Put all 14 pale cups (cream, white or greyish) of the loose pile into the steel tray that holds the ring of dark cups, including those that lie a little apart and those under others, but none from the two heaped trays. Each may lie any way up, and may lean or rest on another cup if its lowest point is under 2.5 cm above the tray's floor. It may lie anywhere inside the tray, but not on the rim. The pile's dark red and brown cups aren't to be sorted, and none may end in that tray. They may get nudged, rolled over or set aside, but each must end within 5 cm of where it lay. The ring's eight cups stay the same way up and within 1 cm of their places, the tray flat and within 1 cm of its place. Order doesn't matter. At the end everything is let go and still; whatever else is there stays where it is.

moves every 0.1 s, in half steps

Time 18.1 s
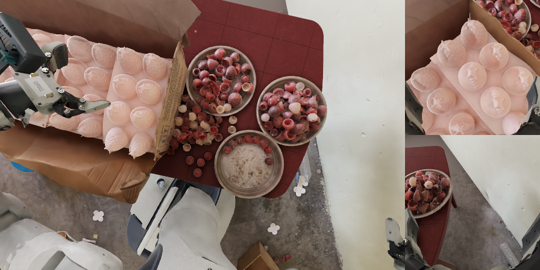C592 R630605198526529592596500473127e586653106 L446596282564561547559501419127e377605194

L509498500500502500500e500496504
L534496497502508504500e500482518
L571494490501518506500e499462536
L604496481501528511500e503444552
L626504471500532513500e508428563
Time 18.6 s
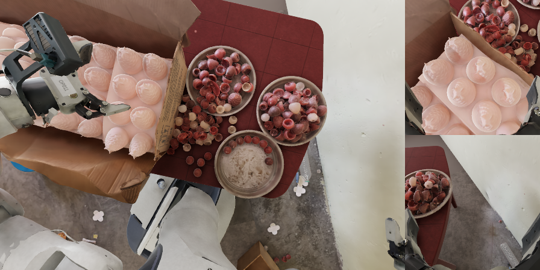C592 R630605198526529592596500473127e586653106 L462595280567563539547504412127e378597201

L639516457497536517500e518416569
L643532442495538522500e528404573
L635546431494538525500e538400570
L622562421492536526500e549400565
L605574418491534527500e559404558
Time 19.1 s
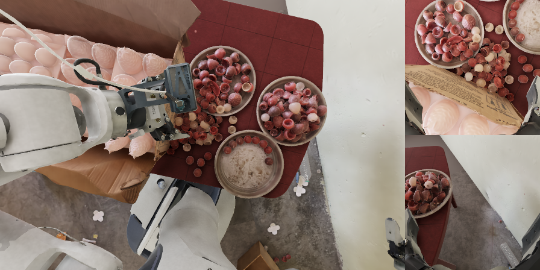C592 R630605198526529592596500473127e586653106 L497605264563576515516506401127e387574218

L583582418491530527500e564406549
L558580428493524528500e565414538
L539576437494518525500e563426530
L526564448494514520500e557440521
L512550461497510517500e545456514
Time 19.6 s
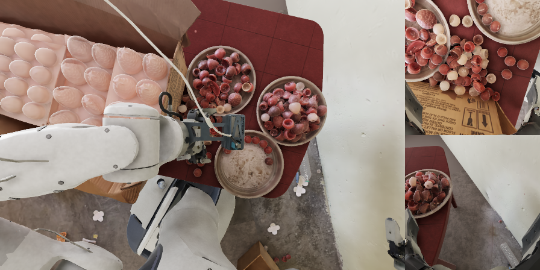C592 R630605198526529592596500473127e586653106 L510622248548588500498501400127e401556226

L505530478498506510500e528474507
L502514490e512490503
L501504497
hold
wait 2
L516520492502504508500
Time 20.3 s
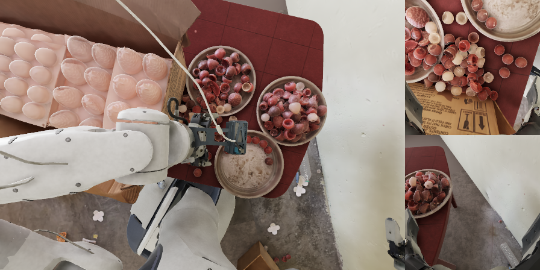C592 R630605198526529592596500473127e586653106 L511626246544590499496501400127e407552228

L530538488502510514500
L550564478502518523500
L563582474503522530500
L554572474501520526500
L540552481501514520500
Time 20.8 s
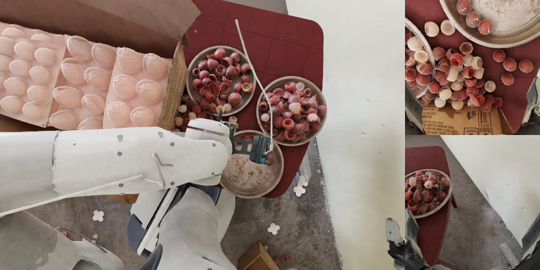C592 R630605198526529592596500473127e586653106 L523641241526597496481501402127e432545234

L522526494500506509500
L507508497
hold
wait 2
L486506513500494504494
L474512524500488509494
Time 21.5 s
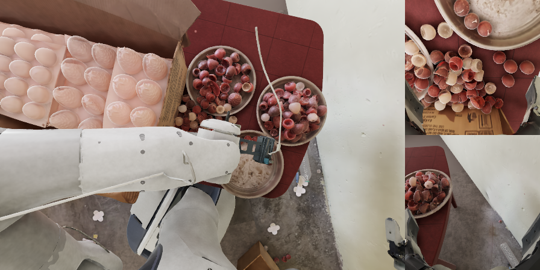C592 R630605198526529592596500473127e586653106 L523644241521598496481500402123e437545235

L448524545501476515488
L432532557501470520488
L416540569503464525488
L410542572504460527488
L415540568505464524488
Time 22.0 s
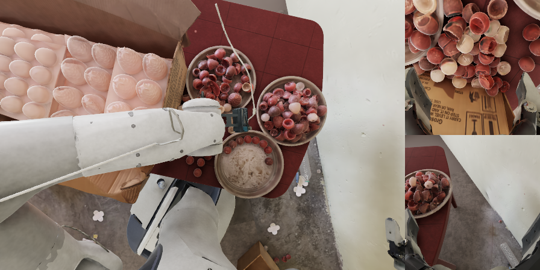C592 R630605198526529592596500473127e586653106 L503652256503600502510501400103e435547236

L423536561505468520488
L444528545503476516488
L459520531503482512488
L480510514503492505488
L491504504499498503488
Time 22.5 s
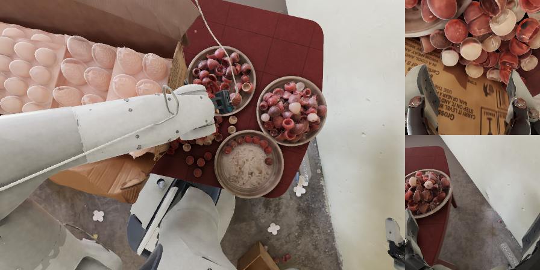C592 R630605198526529592596500473127e586653106 L492657265493600504525506403082e435549237

L496500502500500500488
L498500501500500500488
L498500501500500500488
L498500501500500500488
L498500501500500500488
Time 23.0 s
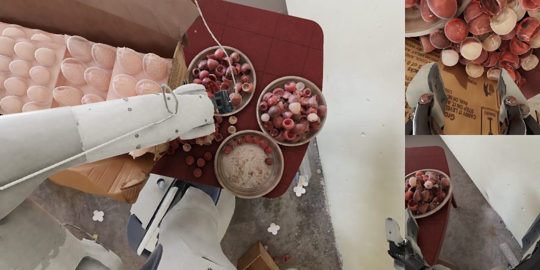C592 R630605198526529592596500473127e586653106 L492657265493600504525506403061e435549237

L500500500500500500488
L500500500500500500488
L500500500500500500489
L500500500500500500493
hold
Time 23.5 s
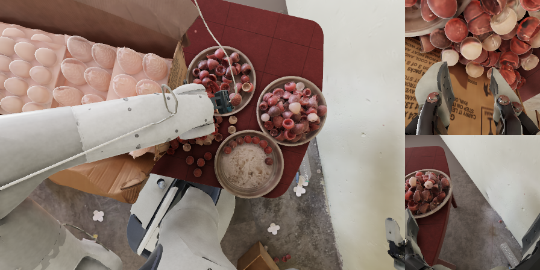C592 R630605198526529592596500473127e586653106 L492657265493600504525506403044e435549237

hold
hold
L499518503504490498500
L497536504506480495500
L492552497503484496500
L492554497501492497500
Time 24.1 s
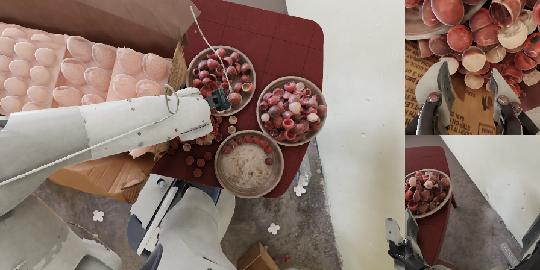C592 R630605198526529592596500473127e586653106 L492664266495600507534508406044e435551239

L495544498
L496536497
L498520501499500503494
L498508501499500503494
L500502500500500500488
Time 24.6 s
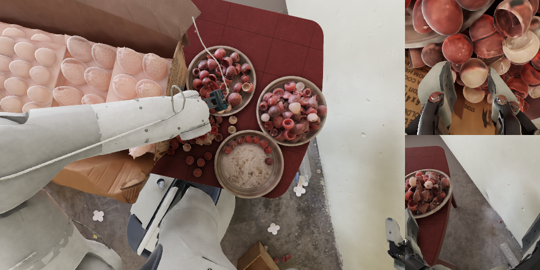C592 R630605198526529592596500473127e586653106 L491669266495600507535508407037e437554240

L501502497500500500488
L501502497500500500488
L500502500500500500488
L500500500500500500494
L500500500500500500494
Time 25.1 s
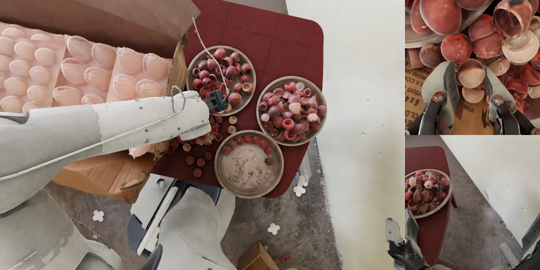C592 R630605198526529592596500473127e586653106 L491670266495600507535508407031e436554240

L502488499500500500494
L501476497500500500504
L501454497
L501440497
L504442500
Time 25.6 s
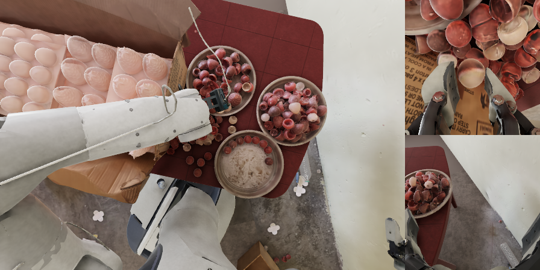C592 R630605198526529592596500473127e586653106 L491661265495600507535508407031e434551238

L504454500
L503474501
L501490502
hold
hold
L514498482
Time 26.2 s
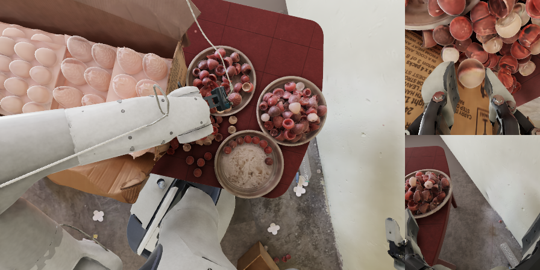C592 R630605198526529592596500473127e586653106 L491657265495600507535508407031e432548237

L528498466
L556502436497502499500
L573504416495502498500
L586504401495504498500
L591504399495504498500
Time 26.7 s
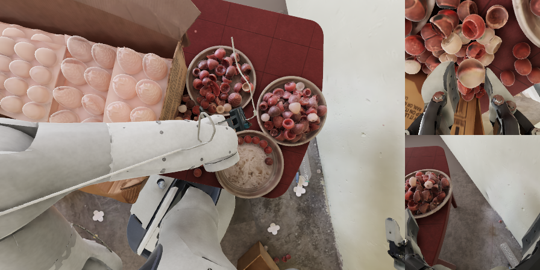C592 R630605198526529592596500473127e586653106 L507657247496600504536505407031e445548237

L594506395495504498500
L594506395495502498500
L594504395495502498500
L595504397496502497500
L595504397
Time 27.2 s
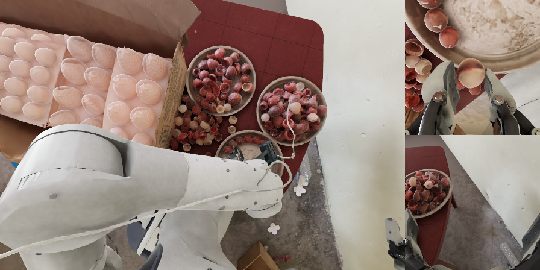C592 R630605198526529592596500473127e586653106 L530658221497600500536501407031e468552234

L594504395
L593514398
L592526400
L564552429
L537572458e559538465
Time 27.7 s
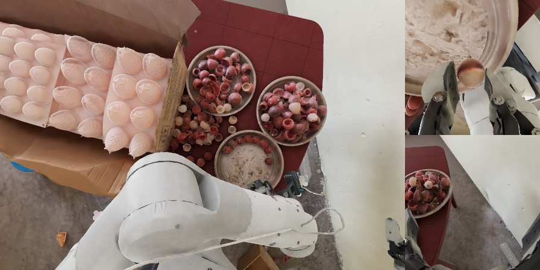C592 R630605198526529592596500473127e586653106 L550666199498600500535500406031e489560225

L511564486e535522476
L502546499
L500524504500500500514
L500510500500500500511
L501502502500500500507
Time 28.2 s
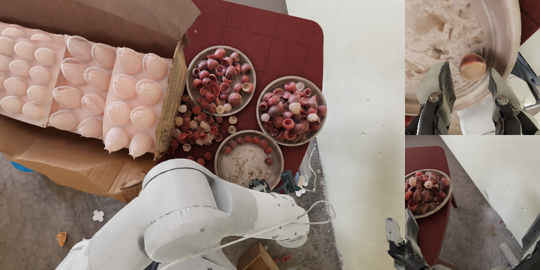C592 R630605198526529592596500473127e586653106 L551674198498600500535500406041e494564222

hold
hold
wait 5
L500478500
L498458501
L486430522
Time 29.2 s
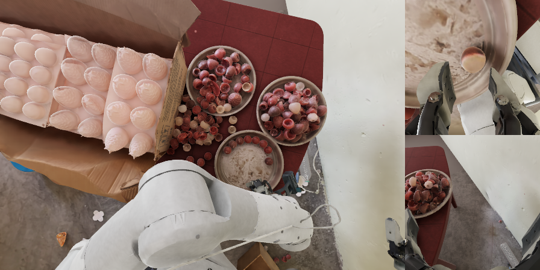C592 R630605198526529592596500473127e586653106 L550668198497600499535500406041e491560223

L468414544
L445438575502502499500e426434527
L427468593502506499500e418450533
L413490606
L413494606501504502500
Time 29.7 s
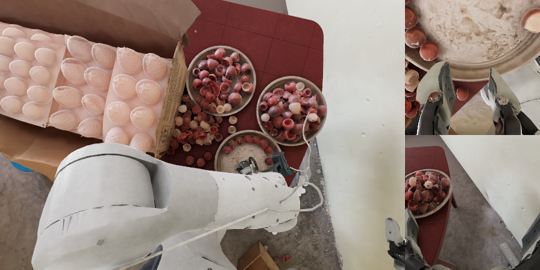C592 R630605198526529592596500473127e586653106 L535658219497600500531501405041e473549230

L413496604
L412496602501504502500
L412496602501504502500
L413496602501504502500
L420498596
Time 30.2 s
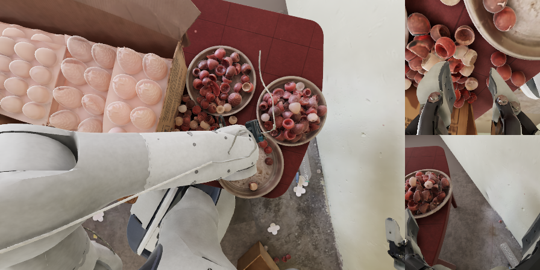C592 R630605198526529592596500473127e586653106 L514658244496600501525502403041e454546235

L426498591501500502500
L446496568
L463496549
L484496523
L494498510
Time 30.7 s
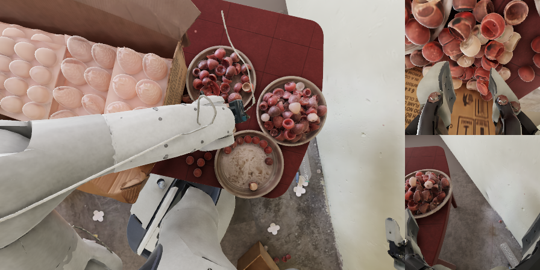C592 R630605198526529592596500473127e586653106 L503658257495600501525502403041e446546236

hold
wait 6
L500518500504500505500
L499538498508500512500
L498552496505502511500
L498556501
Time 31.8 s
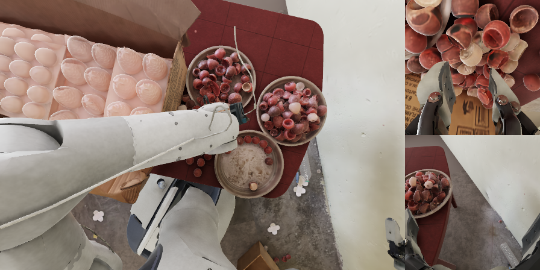C592 R630605198526529592596500473127e586653106 L503664257491599505525507403041e451548237

L496546502
L497538499
L500520500501500502494
L498508501501500502494
L501502502500500500488
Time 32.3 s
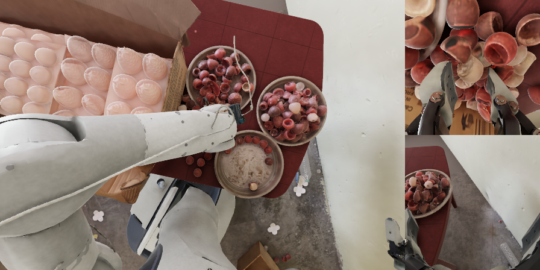C592 R630605198526529592596500473127e586653106 L503670257490599505525507403034e453552239

L501502502500500500488
L500502500500498500488
L500502500500498500488
L500500500498500501494
L500500500498500501494
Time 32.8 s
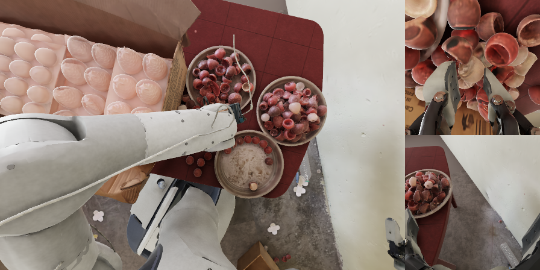C592 R630605198526529592596500473127e586653106 L503670257490599505525507403028e453551238

L499488498500500500494
L501476497500500500504
L502452499
L504434500
L507438501
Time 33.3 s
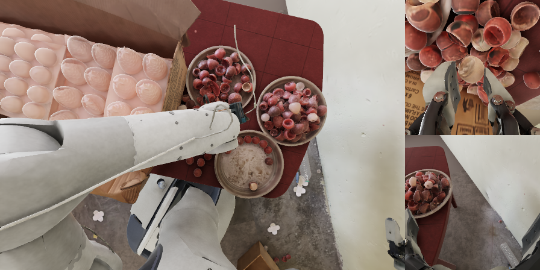C592 R630605198526529592596500473127e586653106 L503661257489599504525507403028e450547237

L507450501
L502474499
L502488499
hold
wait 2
L510498484
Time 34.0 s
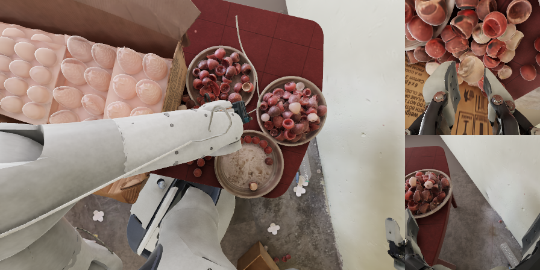C592 R630605198526529592596500473127e586653106 L504656257490599504525507404028e450545235

L522500467
L543502437498502496500
L557504415497502495500
L566506397495502494500
L570506391495504494500
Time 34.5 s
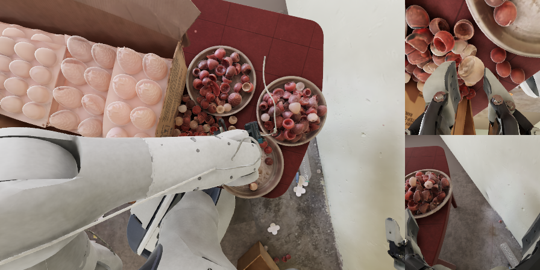C592 R630605198526529592596500473127e586653106 L516657238493600502527504404028e458545233

L571506388497504493500
L572506388497502493500
L572506388496502495500
L573506389
L571516395
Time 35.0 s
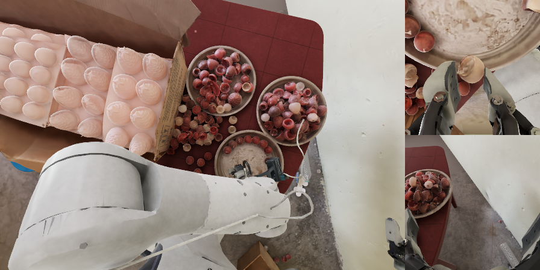C592 R630605198526529592596500473127e586653106 L534659211497600500527501404028e474548229

L570528396
L549550426
L530566457
L508558485
L500544496
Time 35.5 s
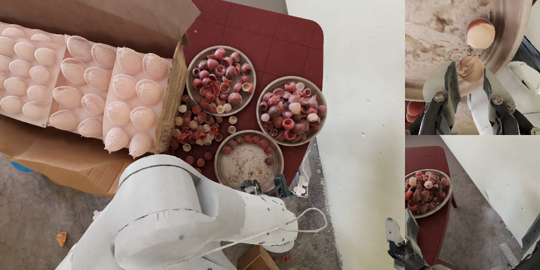C592 R630605198526529592596500473127e586653106 L542670198498600500526500403028e488557225

L501522502500500500514
L500508500500500500511
L503500501501500497507
hold
hold
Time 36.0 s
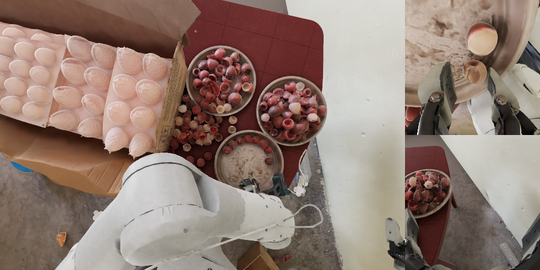C592 R630605198526529592596500473127e586653106 L542672198498600500526500403038e489559225

hold
hold
hold
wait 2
L500480500
L500460500
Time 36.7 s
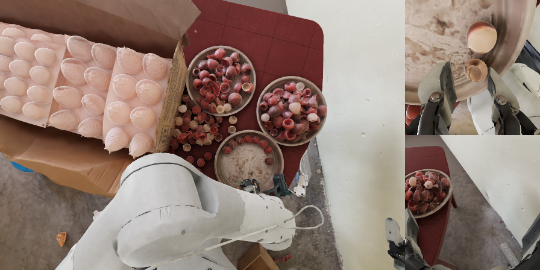C592 R630605198526529592596500473127e586653106 L542670198498600500526500403038e487557225

L496438529501518502500
L489426556503534501500
L485446594506556499500
L479474608507576501500
L475494610507580505500
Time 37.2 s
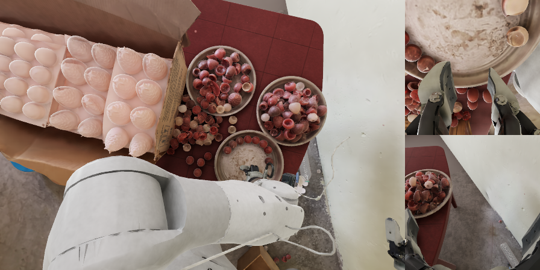C592 R630605198526529592596500473127e586653106 L541658216499600503476503403038e478547226

L478496602507580505500
L478498597508580507500
L481498594507580505500
L482498595505580506505
L478500597504580509505
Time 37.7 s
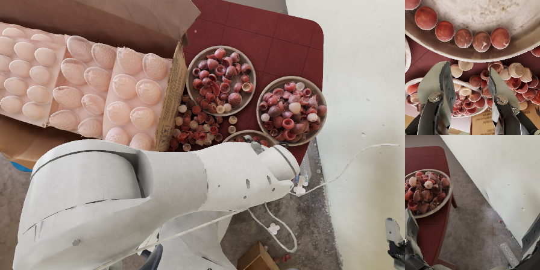C592 R630605198526529592596500473127e586653106 L539657239499599512414505449041e471548231

L478500597504572509500
L479500594502564508500
L486500569498540505500e493500503
L485500556501526506500
L489498537504510505500
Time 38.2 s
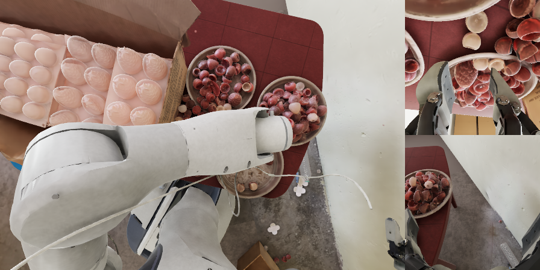C592 R630605198526529592596500473127e586653106 L535657256499599514401501489043e466552235

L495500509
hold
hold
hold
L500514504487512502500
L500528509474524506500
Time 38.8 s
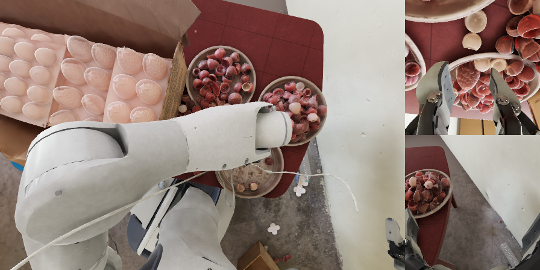C592 R630605198526529592596500473127e586653106 L535659256499600508400499496043e467554236

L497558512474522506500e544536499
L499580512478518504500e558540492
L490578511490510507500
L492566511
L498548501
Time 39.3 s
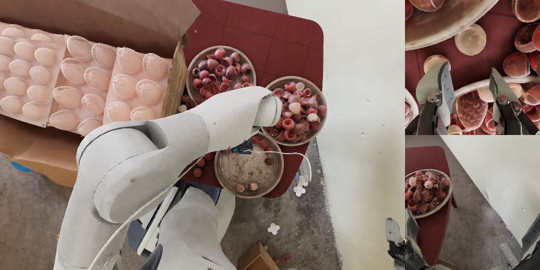C592 R630605198526529592596500473127e586653106 L535675258496600496400497507043e475563236

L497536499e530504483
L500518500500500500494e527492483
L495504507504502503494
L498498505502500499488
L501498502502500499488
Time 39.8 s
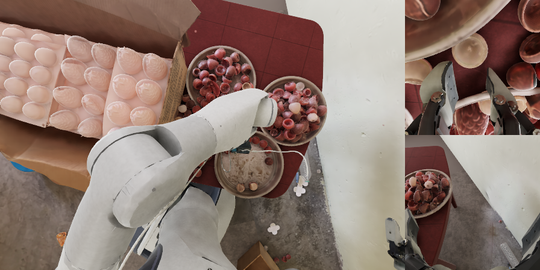C592 R630605198526529592596500473127e586653106 L535678257496600496400497507032e479564234

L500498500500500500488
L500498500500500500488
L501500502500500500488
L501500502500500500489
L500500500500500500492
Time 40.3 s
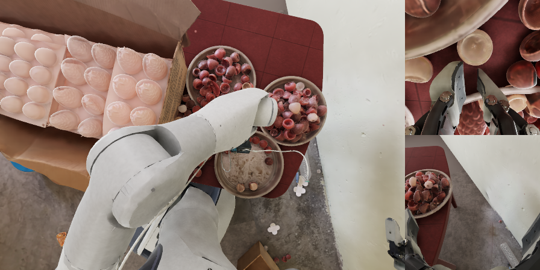C592 R630605198526529592596500473127e586653106 L535678258497600496400497507011e479564234

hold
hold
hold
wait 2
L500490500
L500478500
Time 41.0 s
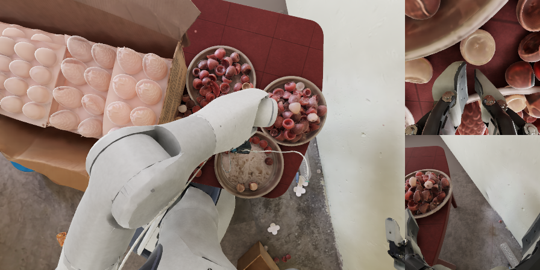C592 R630605198526529592596500473127e586653106 L534677257496600496400497507007e479562233

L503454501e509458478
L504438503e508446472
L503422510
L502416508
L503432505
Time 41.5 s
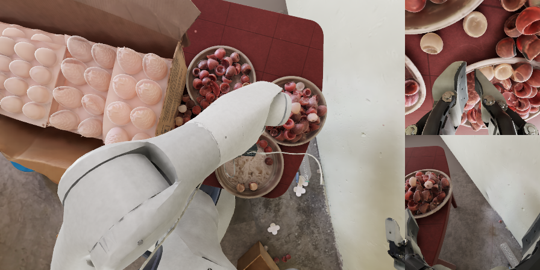C592 R630605198526529592596500473127e586653106 L535661258496600496400496507007e479552229

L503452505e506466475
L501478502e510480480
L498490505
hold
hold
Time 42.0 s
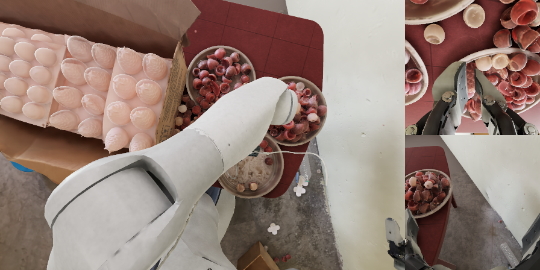C592 R630605198526529592596500473127e586653106 L535657258496600496400497507007e480549226

hold
hold
L529500495495484494527
L554502492490470489527
L564506496489466487527
L562506495488468488512e531530496
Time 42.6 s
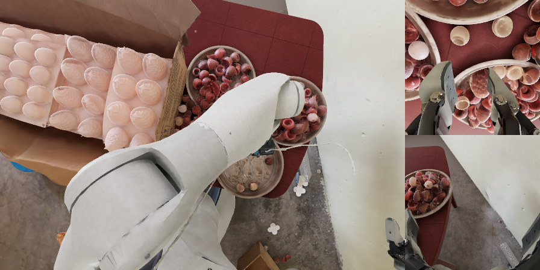C592 R630605198526529592596500473127e586653106 L545657257505599489401504486039e481552227

L535504499493482495506e526518490
L508502507
L498502505
hold
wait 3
L498516492503496496500
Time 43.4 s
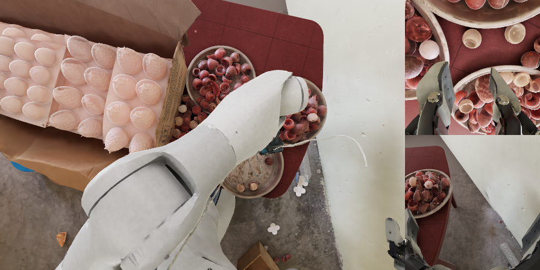C592 R630605198526529592596500473127e586653106 L548658258508599488402505481042e484554226

L499532485505490493500
L498556481504490494500
L500570487504492494500
L500568491e521530499
L499556494e524532495
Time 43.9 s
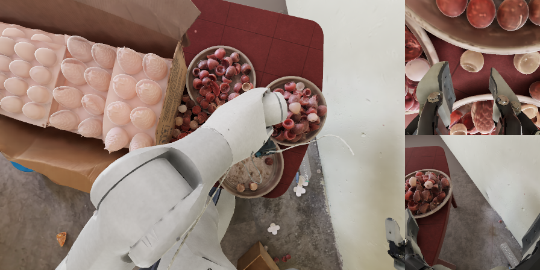C592 R630605198526529592596500473127e586653106 L549671255513599492404511475042e485557227

L501540502
L502532504
L503516501500500500494
L501506502500500500494
L501500502500500500488
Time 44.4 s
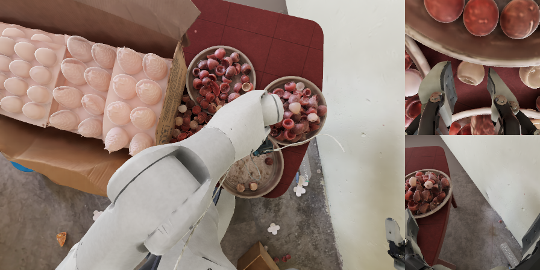C592 R630605198526529592596500473127e586653106 L549676255513599492404510475036e487561227

L500500500500500500488
L500500500500500500488
L500500500500500500488
L500500500500500500494
L500500500500500500494
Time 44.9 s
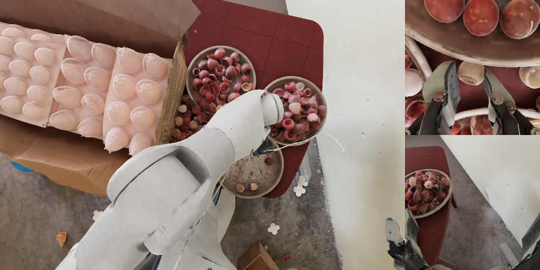C592 R630605198526529592596500473127e586653106 L549676255513599492404510475029e487561227

L498484501500500500494
L496466500500500500504
L495430504
L496404506
L500410509
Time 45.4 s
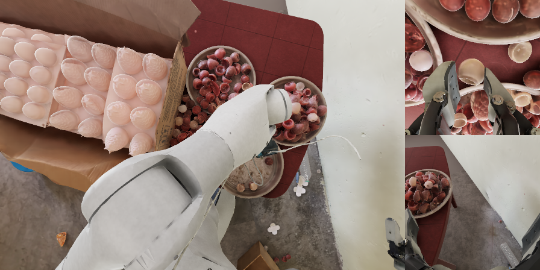C592 R630605198526529592596500473127e586653106 L548663256512599492404510475029e485553225

L499430507
L499466503e501478484
L501486502e506490488
hold
hold
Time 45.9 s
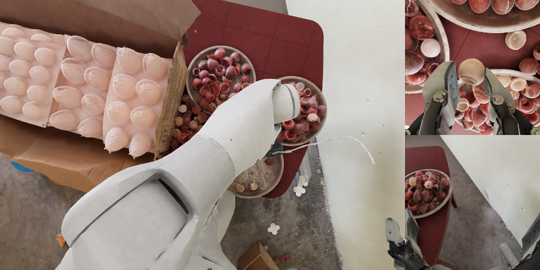C592 R630605198526529592596500473127e586653106 L547657256513599492404510475029e484548222

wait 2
L502500481
L501502462501500502500
L501502424505502506500
L502502397508502512500
L500504376509502514500
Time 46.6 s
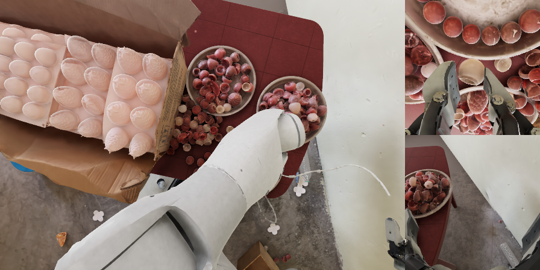C592 R630605198526529592596500473127e586653106 L548657243509599495404508474029e486543215

L499506374511502514500
L498504372511504513500
L500504371508504512500e511482453
L500518376505504506500e506494480
L504530369
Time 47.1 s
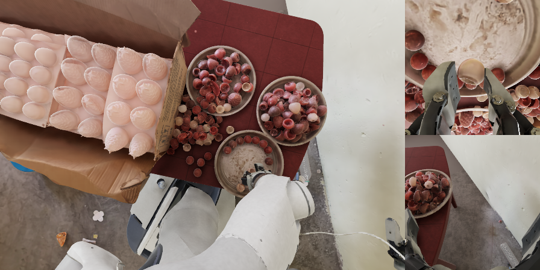C592 R630605198526529592596500473127e586653106 L548660209500600503403501474029e492538201

L499552410
L497566453e523544529
L497556484e512548557
L499542485
L504520494497500499514
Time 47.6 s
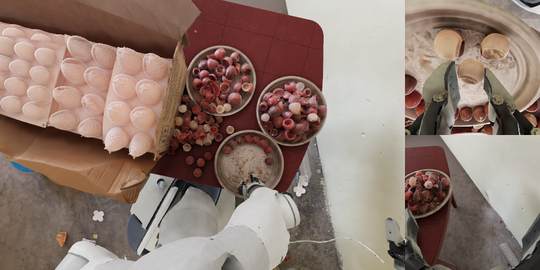C592 R630605198526529592596500473127e586653106 L548672200500600503403500476030e496545204

L502508499498500501511e498510514
L503500501500500500507e497506512
hold
hold
hold
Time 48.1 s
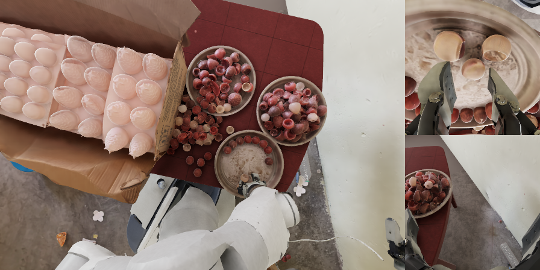C592 R630605198526529592596500473127e586653106 L548673200500600503403500476039e496546205

hold
hold
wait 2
L498478501
L499454503
L491430536498498496500e444466545
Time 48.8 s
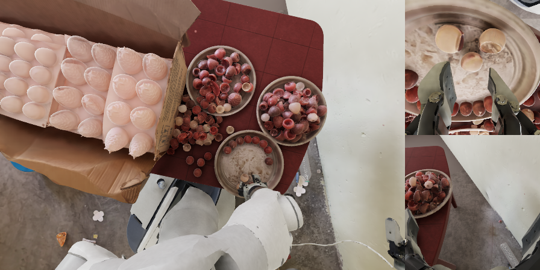C592 R630605198526529592596500473127e586653106 L547667201500600502403500476039e492543207

L480420569e420464565
L465448603495496494500
L459478617493496490500
L448496632492492493500
L447500630492494493500
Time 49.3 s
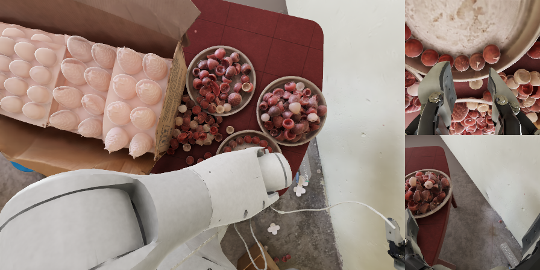C592 R630605198526529592596500473127e586653106 L538658229506600498403506475039e473541224

L454500626494494492500
L455500619495492494500e448518536
L467498589496494495500e474506515
L476498565
L491498531
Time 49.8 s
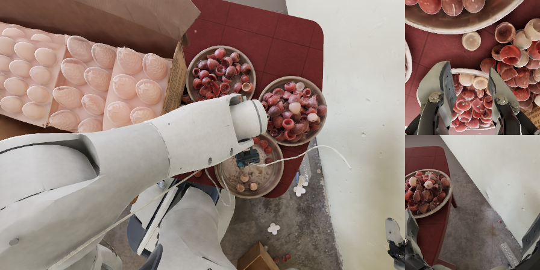C592 R630605198526529592596500473127e586653106 L530657251511599496404509472039e462545232

L496500511
hold
hold
L502514495488496493500
L505528491477490484500
L505552496476488483500
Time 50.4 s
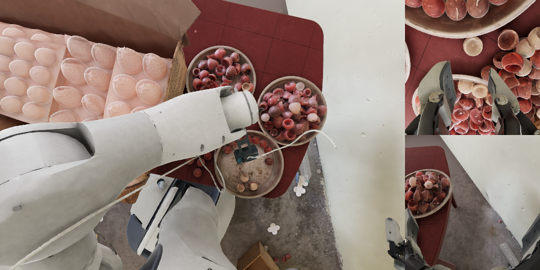C592 R630605198526529592596500473127e586653106 L531661251518597486406513467039e460549235

L506568495478492486500
L503564496486496494500e520542515
L504552503e529528504
L504538505
L504532503
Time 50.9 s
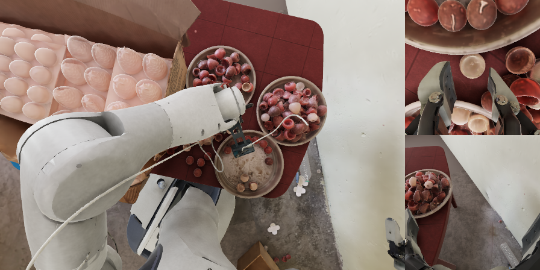C592 R630605198526529592596500473127e586653106 L533673251523595479408514463039e463558239

L503518501500500500494
L500506500500500500494
L500500500500500500488
L501500502500500500488
L501500502500500500488
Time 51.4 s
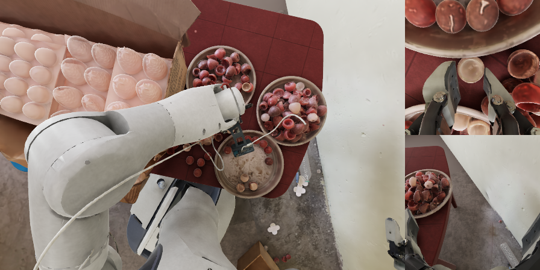C592 R630605198526529592596500473127e586653106 L533675251523595479408514463028e463559239

L500500500500500500488
L500500500500500500494
L500500500500500500494
L497484499500500500494
L495468498500500500504
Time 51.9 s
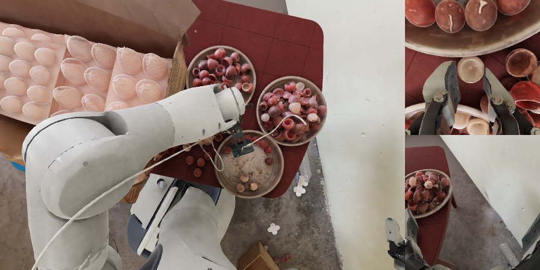C592 R630605198526529592596500473127e586653106 L532673250523595479408514463028e463557239

L494434505e485450483
L492410511e480438476
L493418519
L494436516
L495468509
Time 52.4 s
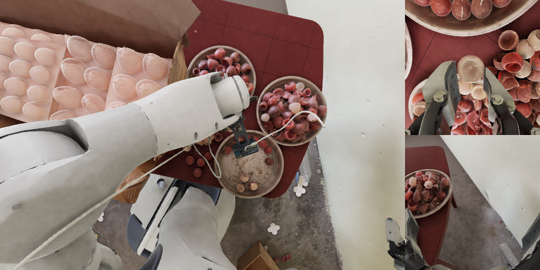C592 R630605198526529592596500473127e586653106 L531657252523595479408514463028e459547235

L498488505
hold
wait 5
L513500481504500503500
L524500462504500505500
L546502425511502513500
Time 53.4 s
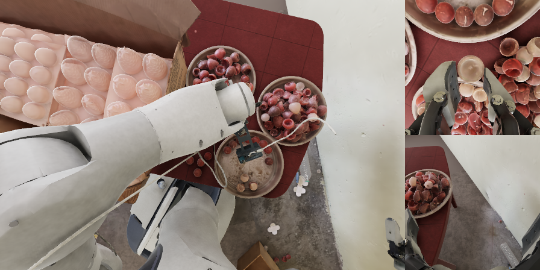C592 R630605198526529592596500473127e586653106 L534657248521596482408513462028e463545231

L560504407518502518500e593464435
L571504384522506523500e618466408
L570504387526506525500
L572504383522506523500
L576504386519504515500
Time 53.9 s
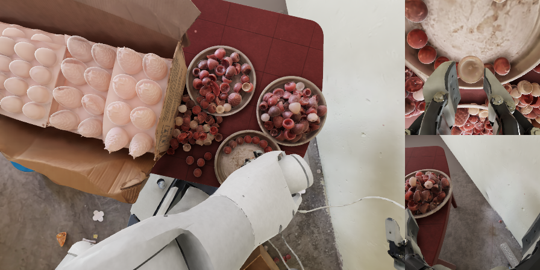C592 R630605198526529592596500473127e586653106 L550658220501600499407501463028e488541211

L578510389511504508500e567528441
L578516389505504502500e551542469
L559544410
L538568435
L514562473e523560525
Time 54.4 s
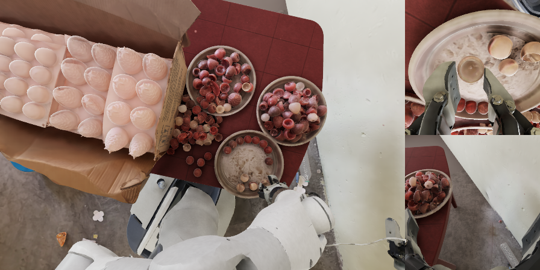C592 R630605198526529592596500473127e586653106 L564668200499600503406500465028e501550202

L505546491e507552541
L504524494496498500514
L503508492497500499511
L504500498500500500507
hold
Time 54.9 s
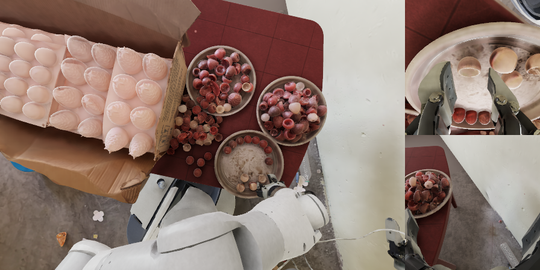C592 R630605198526529592596500473127e586653106 L564672200499600502406500465038e501556206

hold
hold
hold
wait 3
L500478500
L498456501
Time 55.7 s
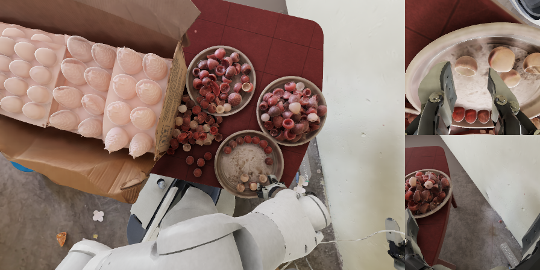C592 R630605198526529592596500473127e586653106 L564670199499600502406499465038e500554207

L474434524501496497500e452460543
L447426546502494499500e429450561
L419450561499484503500
L401476572502476504500
L388494585505468506500
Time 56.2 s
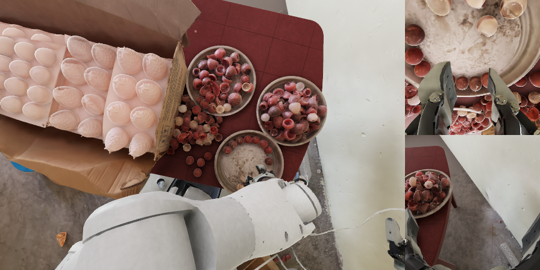C592 R630605198526529592596500473127e586653106 L547658213497600503412499452038e485544218

L386496586505464506500
L386496586505460506500
L388496585505458506500
L388496585507458505500e421484529
L387496583507458505500e420488527
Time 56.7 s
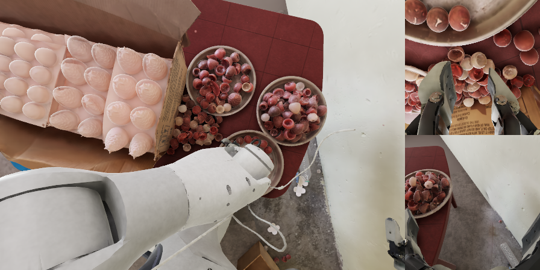C592 R630605198526529592596500473127e586653106 L518658236490599506434498425038e466538225

L388496581505460506505
L389496582507462505505
L396496579506468504500
L401496572505474502500
L428498553504482503500
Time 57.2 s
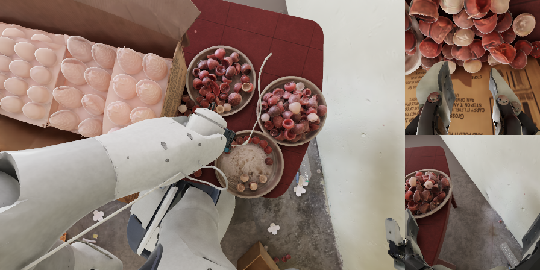C592 R630605198526529592596500473127e586653106 L492657255485599508457501410042e449536228

L450498535503490501500
L476498518e474504506
L492498506
hold
hold
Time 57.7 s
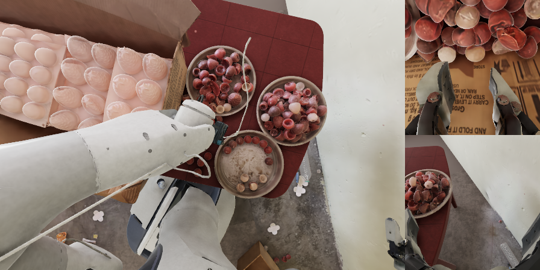C592 R630605198526529592596500473127e586653106 L488657259485598509460502408042e446537229

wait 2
L486512502510500520500
L474524506520500541500
L474548506514502533500
L477566507507502514500
L480560505
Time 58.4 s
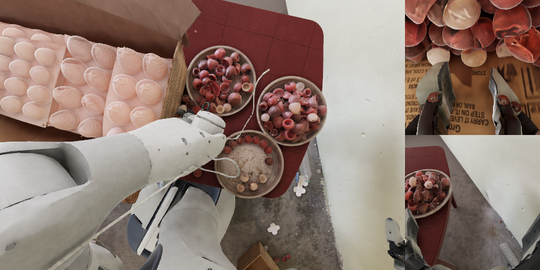C592 R630605198526529592596500473127e586653106 L482666260465592518459503409042e459541231

L489544501
L497522504500500500494
L499508503500500500494
L501500502500500500488
L501500502500500500488
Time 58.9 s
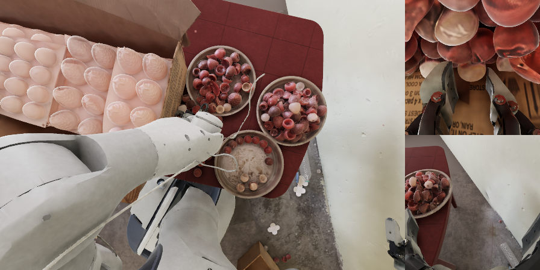C592 R630605198526529592596500473127e586653106 L481670261465592518460502409032e461544232

L501500502500500500488
L500500500500500500488
L500500500500500500488
L500500500500500500494
L500500500500500500494
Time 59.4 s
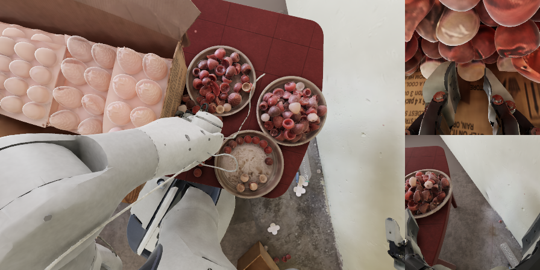C592 R630605198526529592596500473127e586653106 L481670261465592518459502409029e461544232

L502488499500500500494
L504476498500500500504
L508452498
L511436495
L514440498
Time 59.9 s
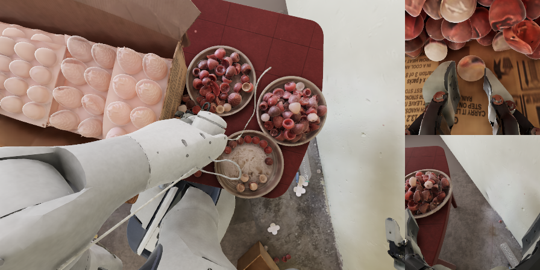C592 R630605198526529592596500473127e586653106 L482661260464592517460502408029e459539229

L513452498
L506474499
L503490501
hold
hold
L516498488499500498500
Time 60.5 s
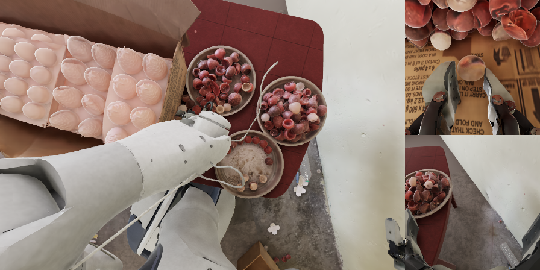C592 R630605198526529592596500473127e586653106 L484657259465592517460502408029e458536227

L533500475498500496500
L565502455495500489500
L585502441492500484500
L604502430490502478500
L608504424488502475500
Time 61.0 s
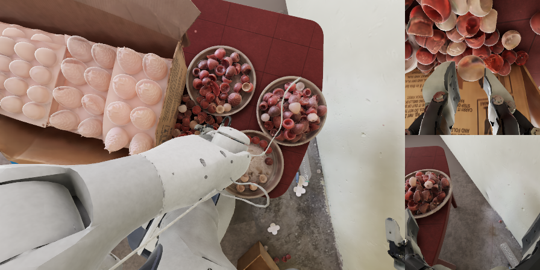C592 R630605198526529592596500473127e586653106 L503657245477597511461501408029e463537225

L609504423487502473500
L609504423487502473500
L609504423489502477500
L609504421490502480500
L609504421495502489500e560528491
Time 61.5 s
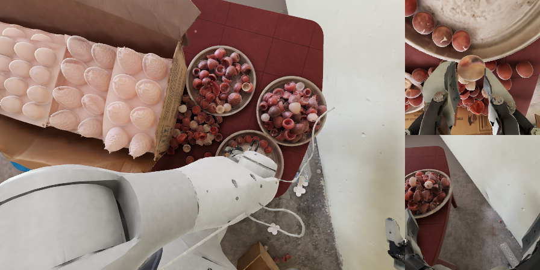C592 R630605198526529592596500473127e586653106 L530658226497600502461500408029e472540224

L609502421e575534480
L608512419
L607520422
L575544444
L550560465
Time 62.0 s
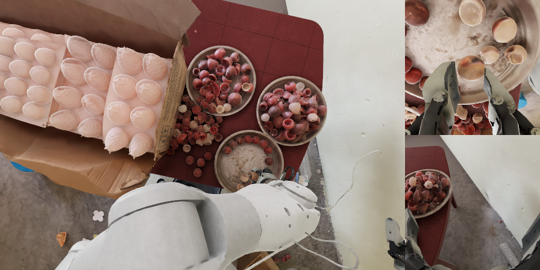C592 R630605198526529592596500473127e586653106 L553664209498600501460500408029e490550218

L520556486
L507542497e510540515
L501522502500500500514e500524518
L500508496497498499511
L502498499499500498507
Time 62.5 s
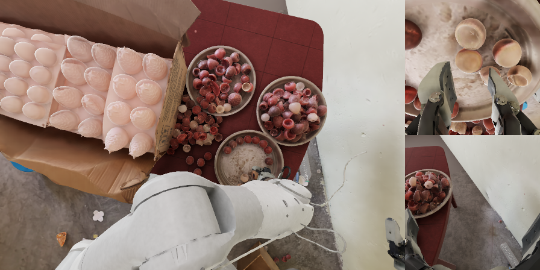C592 R630605198526529592596500473127e586653106 L554672208498600501460500408039e493557219

hold
hold
hold
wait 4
L498478501
L496454502
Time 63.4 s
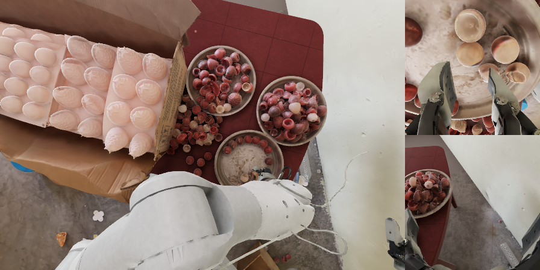C592 R630605198526529592596500473127e586653106 L554669208498600501460500408039e491555220

L461436516503482501500
L425430529503466501500
L388456543505442502500e404446540
L372482548508422503500
L365498543506412504500
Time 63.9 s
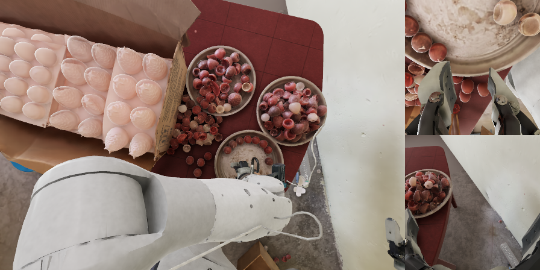C592 R630605198526529592596500473127e586653106 L530658218497600504508504400039e472544227

L370498545507408501500
L370500545509408500500
L368500544509408500500
L372500539506420499500
L377500539505430497500e377500503
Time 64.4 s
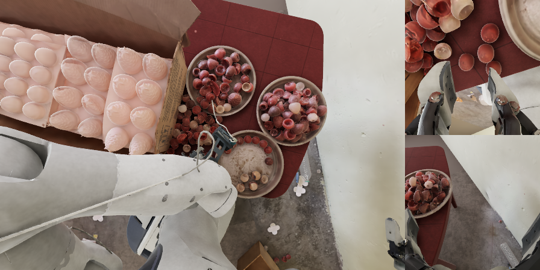C592 R630605198526529592596500473127e586653106 L496657228494600508577509437039e444544235

L407500529504454498500e417484484
L433498523503474501500
L468500511503488501500
L487500502e495492494
L496500497e505492496
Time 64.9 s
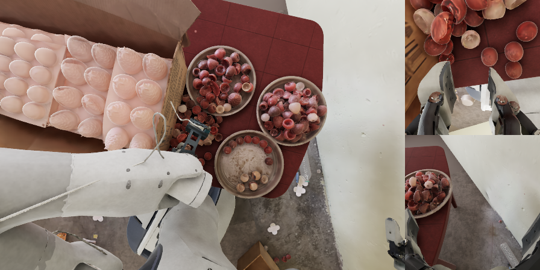C592 R630605198526529592596500473127e586653106 L485657231493599509587510452039e433542233

hold
hold
hold
L502516499508508507500
L504530500518514514500
L501554497519516515500e607504506
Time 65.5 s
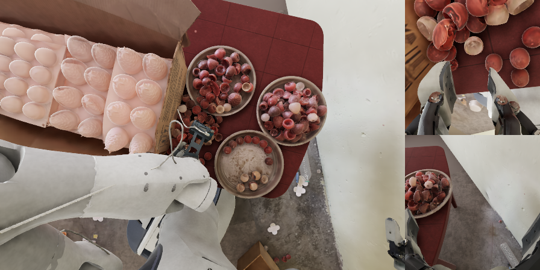C592 R630605198526529592596500473127e586653106 L485659233489598516584518449039e439542234

L497572499516514515500e615514504
L487564506508508512500
L487552504
L490538507e539504494
L492530502e546492485
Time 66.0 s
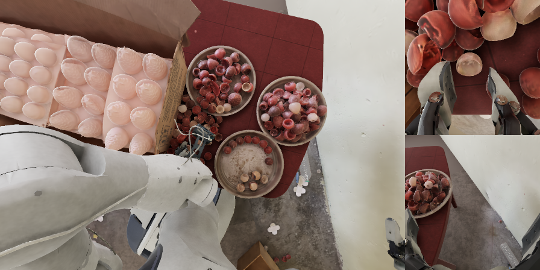C592 R630605198526529592596500473127e586653106 L484674233484596522579525445039e457546235

L495512507503500501494
L498504505502500499494
L501500502500500500488
L500500500500500500488
L501500502500500500488
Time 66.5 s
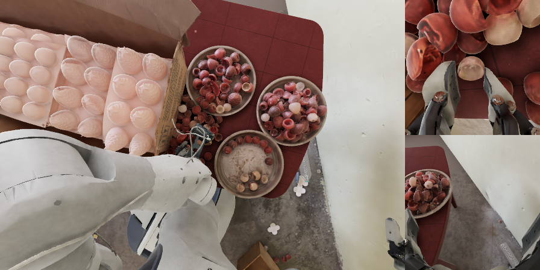C592 R630605198526529592596500473127e586653106 L484675233484596523579526445029e460545233

L501500502500500500488
L500500500500498500494
L500500500500500500494
L504484500500500500494
L506468495500500500504
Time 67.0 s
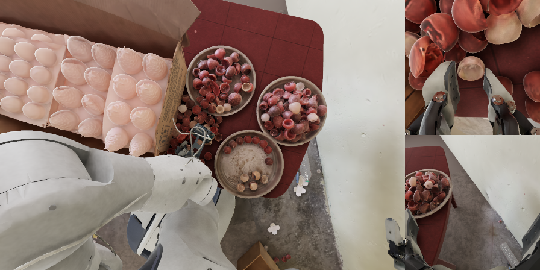C592 R630605198526529592596500473127e586653106 L484673233484596523579526445029e459543232

L509436491e500432445
L507414488e491410422
L504418500
L502436499
L501468497e493468463
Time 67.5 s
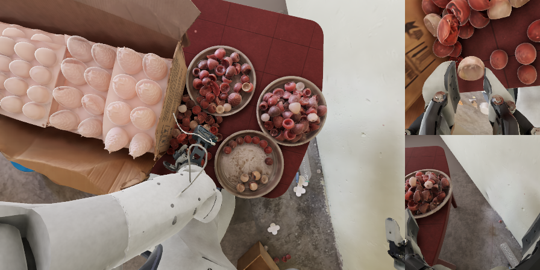C592 R630605198526529592596500473127e586653106 L485656231484596523579526445029e455529220

L502488499e507484477
hold
hold
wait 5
L520502486497502499500
L541504474492502497500
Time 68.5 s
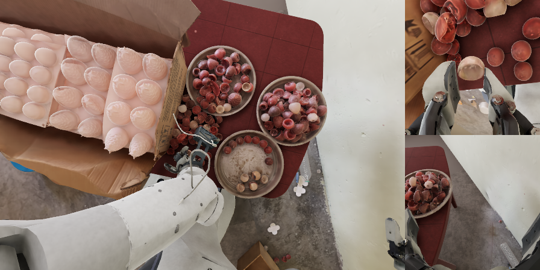C592 R630605198526529592596500473127e586653106 L487656230485596522579525444029e458527217

L579506453482508491500
L605506436473514486500e546512498
L622506426471518485500e554520501
L625506429473518484500
L628514425481518489500
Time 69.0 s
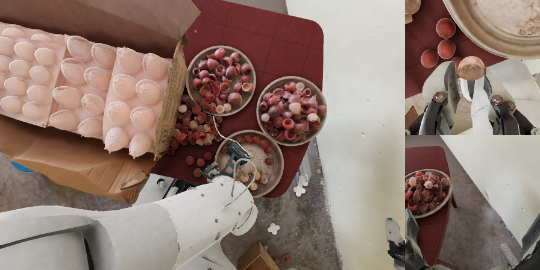C592 R630605198526529592596500473127e586653106 L514658213496600501573504432029e469533218

L626518424490518494500
L597544438496512497500
L567568459499506498500
L529564477
L511548490
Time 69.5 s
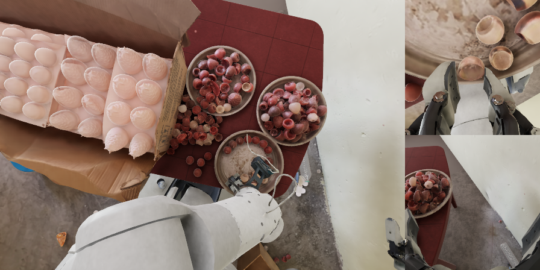C592 R630605198526529592596500473127e586653106 L531670203498600499568501426029e486544216

L502524499500500500514e507524514
L502510499500500500511e500514513
L505500497497498499507
L504500500
hold
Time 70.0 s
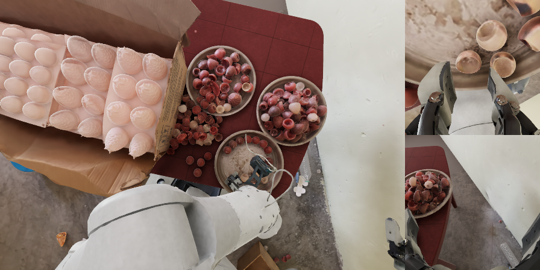C592 R630605198526529592596500473127e586653106 L531672203498600498568501427039e486546218

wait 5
L500476500
L499452503
L475432536504502500500
L452426567508504503500
L430452598512502507500
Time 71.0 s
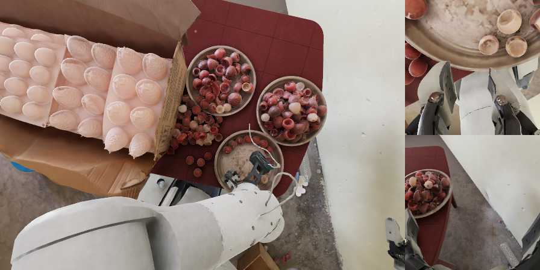C592 R630605198526529592596500473127e586653106 L526659212497600502566503425039e477537218

L421480613513502509500
L414496612511502510494
L419496608511500508494
L436496580505500506500
L455496555
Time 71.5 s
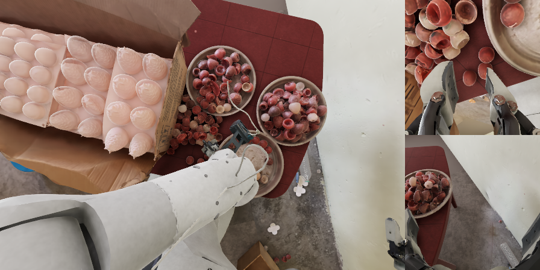C592 R630605198526529592596500473127e586653106 L509657236491599509564513424033e466533220

L476498525
L491500509
hold
hold
L499522498519506515500
L501544497535512527500
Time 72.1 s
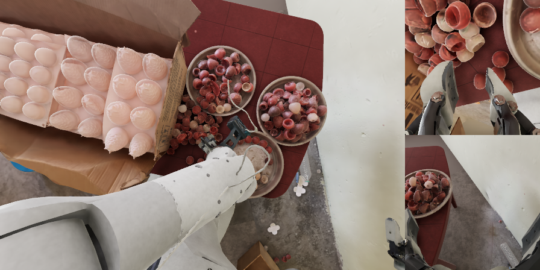C592 R630605198526529592596500473127e586653106 L506659239484597519562525425033e469534219

L500566496524514522500
L492578506510508511500
L485562514504500505500
L485544510
L493522508501500502494
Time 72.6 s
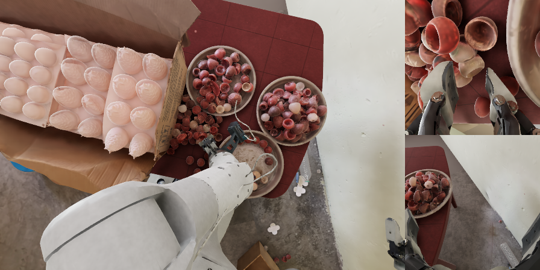C592 R630605198526529592596500473127e586653106 L505672241479594528556535425032e482543220

L496508502499500503494
L500500500500500500488
L498500501500500500488
L498500501500500500488
L500500500500500500494
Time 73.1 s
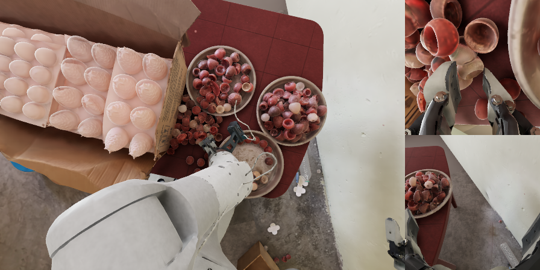C592 R630605198526529592596500473127e586653106 L505673241478594527556535425026e482543220

L500500500500500500494
L503486496500500500494
L505472493500500500504
L510440489
L511418486
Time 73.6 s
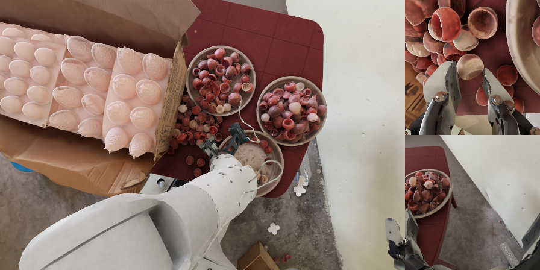C592 R630605198526529592596500473127e586653106 L506665239477594527556535425026e480539217

L512422492
L507440497
L502468499
L502488499
hold
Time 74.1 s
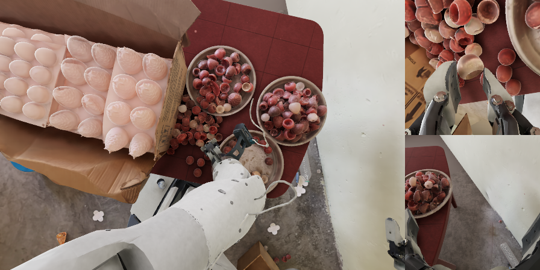C592 R630605198526529592596500473127e586653106 L507655238478594527556535425026e476532213

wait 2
L517500490496500497500
L534502479493500495500
L567506459481500487500
L589508444471500481500
L607508437468500475500
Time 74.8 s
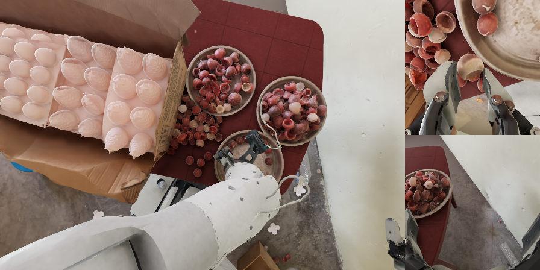C592 R630605198526529592596500473127e586653106 L518657230486598515558521421026e477534215

L613508435466500474500
L610516434477500484500
L607524437490498494500
L579548447
L549564468e547566511
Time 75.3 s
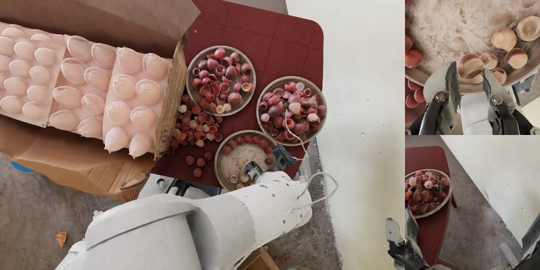C592 R630605198526529592596500473127e586653106 L544664215498600500560501420026e488546216

L518556487e524556522
L507542492
L503522496499500498514
L502510499500500500511
L500502500500500500507
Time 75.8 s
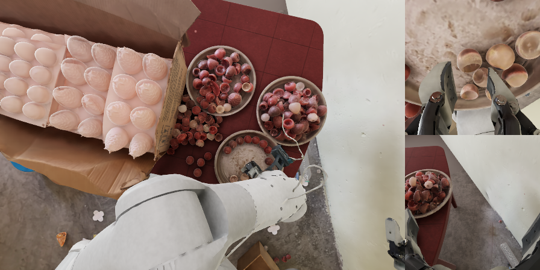C592 R630605198526529592596500473127e586653106 L546671213498600499560500420037e491553219

hold
hold
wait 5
L498480501
L498458501
L475438517500528500500
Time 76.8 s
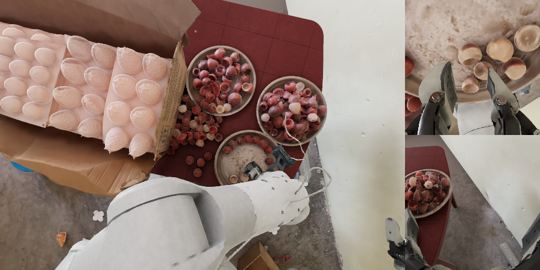C592 R630605198526529592596500473127e586653106 L545666214498600499556500417037e488550219

L446430530501554502500
L427452542502572504500
L423478544502582504500e444464513
L422494540501584506500e449476518
L428496535498584505500
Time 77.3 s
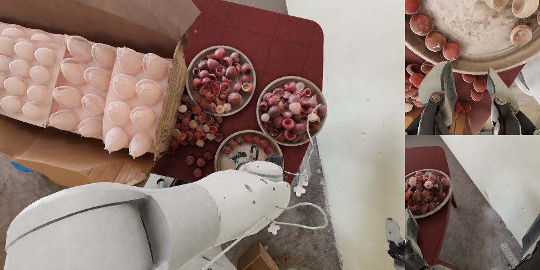C592 R630605198526529592596500473127e586653106 L531659224496600502488501401037e475539221

L432496535496586506500
L433496537498586505500
L431496537497584504500
L428496535495584504500
L424496536495578504500
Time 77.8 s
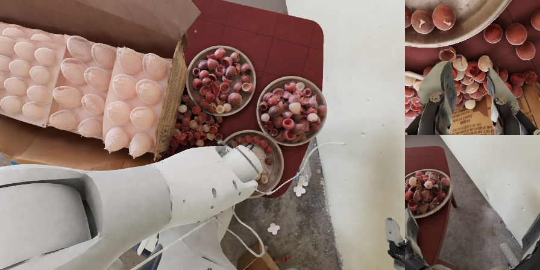C592 R630605198526529592596500473127e586653106 L515658233493600504419497441037e462537226

L426496536495574504500
L440498527495550503500
L455500517494530501500
L478500509498514501500
L496500500e498496496
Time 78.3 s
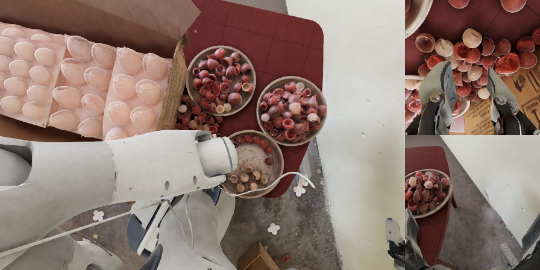C592 R630605198526529592596500473127e586653106 L504658237492600504404494471037e447541232

hold
hold
hold
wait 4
L499508494507522501500
L500516487515544504500
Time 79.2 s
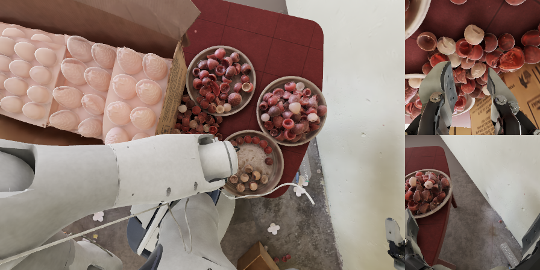C592 R630605198526529592596500473127e586653106 L505658237493599510402495482037e448540231

L498520472514548506500
L498520472514546506500e550480476
L498512481509526505500e542478476
L492504493503508505500
hold
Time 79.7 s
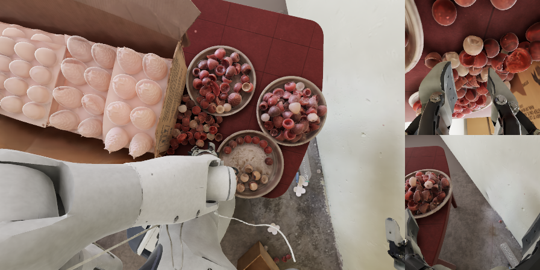C592 R630605198526529592596500473127e586653106 L505661233493598520401492506037e455538229

hold
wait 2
L495508504505480496500
L494516510509460491500
L489524514515436486506
L489528514520418482506
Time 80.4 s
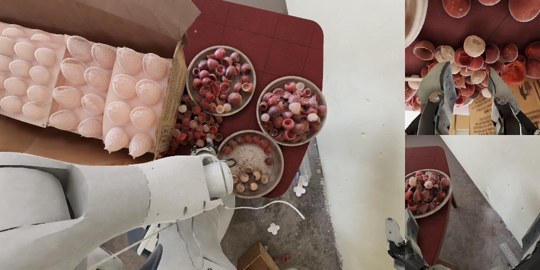C592 R630605198526529592596500473127e586653106 L504664236494597525405502468040e459538228

L487544511513444489500
L492556506507474497500
L495552504502488499500
L498540501
L500520500500500500494
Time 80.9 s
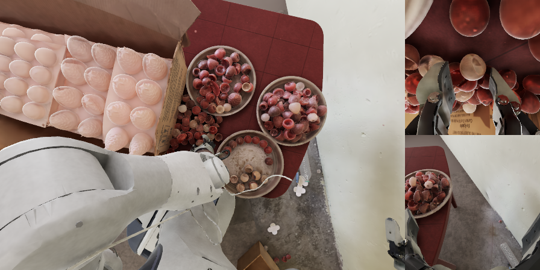C592 R630605198526529592596500473127e586653106 L503675238492596528413507450041e465545231

L499508498500500500494
L500502500500500500488
L500500500500500500488
L500500500500500500488
L500500500500500500488
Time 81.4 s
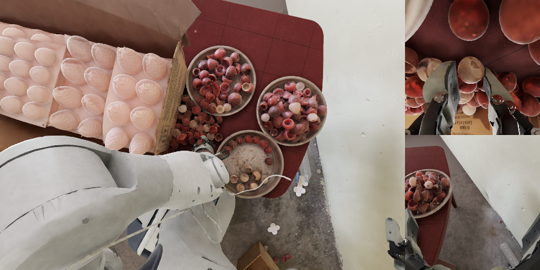C592 R630605198526529592596500473127e586653106 L503675238492596528413507450028e466545231

L500500500500500500488
L500500500500500500494
L500500500500500500494
L499484498500500500494
L499468498500500500504
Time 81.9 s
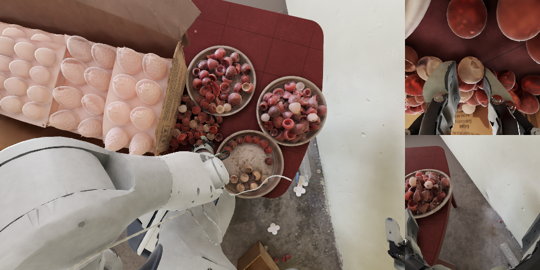C592 R630605198526529592596500473127e586653106 L502674238492596528413507450028e465544231

L502434495
L505410491
L509418491
L510436493
L505466496
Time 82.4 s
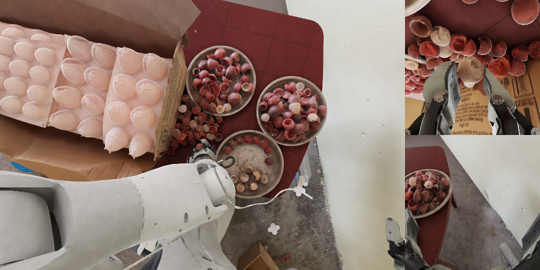C592 R630605198526529592596500473127e586653106 L503657236492596528413507450028e457534225

L504486500
hold
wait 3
L516502488497500499500
L533502477493500499500
L565506460482502495500
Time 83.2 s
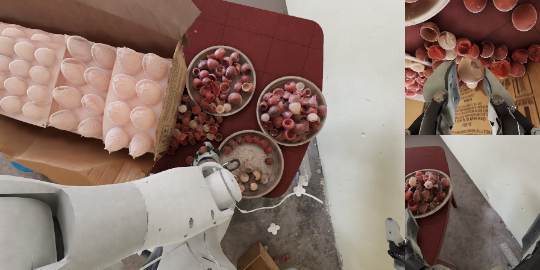C592 R630605198526529592596500473127e586653106 L508657232492597524414506450028e459534224

L587508445474500492500
L602508435471500490500
L609508432469500491500
L609518432480500494500
L607530435491502495500
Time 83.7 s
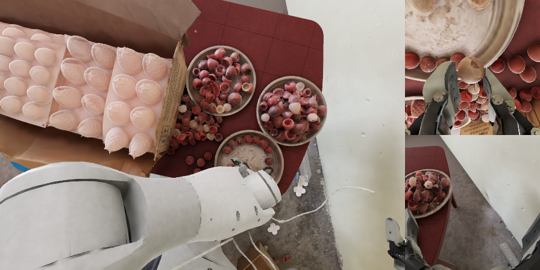C592 R630605198526529592596500473127e586653106 L533660216498600502414500449028e472541225

L573552454
L543566475
L516558488
L504542494
L500522500500498500514
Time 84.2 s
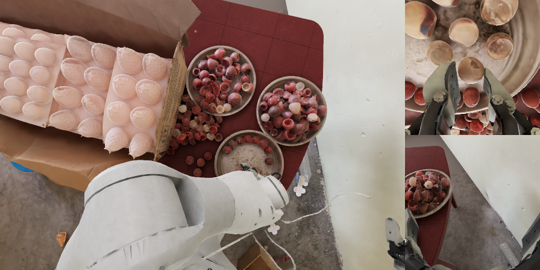C592 R630605198526529592596500473127e586653106 L540671211499600502414500450029e484550224

L500510500500498500511
L502504499500500500507
hold
hold
hold
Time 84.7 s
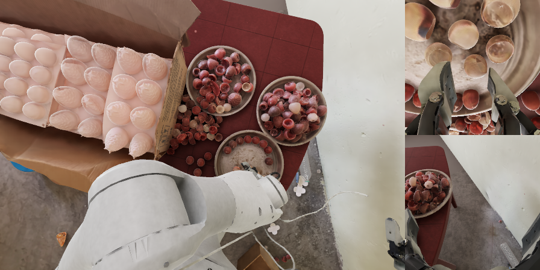C592 R630605198526529592596500473127e586653106 L540672211499600502414500449038e484550224

hold
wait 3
L500480500
L498460501
L483434524502496499500
L464424546503492501500
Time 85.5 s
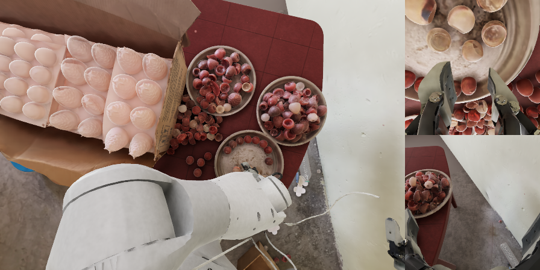C592 R630605198526529592596500473127e586653106 L538663213498600502414499448038e479546224

L442446577505480502500
L423474595508470503500
L411490601510462506500
L413494600510460506500
L413494602511458504500
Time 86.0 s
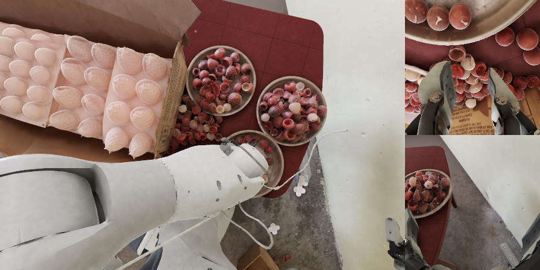C592 R630605198526529592596500473127e586653106 L518658237494600508433501426038e463539228

L413494600511458504500
L412494598511458504495
L413496600511460504495e437504517
L419494594510466502500e439508516
L428496586509472500500
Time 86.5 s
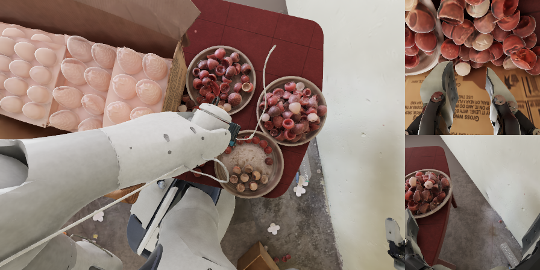C592 R630605198526529592596500473127e586653106 L497657262488598513459507409034e449539231

L446496564506482499500
L462496545504488500500
L484496521
L495498507
hold
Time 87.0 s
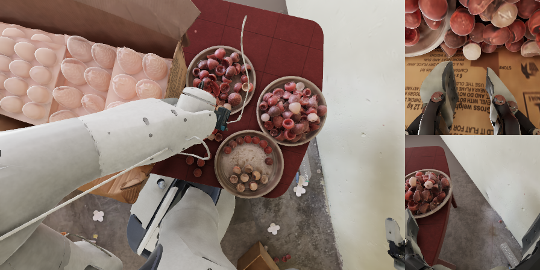C592 R630605198526529592596500473127e586653106 L490657269487598515466510406034e445540232

hold
L490506503511500510500
L482514504526500521500
L473538500527502525500
L467556500525502524500
L474554501511502514500
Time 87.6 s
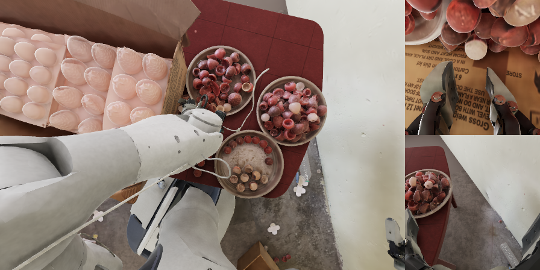C592 R630605198526529592596500473127e586653106 L485663272472590534464523410034e455542232

L487544502501502506500
L497530508
L498524505
L499512503
L500504500
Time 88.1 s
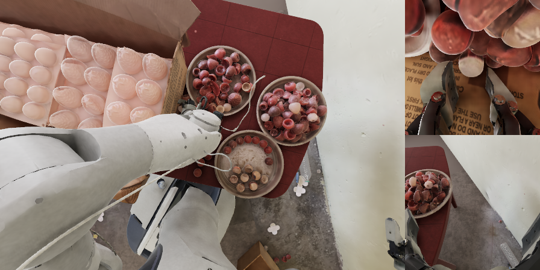C592 R630605198526529592596500473127e586653106 L484669273471590534463522410034e459546234

hold
hold
L498506501
L497510504
L498508501500500500494
L497506499500498500494
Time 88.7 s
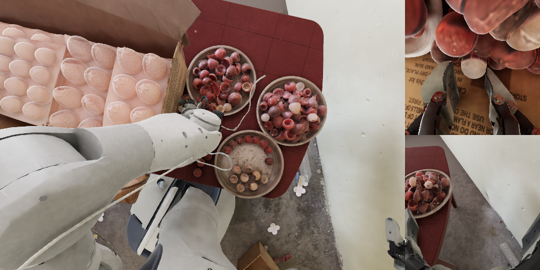C592 R630605198526529592596500473127e586653106 L484669273471589535463523410030e459546234

L496506497498498501488
L496506497498500501488
L496504497498500501488
L496504497500500500488
L496504497500500500494
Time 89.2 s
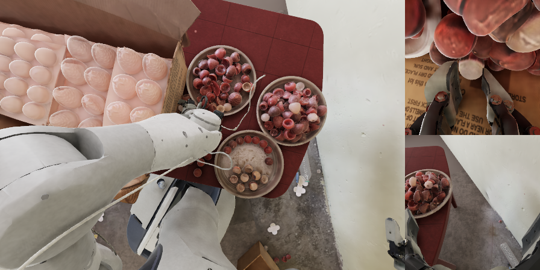C592 R630605198526529592596500473127e586653106 L484670273471589534463523410024e459546234

L496502497498500501494
L497490495498500501494
L498478492500500500504
L502450490
L508428489
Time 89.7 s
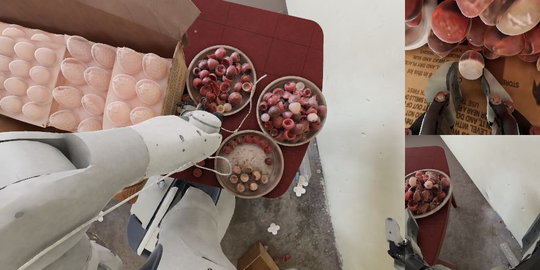C592 R630605198526529592596500473127e586653106 L484666271471590533463522410024e458544233

L513432494
L516446497
L510472497
L507488501
L503496501
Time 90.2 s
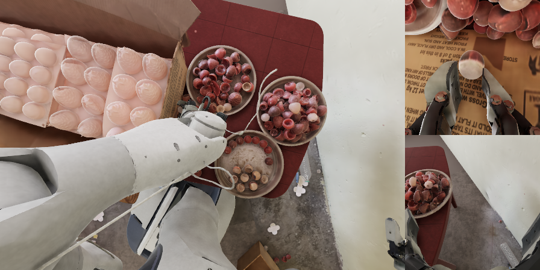C592 R630605198526529592596500473127e586653106 L486656270471590534463522410024e455538229

L503496501
L503496501
L503496501
L503496501
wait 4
L516500488497500499500
L533502475495500498500
L565504455489502492500
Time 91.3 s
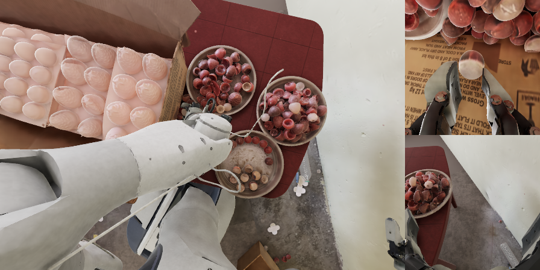C592 R630605198526529592596500473127e586653106 L491656267473591531464520409024e456538229

L587506441485500487500
L604506430478502482500
L609506426474502479500
L610506425474502477500
L610506425474502477500
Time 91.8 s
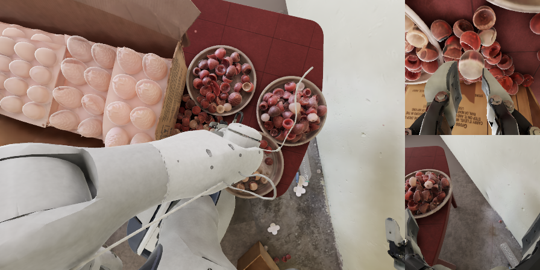C592 R630605198526529592596500473127e586653106 L516657249489599511467507406024e463542230

L609506423478502482500
L609506423481500485500
L611506422489502490500
L610506425
L609514421
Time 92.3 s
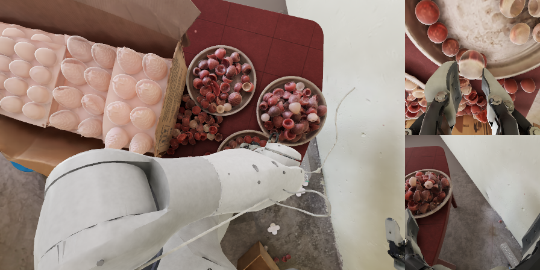C592 R630605198526529592596500473127e586653106 L543658230498600500467500406024e477548227

L606522425
L576546446
L550564465
L519560484
L505544493
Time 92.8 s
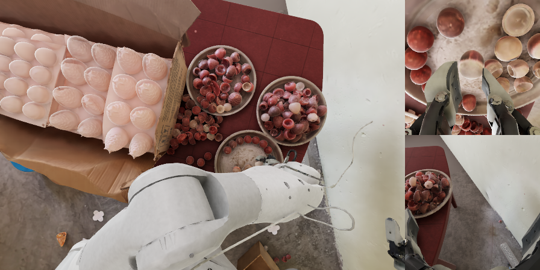C592 R630605198526529592596500473127e586653106 L557669220498600500466500406024e492559221

L500524500501498502514
L499510498501500502511
L499504498500500500507
hold
hold
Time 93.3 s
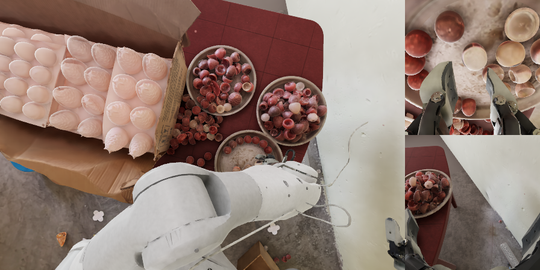C592 R630605198526529592596500473127e586653106 L558671220498600500467500406035e492560221

hold
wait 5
L498476501
L496452502
L465434524502498499500
L428430544
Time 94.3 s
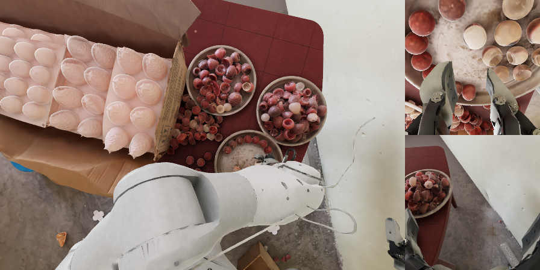C592 R630605198526529592596500473127e586653106 L552662222498600501467500405035e486554223

L395454564504494500500
L383480570506490499500
L371496569507488501500
L372496570507488501500
L372496570505488502500
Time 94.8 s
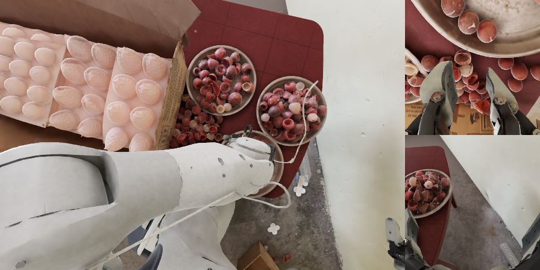C592 R630605198526529592596500473127e586653106 L523658240498600506475506403035e462542230

L372496570504486500500
L378496565504488500504e390490511
L384496563504490500500
L415496545502494499500
L441496530
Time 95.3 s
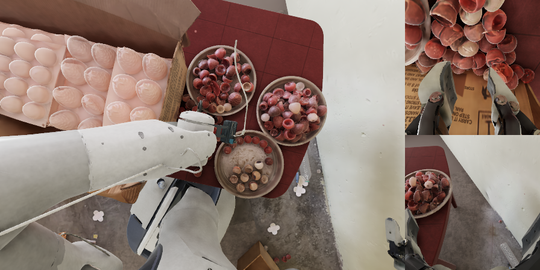C592 R630605198526529592596500473127e586653106 L497657255497600510483509402038e440540232

L473496513
L491498504
hold
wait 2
L503508501505486502500
L502516499512472503500
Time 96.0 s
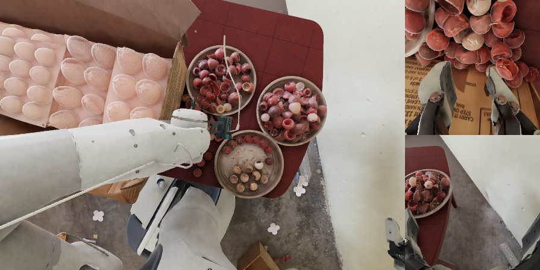C592 R630605198526529592596500473127e586653106 L494658257497599513491512401038e439540232

L500530496518456505500
L497540495523444502500
L497550499514466502500
L497556499501494502500
L499546507
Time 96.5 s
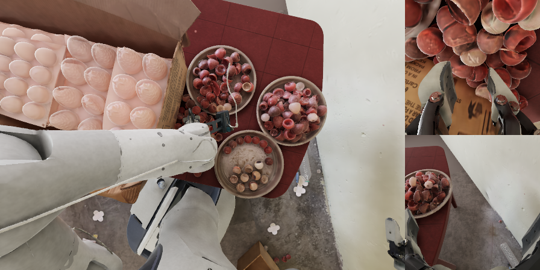C592 R630605198526529592596500473127e586653106 L493668258491597522517523404038e447545235

L496534506
L497516504
L498506501
hold
hold
L502504504
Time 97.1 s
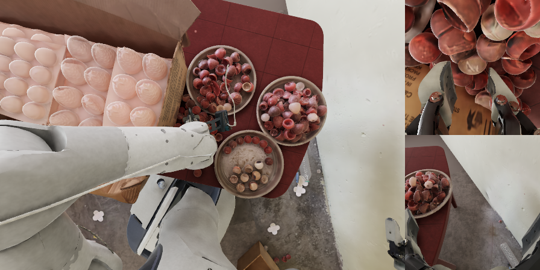C592 R630605198526529592596500473127e586653106 L492671258491597522518523404038e448547237

L502508504
L501506502500500500494
L500504500500500500494
L501502502500500500488
L499502503500500500488
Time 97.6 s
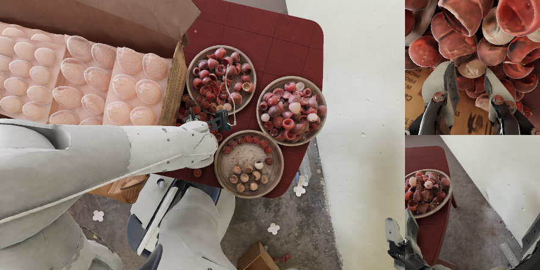C592 R630605198526529592596500473127e586653106 L493672259491597522518523404029e449548237

L498500501500500500488
L499502498500500500488
L499502498500500500494
L499500498500500500494
L500486496500500500494
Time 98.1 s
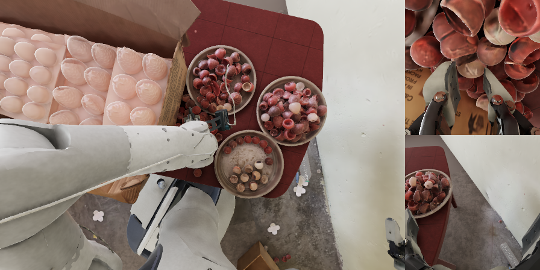C592 R630605198526529592596500473127e586653106 L492672259491597522518523404028e448547237

L500472491500500500504
L503444492
L506422495
L509426500
L508442503
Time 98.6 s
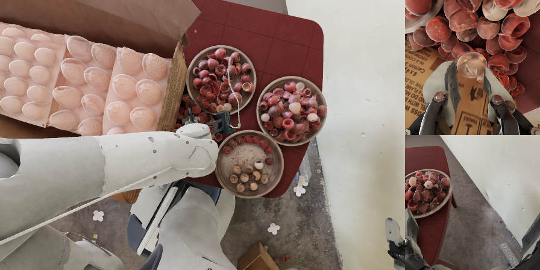C592 R630605198526529592596500473127e586653106 L492659256491597522518523404028e444540232

L504468503
L504486503
L501496502
hold
L501496502
L501496502
hold
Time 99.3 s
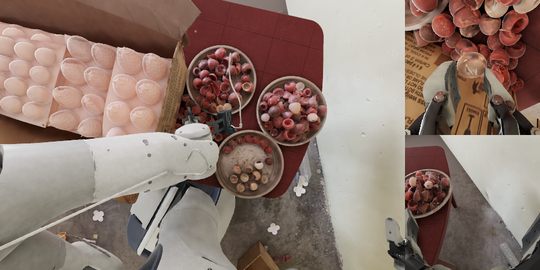C592 R630605198526529592596500473127e586653106 L493656257491597522518523404028e443539231

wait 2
L516500488498500501500
L533502477496500500500
L565504455489502496500
L585506441484502494500
L602506431481502493500
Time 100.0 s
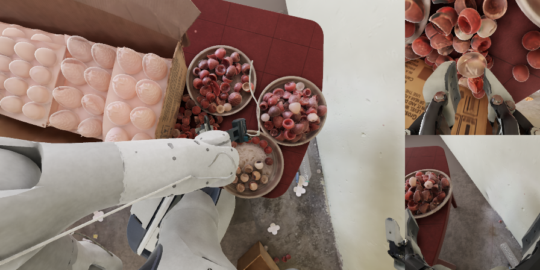C592 R630605198526529592596500473127e586653106 L506657247493599513519514403028e451541232

L607508427477502493500
L609508423480502494500
L610508425484500494500
L608516424494502496500
L605524427
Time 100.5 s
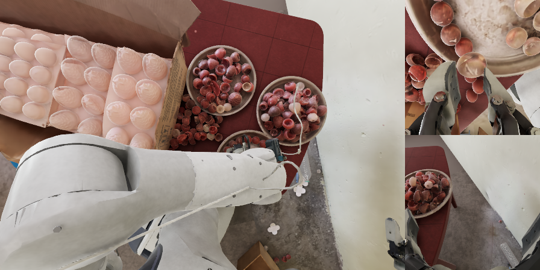C592 R630605198526529592596500473127e586653106 L533659228497600501519501402028e469548232

L577546443
L550562465
L519558484
L505544496
L499524503500500500514
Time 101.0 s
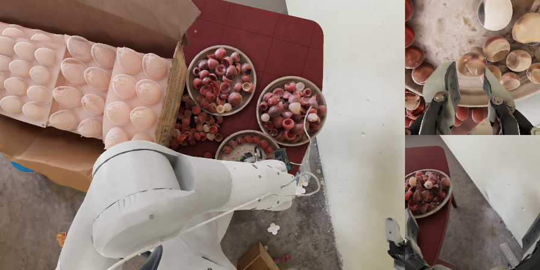C592 R630605198526529592596500473127e586653106 L542670221498600500518501402029e482557229

L500510500500500500511
L502504499500500500508
hold
hold
hold
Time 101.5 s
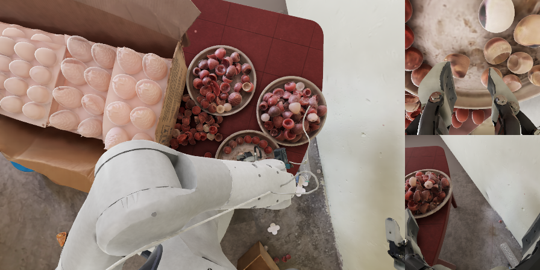C592 R630605198526529592596500473127e586653106 L542671222498600500518501402038e482557230

hold
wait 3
L498480501
L496458502
L471436523503520501500
L447426543505538502500
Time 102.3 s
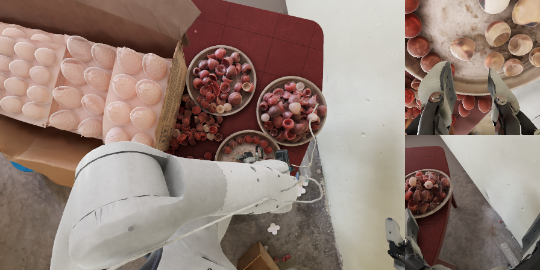C592 R630605198526529592596500473127e586653106 L538663224497600501508501400038e477552229

L415448568509556505500
L400474579511570508500
L394490575508562512500
L402492569506554508500
L429494550503534505500
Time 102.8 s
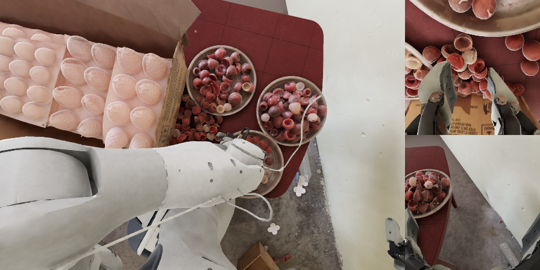C592 R630605198526529592596500473127e586653106 L517658241493599511455507411038e460542231

L449494531502516504500
L479494517501508502500
L492496506
L501496502
L501496502
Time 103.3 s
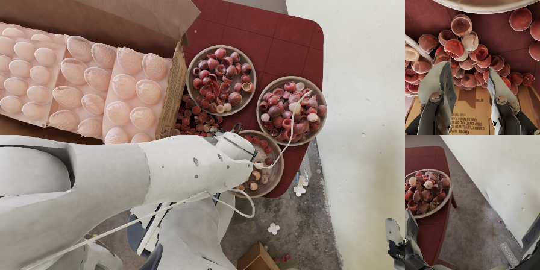C592 R630605198526529592596500473127e586653106 L513658244493599511450506414038e456542232

L501496502
L501496502
L501498502
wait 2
L494510501507516505494
L487520502513534514494
L481544493515546522488
L480560494514550524488
L485562492506530517488
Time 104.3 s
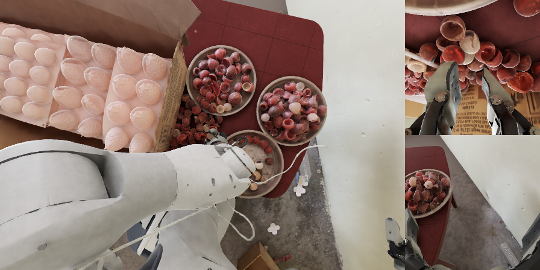C592 R630605198526529592596500473127e586653106 L511665244486595527425507434023e465544231

L492556493501508506492
L507532505500500500510
L512512512498500501513
L511502510500500500529
L505502502500500500522
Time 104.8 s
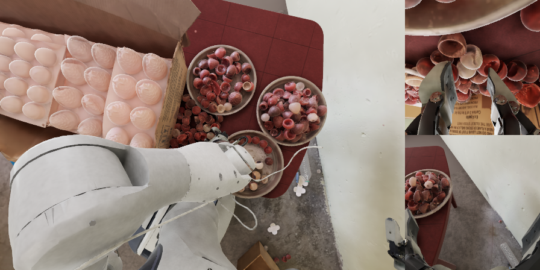C592 R630605198526529592596500473127e586653106 L513670246485595527424506436043e469548232

L502504499500500500514
hold
hold
hold
hold
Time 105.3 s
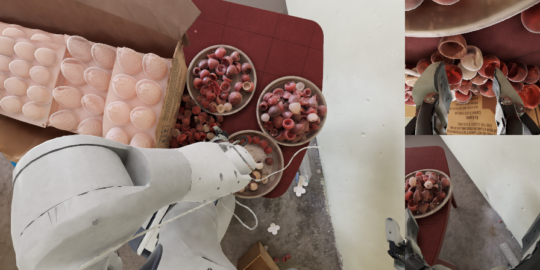C592 R630605198526529592596500473127e586653106 L513671246485595527424506436051e470548232

L500508500500500500494
L500514500500500500494
L500512500500500500492
L498504501500500500495
hold
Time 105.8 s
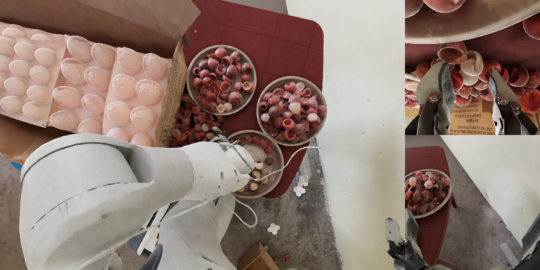C592 R630605198526529592596500473127e586653106 L513672246485595527424506436042e470549232

hold
hold
L500506500
L500512500
L499512498
L499506498
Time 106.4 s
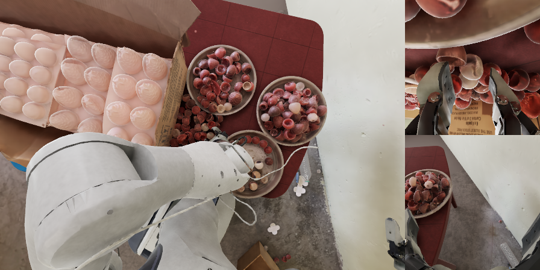C592 R630605198526529592596500473127e586653106 L513674246485595527424506436041e471550232

hold
hold
hold
L500502500498500501500
L500502500498500501494
L500502500500500500494
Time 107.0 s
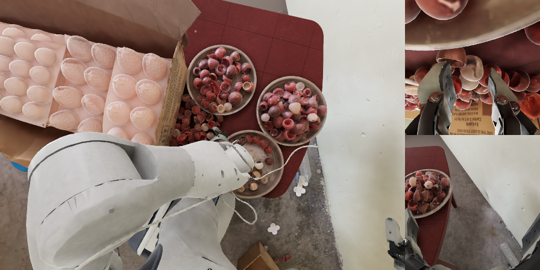C592 R630605198526529592596500473127e586653106 L513674246485595527424506436038e471550232

L499502498500500500488
L499502498498500501488
L497500499498500501488
L498502496498500501488
L499500498500500500488
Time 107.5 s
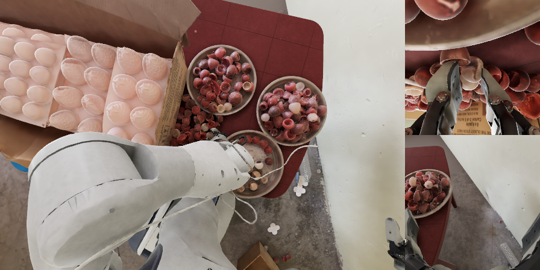C592 R630605198526529592596500473127e586653106 L513674246484595527424505436022e471550232

L500500500500500500489
L500500500500500500494
L500500500500500500494
L499484498500500500494
L499470498500500500504
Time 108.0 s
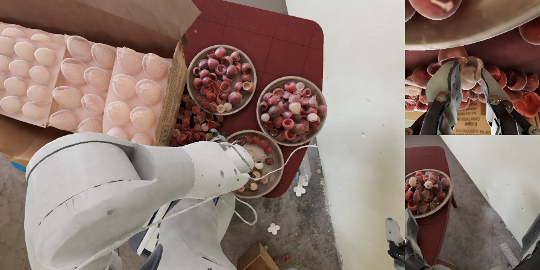C592 R630605198526529592596500473127e586653106 L512673245484595526424504436021e470549232

L506436499
L510412497
L514418498
L513436498
L509466500
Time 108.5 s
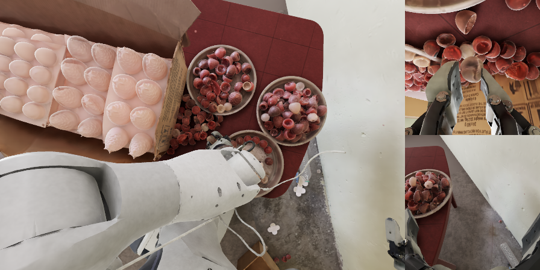C592 R630605198526529592596500473127e586653106 L513658243484595526424504436022e465540228

L507486505
L503496505
L503496505
L503496505
L503496505
L502496504
L502496504
hold
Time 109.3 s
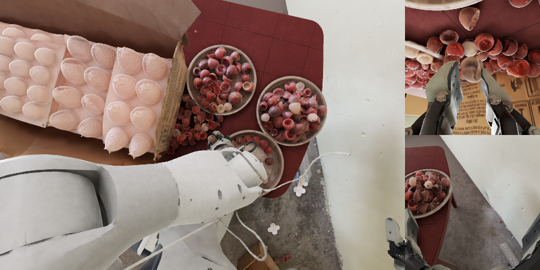C592 R630605198526529592596500473127e586653106 L514657243484595526424505436022e465539227

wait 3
L510502480495500498500
L520504459490500494500
L539508424478502486500
L548510397465502482500
L555518385467500482500
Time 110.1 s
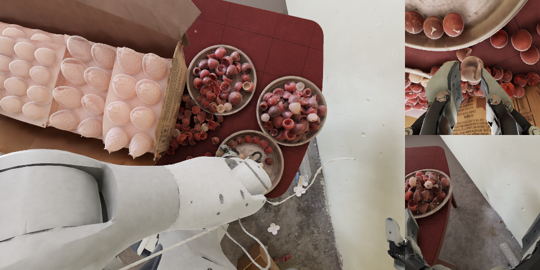C592 R630605198526529592596500473127e586653106 L523658227495599510424503435022e466541228

L556528382476500487500
L540552408487502495500
L524570440495502498500
L508562472
L498548487
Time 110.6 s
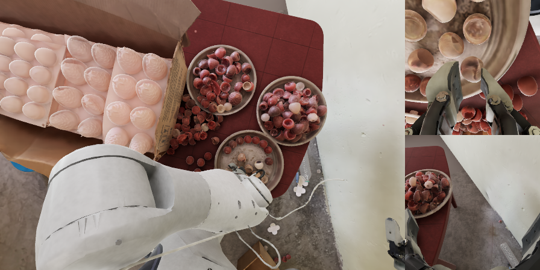C592 R630605198526529592596500473127e586653106 L531670211500600502424501435021e475549229

L499524498499500503514
L498510496499500503513
L499504498498500501509
L498504496
hold
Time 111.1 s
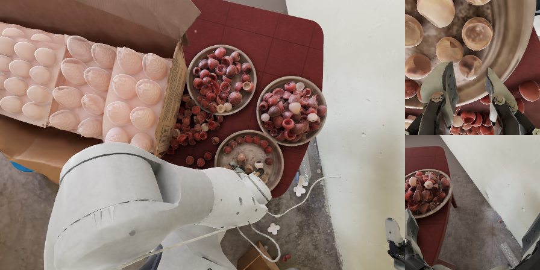C592 R630605198526529592596500473127e586653106 L531672211499600502424500435033e476550229

hold
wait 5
L498478501
L499458503
L488436530501490497500
L473426555501482497500
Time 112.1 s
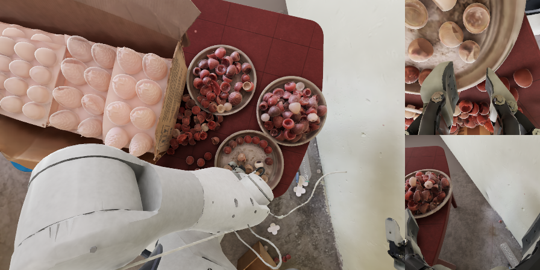C592 R630605198526529592596500473127e586653106 L528663214499600500427499432033e470546230

L455448591499466498500
L444474609499454498500
L434492621497446499505
L437494619497446499505
L441496613497452499500
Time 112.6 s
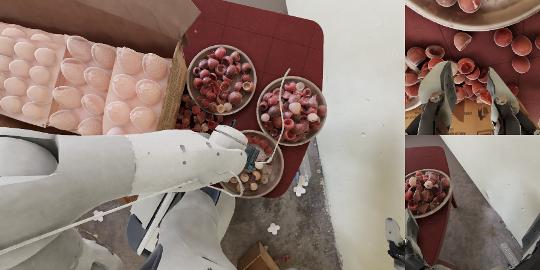C592 R630605198526529592596500473127e586653106 L513658241501600497460498408037e450544234

L446496604497460499500
L459496577498474501500
L471496556500486500500
L487498524
L494500510
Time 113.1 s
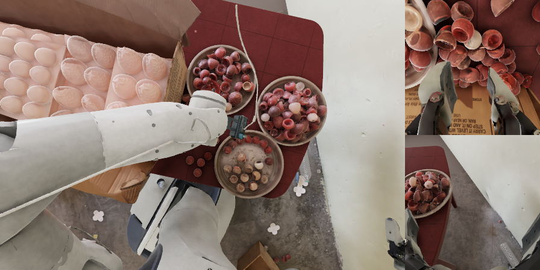C592 R630605198526529592596500473127e586653106 L505658256502600497476497403038e443545236

hold
hold
L502502499501484506500
L505504497503468512500
L510508497507450519500
L513512496509436522500
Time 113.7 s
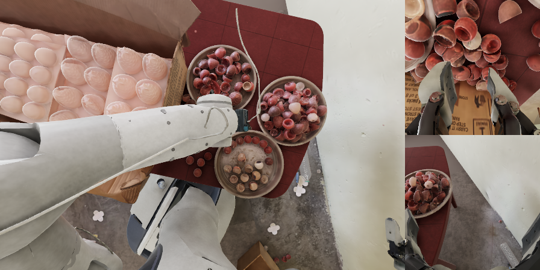C592 R630605198526529592596500473127e586653106 L505659256493600498506499400038e450545235

L514512498513434523500
L513512496515436522500
L512508497512452516500
L510506497511466513500
L506504499505482506500
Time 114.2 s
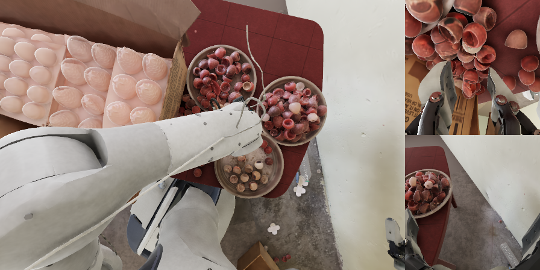C592 R630605198526529592596500473127e586653106 L506660255478598502549513414038e462547234

L504502498
hold
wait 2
L499508494516496501500
L498518492530492503500
L496528482551492504505
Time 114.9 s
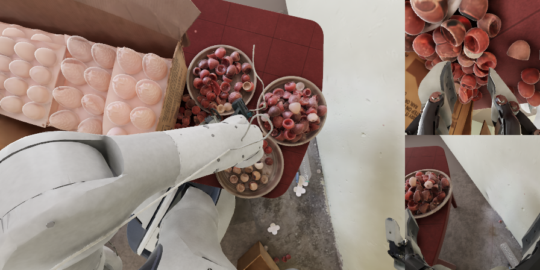C592 R630605198526529592596500473127e586653106 L506662255477596512553523418038e465547233

L494532483569488505505
L488542479551494504500
L484552485529498504500e557534488
L485542501512498501500e543516484
L485528510505502502500
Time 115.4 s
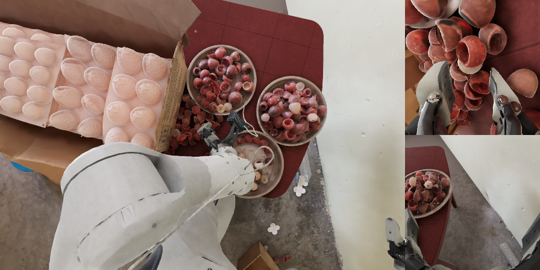C592 R630605198526529592596500473127e586653106 L503671253473585546558552437042e478552229

L489512510
L496506502e506500495
Le507496492
L502498504
L502498504
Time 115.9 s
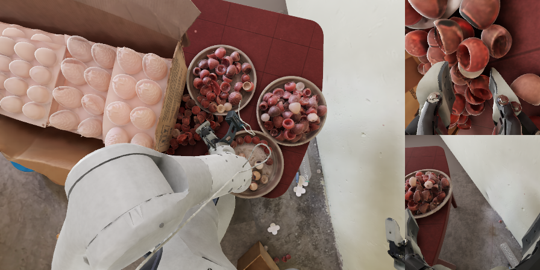C592 R630605198526529592596500473127e586653106 L502672254473585546558552437042e480553229

hold
L500502504
L498506505
L497506504500500500494e514494487
L497504499500500500494e514492487
L500498504501502502488
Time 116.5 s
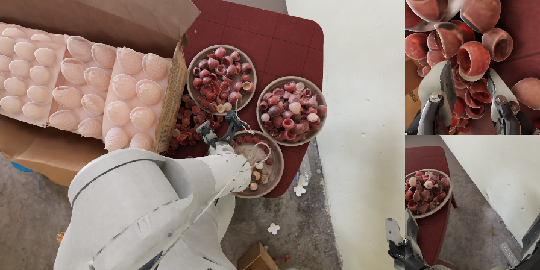C592 R630605198526529592596500473127e586653106 L502673255473585546558552437036e481552227

L498500501501500502488
L497500499500500500488
L498502496498500501488
L497502495498500501488
L498502496498500501488
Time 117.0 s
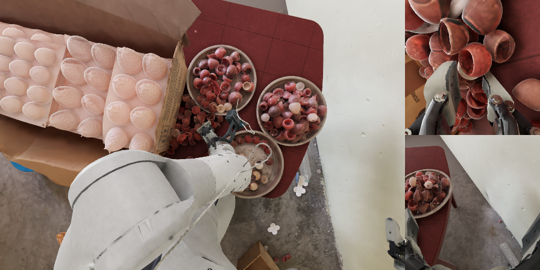C592 R630605198526529592596500473127e586653106 L503673255473584547558553438026e481552227

L496502497500500500494
L496502497500500500494
L503486492498500501494
L508472485498500501504
L517436485
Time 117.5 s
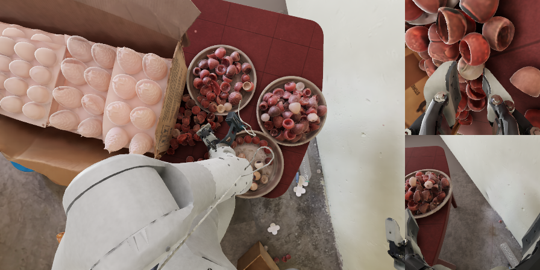C592 R630605198526529592596500473127e586653106 L502669252472585545557552437026e481548225

L522408485e503418428
L518414491e506420420
L511426504508502498500
L503458507
L507482505e501488484
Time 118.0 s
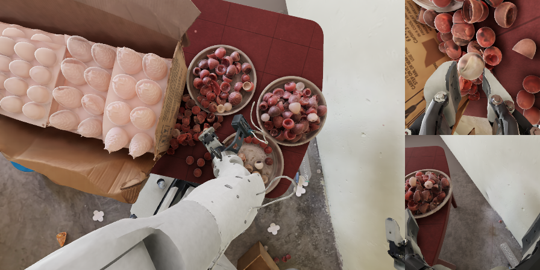C592 R630605198526529592596500473127e586653106 L504655249472585545558552437026e480535213

L504496505
L504496509
L506494508
L505494506
L505496506
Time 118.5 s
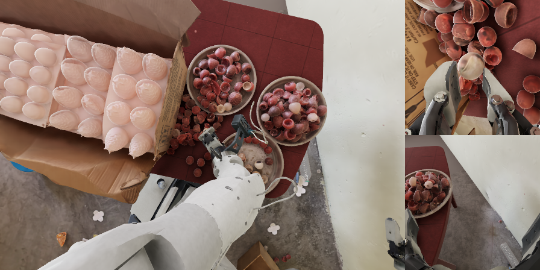C592 R630605198526529592596500473127e586653106 L504654249473585546558553437026e481535212

L504498505
hold
hold
hold
L519502489494500496500
L538502477488500493500
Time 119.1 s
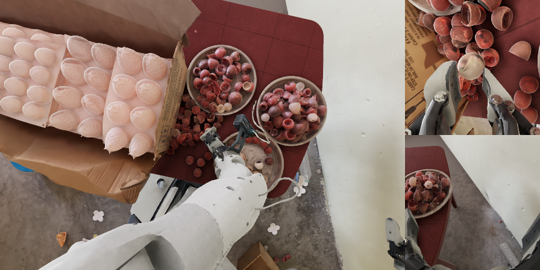C592 R630605198526529592596500473127e586653106 L507654249474586544558550436026e481535213

L574506456467500482500
L598508440449500473500e485510525
L616506437442498468500e484522541
L619506434442498468500
L619514434463498478500
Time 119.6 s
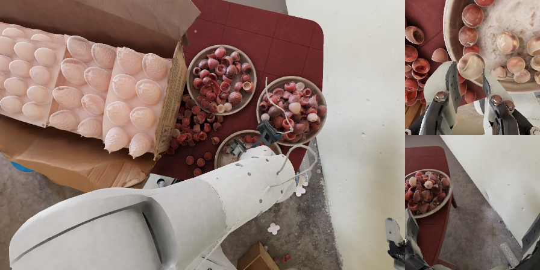C592 R630605198526529592596500473127e586653106 L533658233496600504565506424026e479541219

L617520435482500491500
L589546444493502499500
L558566463
L523562482e525558515
L507546492e508544521
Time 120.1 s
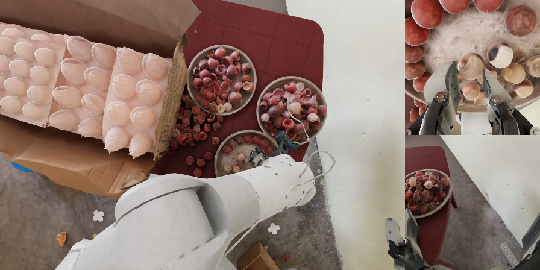C592 R630605198526529592596500473127e586653106 L549670224498600500564502423026e491554219

L503522496497498499514
L500508496497500499511
L500500500499500498507
hold
hold
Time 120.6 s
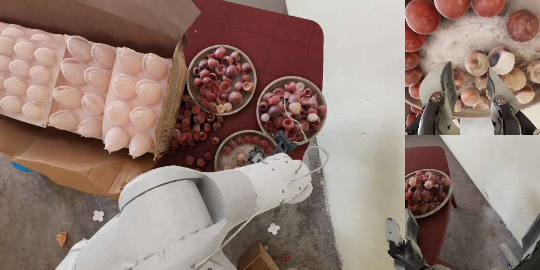C592 R630605198526529592596500473127e586653106 L549671224498600499565500424036e490555221

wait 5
L499478498
L497456499
L466434512504504500500
L433426521508506503500
L397448530514512506495
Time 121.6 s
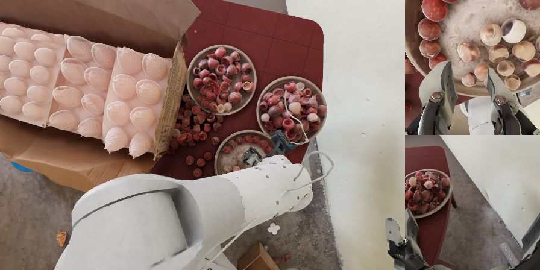C592 R630605198526529592596500473127e586653106 L540659226497600502562504421035e482545221

L376476533519518511495
L360492532520522515491
L363492533522522514493e435452494
L363490533523522516490e438458492
L363492533521522516493
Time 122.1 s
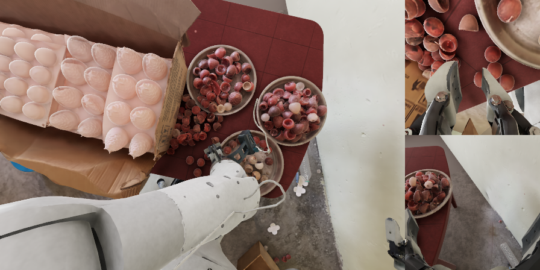C592 R630605198526529592596500473127e586653106 L508656236488597523543526414022e467532219

L371492531518518514495
L376492528513514514500
L408494522509508509500
L436496515507504505500
L471496509
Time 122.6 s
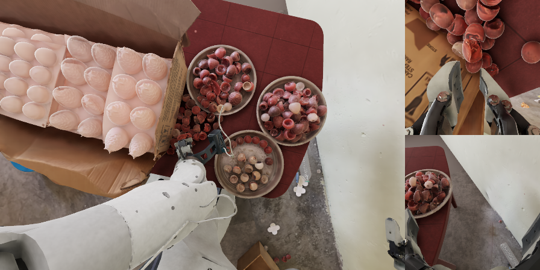C592 R630605198526529592596500473127e586653106 L485654241483593533532537413019e459527216

L488498503
L500498504
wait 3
L500514509517496507500
L498528514535494517500
L494548510530498517500
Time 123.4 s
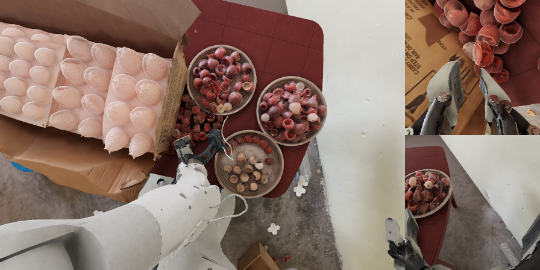C592 R630605198526529592596500473127e586653106 L484657244476585547532552421019e467530216

L491556513521500512500
L485548514510498506500e568540494
L486536511e552518479
L492514515502500504494
L496504506501500502494
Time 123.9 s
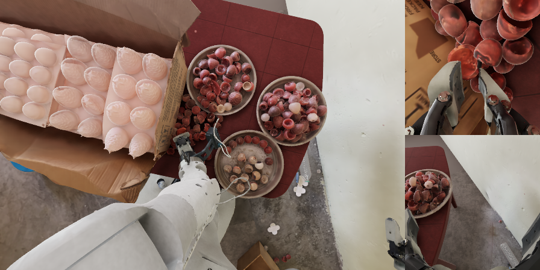C592 R630605198526529592596500473127e586653106 L482665247473581552531559425016e480538216

L498502501500500500491
L497502499500500500492
L497502499499500503493
L496502497498500501495
L500500500
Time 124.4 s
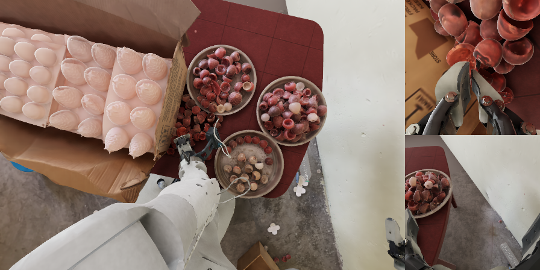C592 R630605198526529592596500473127e586653106 L482665247473581552530559425000e480538216

hold
hold
hold
L497488499500500500504
L495478498
L495464494e495464458
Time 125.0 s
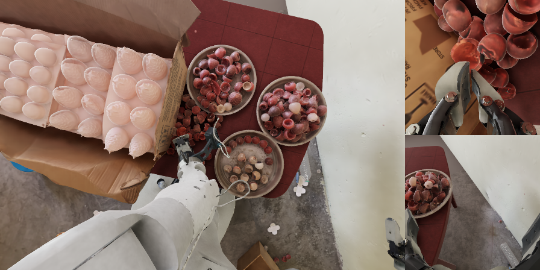C592 R630605198526529592596500473127e586653106 L481662246472581551531558425000e479535214

L498456492e494456445
L500454496
L502460495
L503476496
L502490499
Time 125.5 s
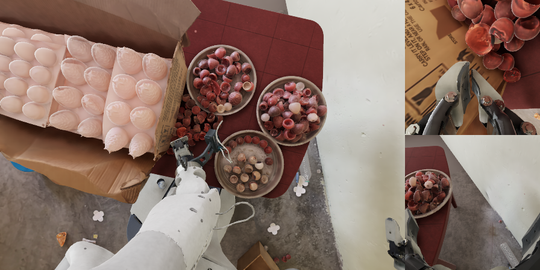C592 R630605198526529592596500473127e586653106 L481654245472581552531559425000e476527205

hold
hold
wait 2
L507502505479514512515
L513502509459528522515
L520494528441542526537
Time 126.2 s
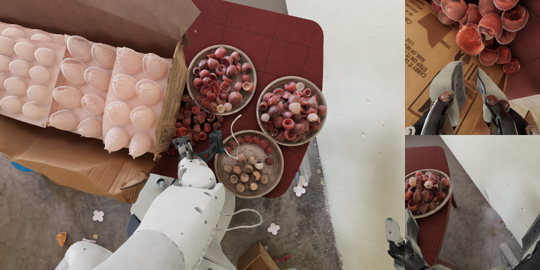C592 R630605198526529592596500473127e586653106 L483655245470588538512542410019e475527206

L521496530427552528528
L517496532435546522530
L516498528447538514517e478534566
L509502518474518506509
L504504509494502501500
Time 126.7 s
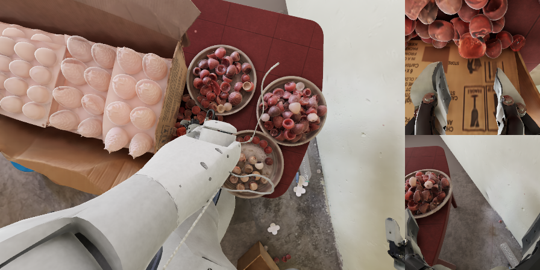C592 R630605198526529592596500473127e586653106 L487656249465593509478501402054e470531216

hold
hold
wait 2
L489516501511502508500
L477532502523502516500
L474548497513504514500
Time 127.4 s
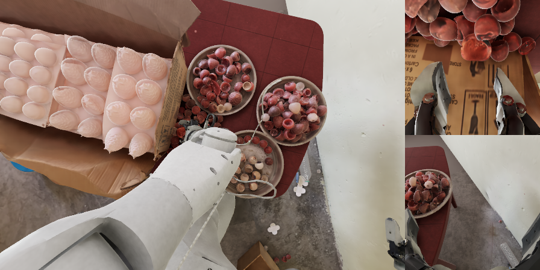C592 R630605198526529592596500473127e586653106 L485660251459590517478509403054e475534215

L479554497503502505500
L488546503
L493534503
L499518503500502500494
L498506501501500502494
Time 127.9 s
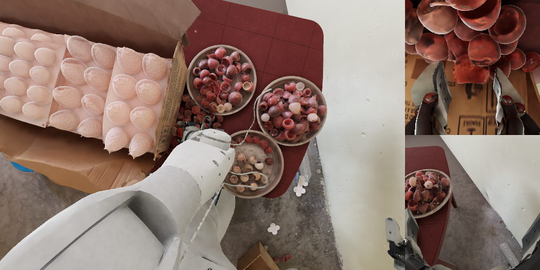C592 R630605198526529592596500473127e586653106 L483668251458589518477509403051e479539218

L501500502500500500488
L501500502500500500488
L500500500500500500488
L500500500500500500488
L500500500500500500494
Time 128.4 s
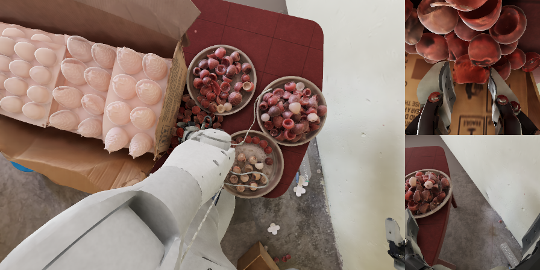C592 R630605198526529592596500473127e586653106 L483668251458589518477509403041e479539218

L500500500500500500494
L498490501500500500494
L496480502500500500504
L496460500
L497450499
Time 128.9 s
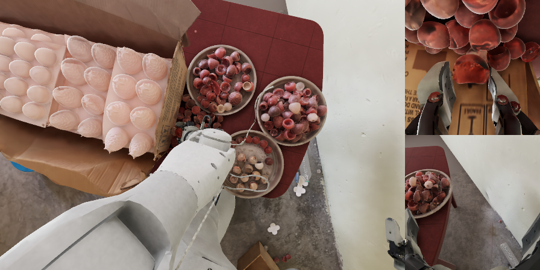C592 R630605198526529592596500473127e586653106 L482663251458589518477508403041e477536217

L502450499
L504456498
L504476498
L502492499
hold
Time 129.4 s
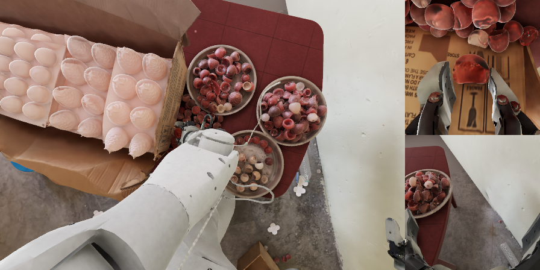C592 R630605198526529592596500473127e586653106 L482657251458589518477509403041e473531213

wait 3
L516500483494510496500
L531502467489520490500
L554506445478542477500
L565508431470562470500
L562528430472564469500
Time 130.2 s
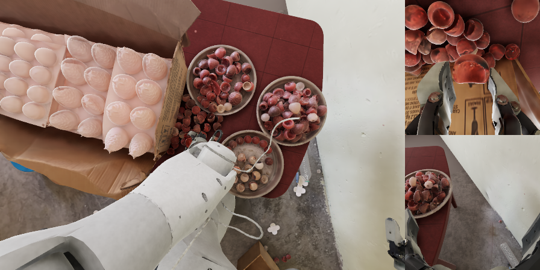C592 R630605198526529592596500473127e586653106 L495659240479597514445501416041e468529215

L556546436477558471500
L528568458486530485500
L506576480494506496500e525556548
L497562495e524548537
L498544496
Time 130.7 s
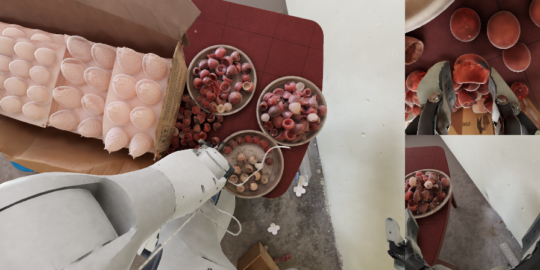C592 R630605198526529592596500473127e586653106 L501673232491599509430501428041e469537224

L500522500498502501514
L500508500498500501511
L501502502500500500507
hold
hold
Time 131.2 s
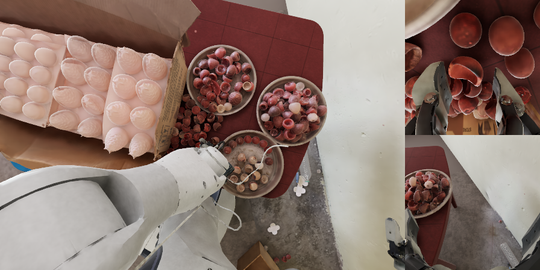C592 R630605198526529592596500473127e586653106 L501675233491599509430500428051e470539224

hold
hold
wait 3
L500478500
L500458500
L485426516499486503494
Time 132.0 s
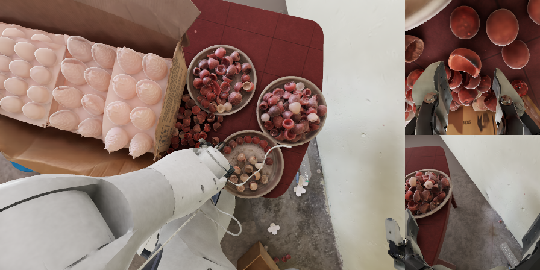C592 R630605198526529592596500473127e586653106 L500670233490599508431499427050e467536223

L471406532498474505494
L452426561503468505488
L436454575503468507489
L441478562501476506492
L460488546501486502500e464502513
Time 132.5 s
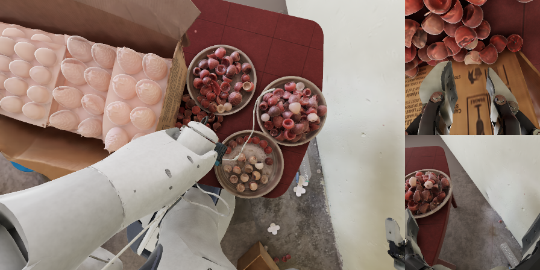C592 R630605198526529592596500473127e586653106 L487657246483598505449495414035e456529220

L481496520e477504511
L495498507
hold
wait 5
L490508498519498511494
L479514499537496522494
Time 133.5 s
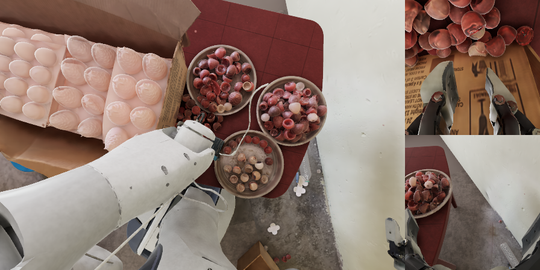C592 R630605198526529592596500473127e586653106 L485657249478597514453502412032e457530220

L464532491546494531488
L456546492552490530488
L467554491529494519488
L485554496505500506489
L496532506500500500533
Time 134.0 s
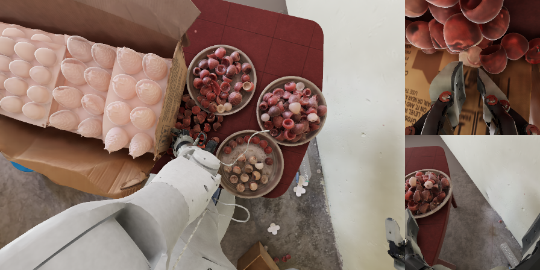C592 R630605198526529592596500473127e586653106 L478667249463586536457519412018e477536217

L496512502500500500537
L498502501500500500528
L498500501500500500509
hold
hold
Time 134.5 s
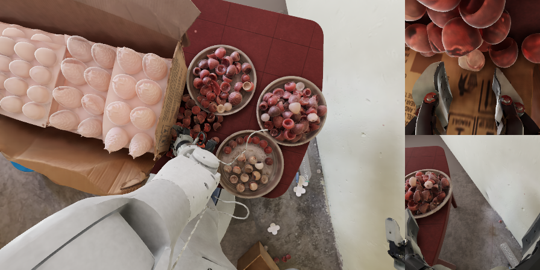C592 R630605198526529592596500473127e586653106 L478668249463586536457519412051e477537218

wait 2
L501506502500502500494
L499514503500502500494
L499510503500500500492
L501504502501498502495
hold
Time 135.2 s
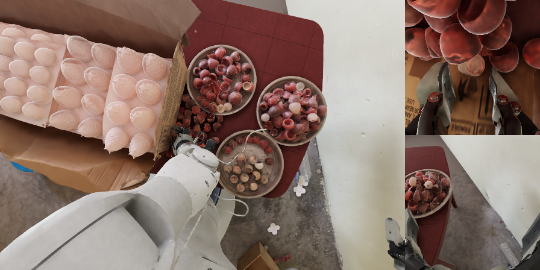C592 R630605198526529592596500473127e586653106 L478670250463585536457518412042e478538218

hold
hold
L501506502
L499512503
L499508503
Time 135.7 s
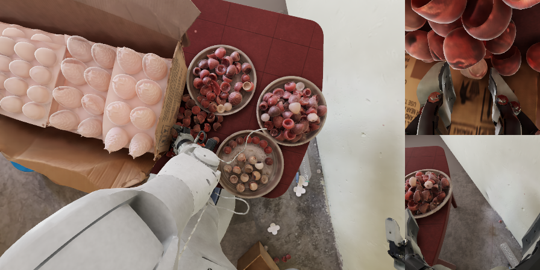C592 R630605198526529592596500473127e586653106 L478670250462585537457519412041e479539219

L499506498
L498504496
L498504496
L498504496
L498504496
L498502496
L498502496
L498502496
L498502496
L498502496
L498502496
L498502496
L497506495497502499500
L497508495
L497506493497500499494
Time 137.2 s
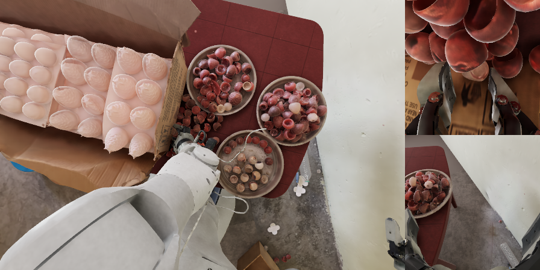C592 R630605198526529592596500473127e586653106 L478671251463585537456519412040e479540219

L497506493497500499494
L497506493497500499488
L497506493497500499488
L499502494497498499488
L498500496498498501488
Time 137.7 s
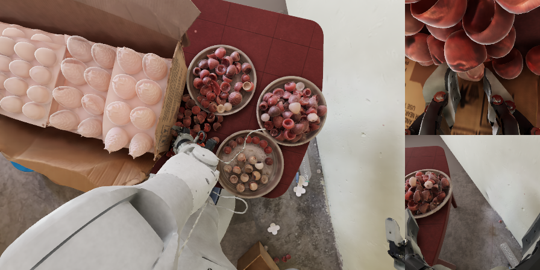C592 R630605198526529592596500473127e586653106 L478671250463586536456519412028e479540219

L498498496498500501494
L497498499500500500494
L498486496500500500494
L499472494500498500504
L506444490
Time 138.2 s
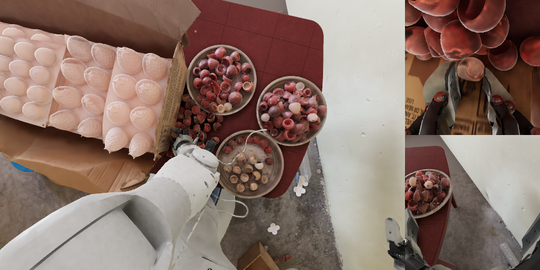C592 R630605198526529592596500473127e586653106 L477668249463586535457517412028e477537217

L514424489
L519430493
L519444498
L511470499
L505488502
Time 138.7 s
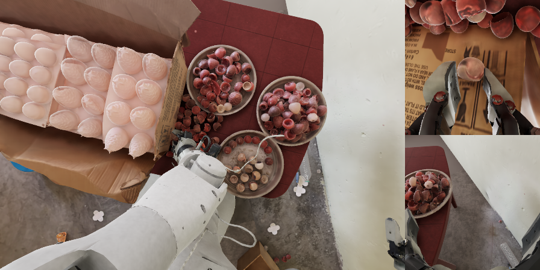C592 R630605198526529592596500473127e586653106 L481656247463586536457518412028e471528211

hold
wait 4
L518502491496502497500
L536502483493504495500
L571504468479508484500
L595506457468512475500
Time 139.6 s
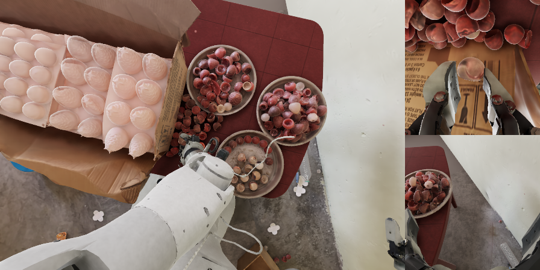C592 R630605198526529592596500473127e586653106 L490656242470592527454512412028e469528212

L612506451464514466500
L618506445459518462500
L618506445465520468500
L618506445473518475500
L616518446487516486500e552542520
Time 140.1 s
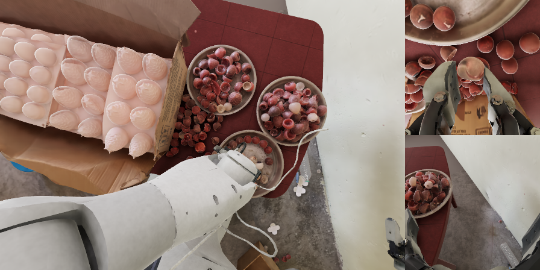C592 R630605198526529592596500473127e586653106 L520658227497600502442500418028e467533220

L611530449496516495500e578548505
L578550458497510499500
L548564475
L517558490
L505544497
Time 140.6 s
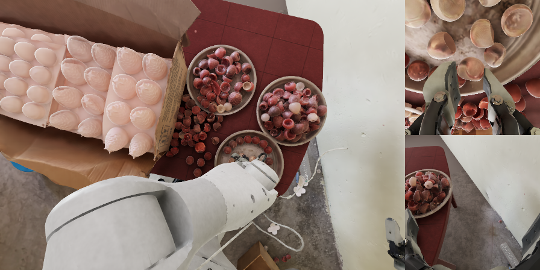C592 R630605198526529592596500473127e586653106 L534670220499600501438500422028e481544221

L501522502500500500514
L502510499500500500511
L503502501502500499507
hold
hold
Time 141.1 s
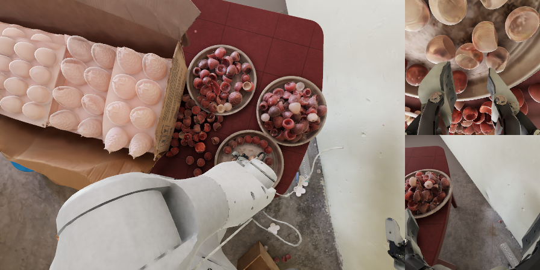C592 R630605198526529592596500473127e586653106 L534671221499600501438500422038e482545221

hold
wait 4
L498480501
L498460501
L475438517501490502500
L449428531501478502500
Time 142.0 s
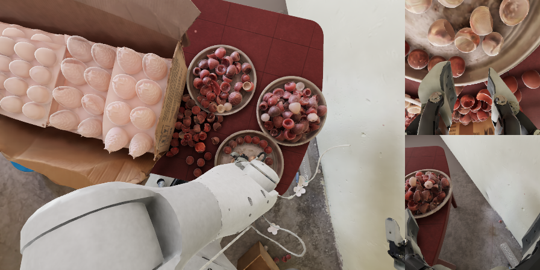C592 R630605198526529592596500473127e586653106 L530663222498600501442500419038e477540221

L416448551502460504500
L396476561503446505500
L382492568504440509505
L383494565504438509505
L392496561503446507500e421492516
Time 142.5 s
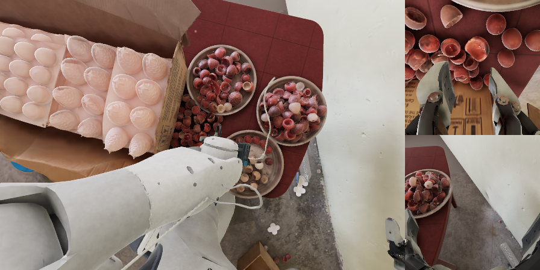C592 R630605198526529592596500473127e586653106 L506658237492600502481501402042e460532222

L400498555504456505500e423496515
L428498539501470502500
L448498525501484502500
L475498512500492500500
L490500503
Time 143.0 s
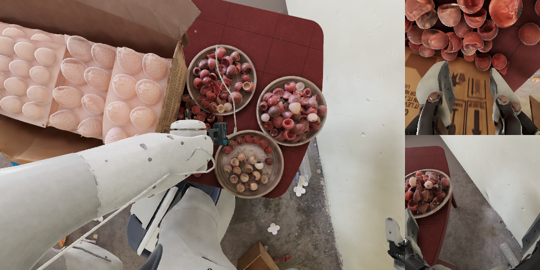C592 R630605198526529592596500473127e586653106 L489657246490599502504503400042e448532225

hold
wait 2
L499520498
L497540499
L495554498
L496558500
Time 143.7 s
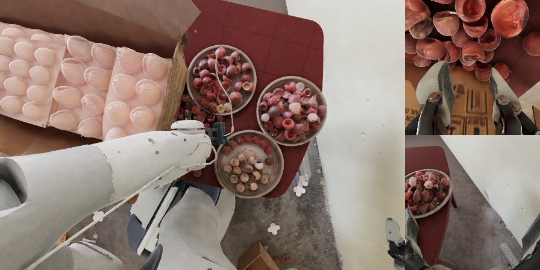C592 R630605198526529592596500473127e586653106 L489665246491600502505503400042e450535228

L497550499
L497538499
L498520501501502502494
L498508501501502502494
L501502502500500500488
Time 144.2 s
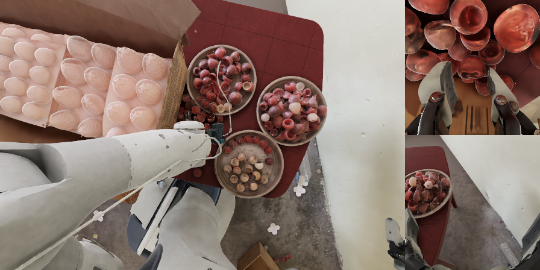C592 R630605198526529592596500473127e586653106 L488671246490599502504503400036e454539231

L501500502500500500488
L500500500500500500488
L500500500500500500488
L500500500500500500488
L500500500500500500494
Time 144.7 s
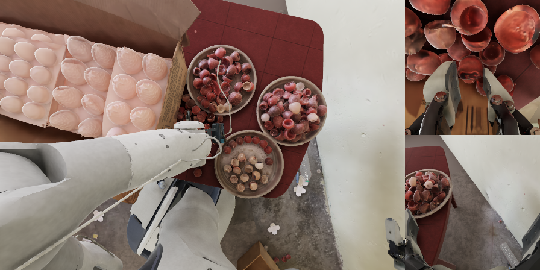C592 R630605198526529592596500473127e586653106 L488671246490599502504503400027e453539231

L500500500500500500494
L500500500500500500494
L500500500500500500504
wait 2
L503486501
L504472505
L519476517
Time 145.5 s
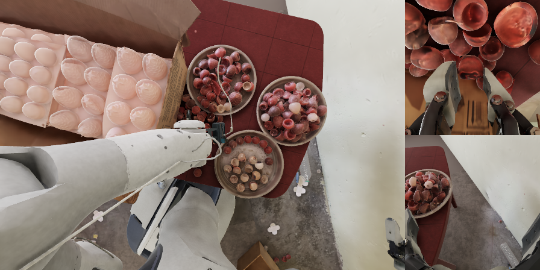C592 R630605198526529592596500473127e586653106 L489668247490599502504502400027e453538230

L530488530
L525504524
L511514510
L503512501498500501514
L503504501500500500509
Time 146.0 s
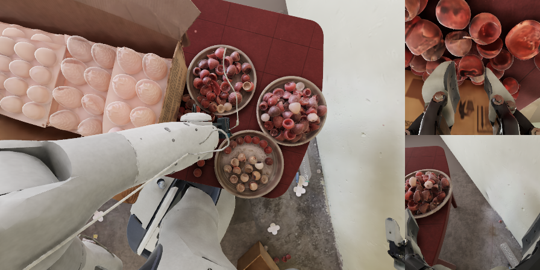C592 R630605198526529592596500473127e586653106 L493669250490599502505502400033e455540231

L503500501500500500505
hold
hold
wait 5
L499488498
L499478498
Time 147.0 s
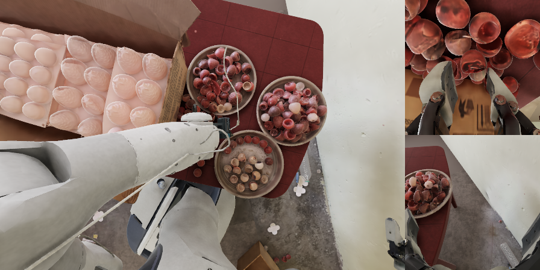C592 R630605198526529592596500473127e586653106 L493668250489599502504502400036e455539230

L498458496
L495446494
L494450492
L493462490
L494480492
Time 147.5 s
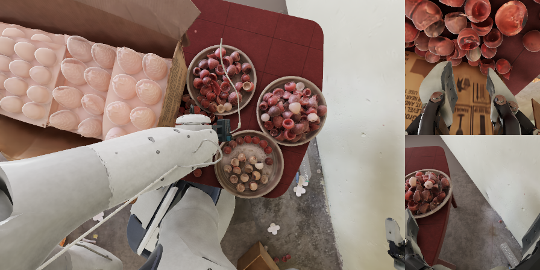C592 R630605198526529592596500473127e586653106 L491658248489599502504502400036e450533226

L496492497
hold
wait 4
L497502499503482501500
L494504496505464502500
L487508495511444504500
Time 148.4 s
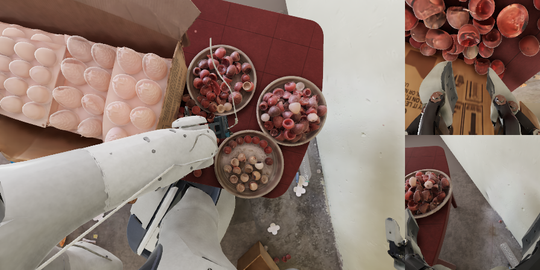C592 R630605198526529592596500473127e586653106 L489658248489599502524505403036e449533225

L484512494512428503500
L483512493512424503500
L483514493512426503500
L488512493512444501500
L492508493509460500500
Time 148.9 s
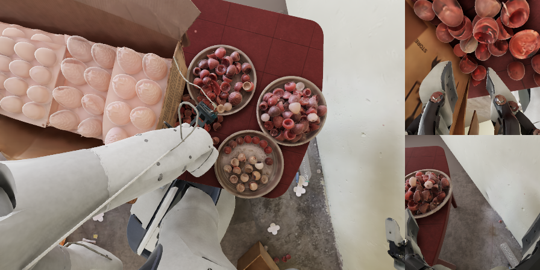C592 R630605198526529592596500473127e586653106 L483660245484599505575516436036e448534227

L497504495504480500500
Le491508509
Le492506506
hold
hold
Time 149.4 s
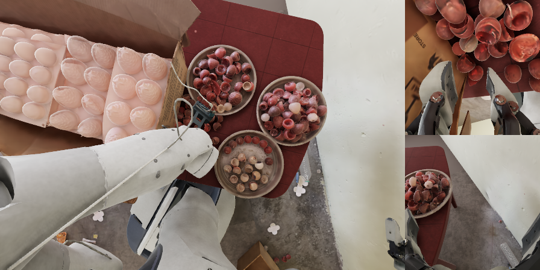C592 R630605198526529592596500473127e586653106 L483660245484599506578516440036e448536228

hold
L497512499517492507500
L496524500536484514500
L490548494533484513500
L488566497526482508500e569544520
L487556500511488504500e563526503
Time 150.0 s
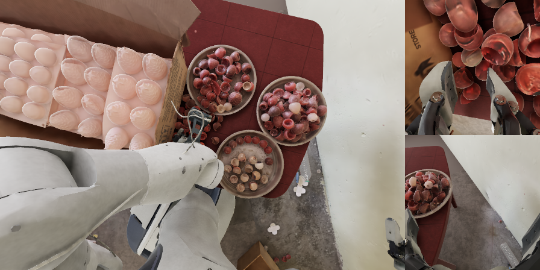C592 R630605198526529592596500473127e586653106 L481669245475594525584534459036e458542231

L488536508
L491522513
L494522510e536500487
L497512508502500499494e534494484
L503504505502502499488
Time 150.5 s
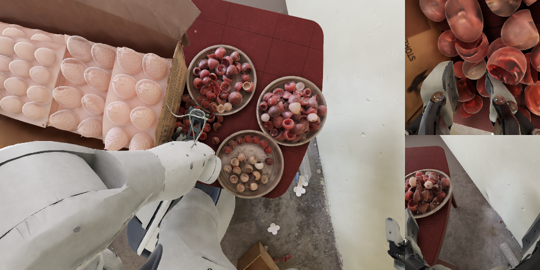C592 R630605198526529592596500473127e586653106 L479673247473593526585535460030e465543230

L500504500500502500488e515500495
L500502500500502500488e514498493
L499498503500500500488
L499498503502500499494
L499498503502500499494
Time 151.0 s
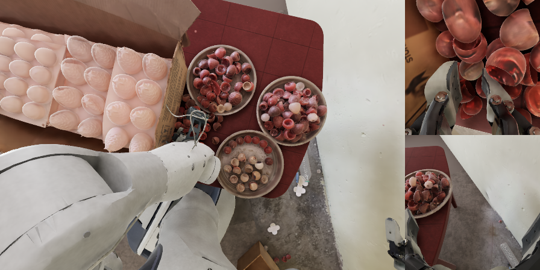C592 R630605198526529592596500473127e586653106 L479674246474593526584535459024e466542229

L504484498500500500494
L508468494500500500504
L514436491e501440446
L514412489e495422425
L511416499
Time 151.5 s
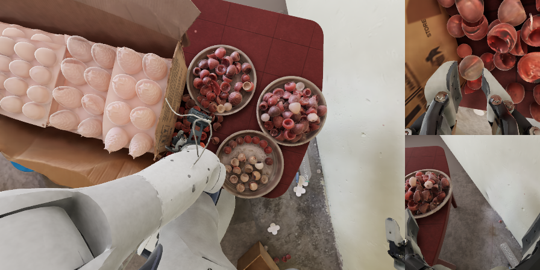C592 R630605198526529592596500473127e586653106 L481661244473593525584535459024e465532220

L508434503
L503466501e495472467
L504486503e506488480
hold
hold
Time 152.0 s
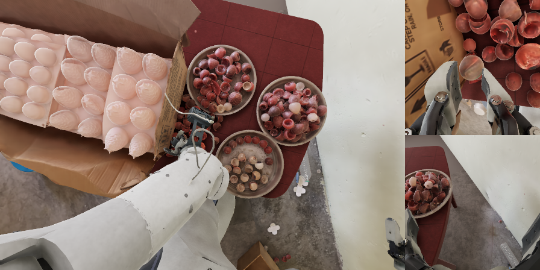C592 R630605198526529592596500473127e586653106 L482655244474593526584535459024e464527214

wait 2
L522502494496508500500
L544502490491514500500
L586504481480534494500
L614506474469552491500
L628506472464566486500
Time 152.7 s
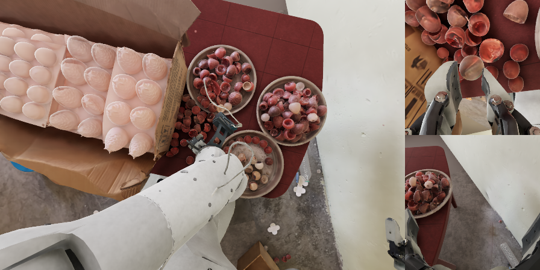C592 R630605198526529592596500473127e586653106 L500656240484598515568522430024e468530215

L632506470464576484500
L634506469471580485500
L638506469478580486500
L637516467488572493500
L636524468496562497500
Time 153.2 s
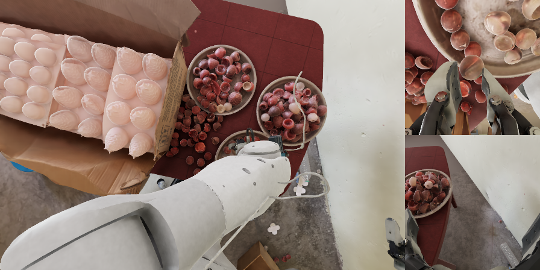C592 R630605198526529592596500473127e586653106 L535659233497600500508501400024e480540218

L601548474499538498500
L566568484499514498500e549574514
L525564492e525560524
L509548491
L504524498499500498514
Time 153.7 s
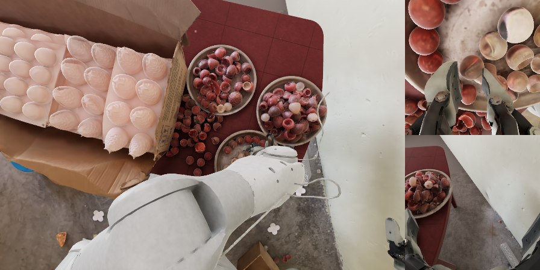C592 R630605198526529592596500473127e586653106 L547672230497600500496500400025e490552219

L503508501499500498511
L503500501500500500507
hold
hold
hold
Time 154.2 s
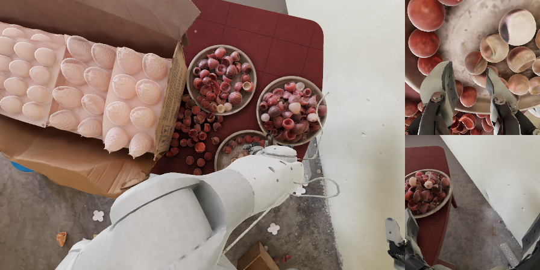C592 R630605198526529592596500473127e586653106 L547672230497600500496500400034e490552219

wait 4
L500480500
L498462501
L473436509502498499500
L446424513
L409444519501494502494e419438517
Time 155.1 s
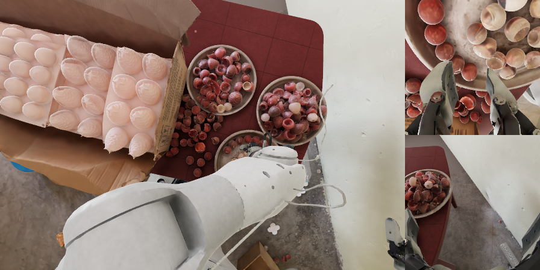C592 R630605198526529592596500473127e586653106 L540660231497600501497500400033e482544220

L384470522501492502494e411448523
L371490522500492504488
L369494523502492504491
L380496522502492504493
L387496519500492504500
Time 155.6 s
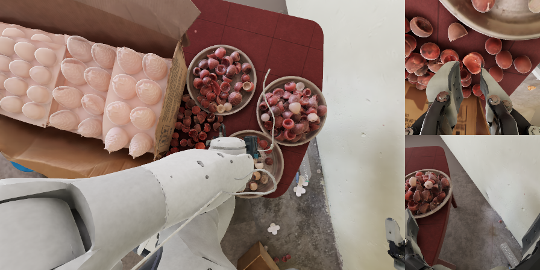C592 R630605198526529592596500473127e586653106 L510658237494600501503501400020e462534223

L418496515
L443496510
L473498504
L489498501
hold
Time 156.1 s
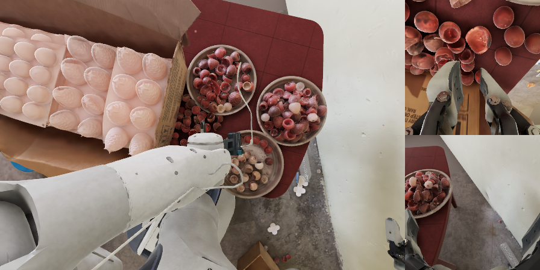C592 R630605198526529592596500473127e586653106 L500657238494600501505501400020e455532223

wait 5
L503504501500518500500
L506506499500536500500
L509510496498558501500
L513512494496572502500
L513514494497576504500
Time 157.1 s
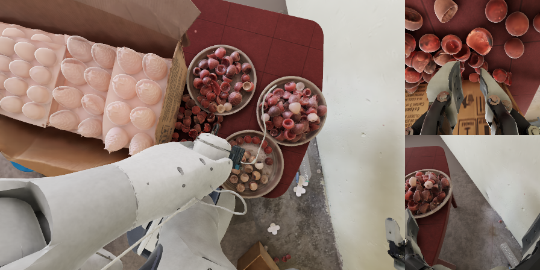C592 R630605198526529592596500473127e586653106 L503659238494600503459500409020e457532224

L513514496497576504500
L511512495496558502500
L508508494496542502500e497516517
L505504496498520501500
L505502497
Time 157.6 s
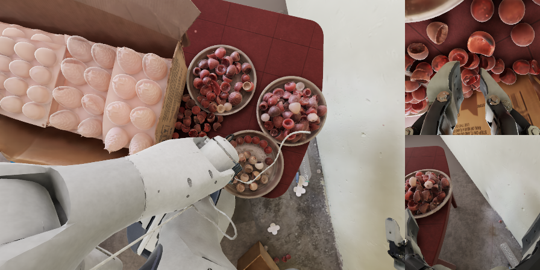C592 R630605198526529592596500473127e586653106 L506661236493600504427498432019e457535226

hold
hold
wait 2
L498510496495518504516
L495518494491534509516
L490532489482550513527
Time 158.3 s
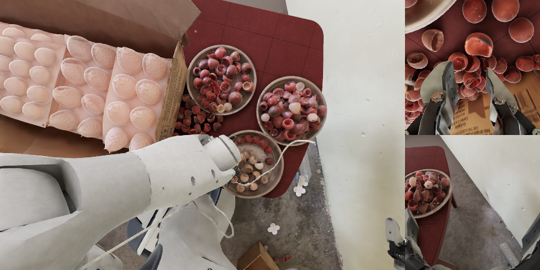C592 R630605198526529592596500473127e586653106 L505664235489599501416491447037e459538228

L488542488478562515519
L489552490486536509511
L493556490495508503500
L491546495e529518504
L490536498e530510497
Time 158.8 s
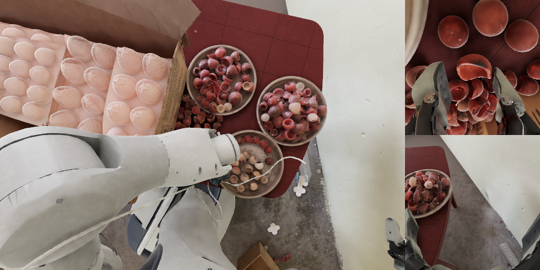C592 R630605198526529592596500473127e586653106 L503675233484599496407484467051e462548234

L494518501501500502494
L496506500501500502494
L500500500500500500488
L500500500500500500488
L500500500500500500488
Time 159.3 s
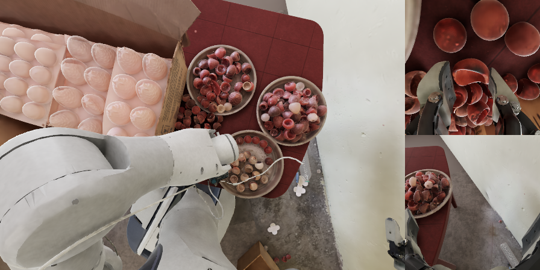C592 R630605198526529592596500473127e586653106 L503677232483599496407483467041e464548234

L501500502500500500488
L500500500500500500494
L500500500500500500494
L498488501500500500494
L498476501500502500504
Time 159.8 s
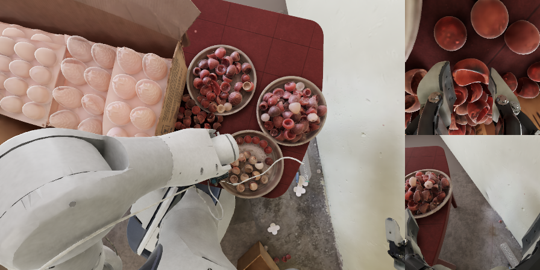C592 R630605198526529592596500473127e586653106 L503676233483599496407483467040e464547233

L496452502507490501500
L495434504512478503500e498436454
L494438510516476501500
L492452515518476500500
L491476509510486502500
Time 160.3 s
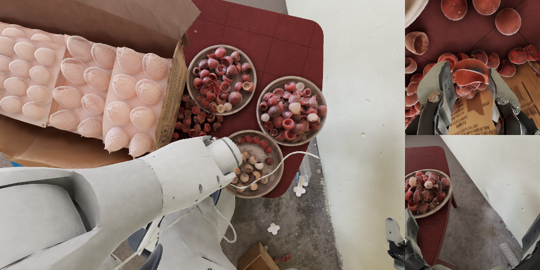C592 R630605198526529592596500473127e586653106 L501663234483599502415487449040e463536225

L495492504
hold
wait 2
L480500514512480501500
L460500528522462500500
L439500540535440499500
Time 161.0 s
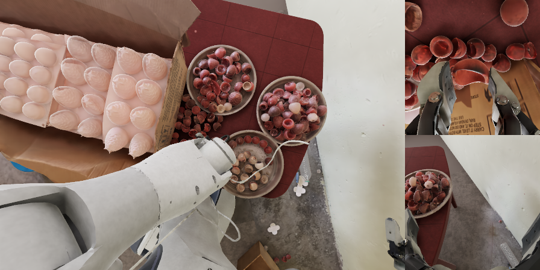C592 R630605198526529592596500473127e586653106 L496663239482598510428494431040e463533222

L430502545545422496500
L438524537534442497500
L452546525519470498500
L472548507506486499500
L485540496
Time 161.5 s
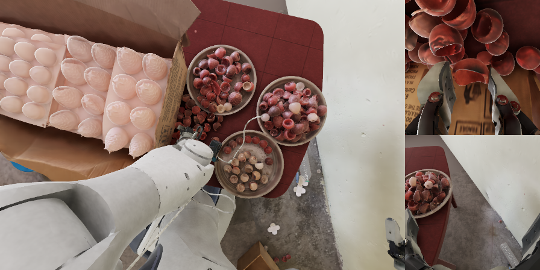C592 R630605198526529592596500473127e586653106 L484669247479595524458513410040e466534222

L496522497498500501514e502518517
L500508500500500500510e496508511
L503502501499500498506
hold
hold
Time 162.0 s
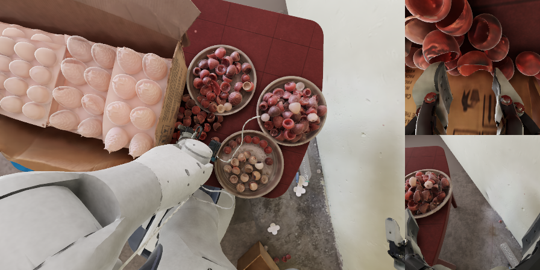C592 R630605198526529592596500473127e586653106 L484671247479595524457513410050e465536223

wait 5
L503480496
L504460494
L524430495497498495500
L544412494495496489500
L580410499484490468534
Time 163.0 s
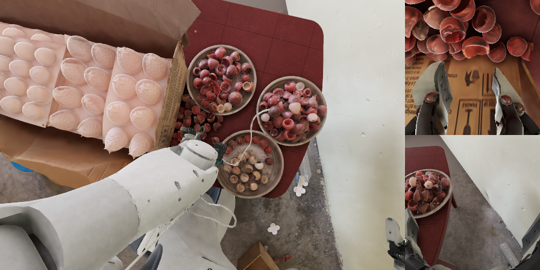C592 R630605198526529592596500473127e586653106 L490658245484597517461510409055e458529219

L604416499475484452534
L604426503472482451540
L595432503475484457532
L568450503483490473532
L548464503490494485518e483508510
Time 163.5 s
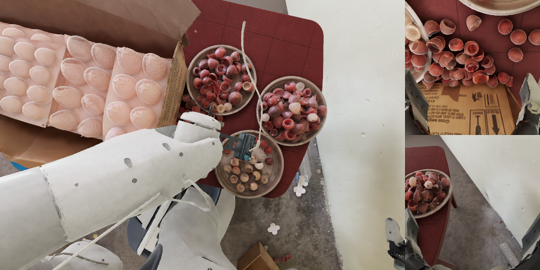C592 R630605198526529592596500473127e586653106 L511642244516599497474501403116e443528220

L523484502497498493508e491506509
L507496501
hold
hold
hold
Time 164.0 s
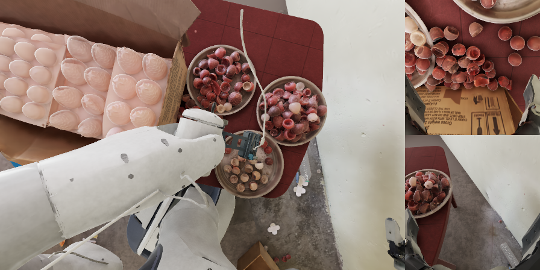C592 R630605198526529592596500473127e586653106 L513641245518598496475501403120e442529221

hold
hold
hold
hold
hold
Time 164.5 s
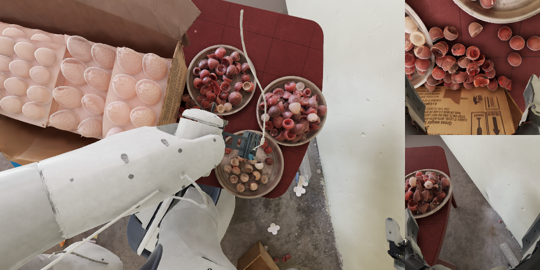C592 R630605198526529592596500473127e586653106 L513641245518598496475500403120e442529221

hold
hold
hold
hold
hold
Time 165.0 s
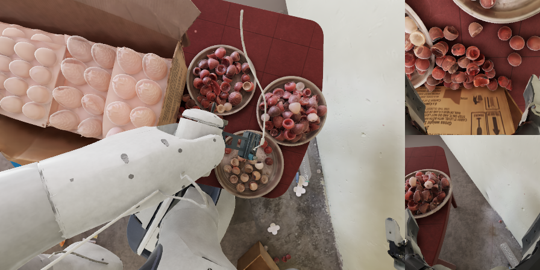C592 R630605198526529592596500473127e586653106 L513641245518598496475500403120e442529221

done
